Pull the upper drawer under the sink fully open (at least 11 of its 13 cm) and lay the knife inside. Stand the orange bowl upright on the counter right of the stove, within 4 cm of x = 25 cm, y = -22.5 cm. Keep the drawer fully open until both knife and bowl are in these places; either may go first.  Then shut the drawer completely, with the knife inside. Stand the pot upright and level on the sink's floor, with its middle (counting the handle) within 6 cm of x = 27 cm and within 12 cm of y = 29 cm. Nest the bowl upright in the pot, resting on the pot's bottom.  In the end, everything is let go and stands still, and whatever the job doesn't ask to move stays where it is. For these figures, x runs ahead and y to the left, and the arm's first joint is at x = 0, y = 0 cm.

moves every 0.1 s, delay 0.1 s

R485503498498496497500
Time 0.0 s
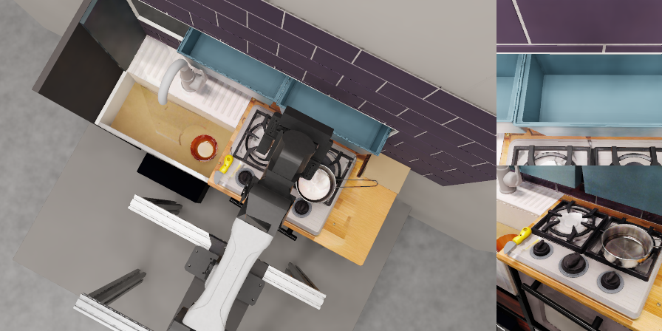C584 R526731281533569564589501454072

R471506496496493494500
R459510493495490491500
R469513490494493493500
R474516488492495492500
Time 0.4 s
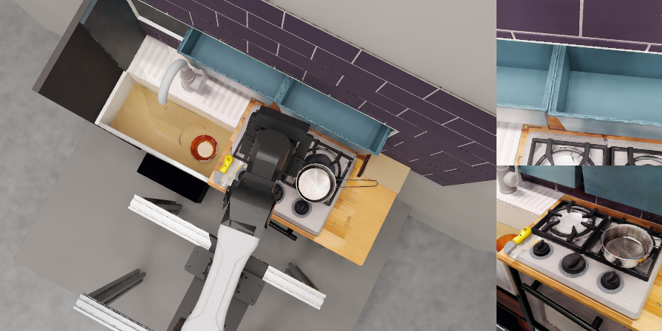C584 R513730282529567568594496465072

R473518488491495490500
R465522486490493489500
R473519486491495492500
R477518484491497491500
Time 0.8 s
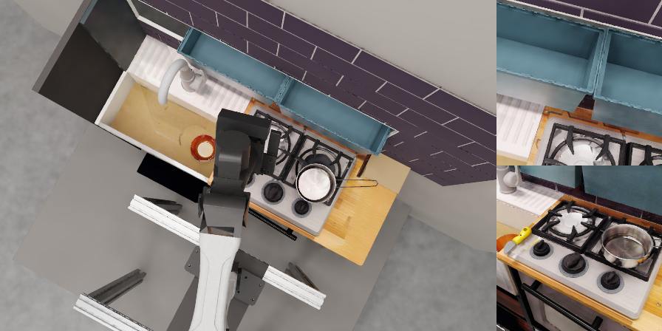C584 R501733281527568569596486477072

R476518484491497490500
R466521483490495489500
R476519484491497491500
R479518484491499490500
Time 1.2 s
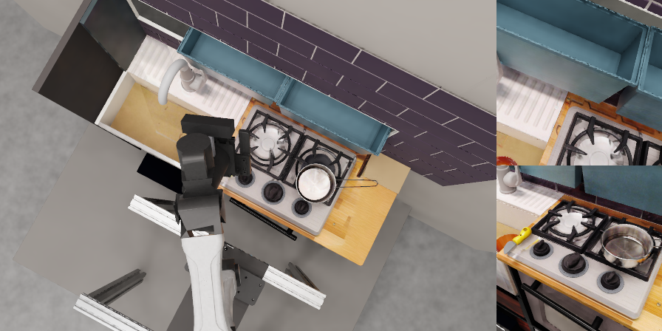C584 R489735279525568569596477488072

R478520485490498489500
R469523485489495487500
R478520487490497489500
R480518488492498489500
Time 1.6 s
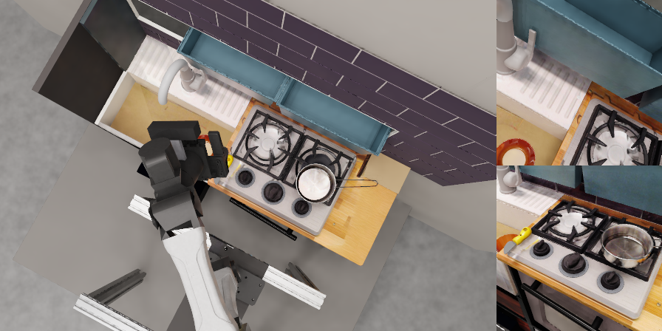C584 R478739277525570567595467499072

R478515488493498488500
R469515489493495487500
R477511492494496490500
R480511493495497490500
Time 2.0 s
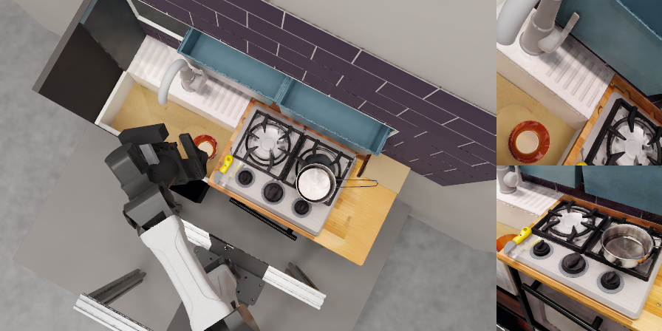C584 R467743274526572564591459510072

R479512493495496489500
R470516492494493487500
R465521492493491486500
R468523493494492486500
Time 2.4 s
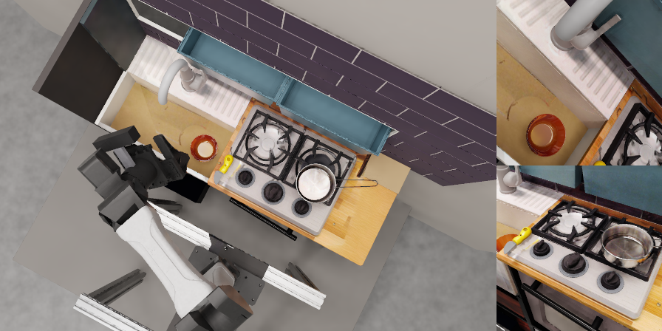C584 R457748273527573563585451520072

R472523494495492486500
R473525495495492487500
R474527497495491486500
R474528498495491487500
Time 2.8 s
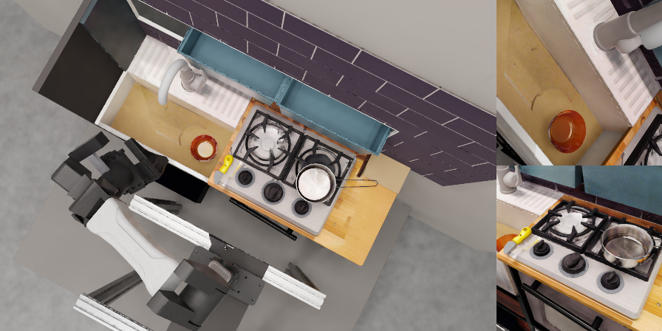C584 R446756271529574561575443533072

R476531499495490487500
R476534500495489487500
R476535501495488487500
R476538502496488488500
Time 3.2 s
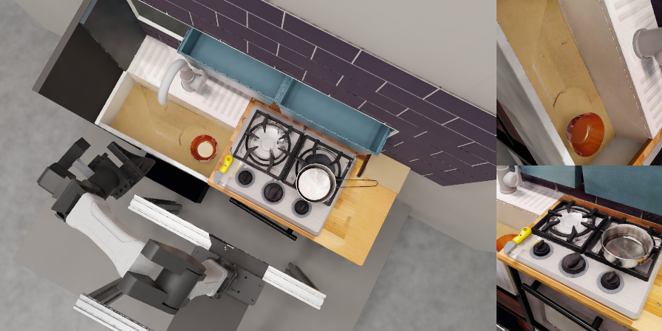C584 R438767270531574559564437545072

R478539503496488488500
R479540503496488489500
R485529503497491491500
R486531503498491492500
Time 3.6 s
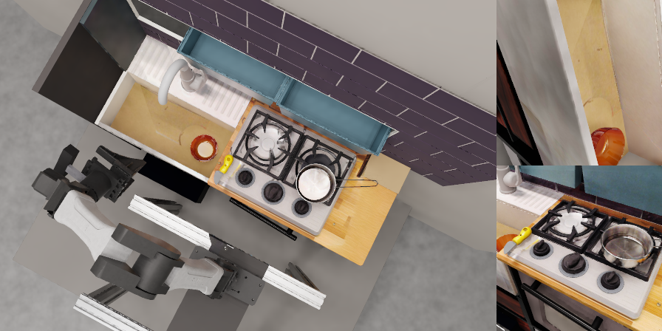C584 R431779269532574558552434555072

R486533503498491491500
R484541503498490490500
R489534502498491491500
R492535501499492491500
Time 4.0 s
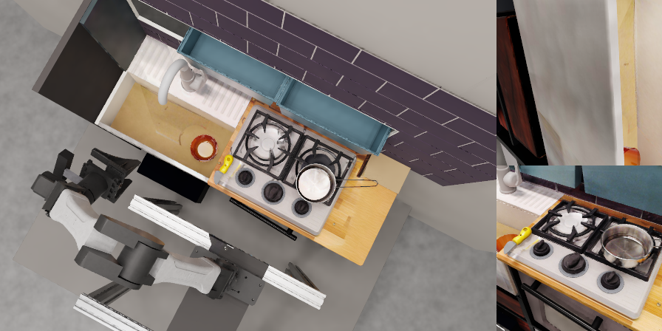C584 R427790270533574558542433561072

R492536502501493492500
R491544503501493491500
R494536501501494492500
R497536501502495492500
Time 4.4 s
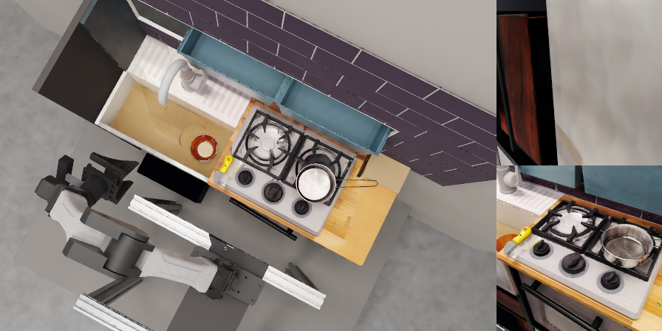C584 R425802270534573560534432565072

R497536503504495493500
R497543504505495493500
R500536501504496494500
R503536501504497494500
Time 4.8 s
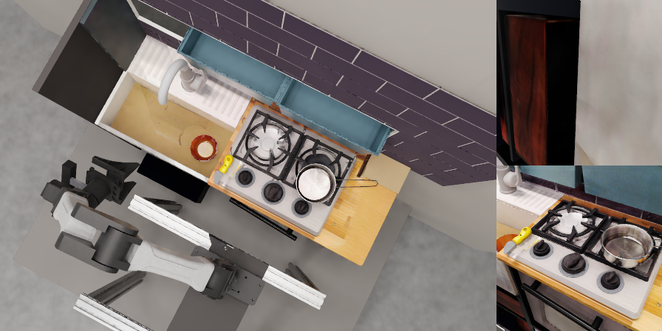C584 R424813270535570562528429564072

R502536502506498494500
R502544503507498494500
R504537501505498494500
R508536501505498494500
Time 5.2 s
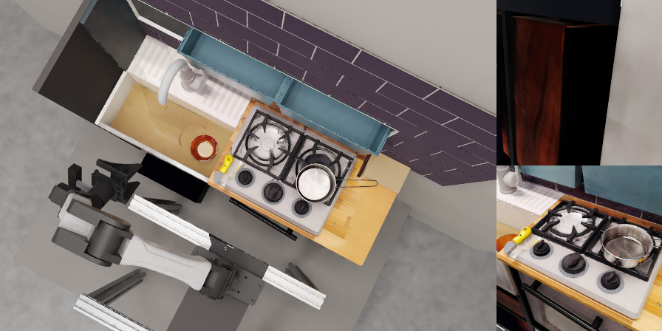C584 R423825271537566565524425562072

R507536504506498495500
R505540506506498496500
R507535504505499496500
R510530505503499495500
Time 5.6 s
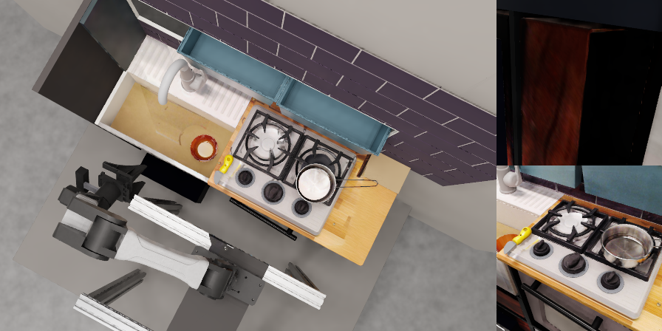C584 R424836272537563568522423559072

R509524507503499496500
R508522508502499497500
R511520508502499497500
R513518507501500496500
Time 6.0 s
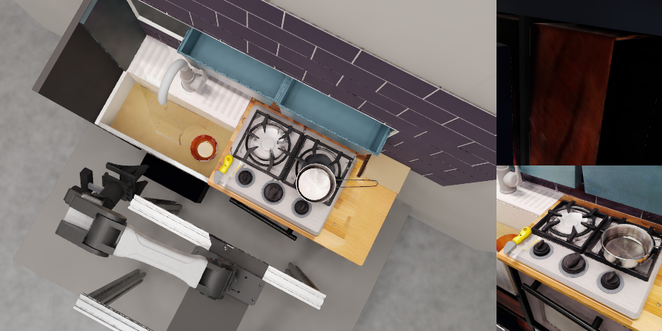C584 R424842273536562570522422558072

R513516505501500496500
R512514504501500496500
R512513503501499496500
R513513503501500495500
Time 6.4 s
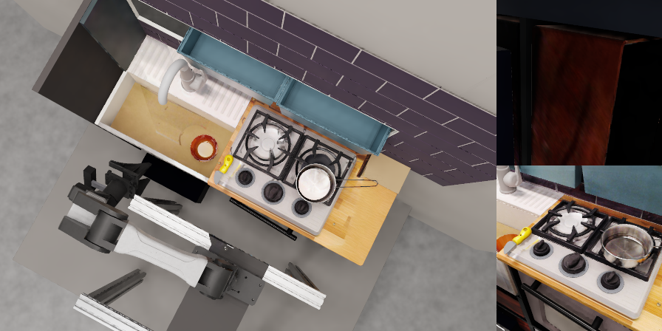C584 R424845275536562570522421558072

R513514503500500495500
R513512502500500495500
R513509500500500495500
R513506499500500495500
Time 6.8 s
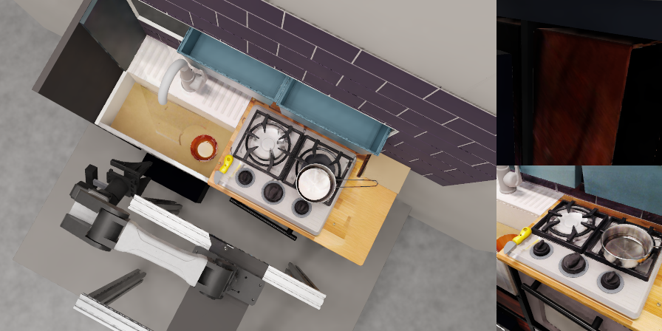C584 R425848276536561570522421558072

R512506498500500495500
R512506498500500495500
R512506498500500495500
R512505498500500496500
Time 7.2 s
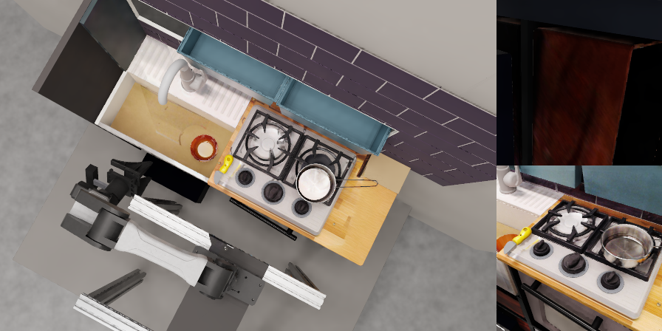C584 R426848276537561570521421558072

R509503499500500497500
R505500500
R503500499
R502500499
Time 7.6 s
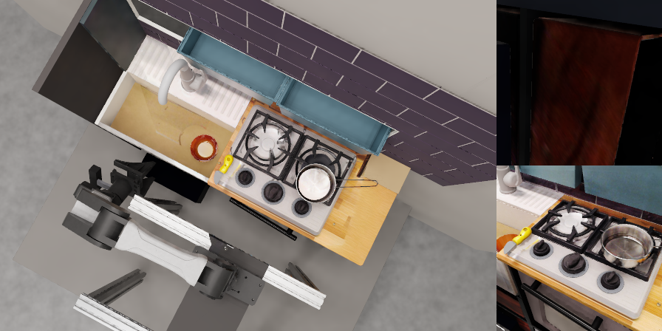C584 R427849276538560571519420557072

R502500498
hold
hold
hold
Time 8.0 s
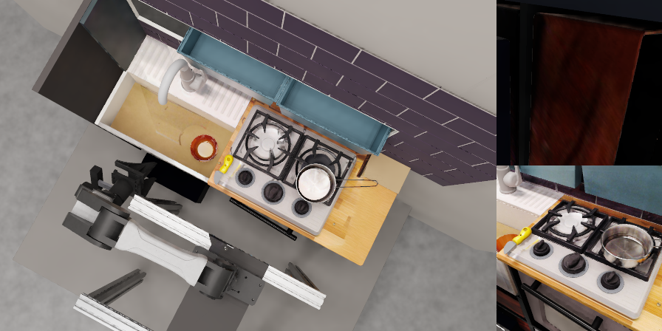C584 R428849276538560570518420558072

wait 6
R504507512
R510514524
R515521532
R518525536
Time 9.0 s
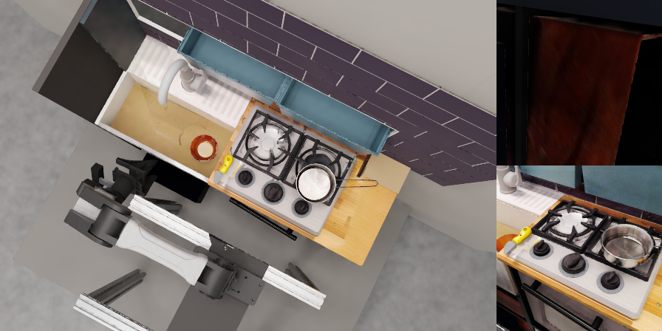C584 R431852280539560570519420557072

R513526531
R506525528
R501525525500497502500
R500525524500497502500
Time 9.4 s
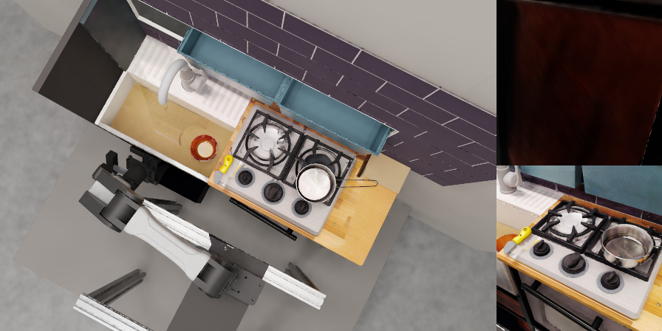C584 R437859289540559570518420557072

R499519516499498502500
R498514508498498502500
R493510492497498501500
R488508482497498501500
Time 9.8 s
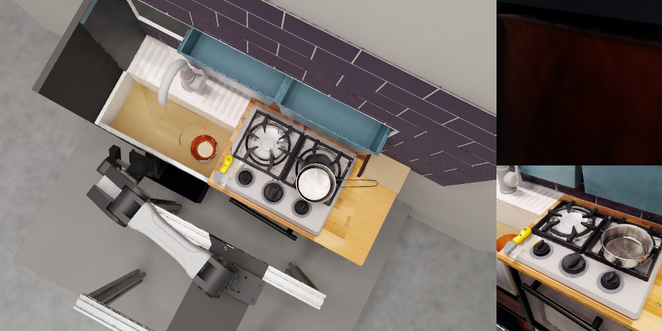C584 R437862293540558571518419556072

R483508470497499501500
R477507458497498501500
R480507464497498501500
R481508462497499502500
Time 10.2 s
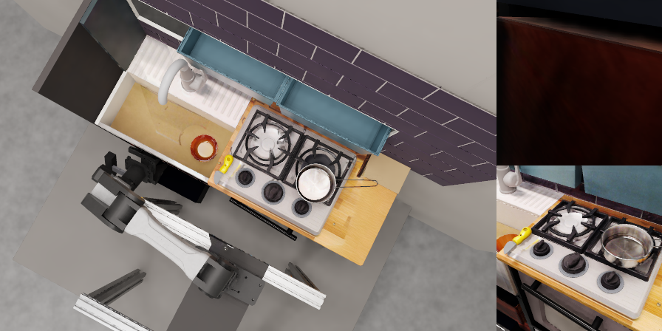C584 R432862284539557572516419556072

R482508462497501502500
R486508469497502503500
R485508467497501502500
R486508467497501502500
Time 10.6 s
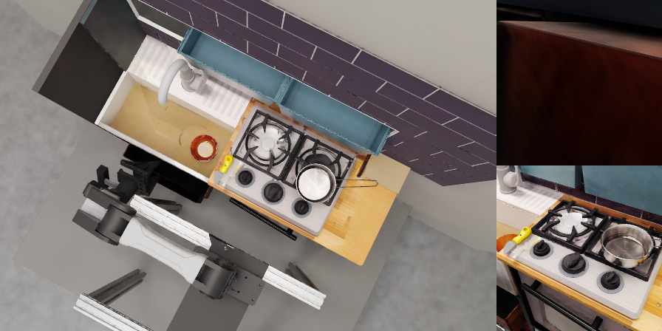C584 R428862276539557572516418555072

R487508467497501502500
R491508474497501502500
R492508477496501502500
R493508479496502502500
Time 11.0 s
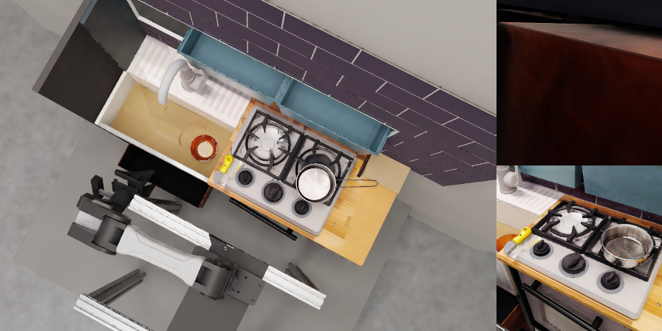C584 R424862270538557573516418555072

R493508480496502502500
R493509480496501502500
R494509481496501502500
R494509482496501502500
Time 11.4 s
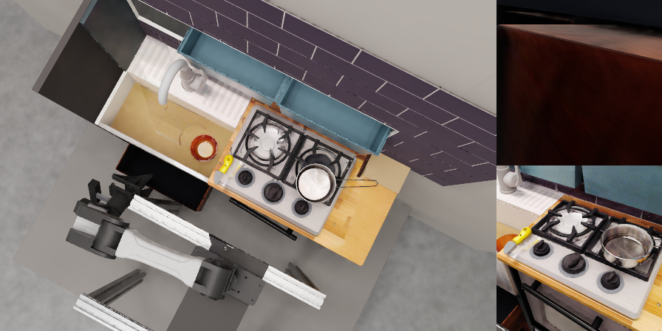C584 R422862267538556573517418554072

R495509483496501502500
R495509482496501501500
R496509484496501501500
R497509487496501501500
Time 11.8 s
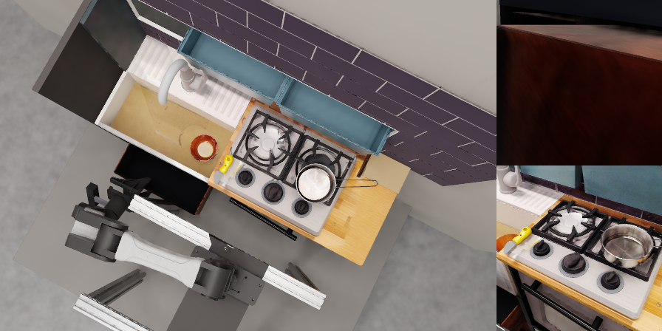C584 R421862264539556573517418554072

R498509489496501502500
R499509491496501502500
R499509491496501502500
R499509491496501502500
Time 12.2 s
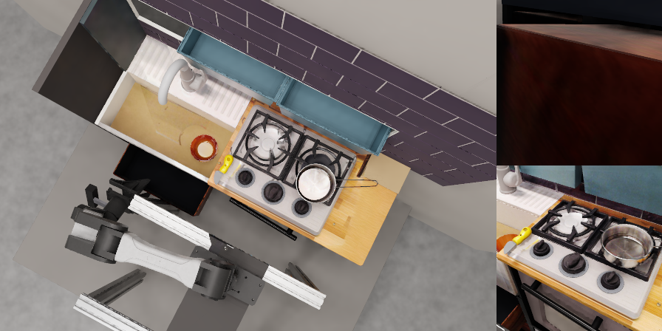C584 R421862264539556573517418554072

R499509491496501502500
R499508492496500501500
R500507493496500501500
R500507494496500501500
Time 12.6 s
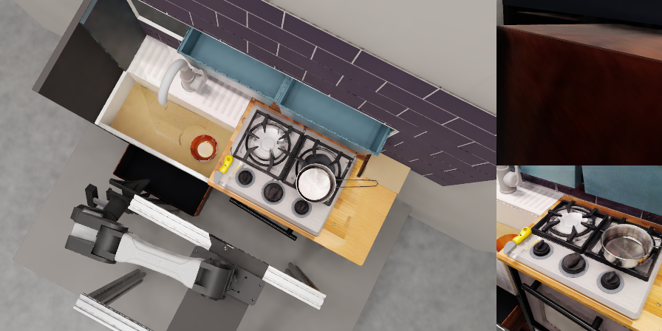C584 R420862263539556573518418554073

R500507494497500501500
R500507494497500501500
R501488497496500501500
R503469500496500501500
R504448505493500503500
R499431514493501506500
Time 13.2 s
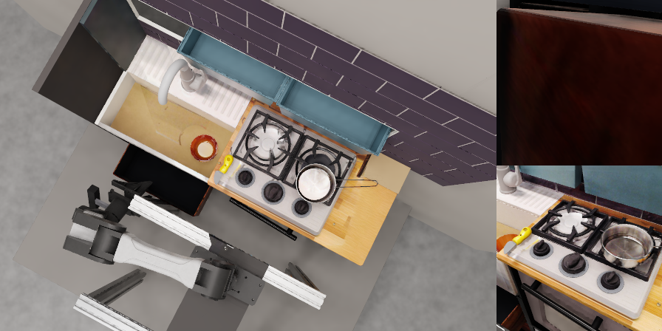C584 R426859259541561568517422560073

R485419528495502512500
R478436531499502513500
R482436533499502513500
R494436527499505511500
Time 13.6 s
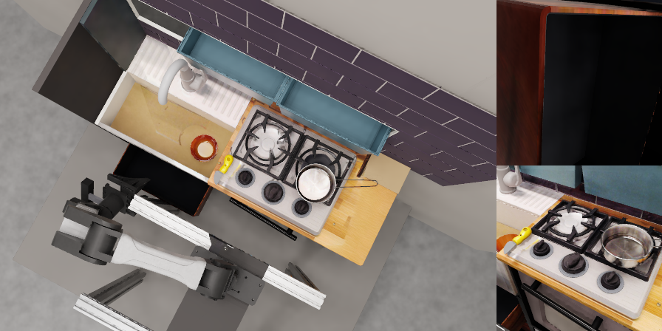C584 R421840264535571562528429565073

R508426522498509508500
R507421523503515510500
R506421521507519511500
R509428515510522510500
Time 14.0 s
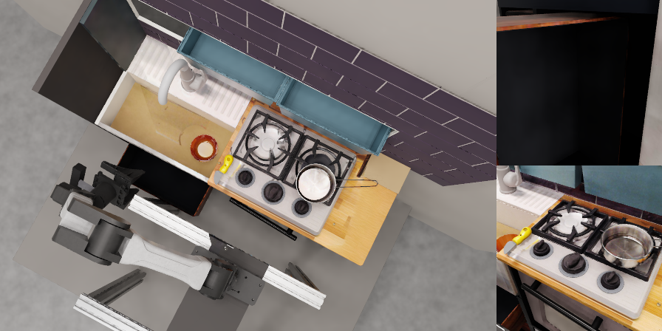C584 R421821268532577556543436563073

R515435509510524507500
R517440508511525506500
R516439510512526507500
R517438511514527508500
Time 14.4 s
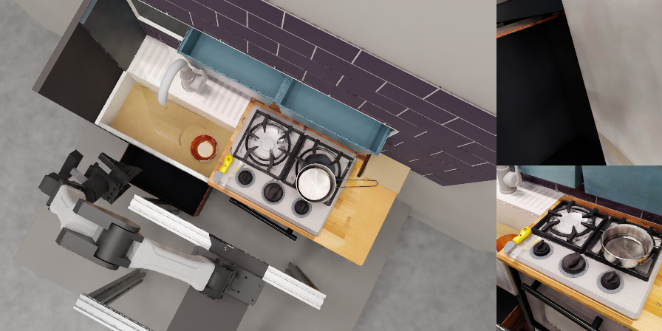C584 R422808268538577552560437549073

R518436512515527509500
R522438511515527509500
R525441511515526508500
R529445510515526508500
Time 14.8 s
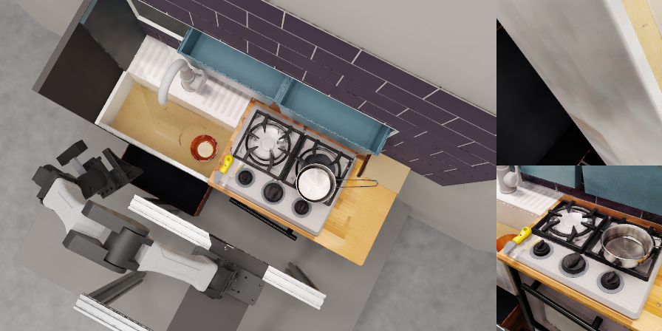C584 R425795268544576548576440526073

R532449510516526508500
R537452509516526508500
R542456507515526507500
R548461505514526507500
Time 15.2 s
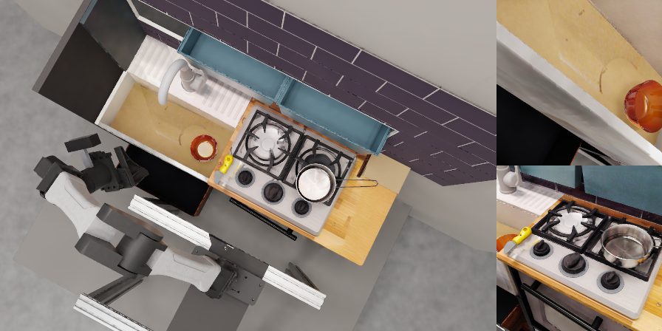C584 R432784269548576544585447500073

R550464505514526507500
R550468505514525507500
R548470507514525507500
R546476509515524507494
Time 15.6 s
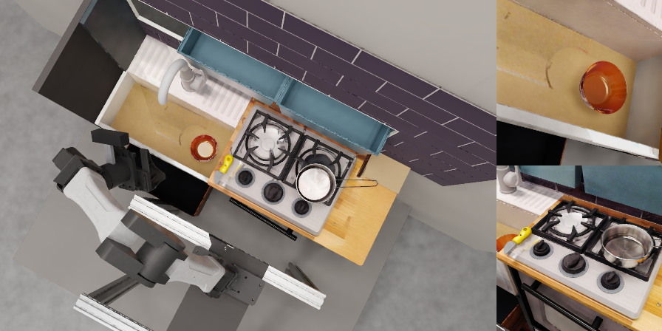C584 R444777268552577538585455473073

R545481511514524507494
R542488515514524507490
R538493520515524508495
R534501527516524508481
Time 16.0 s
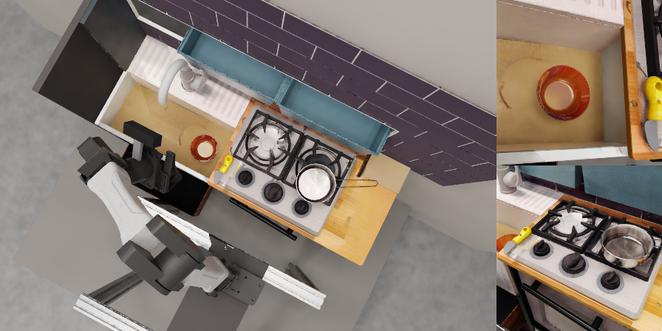C584 R456775270555578530579464450054

R531506531516524508490
R527512536516522508479
R524517537515520507493
R520519532512516504493
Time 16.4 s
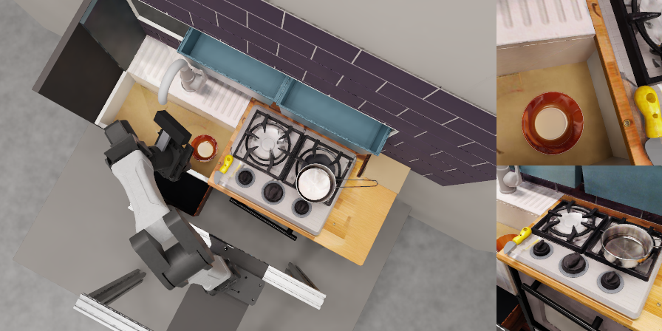C584 R463780279553581526567478429024

R515520527509511501505
R510516523507506499500
R509513520506504498500
R510508519505503498500
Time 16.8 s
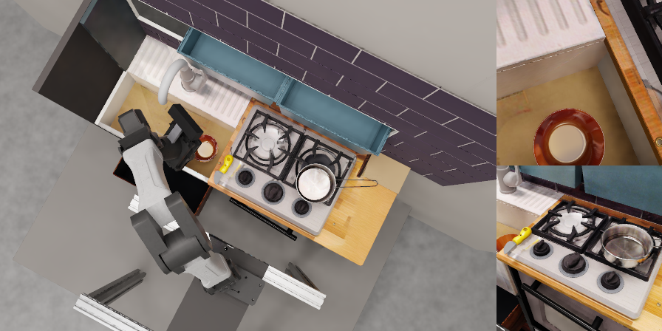C584 R463788284553582524562482424030

R511504519506503498500
R511500519506503497500
R510498519506502497500
R510497518506502497500
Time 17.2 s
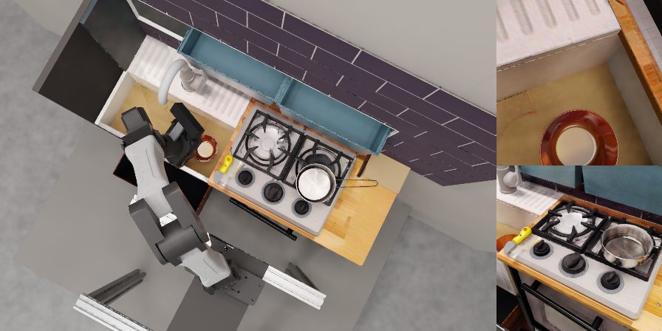C584 R463792286552582524561483423030

R511497517505502497500
R513498517505502497500
R513496515505502496500
R513494513505502496500
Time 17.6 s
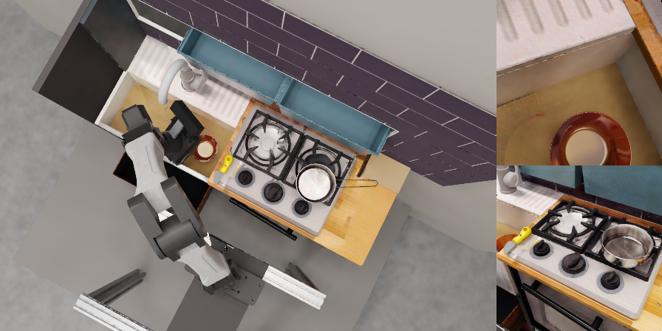C584 R463795288552582524561484422030

R513491511504502496500
R513490511504502496500
R513490511504501496500
R514491509504501496500
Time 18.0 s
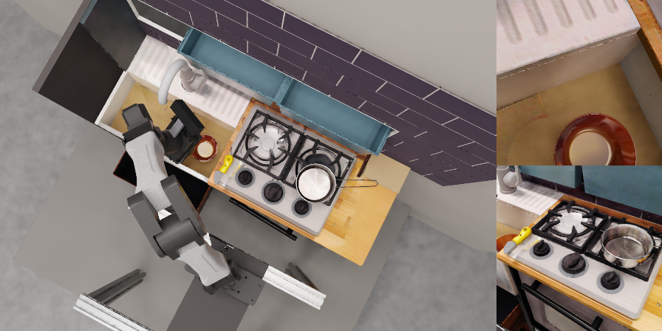C584 R463795289552582524561485422030

R513492508504501496500
R510492506503501496500
R506493504503500497500
R502494503
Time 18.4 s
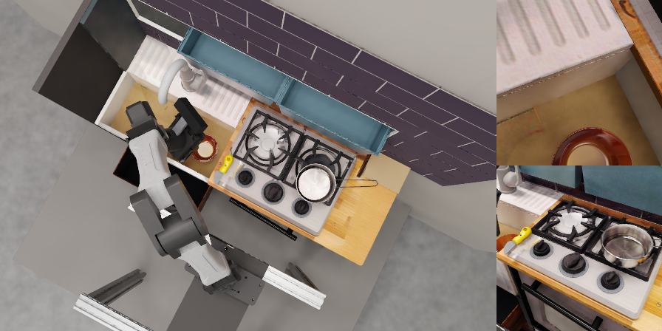C584 R466794290555580525559484421030

R501495502
R499495501
R499496501
R499497500
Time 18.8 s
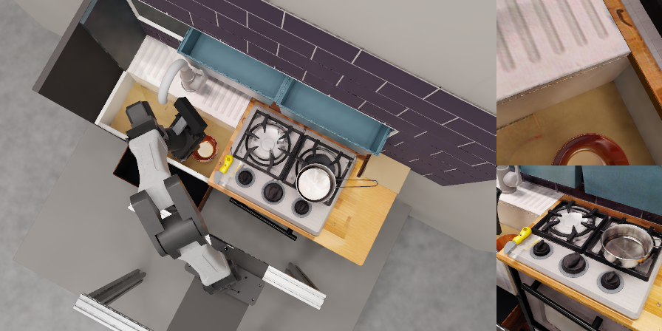C584 R466793291555579526559485421030

hold
hold
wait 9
R499510503
R498519507
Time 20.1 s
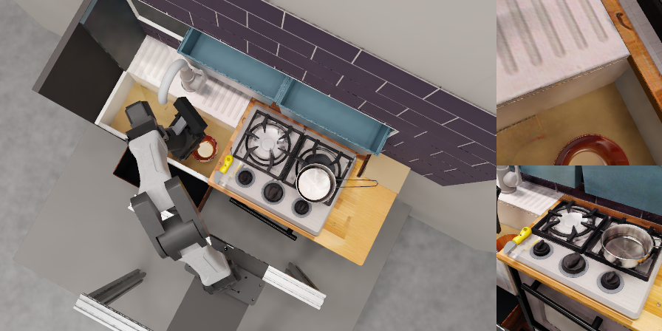C584 R466792291555579527559486421030

R498526509
R500532508
R501526507
R502522506
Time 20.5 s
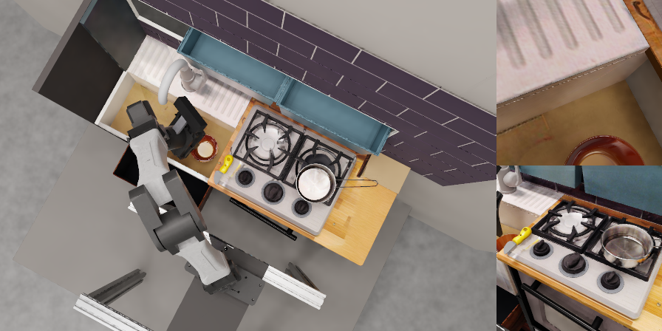C584 R465799293555579527559486421030

R503519505
R504520504
R504518501
R505518498497500499500
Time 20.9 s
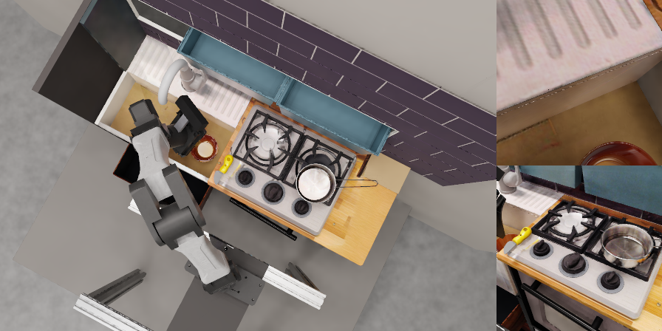C584 R466801295554579529559488420030

R505518497496500499500
R506520497496500499500
R507521497496500499500
R506520496496500499500
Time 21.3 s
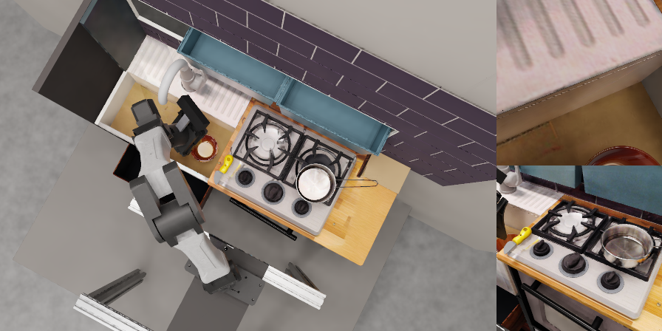C584 R466803295554579529559488420030

R504517496497500499500
R503514496497500499500
R503512496497500499500
R503512496496500499500
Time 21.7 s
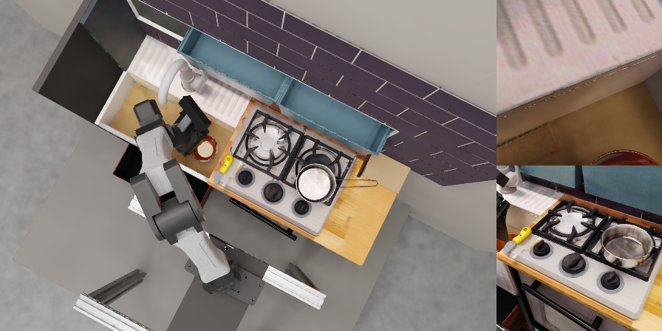C584 R467804296554579529559488420030

R503512495496500499500
R503512495496500499500
R503510496497500499500
R502505498
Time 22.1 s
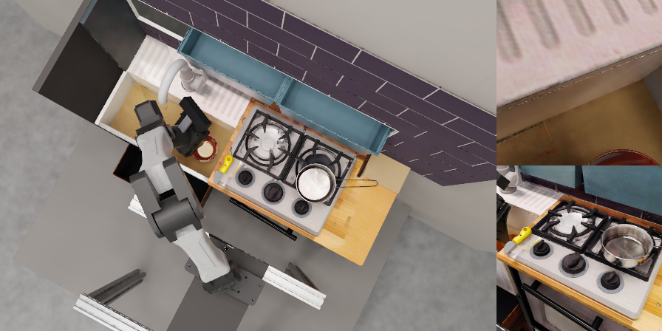C584 R467807294555579527559485421030

hold
hold
hold
hold
R499500500500500500470
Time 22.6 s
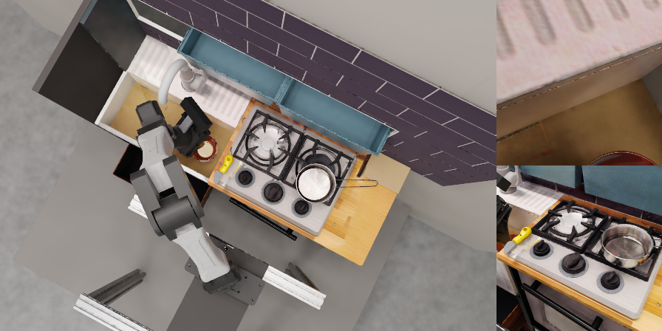C584 R468807294555579526559485421030

R499500500500500500470
R500500500500500500484
R500500499500500500494
R500500499500501500494
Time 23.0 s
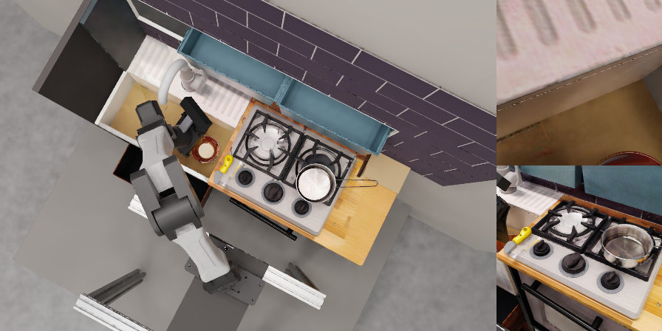C584 R468807295555579527560485421006

R500500499500501500494
R497492499
R495485498
R495465488
R495446480
R498432470
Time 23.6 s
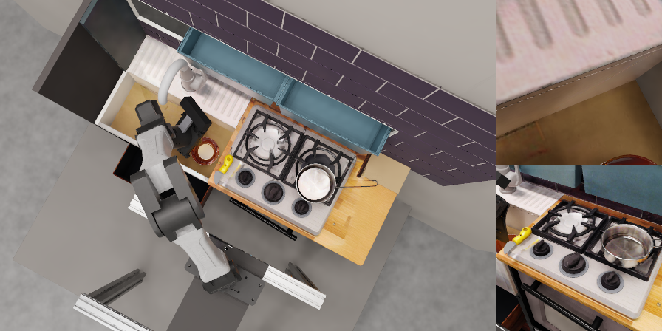C584 R468802292556579525559483421004

R502427463
R511430460
R518434459
R515455470
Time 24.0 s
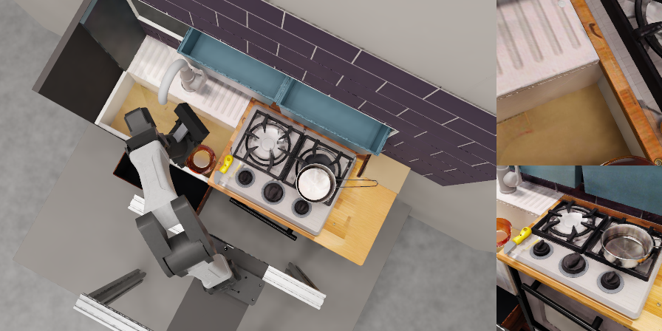C584 R469780284554579528560487421004

R510475480
R506492487497500498496
R503496492
R502496495
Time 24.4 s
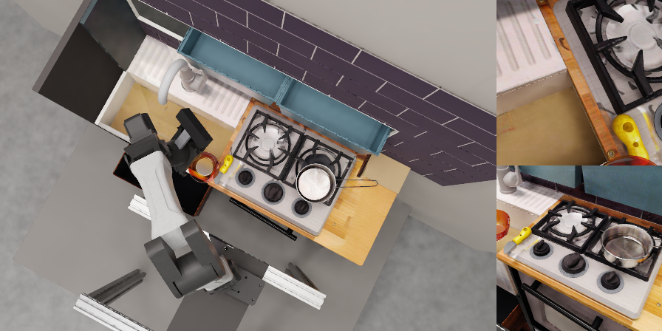C584 R471775280555579526560485421004

R501496496
R501496497
R500497498
R500497499
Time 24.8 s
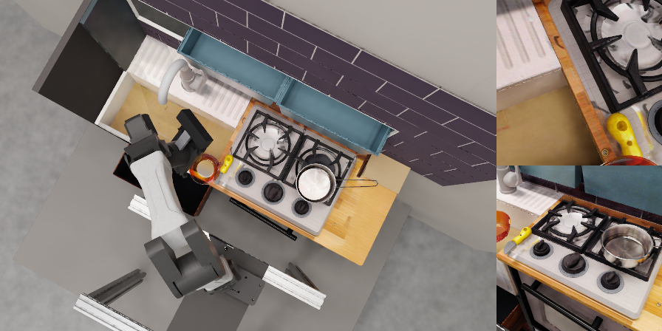C584 R471775278556579525559483421004

R499497501
R499497501
R499498501
hold
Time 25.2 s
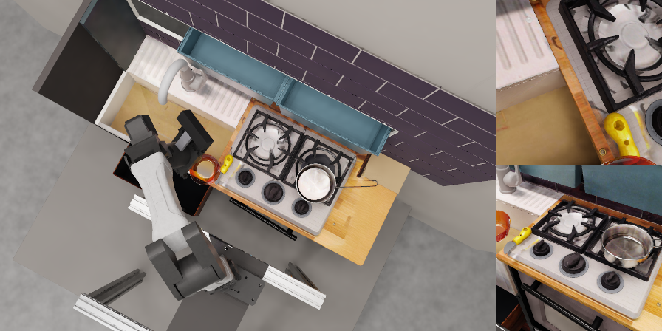C584 R471774278555579526559484421004

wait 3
R513493498500498500496
R526486495500497499496
R537481492500495499496
R531485495499495499496
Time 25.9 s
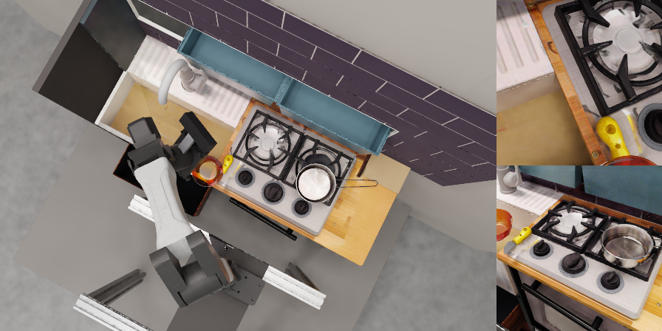C584 R476770276555579527560486421004

R530487495498493498496
R531489495497491498496
R537487493496490498496
R530489495497493498496
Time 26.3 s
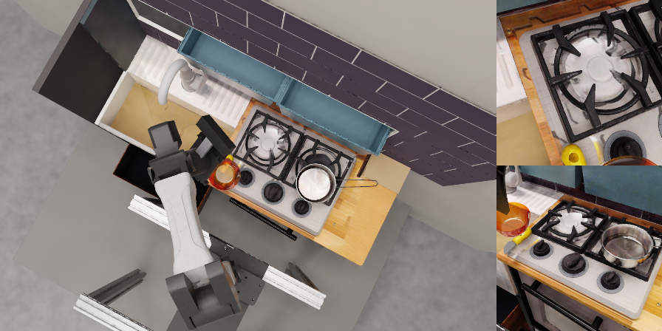C584 R487765274554579529563485424004

R528490495497491499496
R529493493496490499496
R536492489496490499496
R529493493497491499496
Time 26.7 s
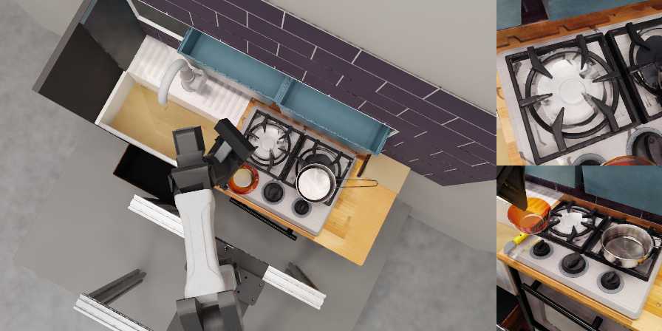C584 R498760270554579530566484426004

R527496493497490499496
R530500491497489499496
R536501487497489499496
R528499491497490499496
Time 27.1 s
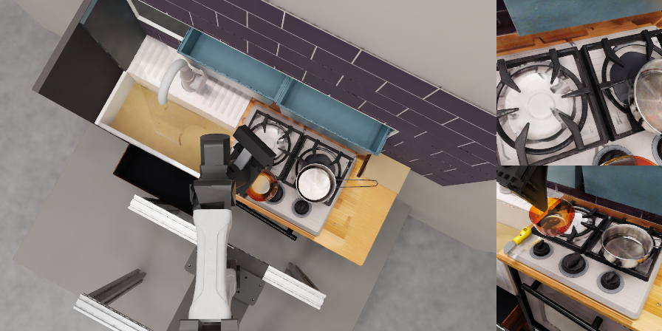C584 R508759265553579532569482429004

R526500493498488499496
R529503493498487499496
R536505487498488499496
R528503491498489499496
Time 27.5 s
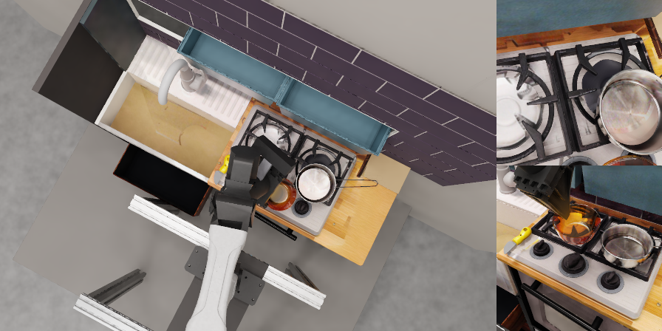C584 R518759259552579533572481433004

R526503494499487499496
R529505493499487499496
R536508487499487499496
R527507491499489498496
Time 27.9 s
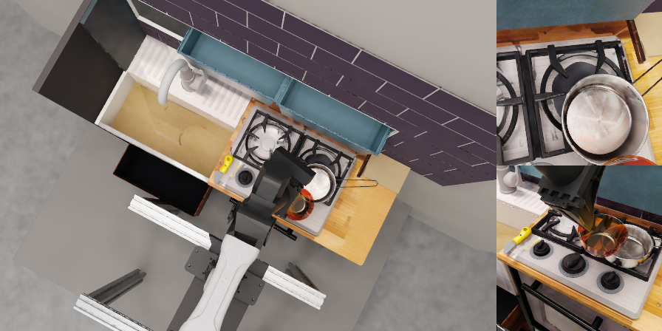C584 R528760254550580534575480437004

R526506494500487498496
R529506494501486498496
R537507488501487498496
R530506492500489497496
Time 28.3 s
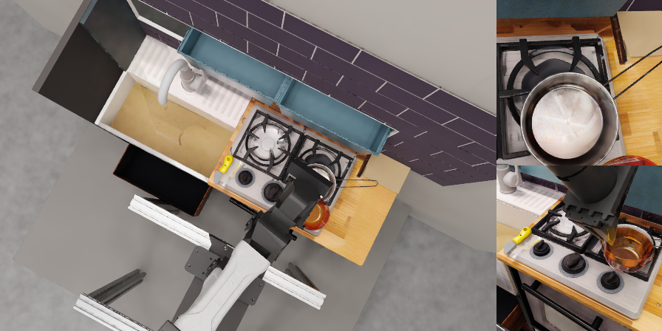C584 R537762248548580537578480441004

R528509494500487498496
R530511493500486498496
R538514486500488498496
R529511491499489498496
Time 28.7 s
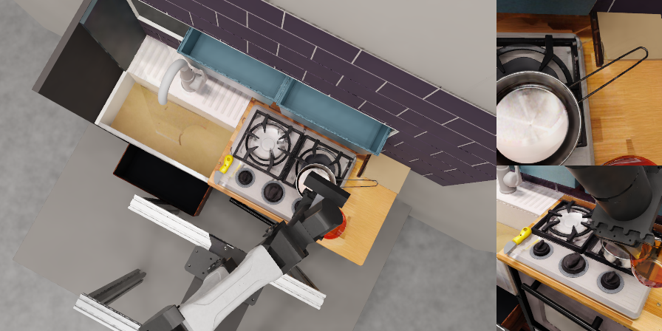C584 R547764242547580538581479445004

R525518497500489497496
R523522501501489497496
R525527499501491497496
R520522497500494498496
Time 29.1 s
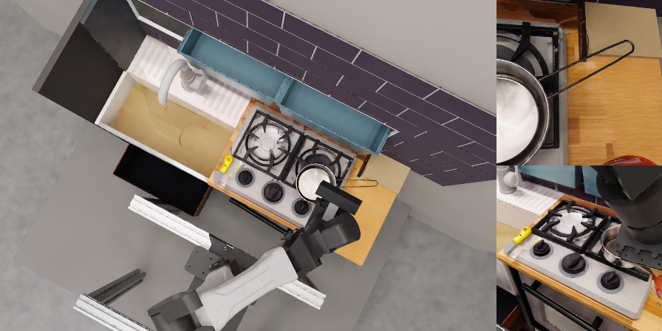C584 R552771239543580541585479451004

R516518501501494497496
R514515504502495496496
R512517503502497496496
R510518502501498498496
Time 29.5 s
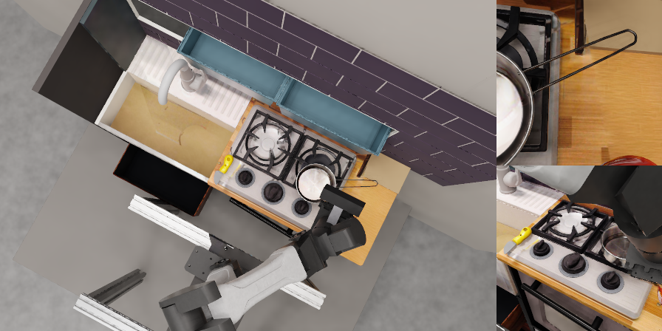C584 R555776239543580542586478454004

R509515502501498498496
R511512502501498498496
R510511501501498497496
R508512500
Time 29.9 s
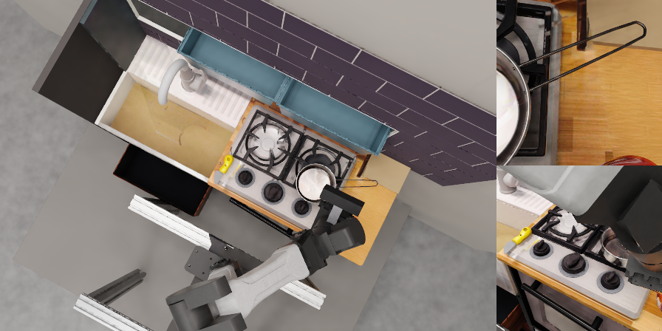C584 R556779239543580543586478454004

R507513500
R507511500
R507508500
R506505500
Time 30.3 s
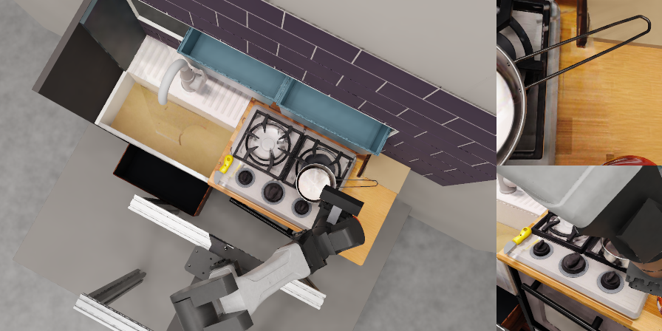C584 R556782239543579543586478454004

R505504500
R504505500
R502505500
R501503500
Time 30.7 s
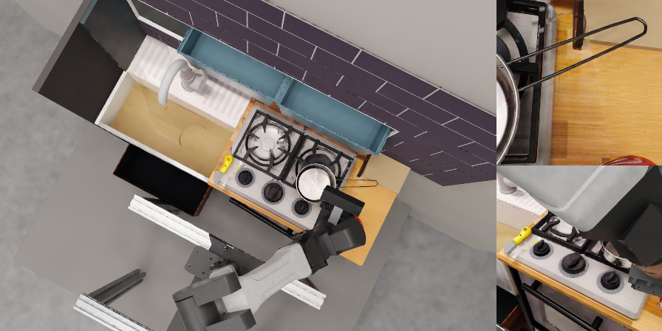C584 R558783239544579543586477455004

hold
hold
hold
hold
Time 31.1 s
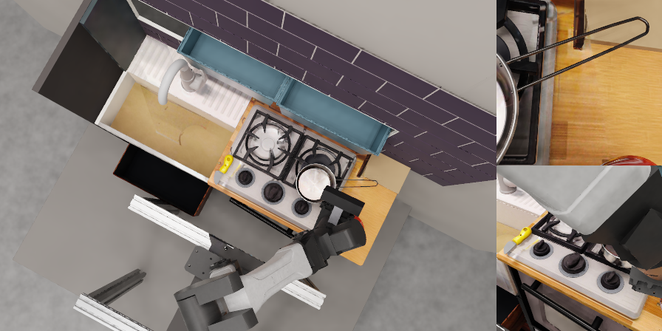C584 R558783239544578544586477455004

R500500500500501501522
R500500499500501501522
R500500500500501501520
hold
hold
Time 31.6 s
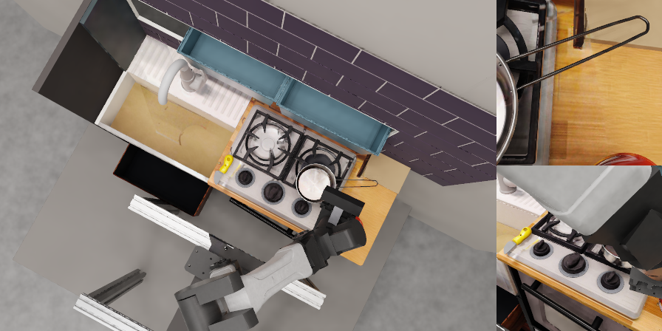C584 R558783239544579544586477455027

hold
hold
R498482501
R495466502
R501444500499500502500
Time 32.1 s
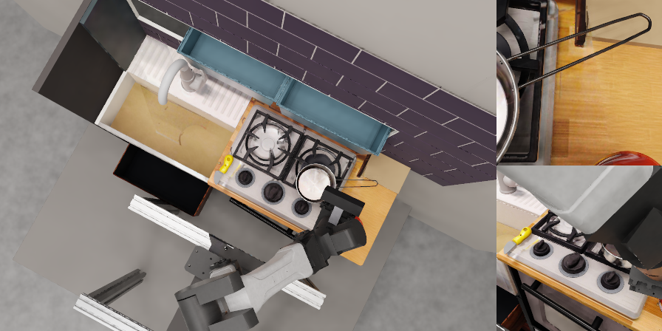C584 R557781239542580543587479455026

R507429497497501502500
R508426493495501505500
R502431488493500509500
R491439484491501513500
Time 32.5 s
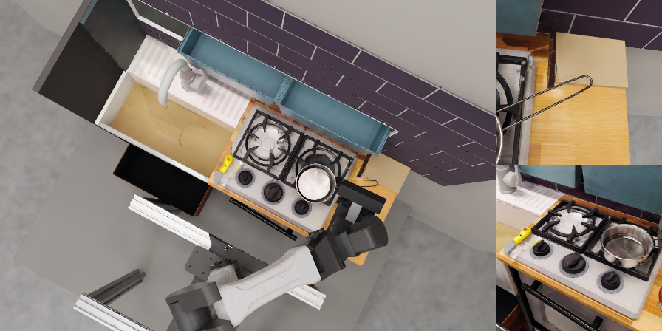C584 R565754241546577544585475454026

R483446484489500517500
R463469491489500517500
R448488496489500516500
R436503499489500516500
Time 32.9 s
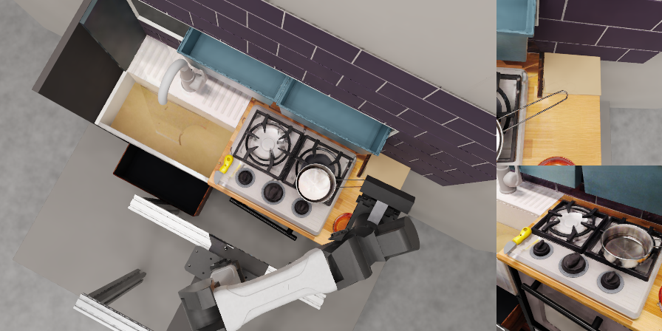C584 R563737240539583539587480455026

R450504498491501512500
R456503498493503508505
R458505500494504505505
R453508503494504505500
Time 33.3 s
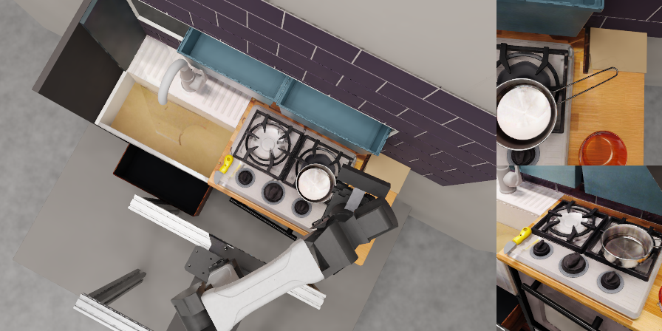C584 R549738243530589534589486457029

R461507502496503504500
R463506501496504504500
R463507502496505503500
R456508505495504503500
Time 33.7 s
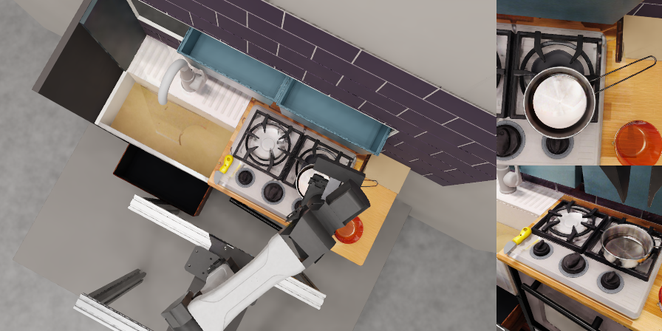C584 R537740247526592531590489458029

R464507503496504503500
R466506501496505503506
R465507501496506503506
R458509504495505503500
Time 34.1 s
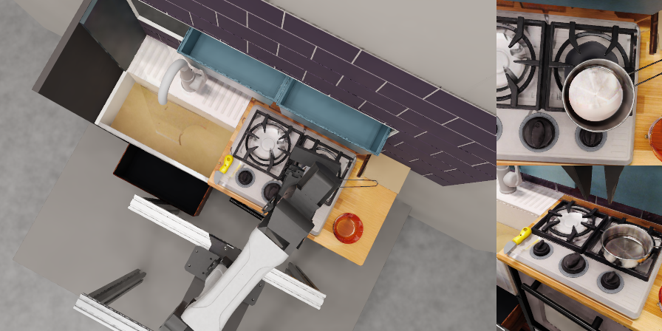C584 R525742251522593528591491459034

R466507501496504502500
R468507501496506502500
R467508501496506502500
R460509504496505502500
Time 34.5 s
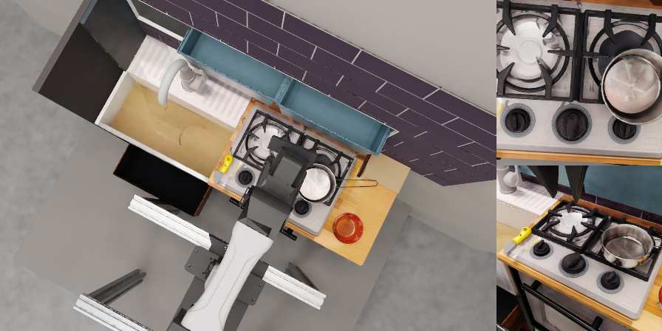C584 R514744254519595525591493459034

R468508502496505502500
R471512502496506502505
R471517504495507503505
R465522507494505503500
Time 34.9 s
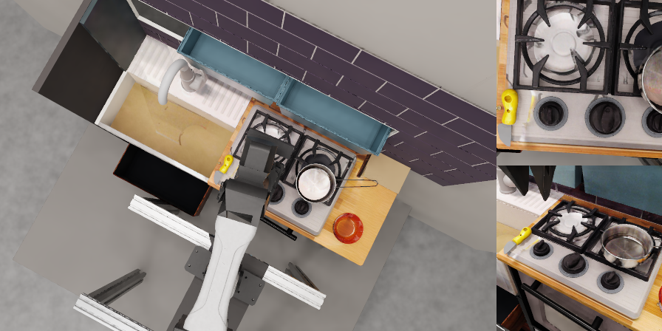C584 R502746257516596523591495459038

R472519506496504502500
R478522509497505502500
R480527511498505502500
R479533514498505502500
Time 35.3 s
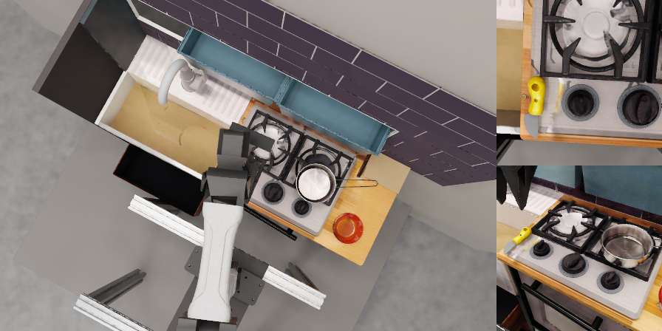C584 R493752259512598517590496457038

R481528512499503501500
R486524512501503501500
R490521512502503501500
R491521511
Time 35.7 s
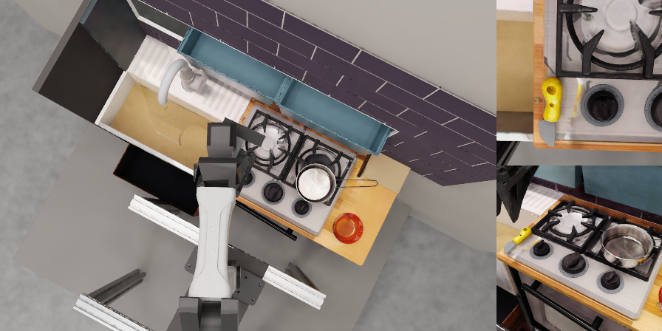C584 R488761262511598514590497456038

R491520509500501501500
R492517507
R493514506501501502500
R494512504
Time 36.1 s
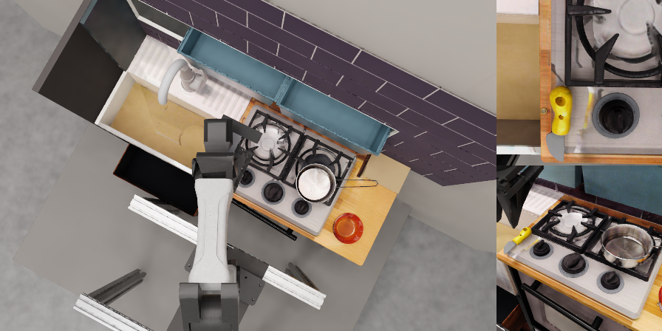C584 R486766264510599513589497455038

R494512504
R493512503
R493512502499499501500
R494510501
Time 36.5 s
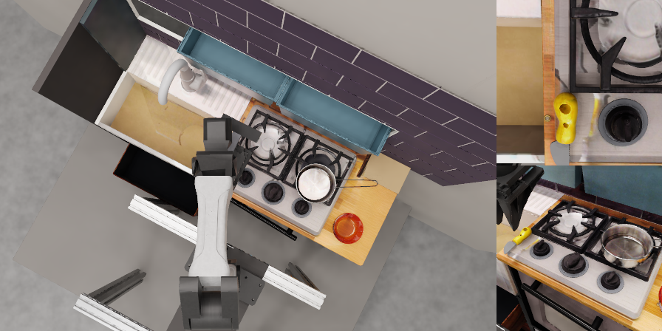C584 R485768266510599513589497454038

R496507501
R497504500
R497503499
R497503499
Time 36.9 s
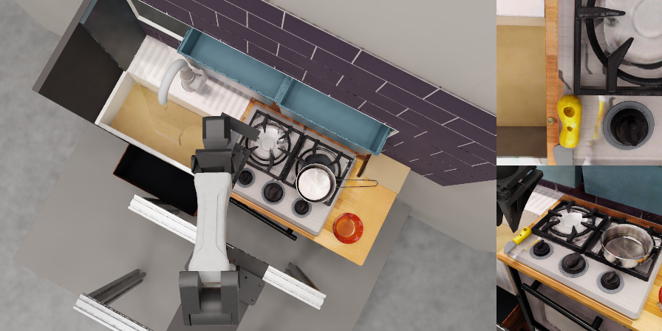C584 R485769266509599513589498454038

R497503499
R497503498
R498503498
R499502499
hold
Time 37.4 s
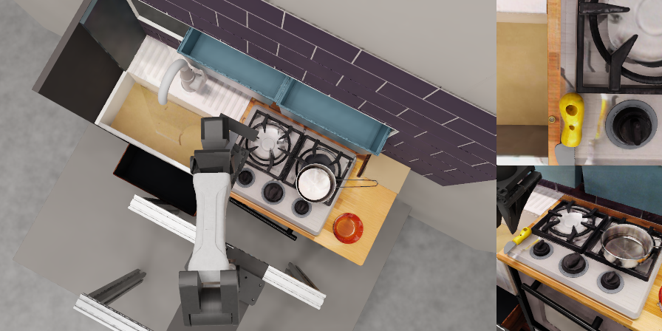C584 R484770266509599512589497455038

hold
hold
hold
R503510508
R506519515
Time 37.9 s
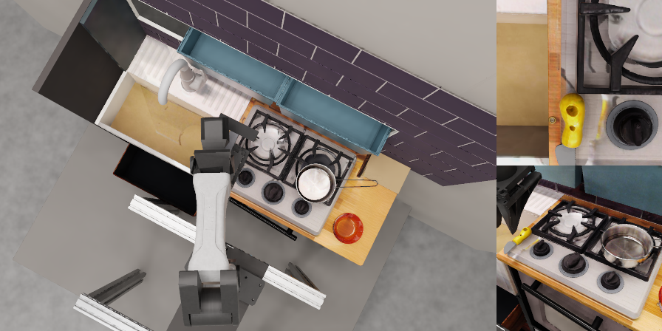C584 R484770266509599513589498455038

R507522519
R507521518
R508517516
R507514513503499500500
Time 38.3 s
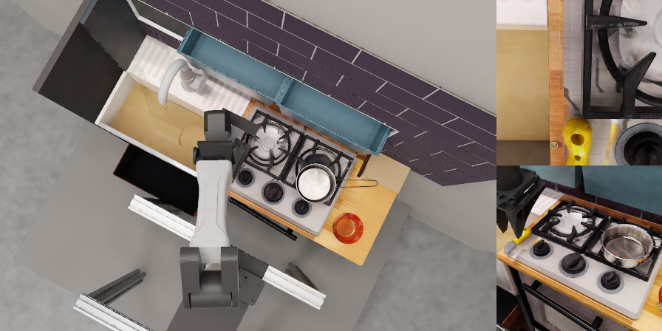C584 R485778271509599511589497454038

R506510510
R506509508
R506508507
R506509506
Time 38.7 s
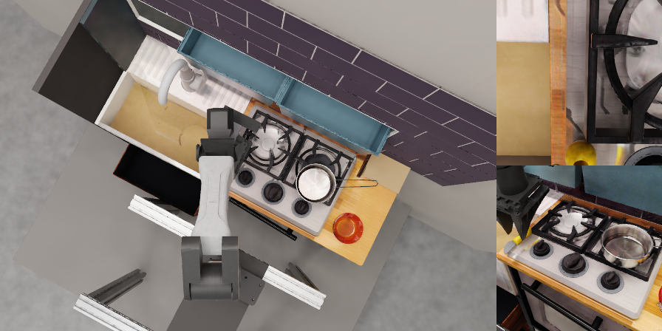C584 R486781273509599513589498454038

R506509504
R505509504
R506508504
R505505504
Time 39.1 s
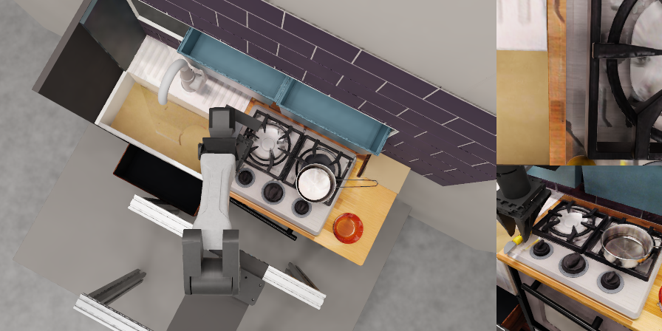C584 R486784274509599513589498454038

R505502503
R504501502
R504500501
R504500501
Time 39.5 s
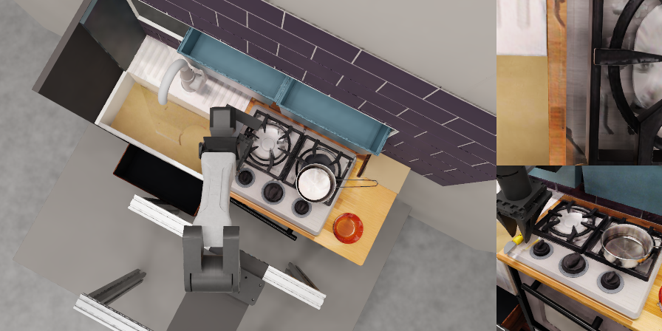C584 R487785275509599513589498454038

R504500500
R504500500
R502500500
hold
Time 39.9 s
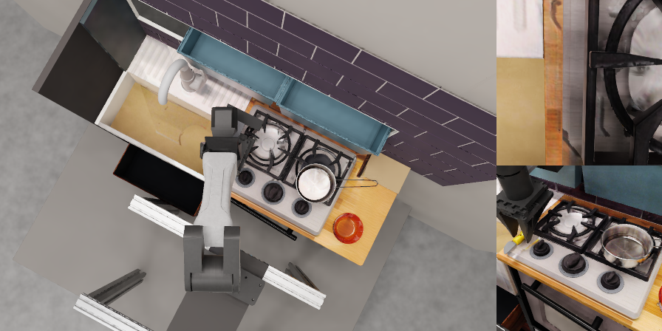C584 R487785274509599513589498455038

hold
hold
R500500500500500500462
R500500500500500500462
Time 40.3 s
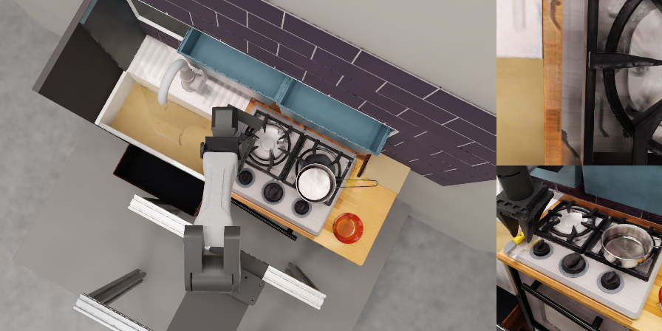C584 R488785274509599513589498455025

R500500501500500500475
R500500500500500500483
R500500500500500500484
R500500501500500500484
R498485500
R496470500
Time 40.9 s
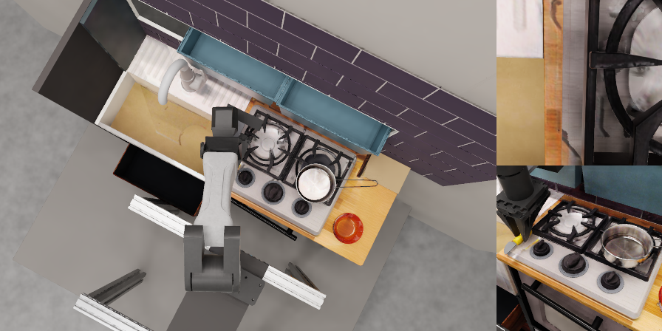C584 R487785274508599513589498455017

R484450500
R472435501
R474447498
R485467493
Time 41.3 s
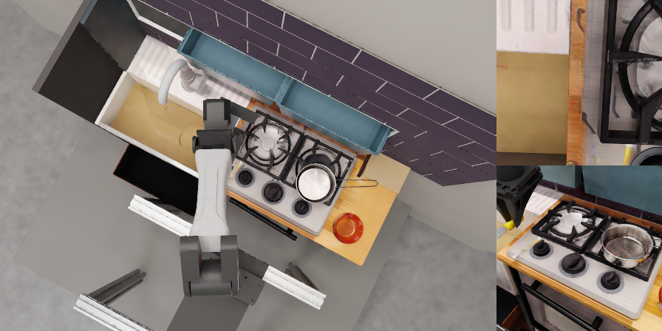C584 R481770277507599516591500458017

R498488487497504499490
R502495488496504499490
R502495493499503499490
R502495496
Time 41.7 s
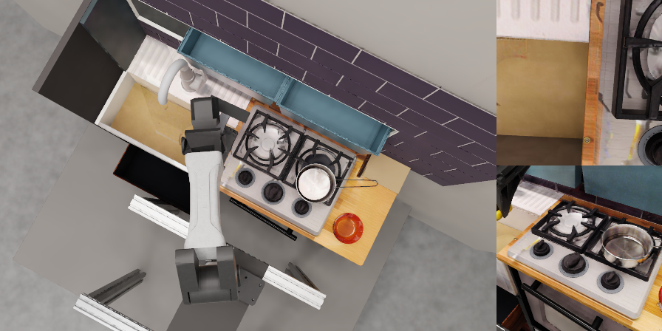C584 R480768275507599512590499457017

R502495498
R502495499
R501496500
R501497501
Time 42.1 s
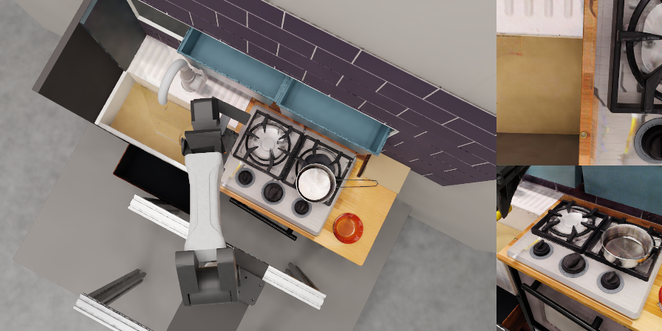C584 R480767274508599512590498456017

hold
hold
hold
R487501499500492498490
R474502497500485496490
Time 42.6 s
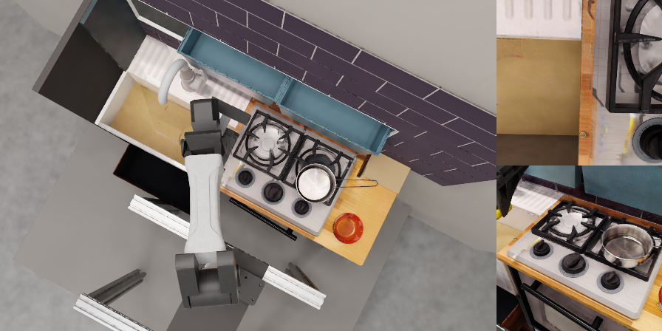C584 R480767274509599513589498455017

R463502496501478495490
R458503495501475495490
R461503496501475494490
R463504498501475493490
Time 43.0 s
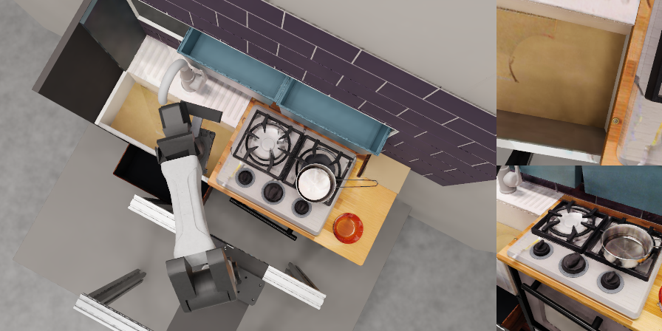C584 R467767271510598516597494478017

R463505500501475493490
R463506503501474493490
R464509504501474493490
R464510505502474493490
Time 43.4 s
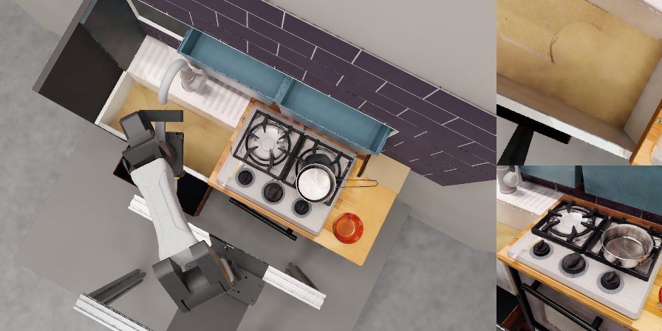C584 R455768269512597519599487504017

R464514506502474493490
R465516506502473493490
R466519508502473493490
R467521509502473494490
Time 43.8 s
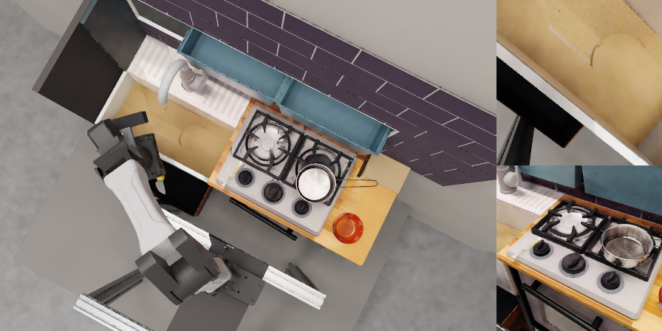C584 R445772269513597522594481529017

R468524511502473494490
R468527512503472494490
R469531513503472494490
R469534514503471494490
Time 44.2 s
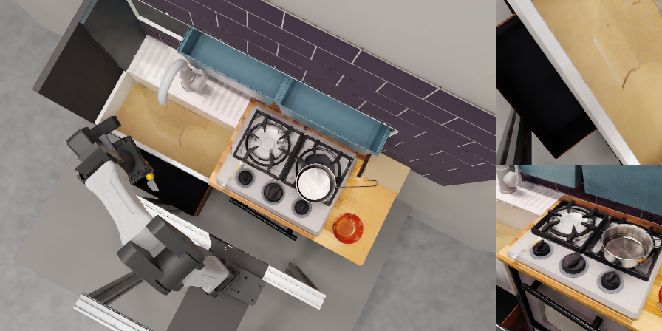C584 R437780269513596526582475552017

R470538515503473495490
R471541515503474495490
R475534514503478497490
R478537512502481498490
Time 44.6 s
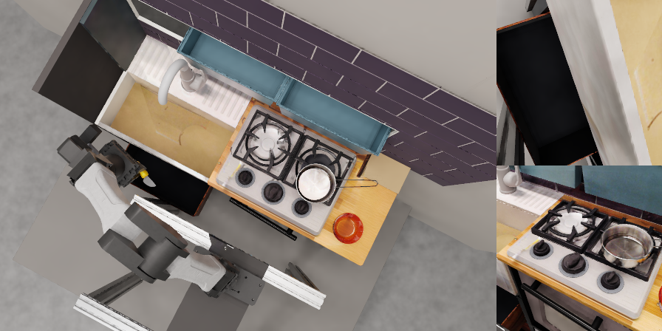C584 R430792271512595529566471569017

R480539512502483498490
R481547510502483497490
R485537506501486497490
R487538505501488499490
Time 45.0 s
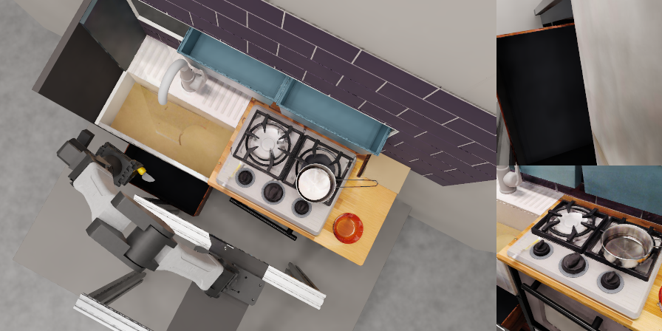C584 R427803273511595530555469577017

R489539505502490500490
R491549505502491499490
R495543500500493498490
R498544498499494498490
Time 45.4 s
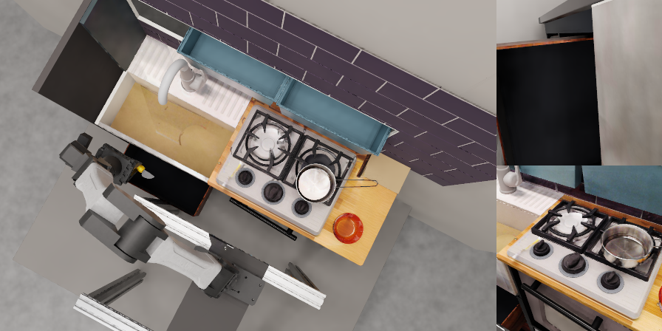C584 R425813275509594532550468580017

R498544499500494499490
R496551500500494499490
R498543498500495499490
R499543498499495499490
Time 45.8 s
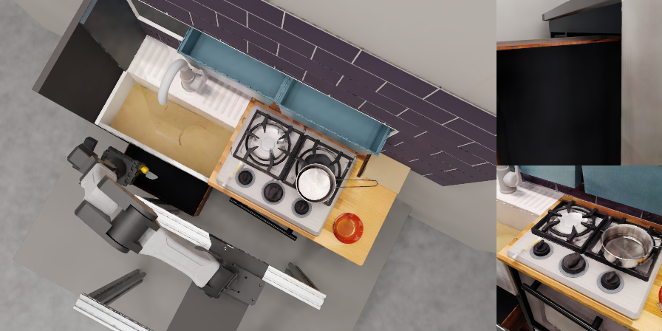C584 R425825275509594532548468582017

R495542502501495500490
R493548503501495501490
R495540502500496500490
R497540504500496501490
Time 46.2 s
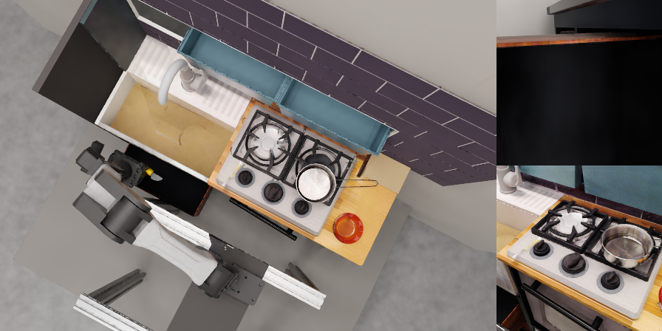C584 R426837275510594531546468583017

R497540509500496502490
R497547512501496504490
R500539508500496503490
R504540507499496503490
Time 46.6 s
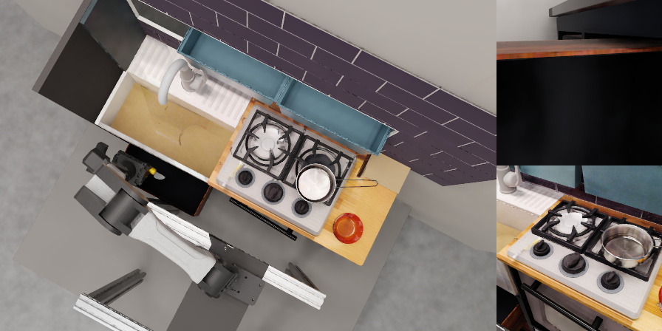C584 R426848277508594533545467583017

R502541510499496504490
R500545513499496506490
R501538509499496505490
R501535504499495505490
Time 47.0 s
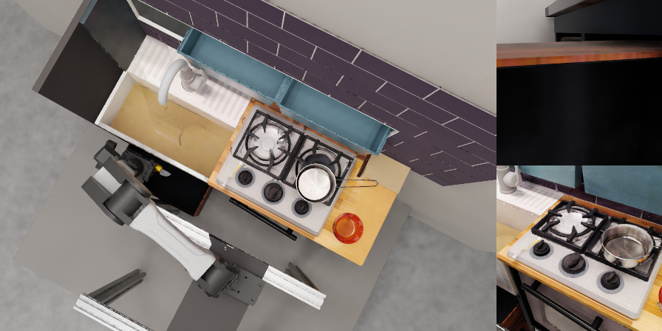C584 R428858281506594533546469583017

R497531501500495505490
R494531501500495505490
R496528500500496505490
R498525500500496504490
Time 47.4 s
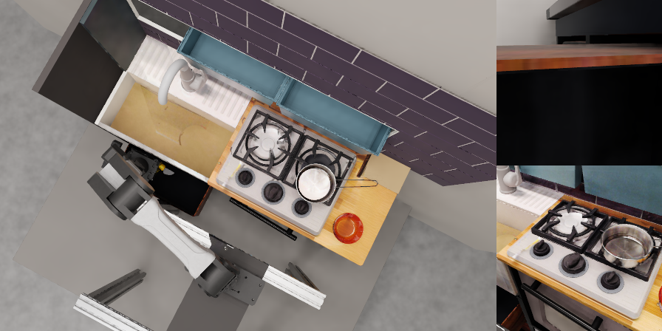C584 R428865282502594533545469584017

R499522499500496503490
R498520499500496503490
R498519498499496503490
R499519498499497503490
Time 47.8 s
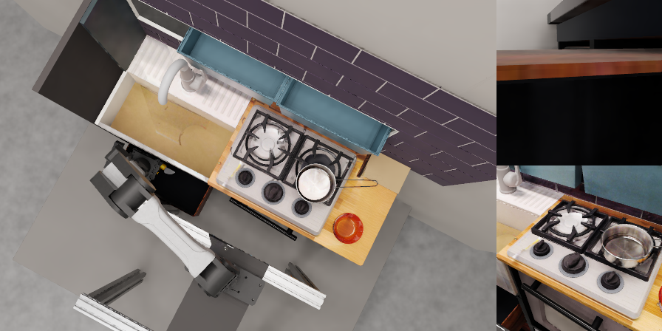C584 R428868282500594535545469584017

R500520498499497502490
R501518497499497502490
R501515495498497501490
R501512494498497501490
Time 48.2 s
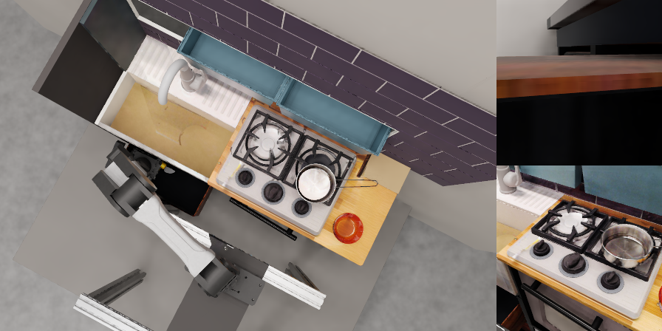C584 R428871283498594535545469584017

R501511495498497501490
R502511495498497501490
R502511494498498501490
R502510494
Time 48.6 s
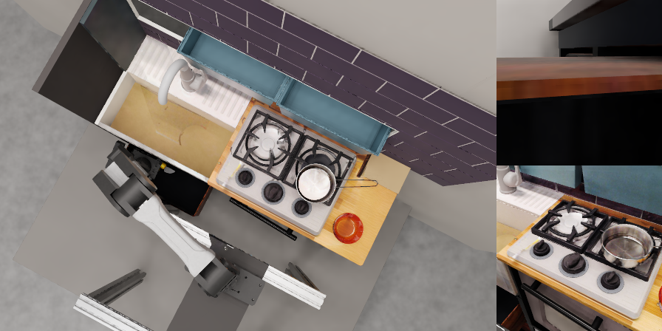C584 R428872283497594535545470584017

R502507496
R499503499
R498499502
R497498503
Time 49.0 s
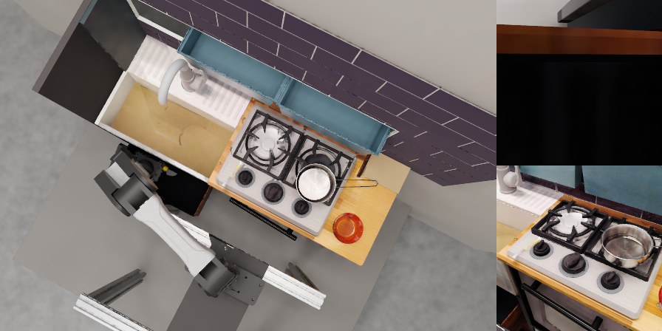C584 R428874281497594533544472585017

R499499501
hold
hold
R500499500500500499515
R500499500500500499515
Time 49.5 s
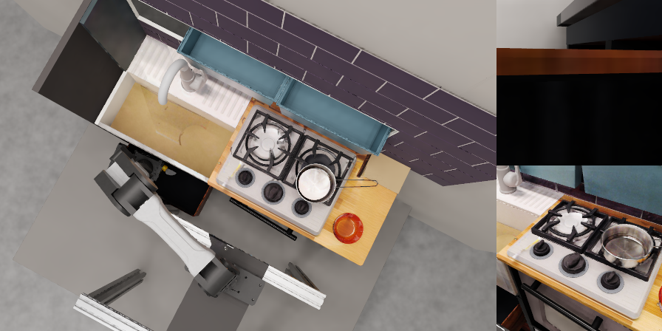C584 R428874282496594533544472585017

R500499500500500499514
hold
R502499499
R502499499
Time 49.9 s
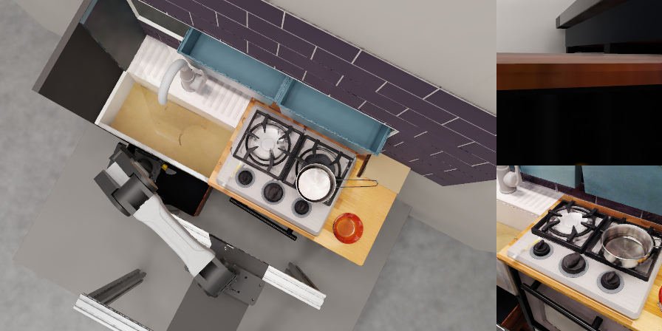C584 R428874282496594534544471585031

hold
hold
R499480497500501497500
R498461495498502495500
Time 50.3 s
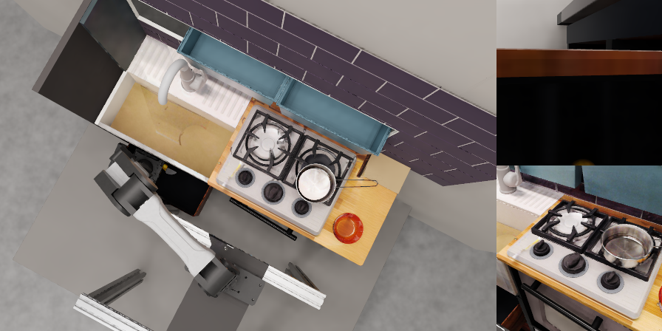C584 R429874281498594533544472585031

R495441490499503493500
R485428489502503493500
R478426482506503492500
R480431472507504489500
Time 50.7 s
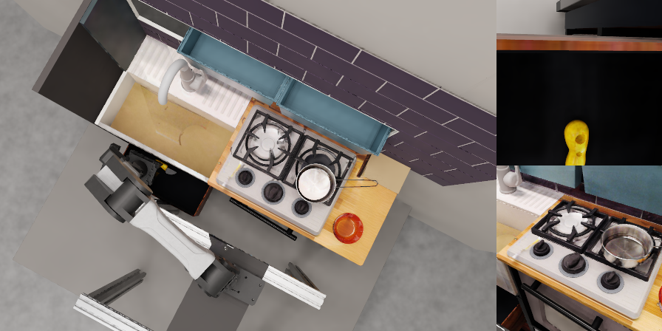C584 R425855278505594533541468585031

R486454461509504486500
R493474456510505484500
R499488458511505484500
R498501464513506485500
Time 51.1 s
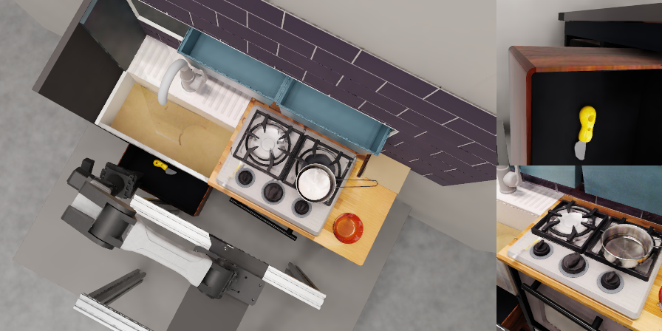C584 R417843265516589542535455582031

R497513469514506486500
R500521471514506487500
R508524477511505489500
R512522486509505492500
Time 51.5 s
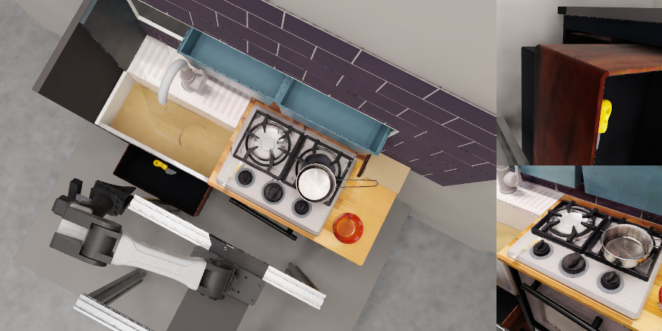C584 R412849256525581553530442576031

R511519494507504494500
R508517498506504497500
R504515498505503498500
R503513498504502499500
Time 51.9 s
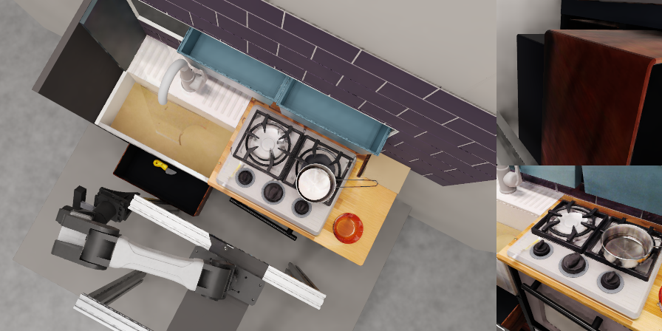C584 R414854255531577556529437572031

R502512497504501499500
R502511496503501499500
R502512495503501499500
R503513495503501499500
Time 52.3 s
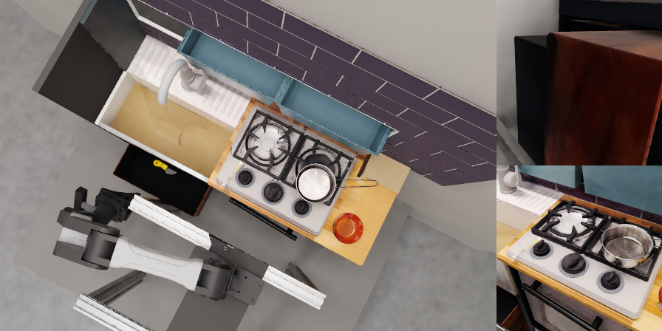C584 R413857255531576557529435570031

R504510496
R504507497
R504505498
R502504498
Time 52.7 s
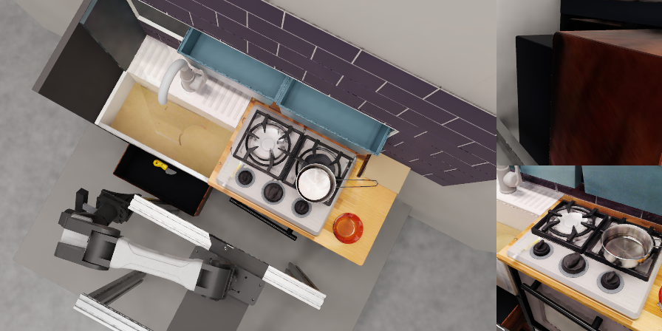C584 R414858254532575558529434569031

R502504498
R503505498
R503504498
R503503498
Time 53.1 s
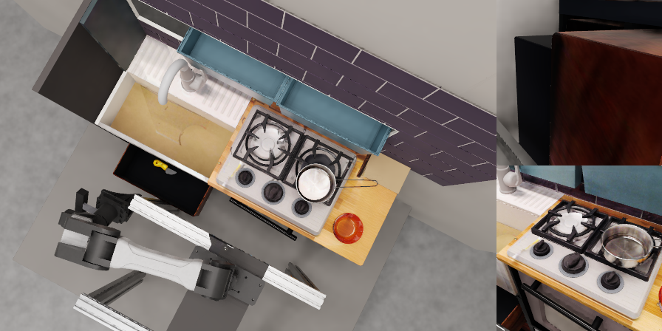C584 R414859254533574559529433569031

hold
hold
hold
hold
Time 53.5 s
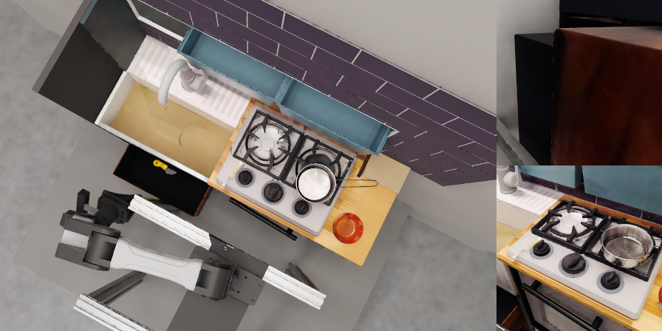C584 R414859253533574559529433568031

R505502511
R511503521
R517503533
R521501543
R513498538
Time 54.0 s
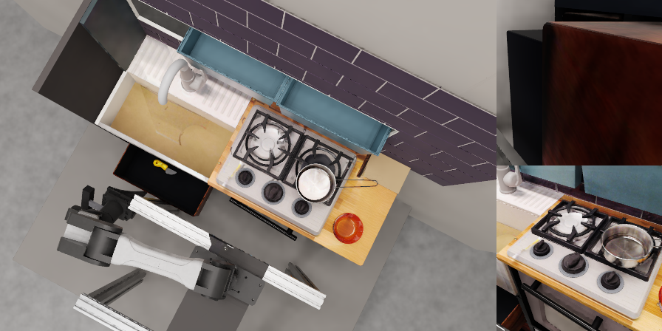C584 R420862259534574558529433568031

R510496540
R509493542501497501500
R506492538501497501500
R508491542
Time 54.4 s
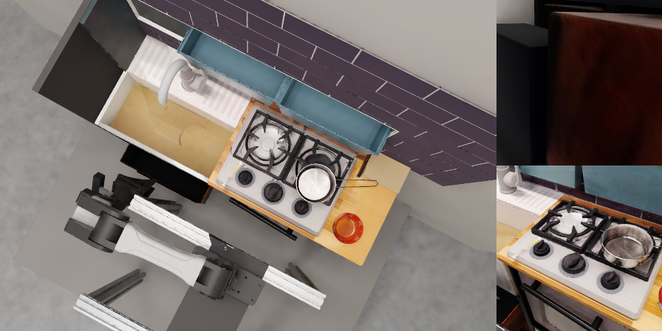C584 R426863268535574557529434569031

R507489542
R506489541502498502500
R501488532502498502500
R499488529502498502500
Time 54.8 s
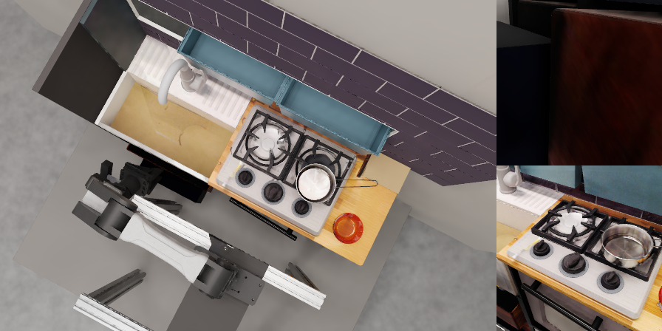C584 R431864277535575557529434569031

R498488526501497502500
R497488526502498502500
R497488526502499503500
R496488525502499503500
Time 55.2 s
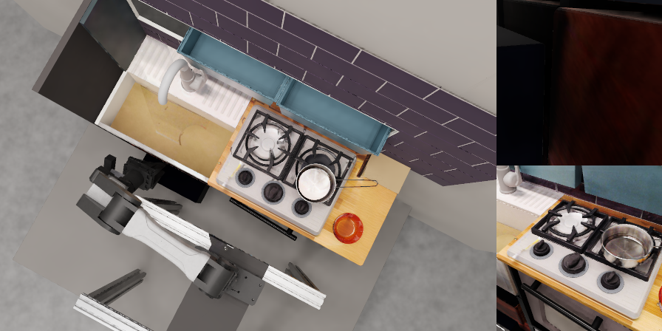C584 R433864281535574557528434570031

R496488523502499503500
R495488522502498502500
R495488522501498503500
R495488522501499503500
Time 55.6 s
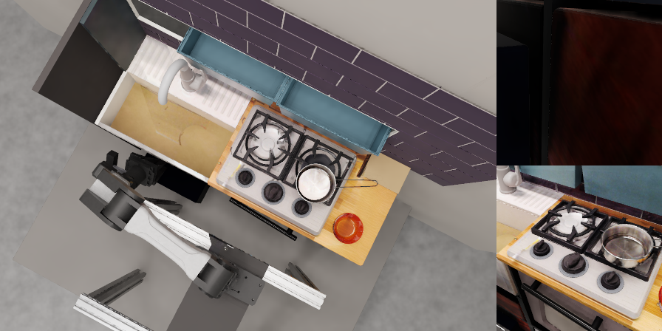C584 R434864283535574557527434570031

R494489519502499503500
R492489517502499503500
R491489514502499503500
R491489514502499503500
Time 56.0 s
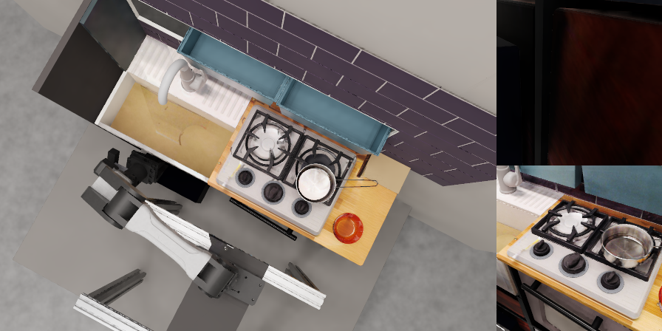C584 R435864284535574557527434570031

R491489514502499503500
R492489514502499503500
R492489514502499503500
R491489514502499503500
R491489514503500503500
R492490513504500503500
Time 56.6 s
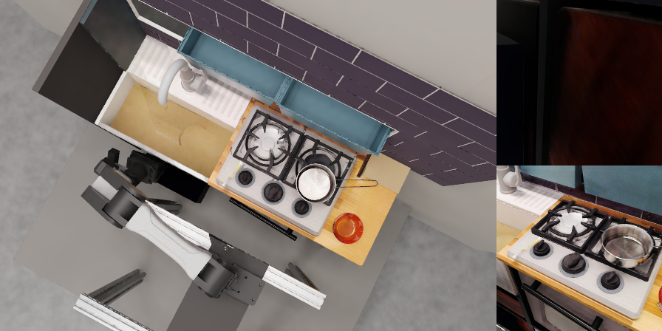C584 R435864284534576555527436572031

R492490514505500503500
R492490514505500502500
R492490514505500502500
R491490514505500502500
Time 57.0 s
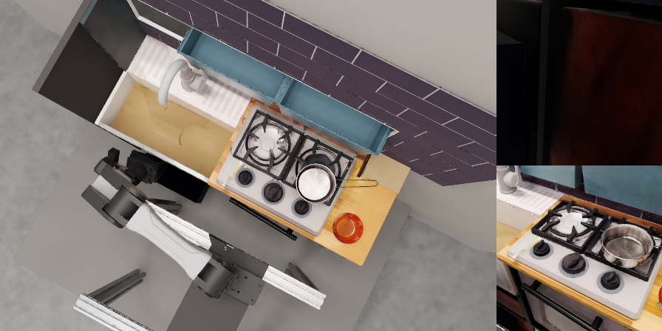C584 R435864284534577555527437573031

R485484502505500502500
R478479489506500502500
R475476482506501502500
R476463473503502504500
R483457463499503505500
R498447465494505506500
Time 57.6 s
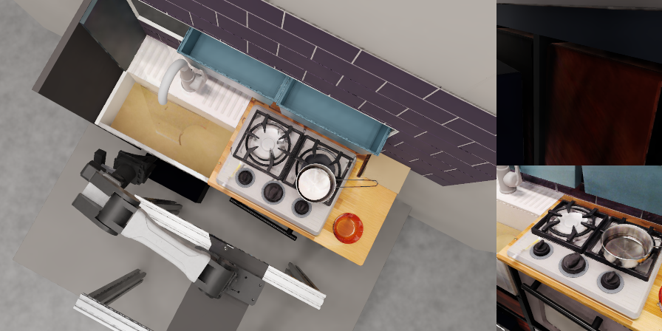C584 R425851282529575560530433569031

R501442472492506508500
R501439477491507511500
R501439479490507512500
R503441478488507512500
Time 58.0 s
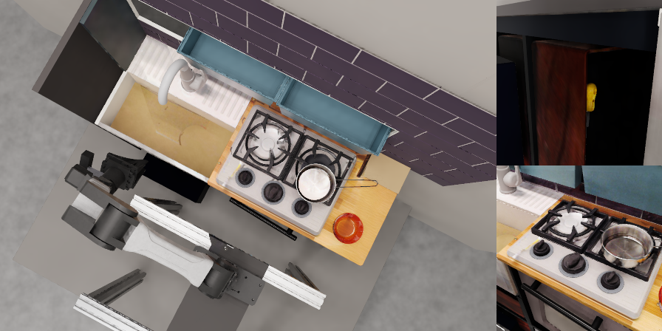C584 R423827279521579558540439568031

R506443476487506510500
R510445473486506509500
R514446471486507508500
R524448470486509507500
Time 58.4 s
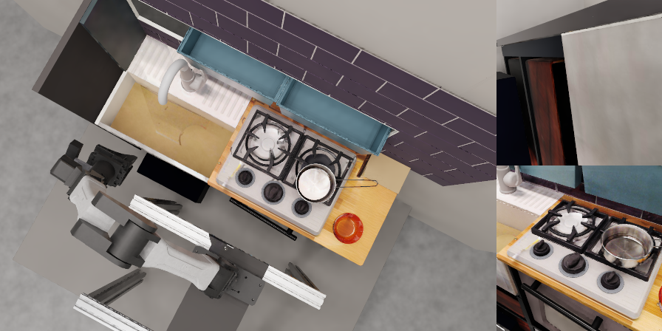C584 R421803278510584554552449568031

R531449469487511506500
R541452468488514505500
R546455467489515504500
R551460467489517503500
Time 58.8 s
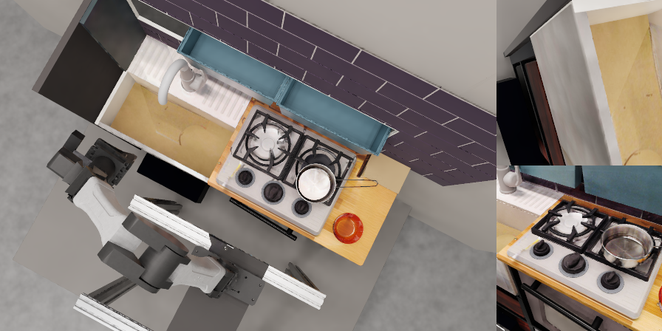C584 R429781276505586551566459563031

R555463467489518503500
R560469467489519503500
R564474467489519503500
R559485467489517502500
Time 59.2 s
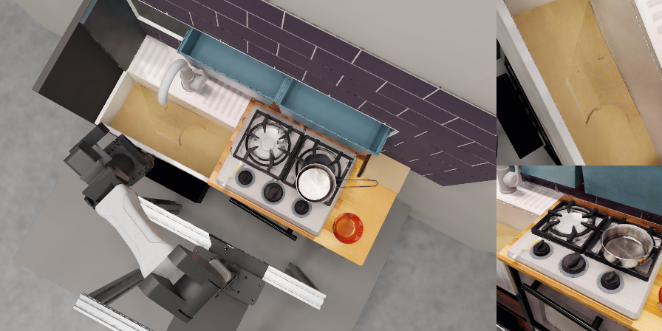C584 R446763273506586550580465549031

R552494469489515502500
R546501470489512502500
R531507473489508501500
R531508475490508501500
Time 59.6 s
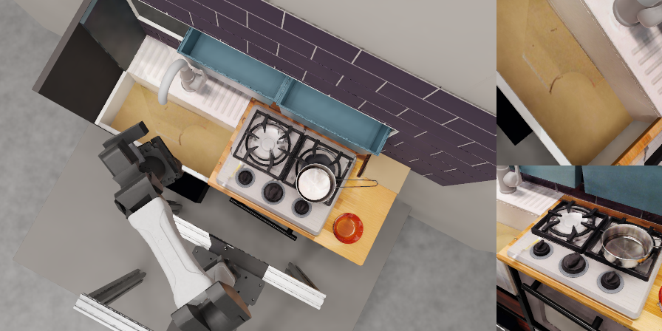C584 R462757270510587549589470535031

R532508476490507502500
R539508476490509503500
R530508478490506502500
R528510479491505503500
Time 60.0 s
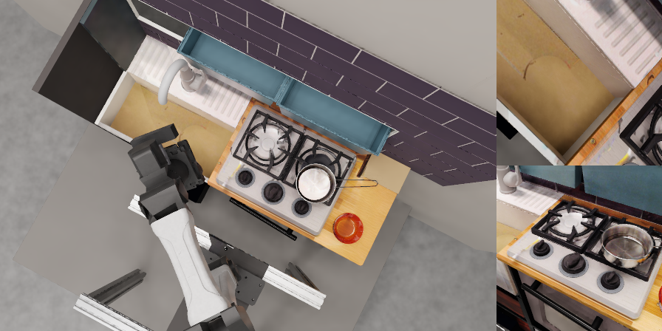C584 R474755268513587548593473524031

R529512478490504504500
R537513477490506505500
R526511481491504504500
R523512481491503504500
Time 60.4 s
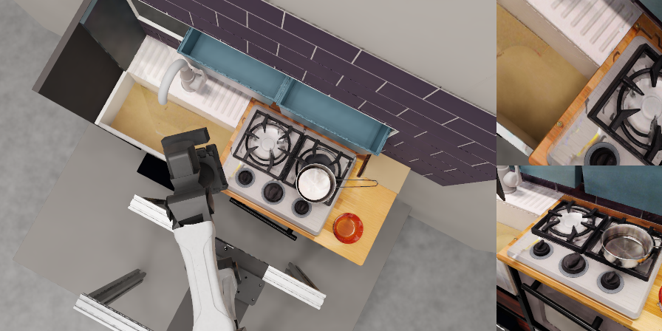C584 R487754265515587547596476514031

R524513481491503506500
R533513480491506507500
R523512482491503506500
R519512483492501507500
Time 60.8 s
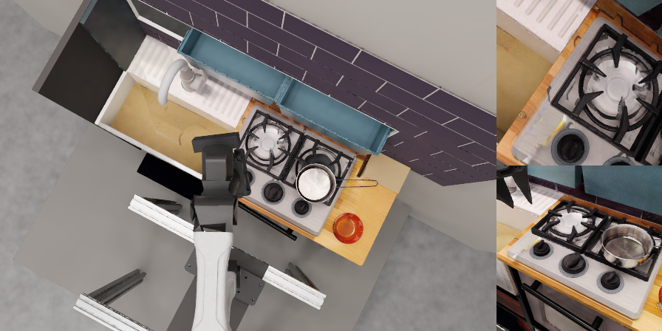C584 R500753263517588545598479504031

R520512484492502508500
R529511483492505509500
R519511485493503508500
R516510489493501509500
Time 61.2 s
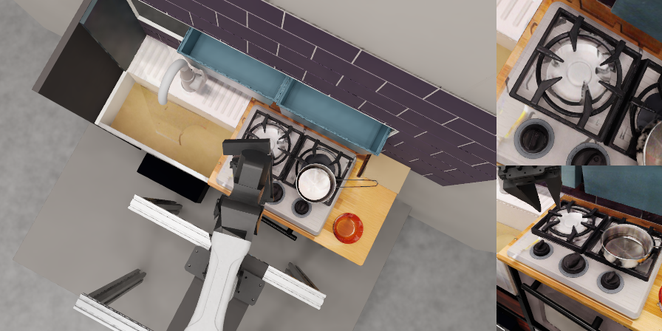C584 R512754259519589543598482495031

R519509492494501510500
R526508492495504511500
R519507494496503509500
R510512498496499509500
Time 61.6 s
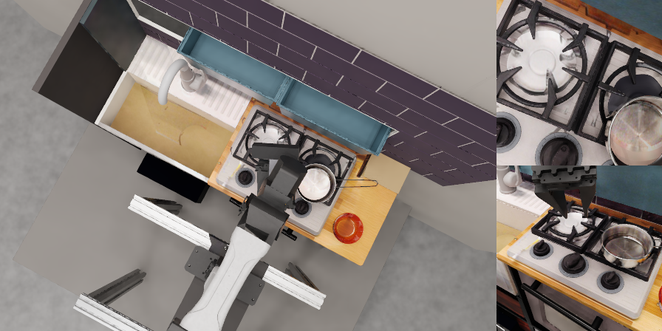C584 R523754256518590540598485488031

R505516501496497508500
R505519503497498508500
R506517503498499507500
R503515504498499506500
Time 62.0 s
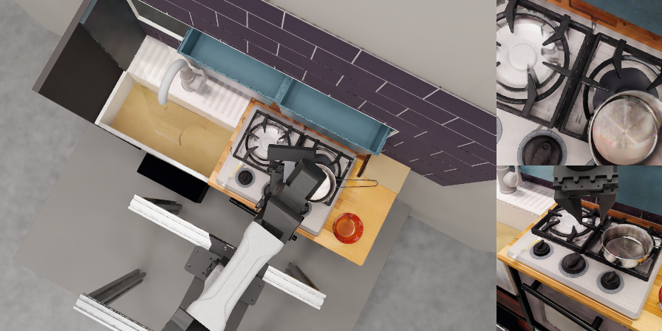C584 R527757256516590539599487489031

R500516503498499507500
R499516503497499507500
R499516502497499507500
R498516502497499507500
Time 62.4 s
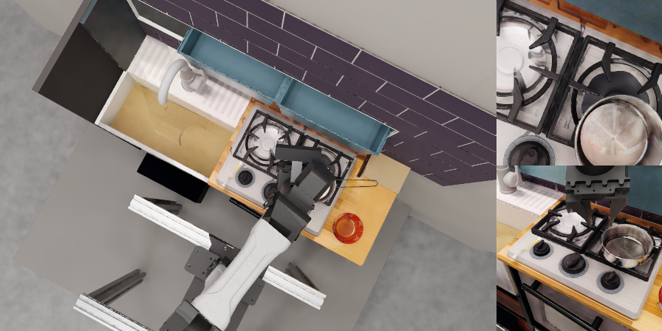C584 R530758256516590540599487489031

R498516502497499507500
R495514502497499507500
R493513501497499507500
R491511501497500507500
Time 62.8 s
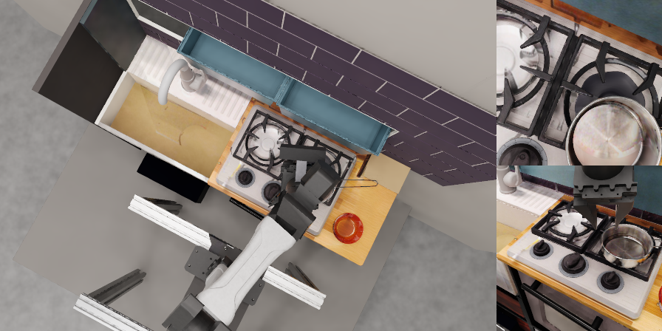C584 R532760257516590540599487489031

R491511501497500507500
R490511500497500507500
R490511500497500507500
R491509500498500506500
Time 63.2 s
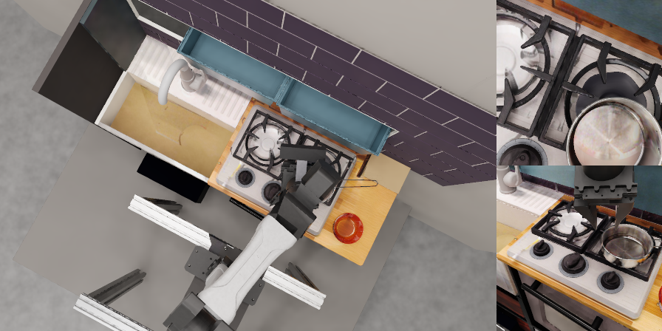C584 R532761257514591539599489490031

R492506499498500505500
R494504498499501504500
R495503498499501503500
R497502498
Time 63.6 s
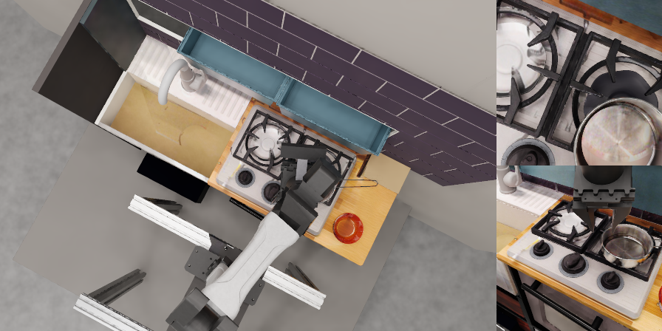C584 R530762257511592539599493489031

R498501499
hold
hold
hold
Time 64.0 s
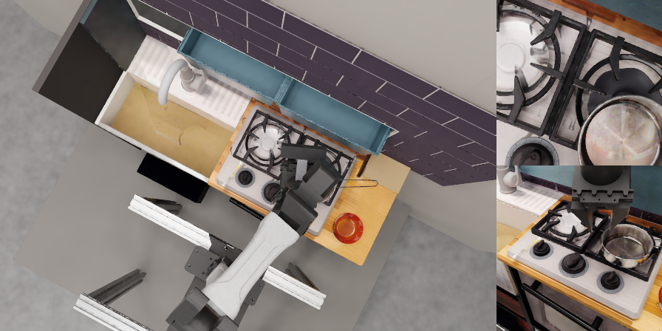C584 R530762257510592538599494489031

hold
R502513505
R504522510
R504524511
R505522513
R507516515503500496500
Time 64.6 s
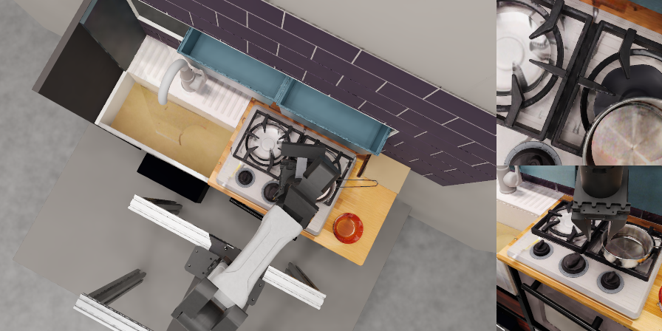C584 R529769258507593535599497489031

R508513515503500496500
R508509511502500496500
R508508509502500496500
R507507508502500496500
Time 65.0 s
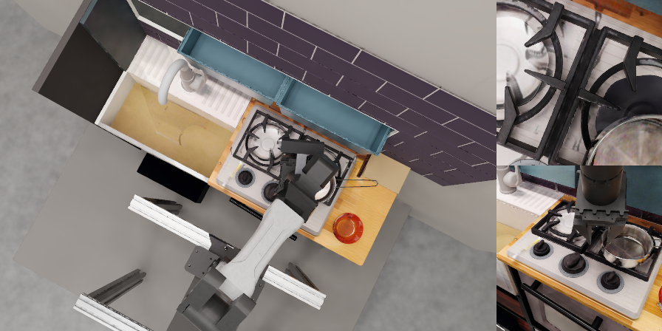C584 R530773261508593537599496489031

R506509507501500497500
R505509507
R505509507501501497500
R505508506501501497500
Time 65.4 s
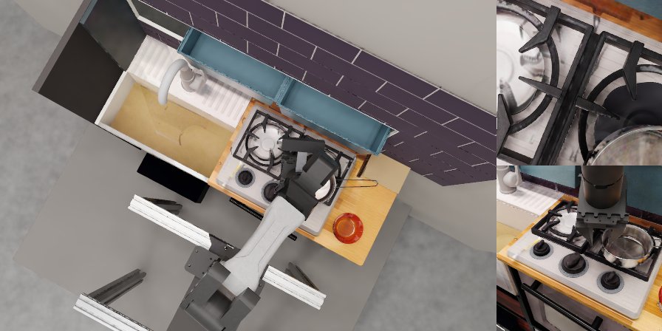C584 R531776262508593537599496490031

R505506505501501497500
R505503504501500497500
R505501503501500497500
R504501502
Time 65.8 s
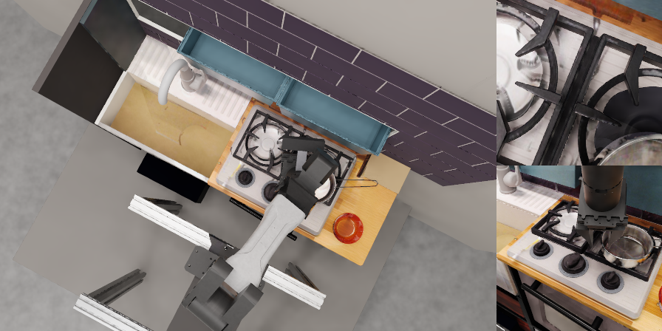C584 R531777263508592538599496489031

R504501502
R503501501
R503501501
R502500501
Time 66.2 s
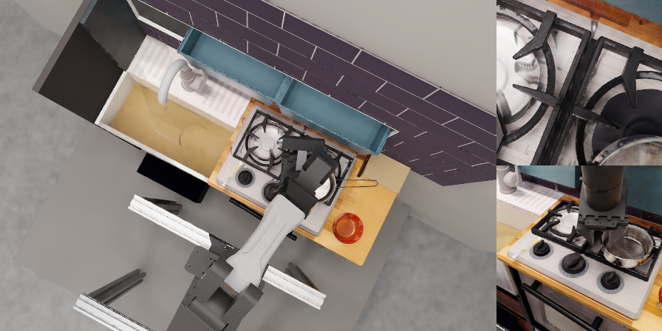C584 R531777263509592538599495489031

hold
hold
hold
hold
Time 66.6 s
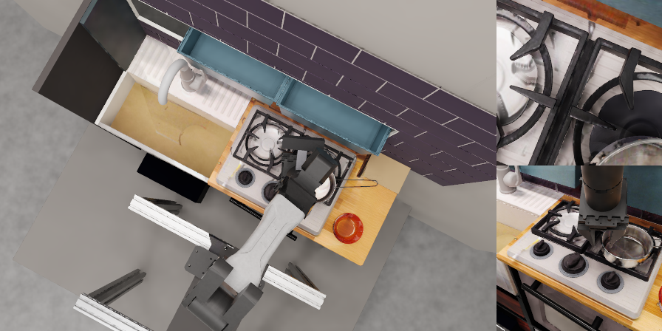C584 R532777264510592538599494489031

R500500500500500500469
R500500500500500500469
R500500500500500500483
hold
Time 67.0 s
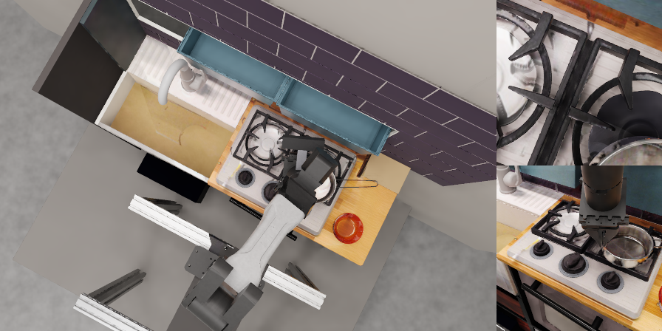C584 R532777264511592538599493489004

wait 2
R498492498
R497484497
R486467490
R475451484
R479456488
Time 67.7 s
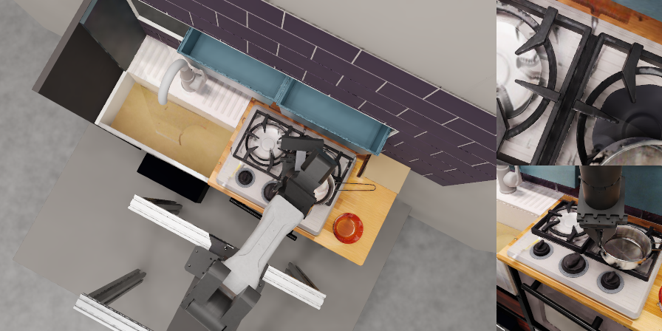C584 R528773261509593536599495490003

R489468495
R498485498
R500493498
R502492500
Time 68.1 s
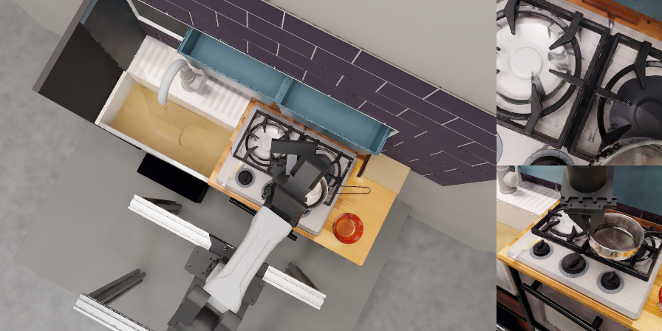C584 R525767259509592537599495490003

R503492502
R504491503
R504492504
R502495502
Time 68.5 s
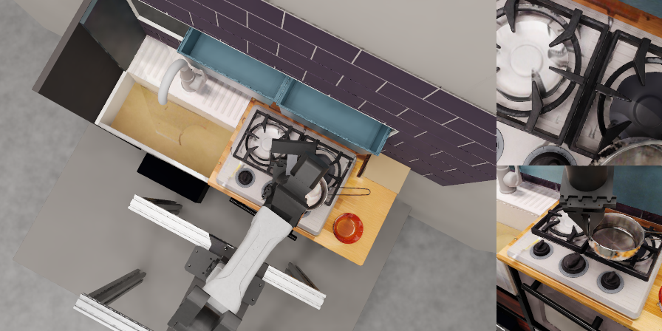C584 R525765260509592537599494489003

R501498501
hold
hold
R486498504
R471498508500501500497
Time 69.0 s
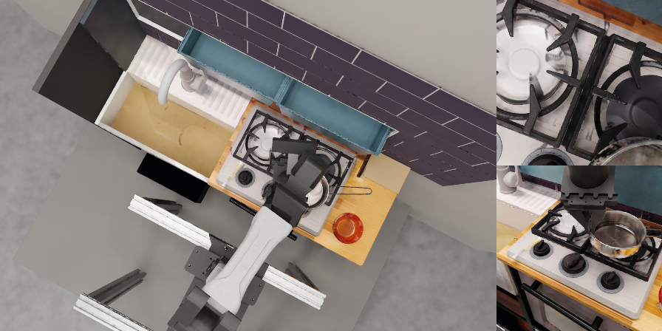C584 R525765260510592537599493489003

R459498511500502500497
R465503506499504501497
R467507501498507502497
R466509500497508502497
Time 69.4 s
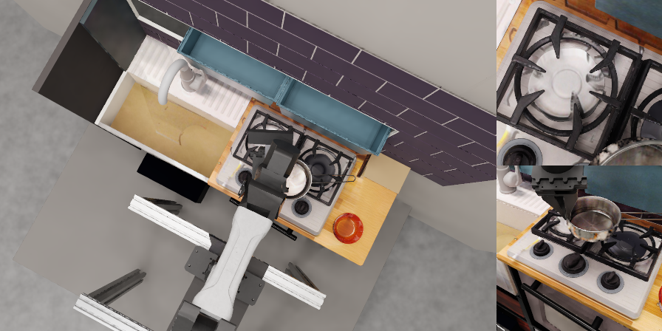C584 R513762266510591540599493491003

R461508502497508501497
R468507502497507501497
R469507501497508501497
R469506501497509500497
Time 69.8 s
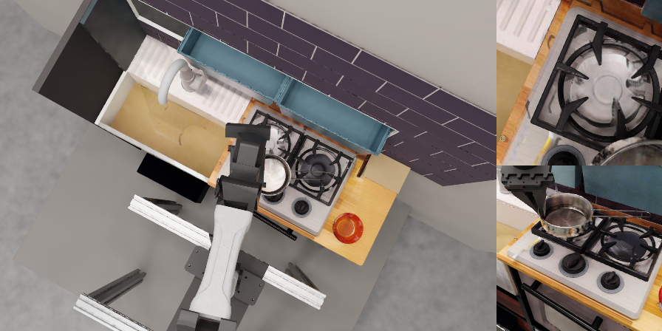C584 R501762268511591540599493489003

R463506504497508500497
R470505504497507500497
R472504506497508500497
R470503508498508499497
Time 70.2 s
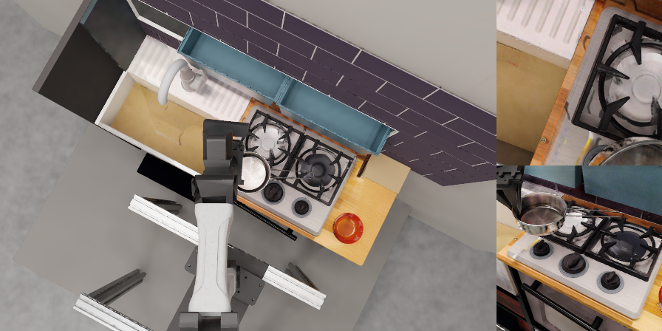C584 R489762270512591539599493486003

R464502510498508499497
R470503507498506500497
R472504507498508500497
R471504507498508499497
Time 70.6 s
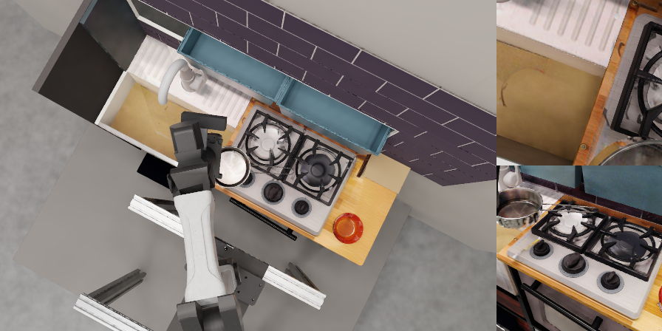C584 R478762274512591539598494483003

R465504510497507498497
R470504508497506499497
R472504508498507499497
R472505507498507498497
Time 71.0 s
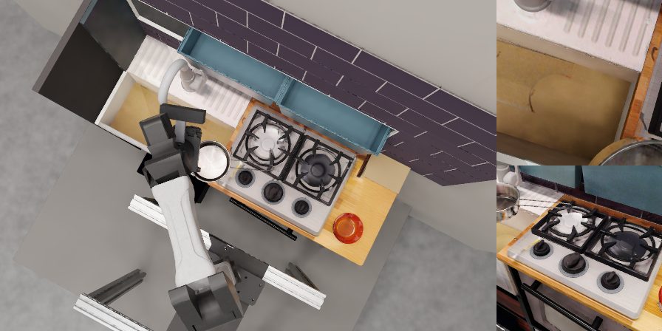C584 R466761278513591538598494480003

R466506510497506497497
R471507507497505498497
R472507509497505498497
R473508509497505498497
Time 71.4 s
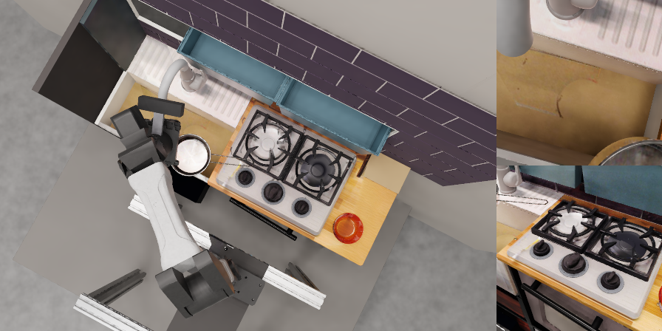C584 R454761281514591538597494478003

R468508513497505497497
R473509509497504498497
R474512511497503498497
R477514514497503497497
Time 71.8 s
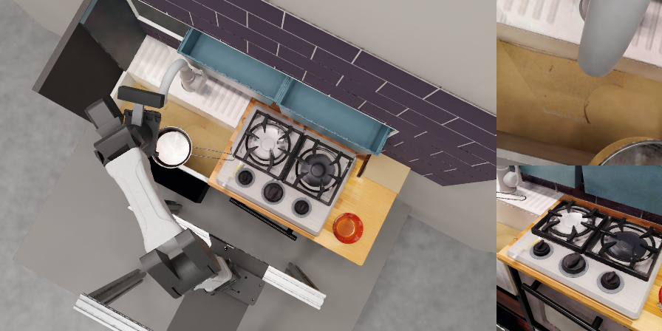C584 R443761286515591538597495475003

R472517520497503496497
R477516515497502497497
R485524515497501497497
R493531517496501497497
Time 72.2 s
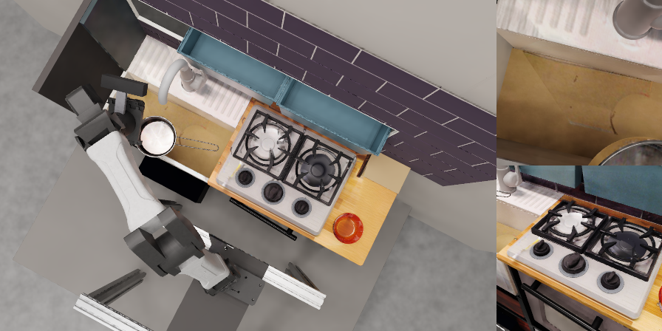C584 R434764293515591538596495474003

R494538524496501496497
R495533521497501497497
R503536521
R509537520
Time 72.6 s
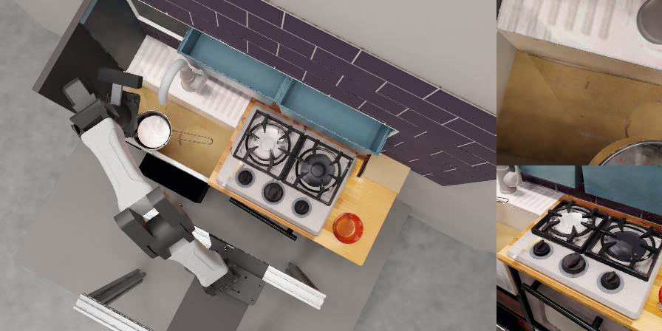C584 R431773299517592535596492473003

R511544524
R511543518
R511550510497498498497
R511553504497498498497
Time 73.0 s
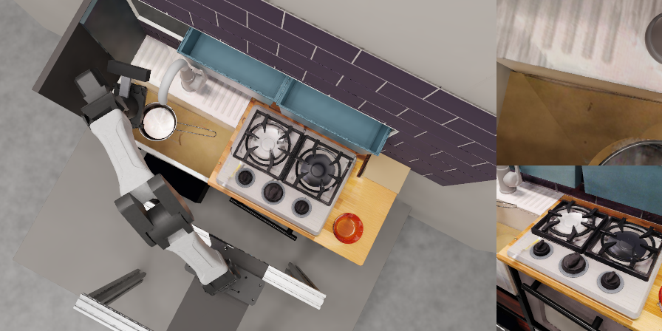C584 R434781306518591537596493471003

R510557502497497498497
R509551502497498498497
R509547501497498499497
R508541500498498499497
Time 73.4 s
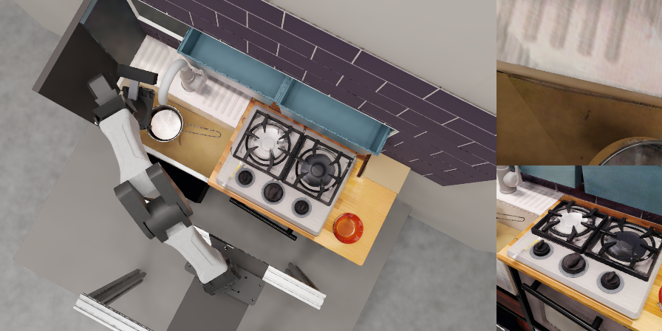C584 R436793307518591536596492472003

R508537499
R507536497497498499497
R508534495496499499497
R508532494496499499497
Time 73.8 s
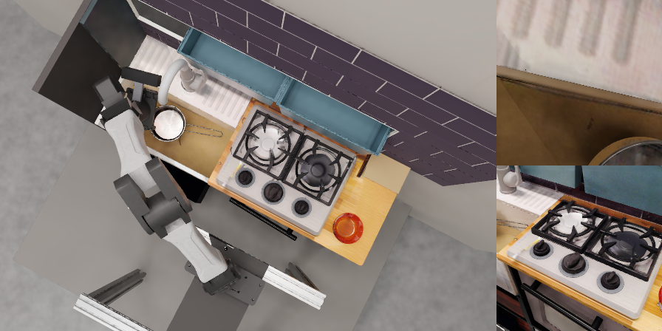C584 R436798308518591538596493472003

R509529493496499498497
R509529493496499498497
R509528492495498498497
R509529492495498498497
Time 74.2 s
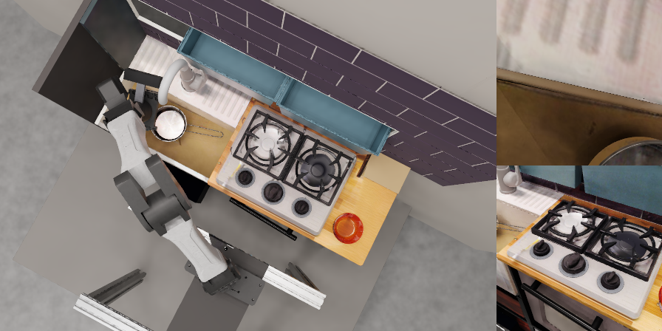C584 R436801308517590539596494472003

R510527491495499498497
R509524490495499498497
R509522490495499498497
R509520490495499498497
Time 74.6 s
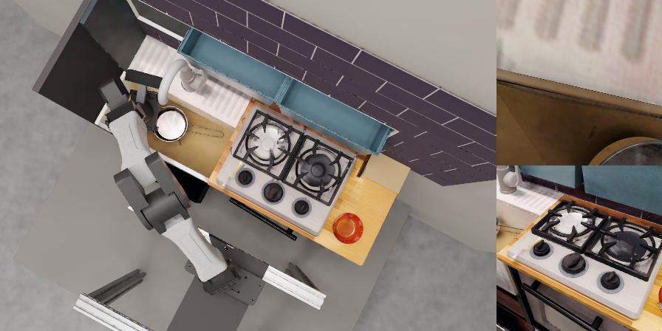C584 R436803308517590539596494472003

R509520490495499498497
R509520490494499498497
R508518490494499498497
R505511493496499499497
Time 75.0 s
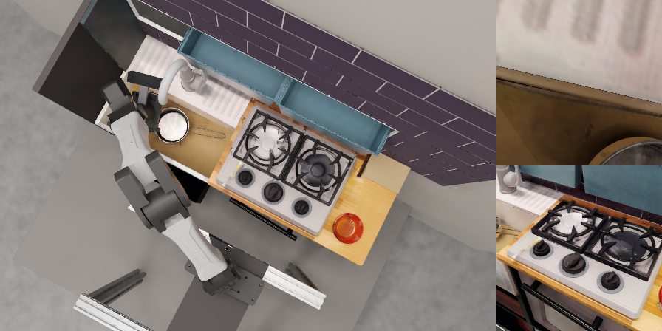C584 R438807307518591536596492472003

R502503496
R500501497
R500501497
R500501497
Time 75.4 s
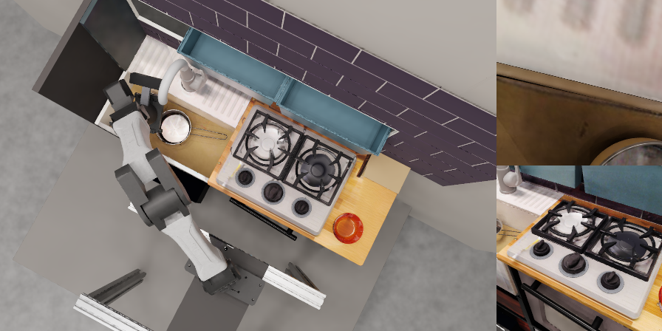C584 R438808307518592536596491473003

R500501497
R500501497
R500501497
R500501497499500500521
R501501497499500500521
R500501497499500500519
R499498502
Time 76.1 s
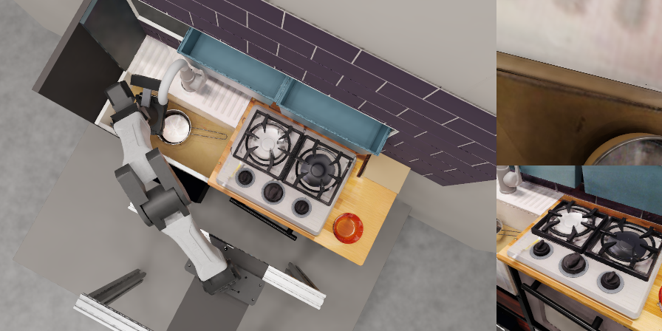C584 R439809305519592534596490474026

R497496506
R497496506
R498496505
R496484505
R495472505
R491452504
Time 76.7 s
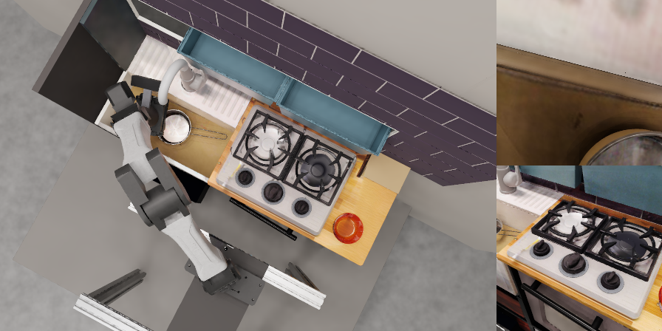C584 R439808305519592533596490474025

R489434502
R485423492503501501500
R480420480504500501500
R484437464
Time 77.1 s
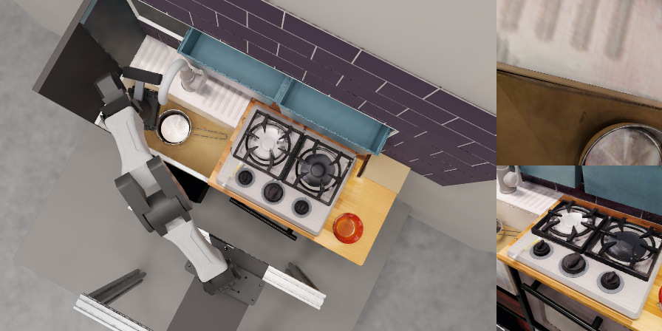C584 R435790305517592535596492474025

R491456455
R500471452499502498500
R522472453498503497500
R537466456499503497500
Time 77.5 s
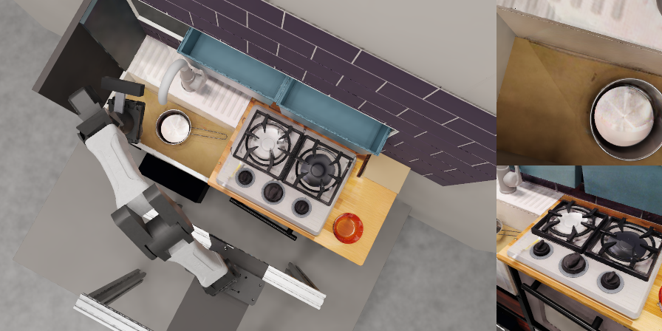C584 R431779292516592535597492476025

R543462466501503498500
R543463476503503500500
R542470482503502500500
R532484486
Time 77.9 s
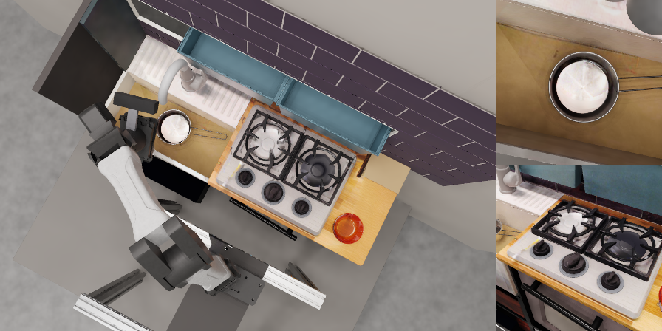C584 R443767283517592536596493472025

R532489484501499498500
R534491483501499499500
R542489480502499500500
R531488487503499501500
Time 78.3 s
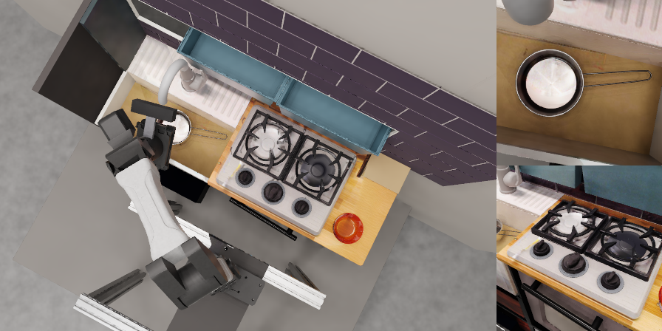C584 R455765277519592535595492471025

R529489488504499501500
R530493487504498502500
R538496482503498502500
R530496488503499501500
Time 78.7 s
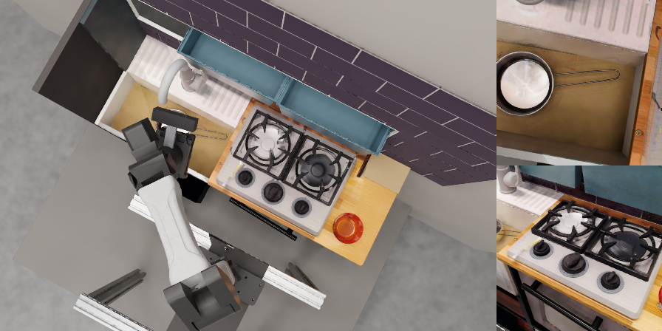C584 R466762273518591537595494469025

R528496490504498502500
R529498490504497502500
R537499485504498502500
R529498489504498501500
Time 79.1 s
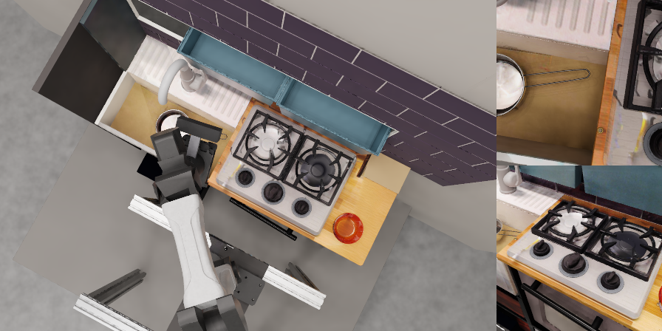C584 R477761269517591539594497466025

R526497490505496501500
R528499489504496502500
R536500486504497502500
R528499489504497501500
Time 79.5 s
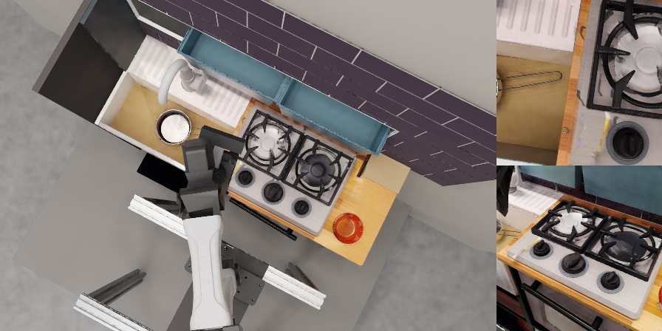C584 R488760265516590541593500464025

R525499490504495501500
R527500489504494501500
R536501486504496502500
R526501489504495501500
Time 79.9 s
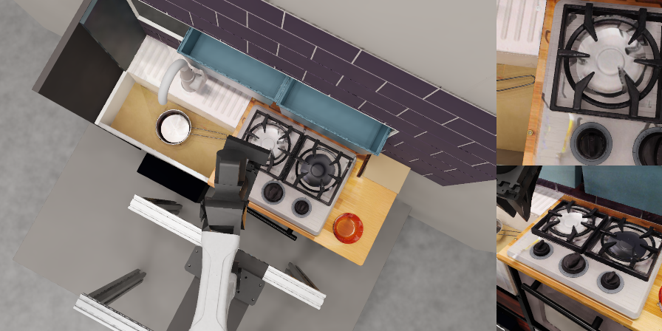C584 R499759261516589544592503461025

R524501490504493501500
R525501490504492501500
R535500486505495501500
R525500490504495500500
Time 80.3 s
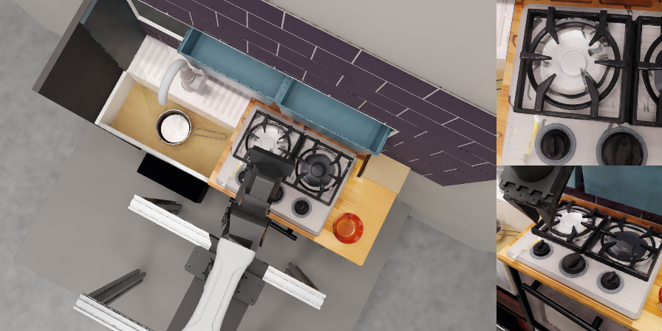C584 R510759256515588546591506460025

R522501490505493500500
R524502490505492501500
R534502486505495501500
R525502491503494500500
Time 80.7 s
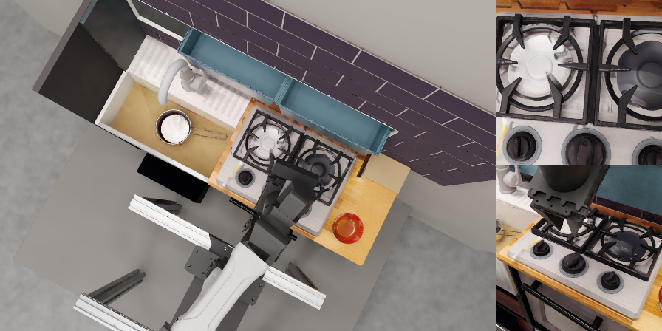C584 R520760251513586548591509459025

R524500493504493500500
R528497492506493499500
R537497487507496500500
R527497491505495499500
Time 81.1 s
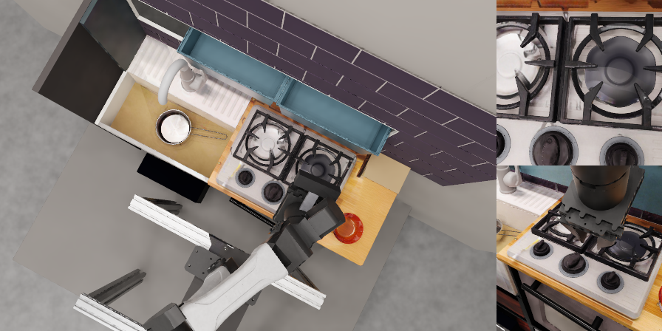C584 R530761246511585551590513458025

R525498492505493499500
R526499490505494499500
R535501484506496500500
R526501488504496499500
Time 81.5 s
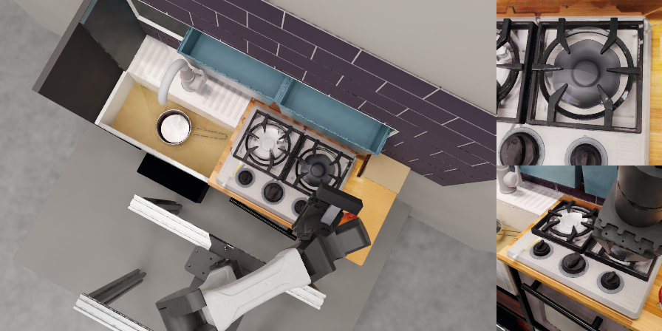C584 R540762241509584554590516459025

R525501489504495499500
R526502487505495499500
R534504482506497499500
R526503485504498499500
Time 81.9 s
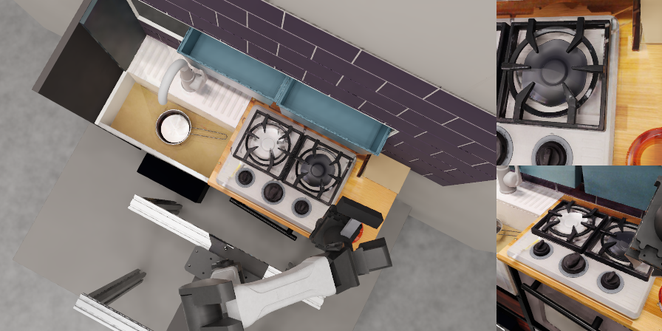C584 R550764236508582557589519460025

R524504487504497498500
R526504486504496499500
R531506483505497499500
R526505484504498499500
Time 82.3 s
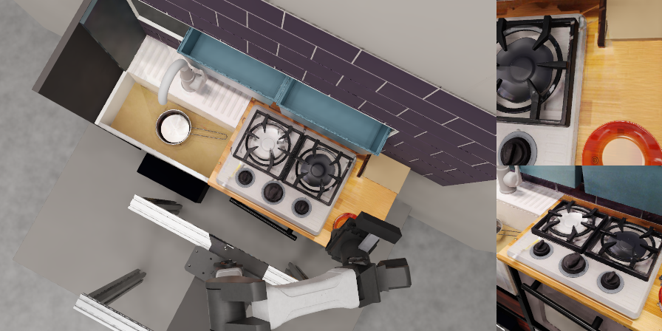C584 R559767230507580560589522460025

R520503488503497499500
R516501492503497499500
R516502492503498499500
R514503491503499500500
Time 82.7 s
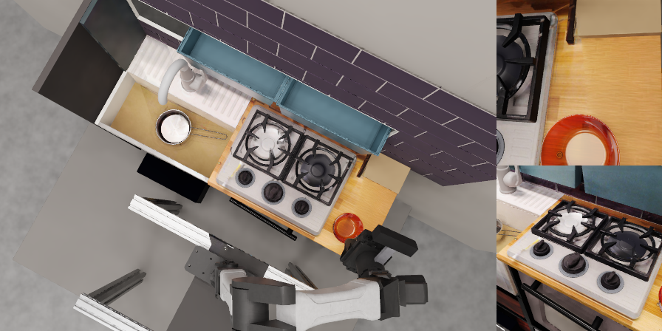C584 R565769226507578562589522461025

R511502492
R510501495
R508500496
R507500496
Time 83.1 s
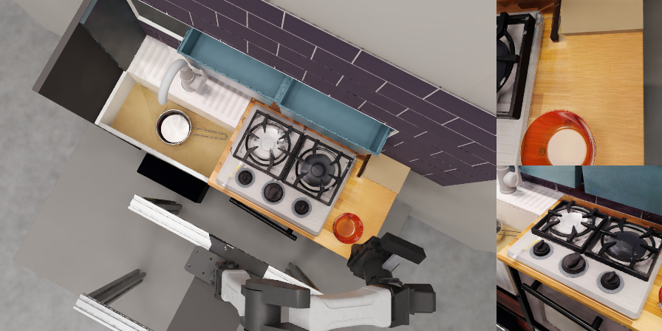C584 R568770223507578563589524461025

R508501496502499500500
R508501496
R506501497
R503499499
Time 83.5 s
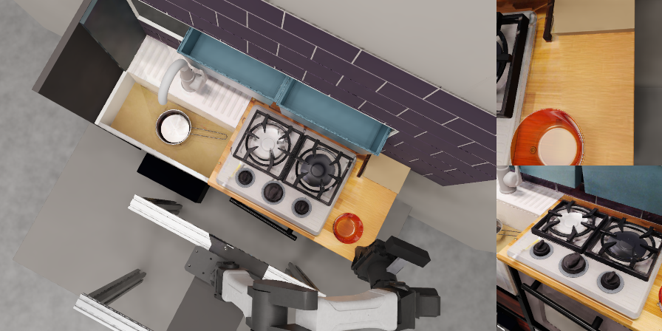C584 R571771222506577563589524461025

hold
R502498501
R502499500
R502499500
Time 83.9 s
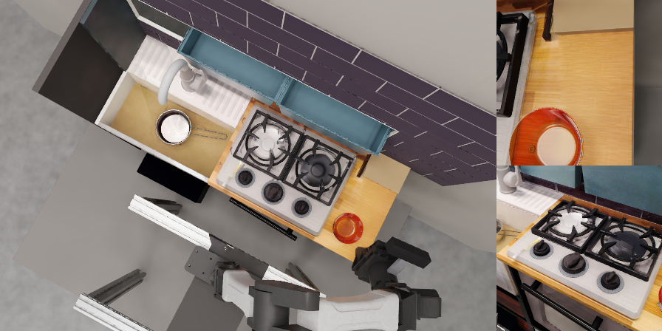C584 R570771222506577563589525462025

hold
hold
hold
hold
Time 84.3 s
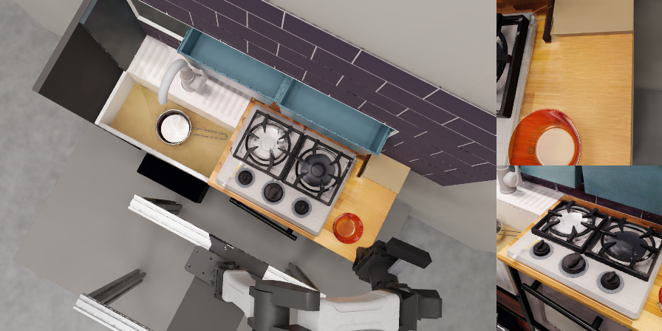C584 R571770222506577564589524463025

hold
R502509509
R504517516
R504519517
R501522519
R499520516
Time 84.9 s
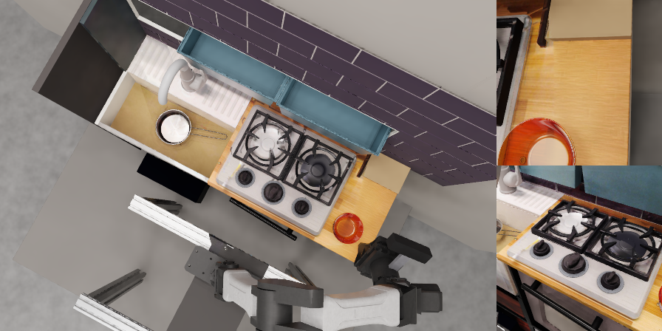C584 R572774225506576564590524463025

R500519514
R499514510
R499513509
R498512508
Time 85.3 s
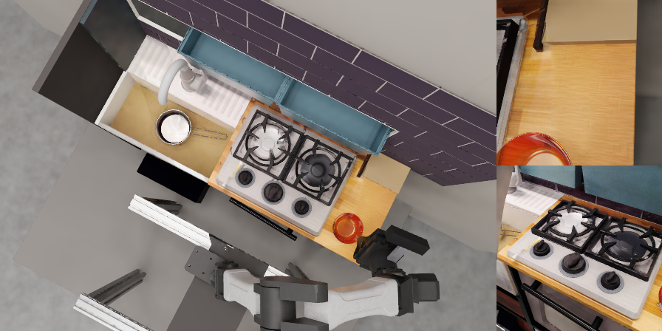C584 R573777228507576564590523463025

R497513509
R495514509
R495514509
R495514509
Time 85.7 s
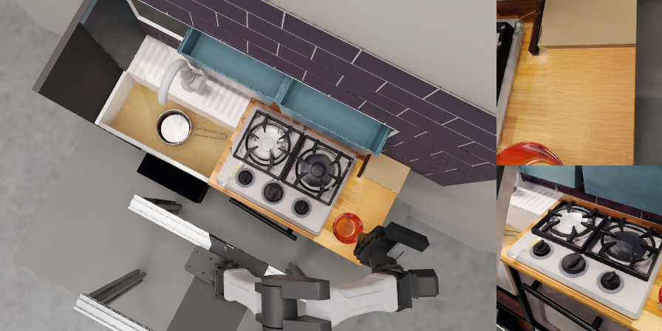C584 R574780230507576565590523463025

R495511507
R495509505
R495507503
R495507502
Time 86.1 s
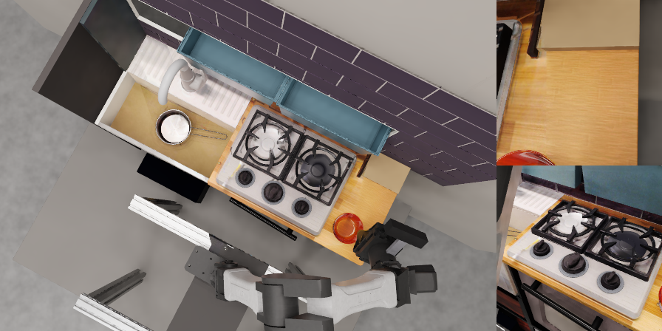C584 R574781231508576565590523463025

R494507502
R494507502
R494506501
R496504500
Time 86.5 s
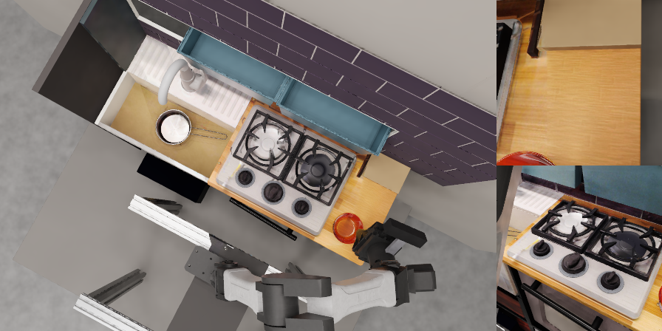C584 R573782232506576565590524463025

R499502499
hold
hold
hold
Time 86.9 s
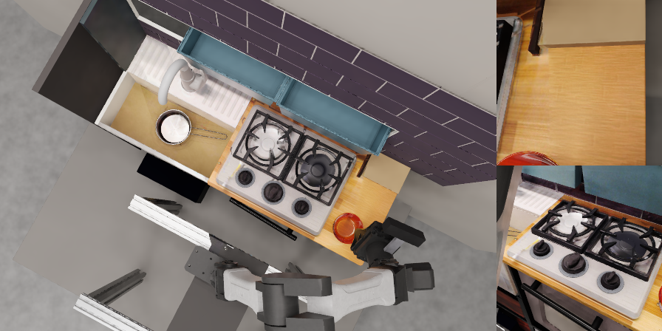C584 R573782232506576564589524462025

hold
hold
R500500500500500500475
R500500500500500500475
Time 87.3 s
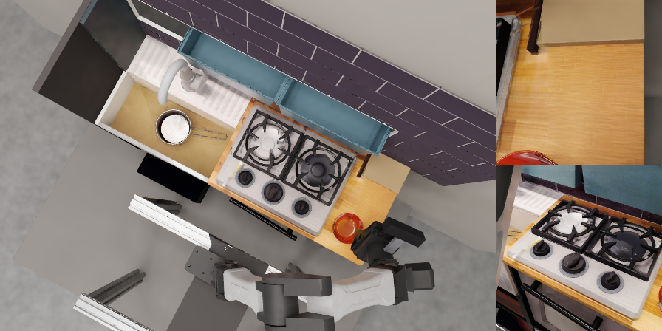C584 R573782232507577564589524462011

R500500500500500500489
hold
hold
hold
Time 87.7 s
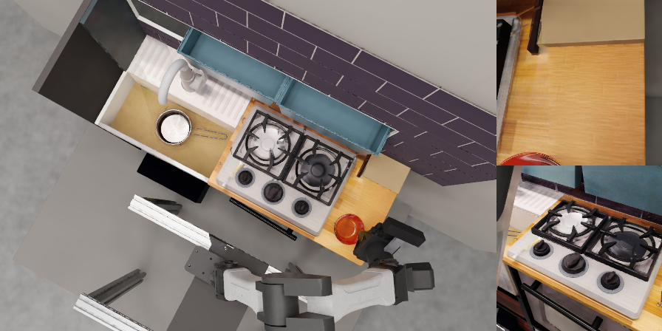C584 R573782232506577564589525462003

R499491500
R499482501
R493461504
R487441507
R491444506
R496457504501501497497
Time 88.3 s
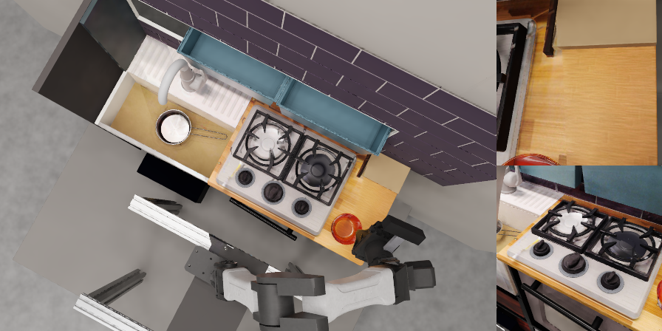C584 R570773233505577563590524463003

R498477501
R496490500
R497491500
R499491500
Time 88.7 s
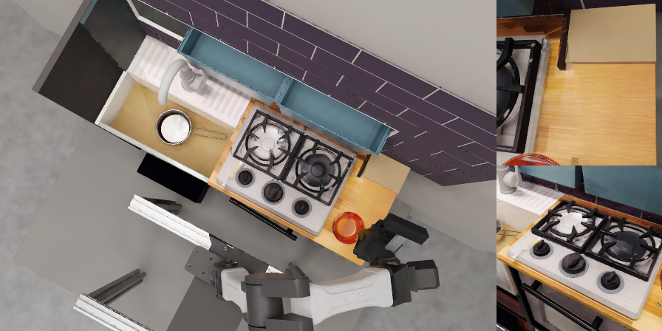C584 R569770233506577563589524462003

R500491501
R502491501
R503491501
R504492501501500497497
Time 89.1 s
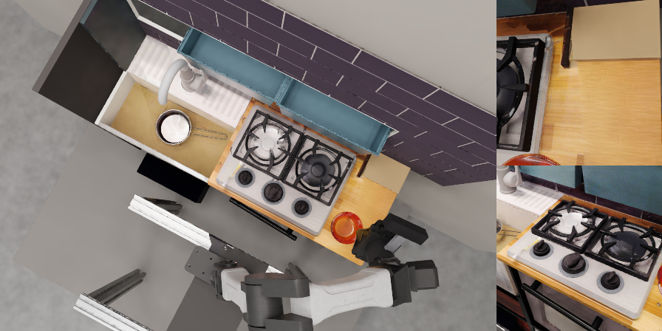C584 R569769233505577563589525461003

R503495501
hold
hold
hold
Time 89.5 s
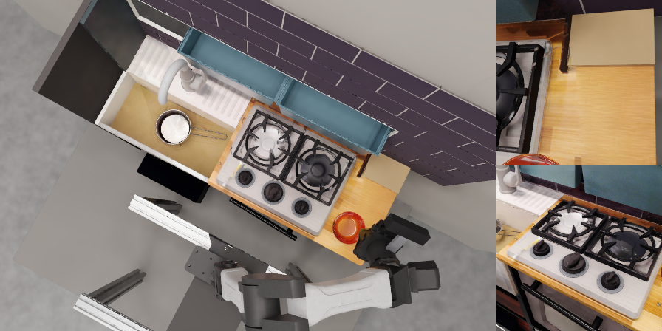C584 R569767233507577563589524461003

R488499508
R475497517
R463496524
R469499520
R472501518
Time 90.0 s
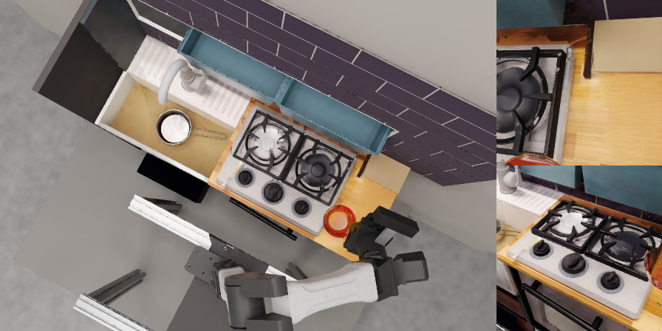C584 R560764240506576564590523464003

R472504517
R465504519499502502497
R472504516
R474503515
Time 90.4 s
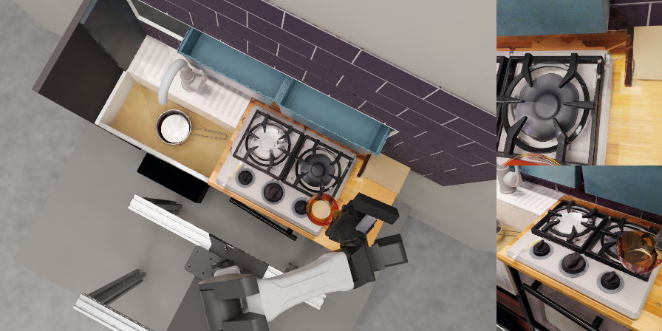C584 R550763246505576565591524465003

R473505516498503501497
R466505518497503501497
R473505514498503501497
R475505513498504501497
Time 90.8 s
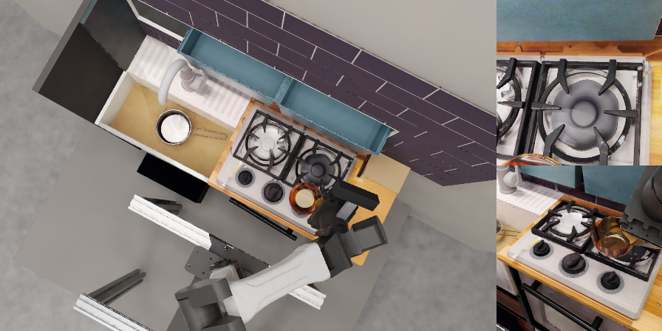C584 R540761253505575566591523467003

R473508514497505501497
R466509517497504501497
R473508513497503502497
R477508512498505502497
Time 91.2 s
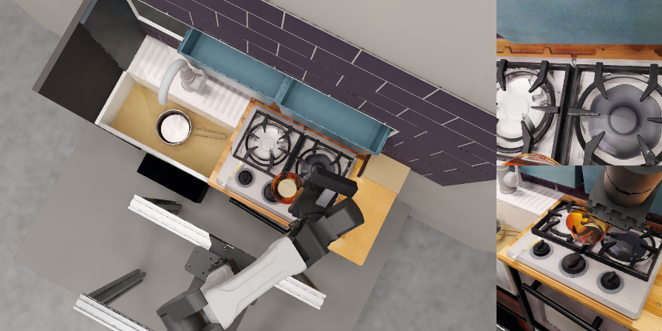C584 R530760259504576565592523467003

R476509514498505501497
R466510517497504501497
R474509512498504501497
R477509511498506500497
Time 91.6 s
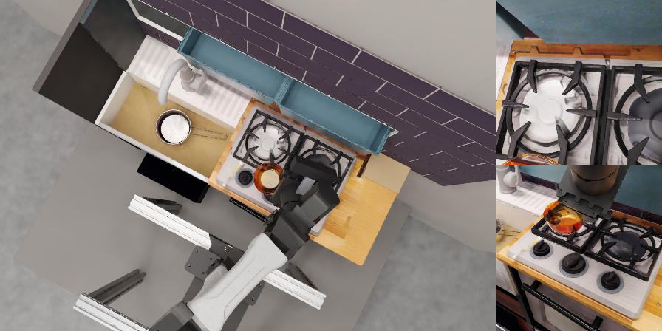C584 R519760264503576565592524469003

R476512512497507500497
R467513516497505500497
R476511512498505501497
R479511511498507500497
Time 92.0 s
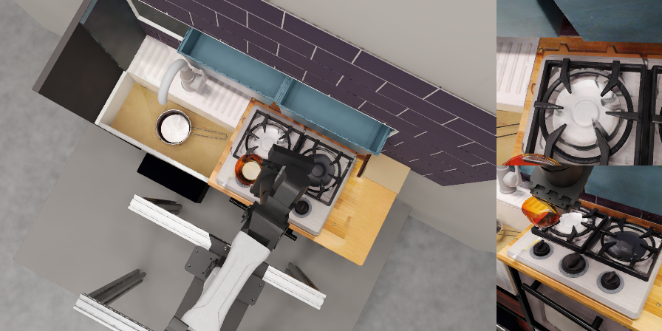C584 R508761269502576565592524469003

R478512513498508499497
R469513516498506499497
R477512512499506500497
R480512512499507499497
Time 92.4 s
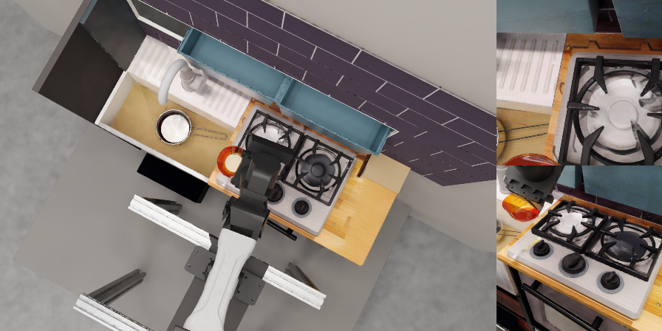C584 R498762274501577564592524469003

R478514514499507499497
R469516517498506499497
R477516512497506499497
R481519514498507499497
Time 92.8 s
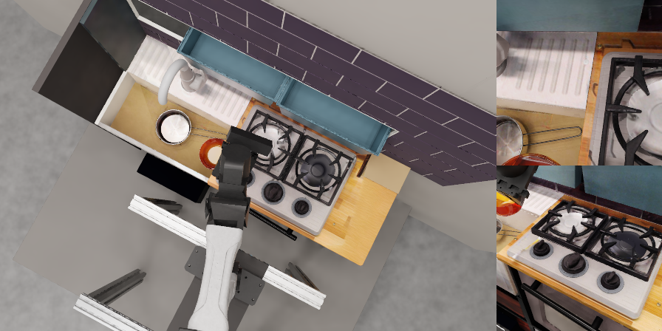C584 R487764278502577564592524469003

R481519518499507498497
R475521523500506498497
R480517518500505499497
R484517522502506499497
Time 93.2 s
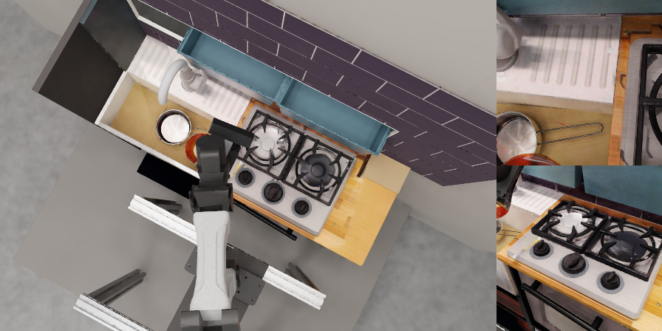C584 R478770282503579561592522467003

R485519527503506498497
R480525531503505498497
R483519526503503499497
R485518526504504499497
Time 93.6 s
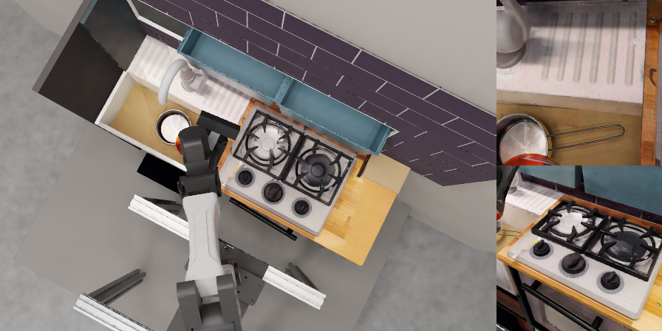C584 R472777287505580559591521465003

R485519529505504499497
R480526532505503499497
R483523524504502499497
R484524522504503499497
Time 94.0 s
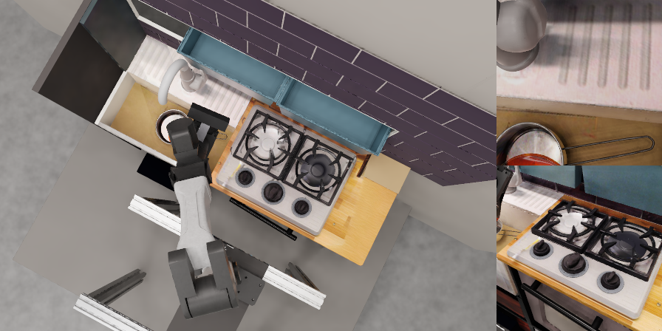C584 R466785293505580560591521464003

R482524523504503499497
R479528524504503499497
R483525519504502499497
R490524514504503499497
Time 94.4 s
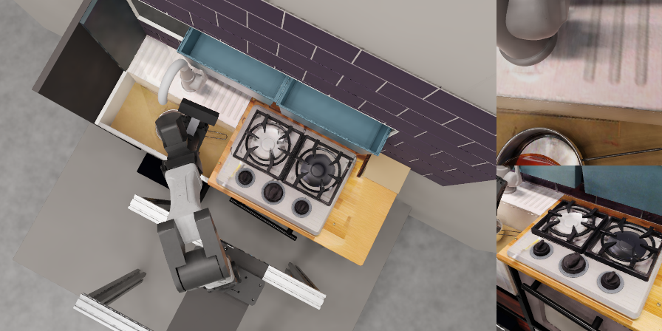C584 R460793297506580560591521464003

R495522512504503499497
R497522511503503499497
R497522508502502499497
R497519507
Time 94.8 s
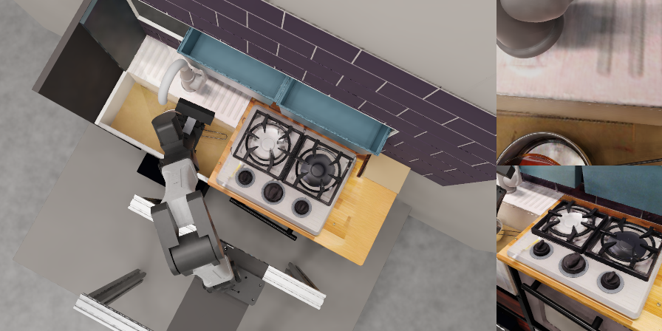C584 R459799299506579561591521463003

R498515506503501499497
R498514506502501499497
R499514505
R499516503
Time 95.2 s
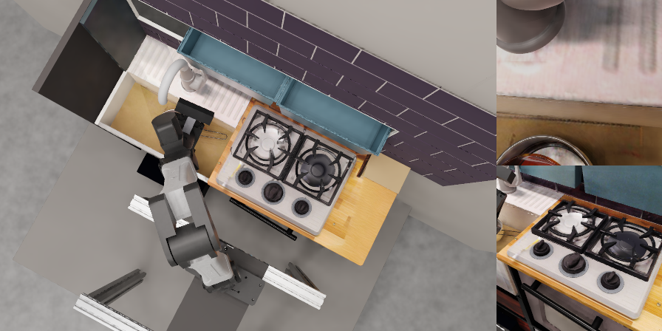C584 R458801301506578562590523463003

R499516502
R499513502
R500510502
R501507502
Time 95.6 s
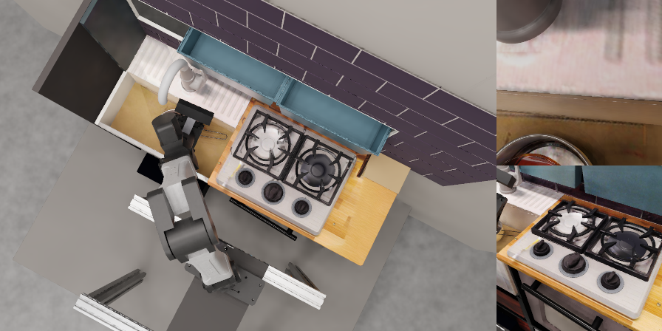C584 R457804301506578562590522463003

R501507502
R501507501
R502508501
R502507500
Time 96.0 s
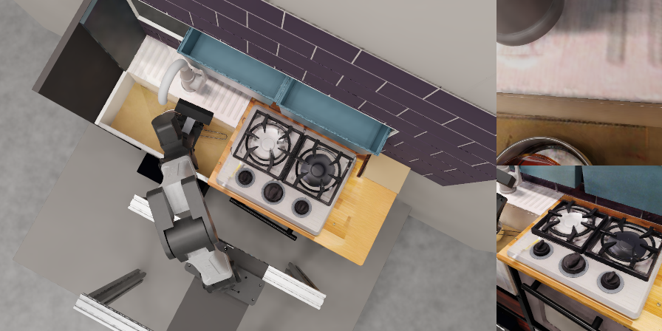C584 R457805301506578563590522463003

R501504500
R501503499
R501503498
R502503498
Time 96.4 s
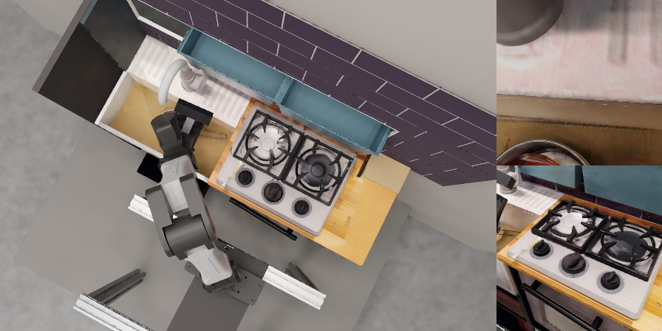C584 R457805302507577564590522463003

R502503497
R502503498
R502503497
R501502497
R501502497
R501502498
R501502498
R501502498
R501502498
R501502498
R501502498
R501501498
R501501498
R501501498
R501501498
R500501498499500499514
R499501499499500499506
R499501499500500500509
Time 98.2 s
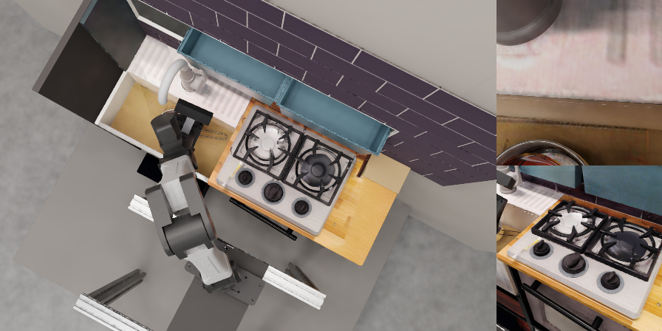C584 R457806301508578563590521462014

R497499501
R497491501501500501506
R499485500
R502473498
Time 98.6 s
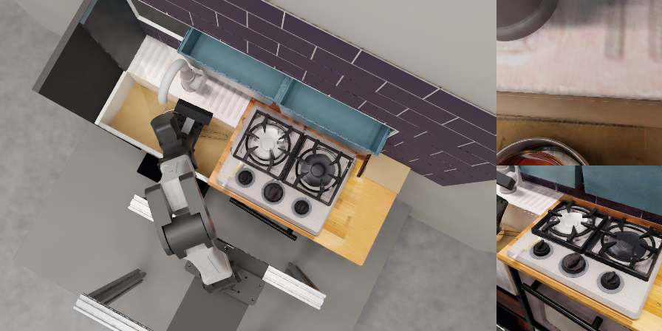C584 R457806301508578562590520462010

R506462496
R514445493504500501500
R521435489505499502500
R527436479504499502527
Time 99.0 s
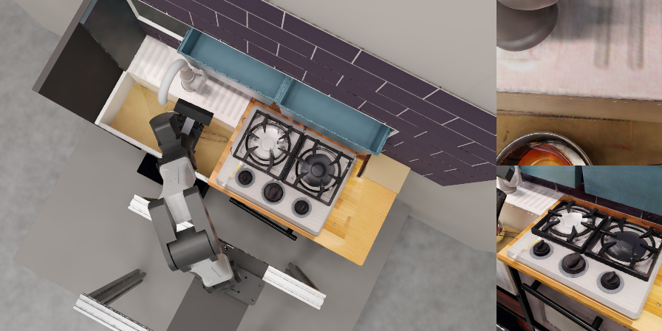C584 R461794298509578562590520461011

R528442469502498501527
R524450459500497501540
R522454453498497501534
R514471465498497501525
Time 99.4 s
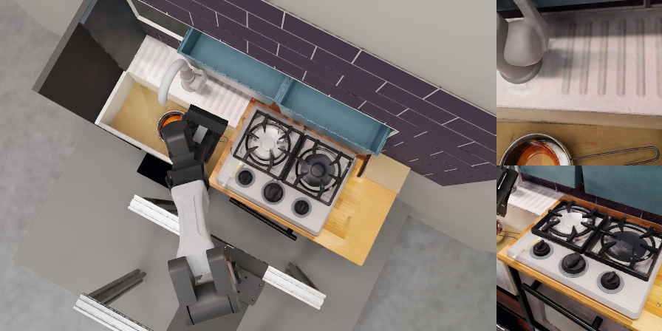C584 R470775289509576564590522461070

R507486478498497501500
R501501488497497500500
R499503492498498501500
R499500497
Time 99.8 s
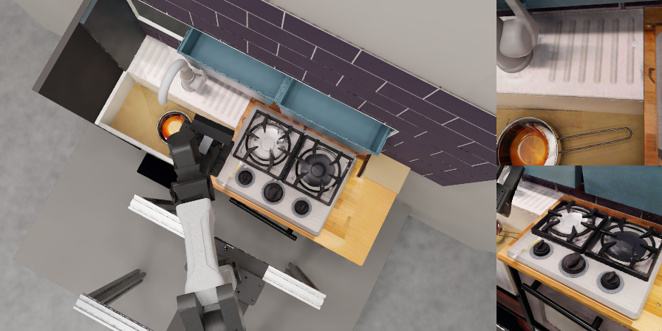C584 R472772284509578562590520461074

R498499499502498502500
R498497501502499502500
R498495503503499501500
R498492505504500501500
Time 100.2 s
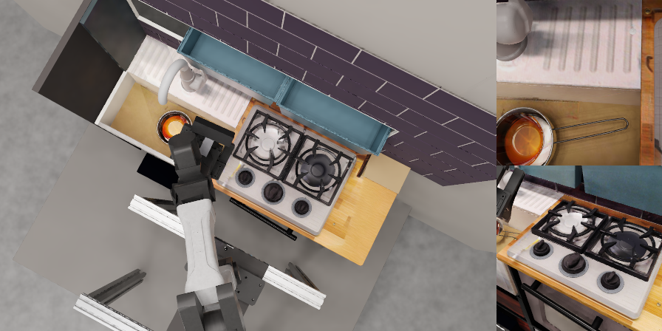C584 R472773283508579560590520462074

R499493505504500501500
R499494505503500501500
R499497503
hold
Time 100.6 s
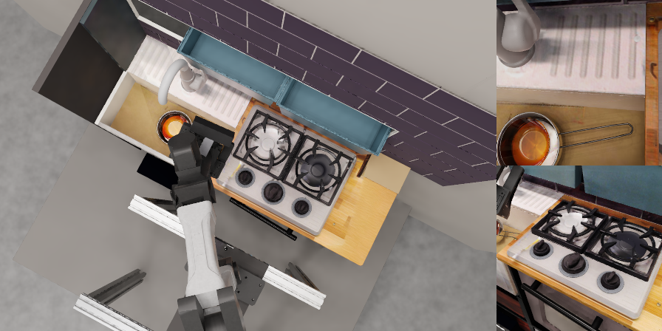C584 R471772284507578563590522463074

hold
hold
hold
hold
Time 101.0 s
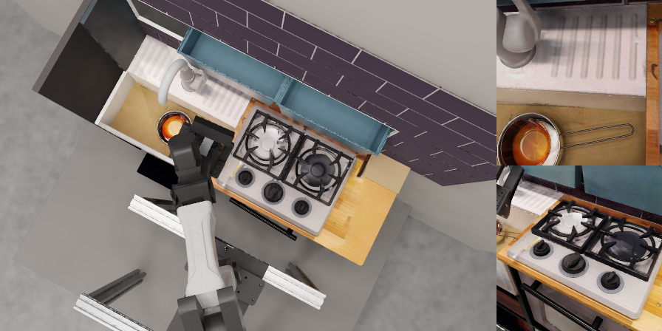C584 R471772284507578563590522463074

hold
hold
hold
hold
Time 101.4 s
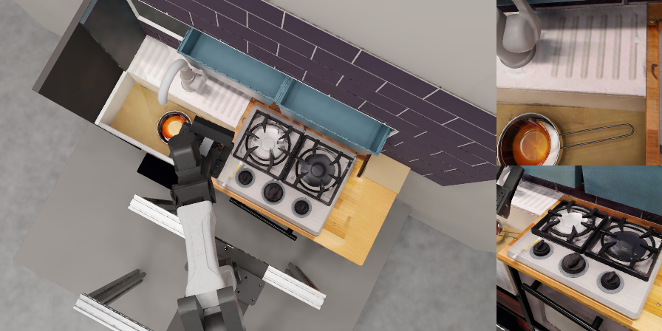C584 R471772284507578563590522463074

hold
hold
hold
hold
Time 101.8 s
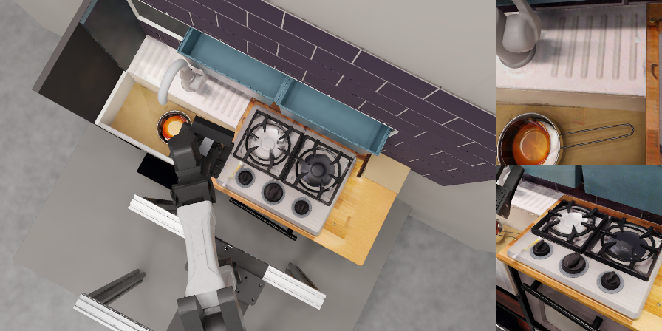C584 R471772284507578563590522463074

done
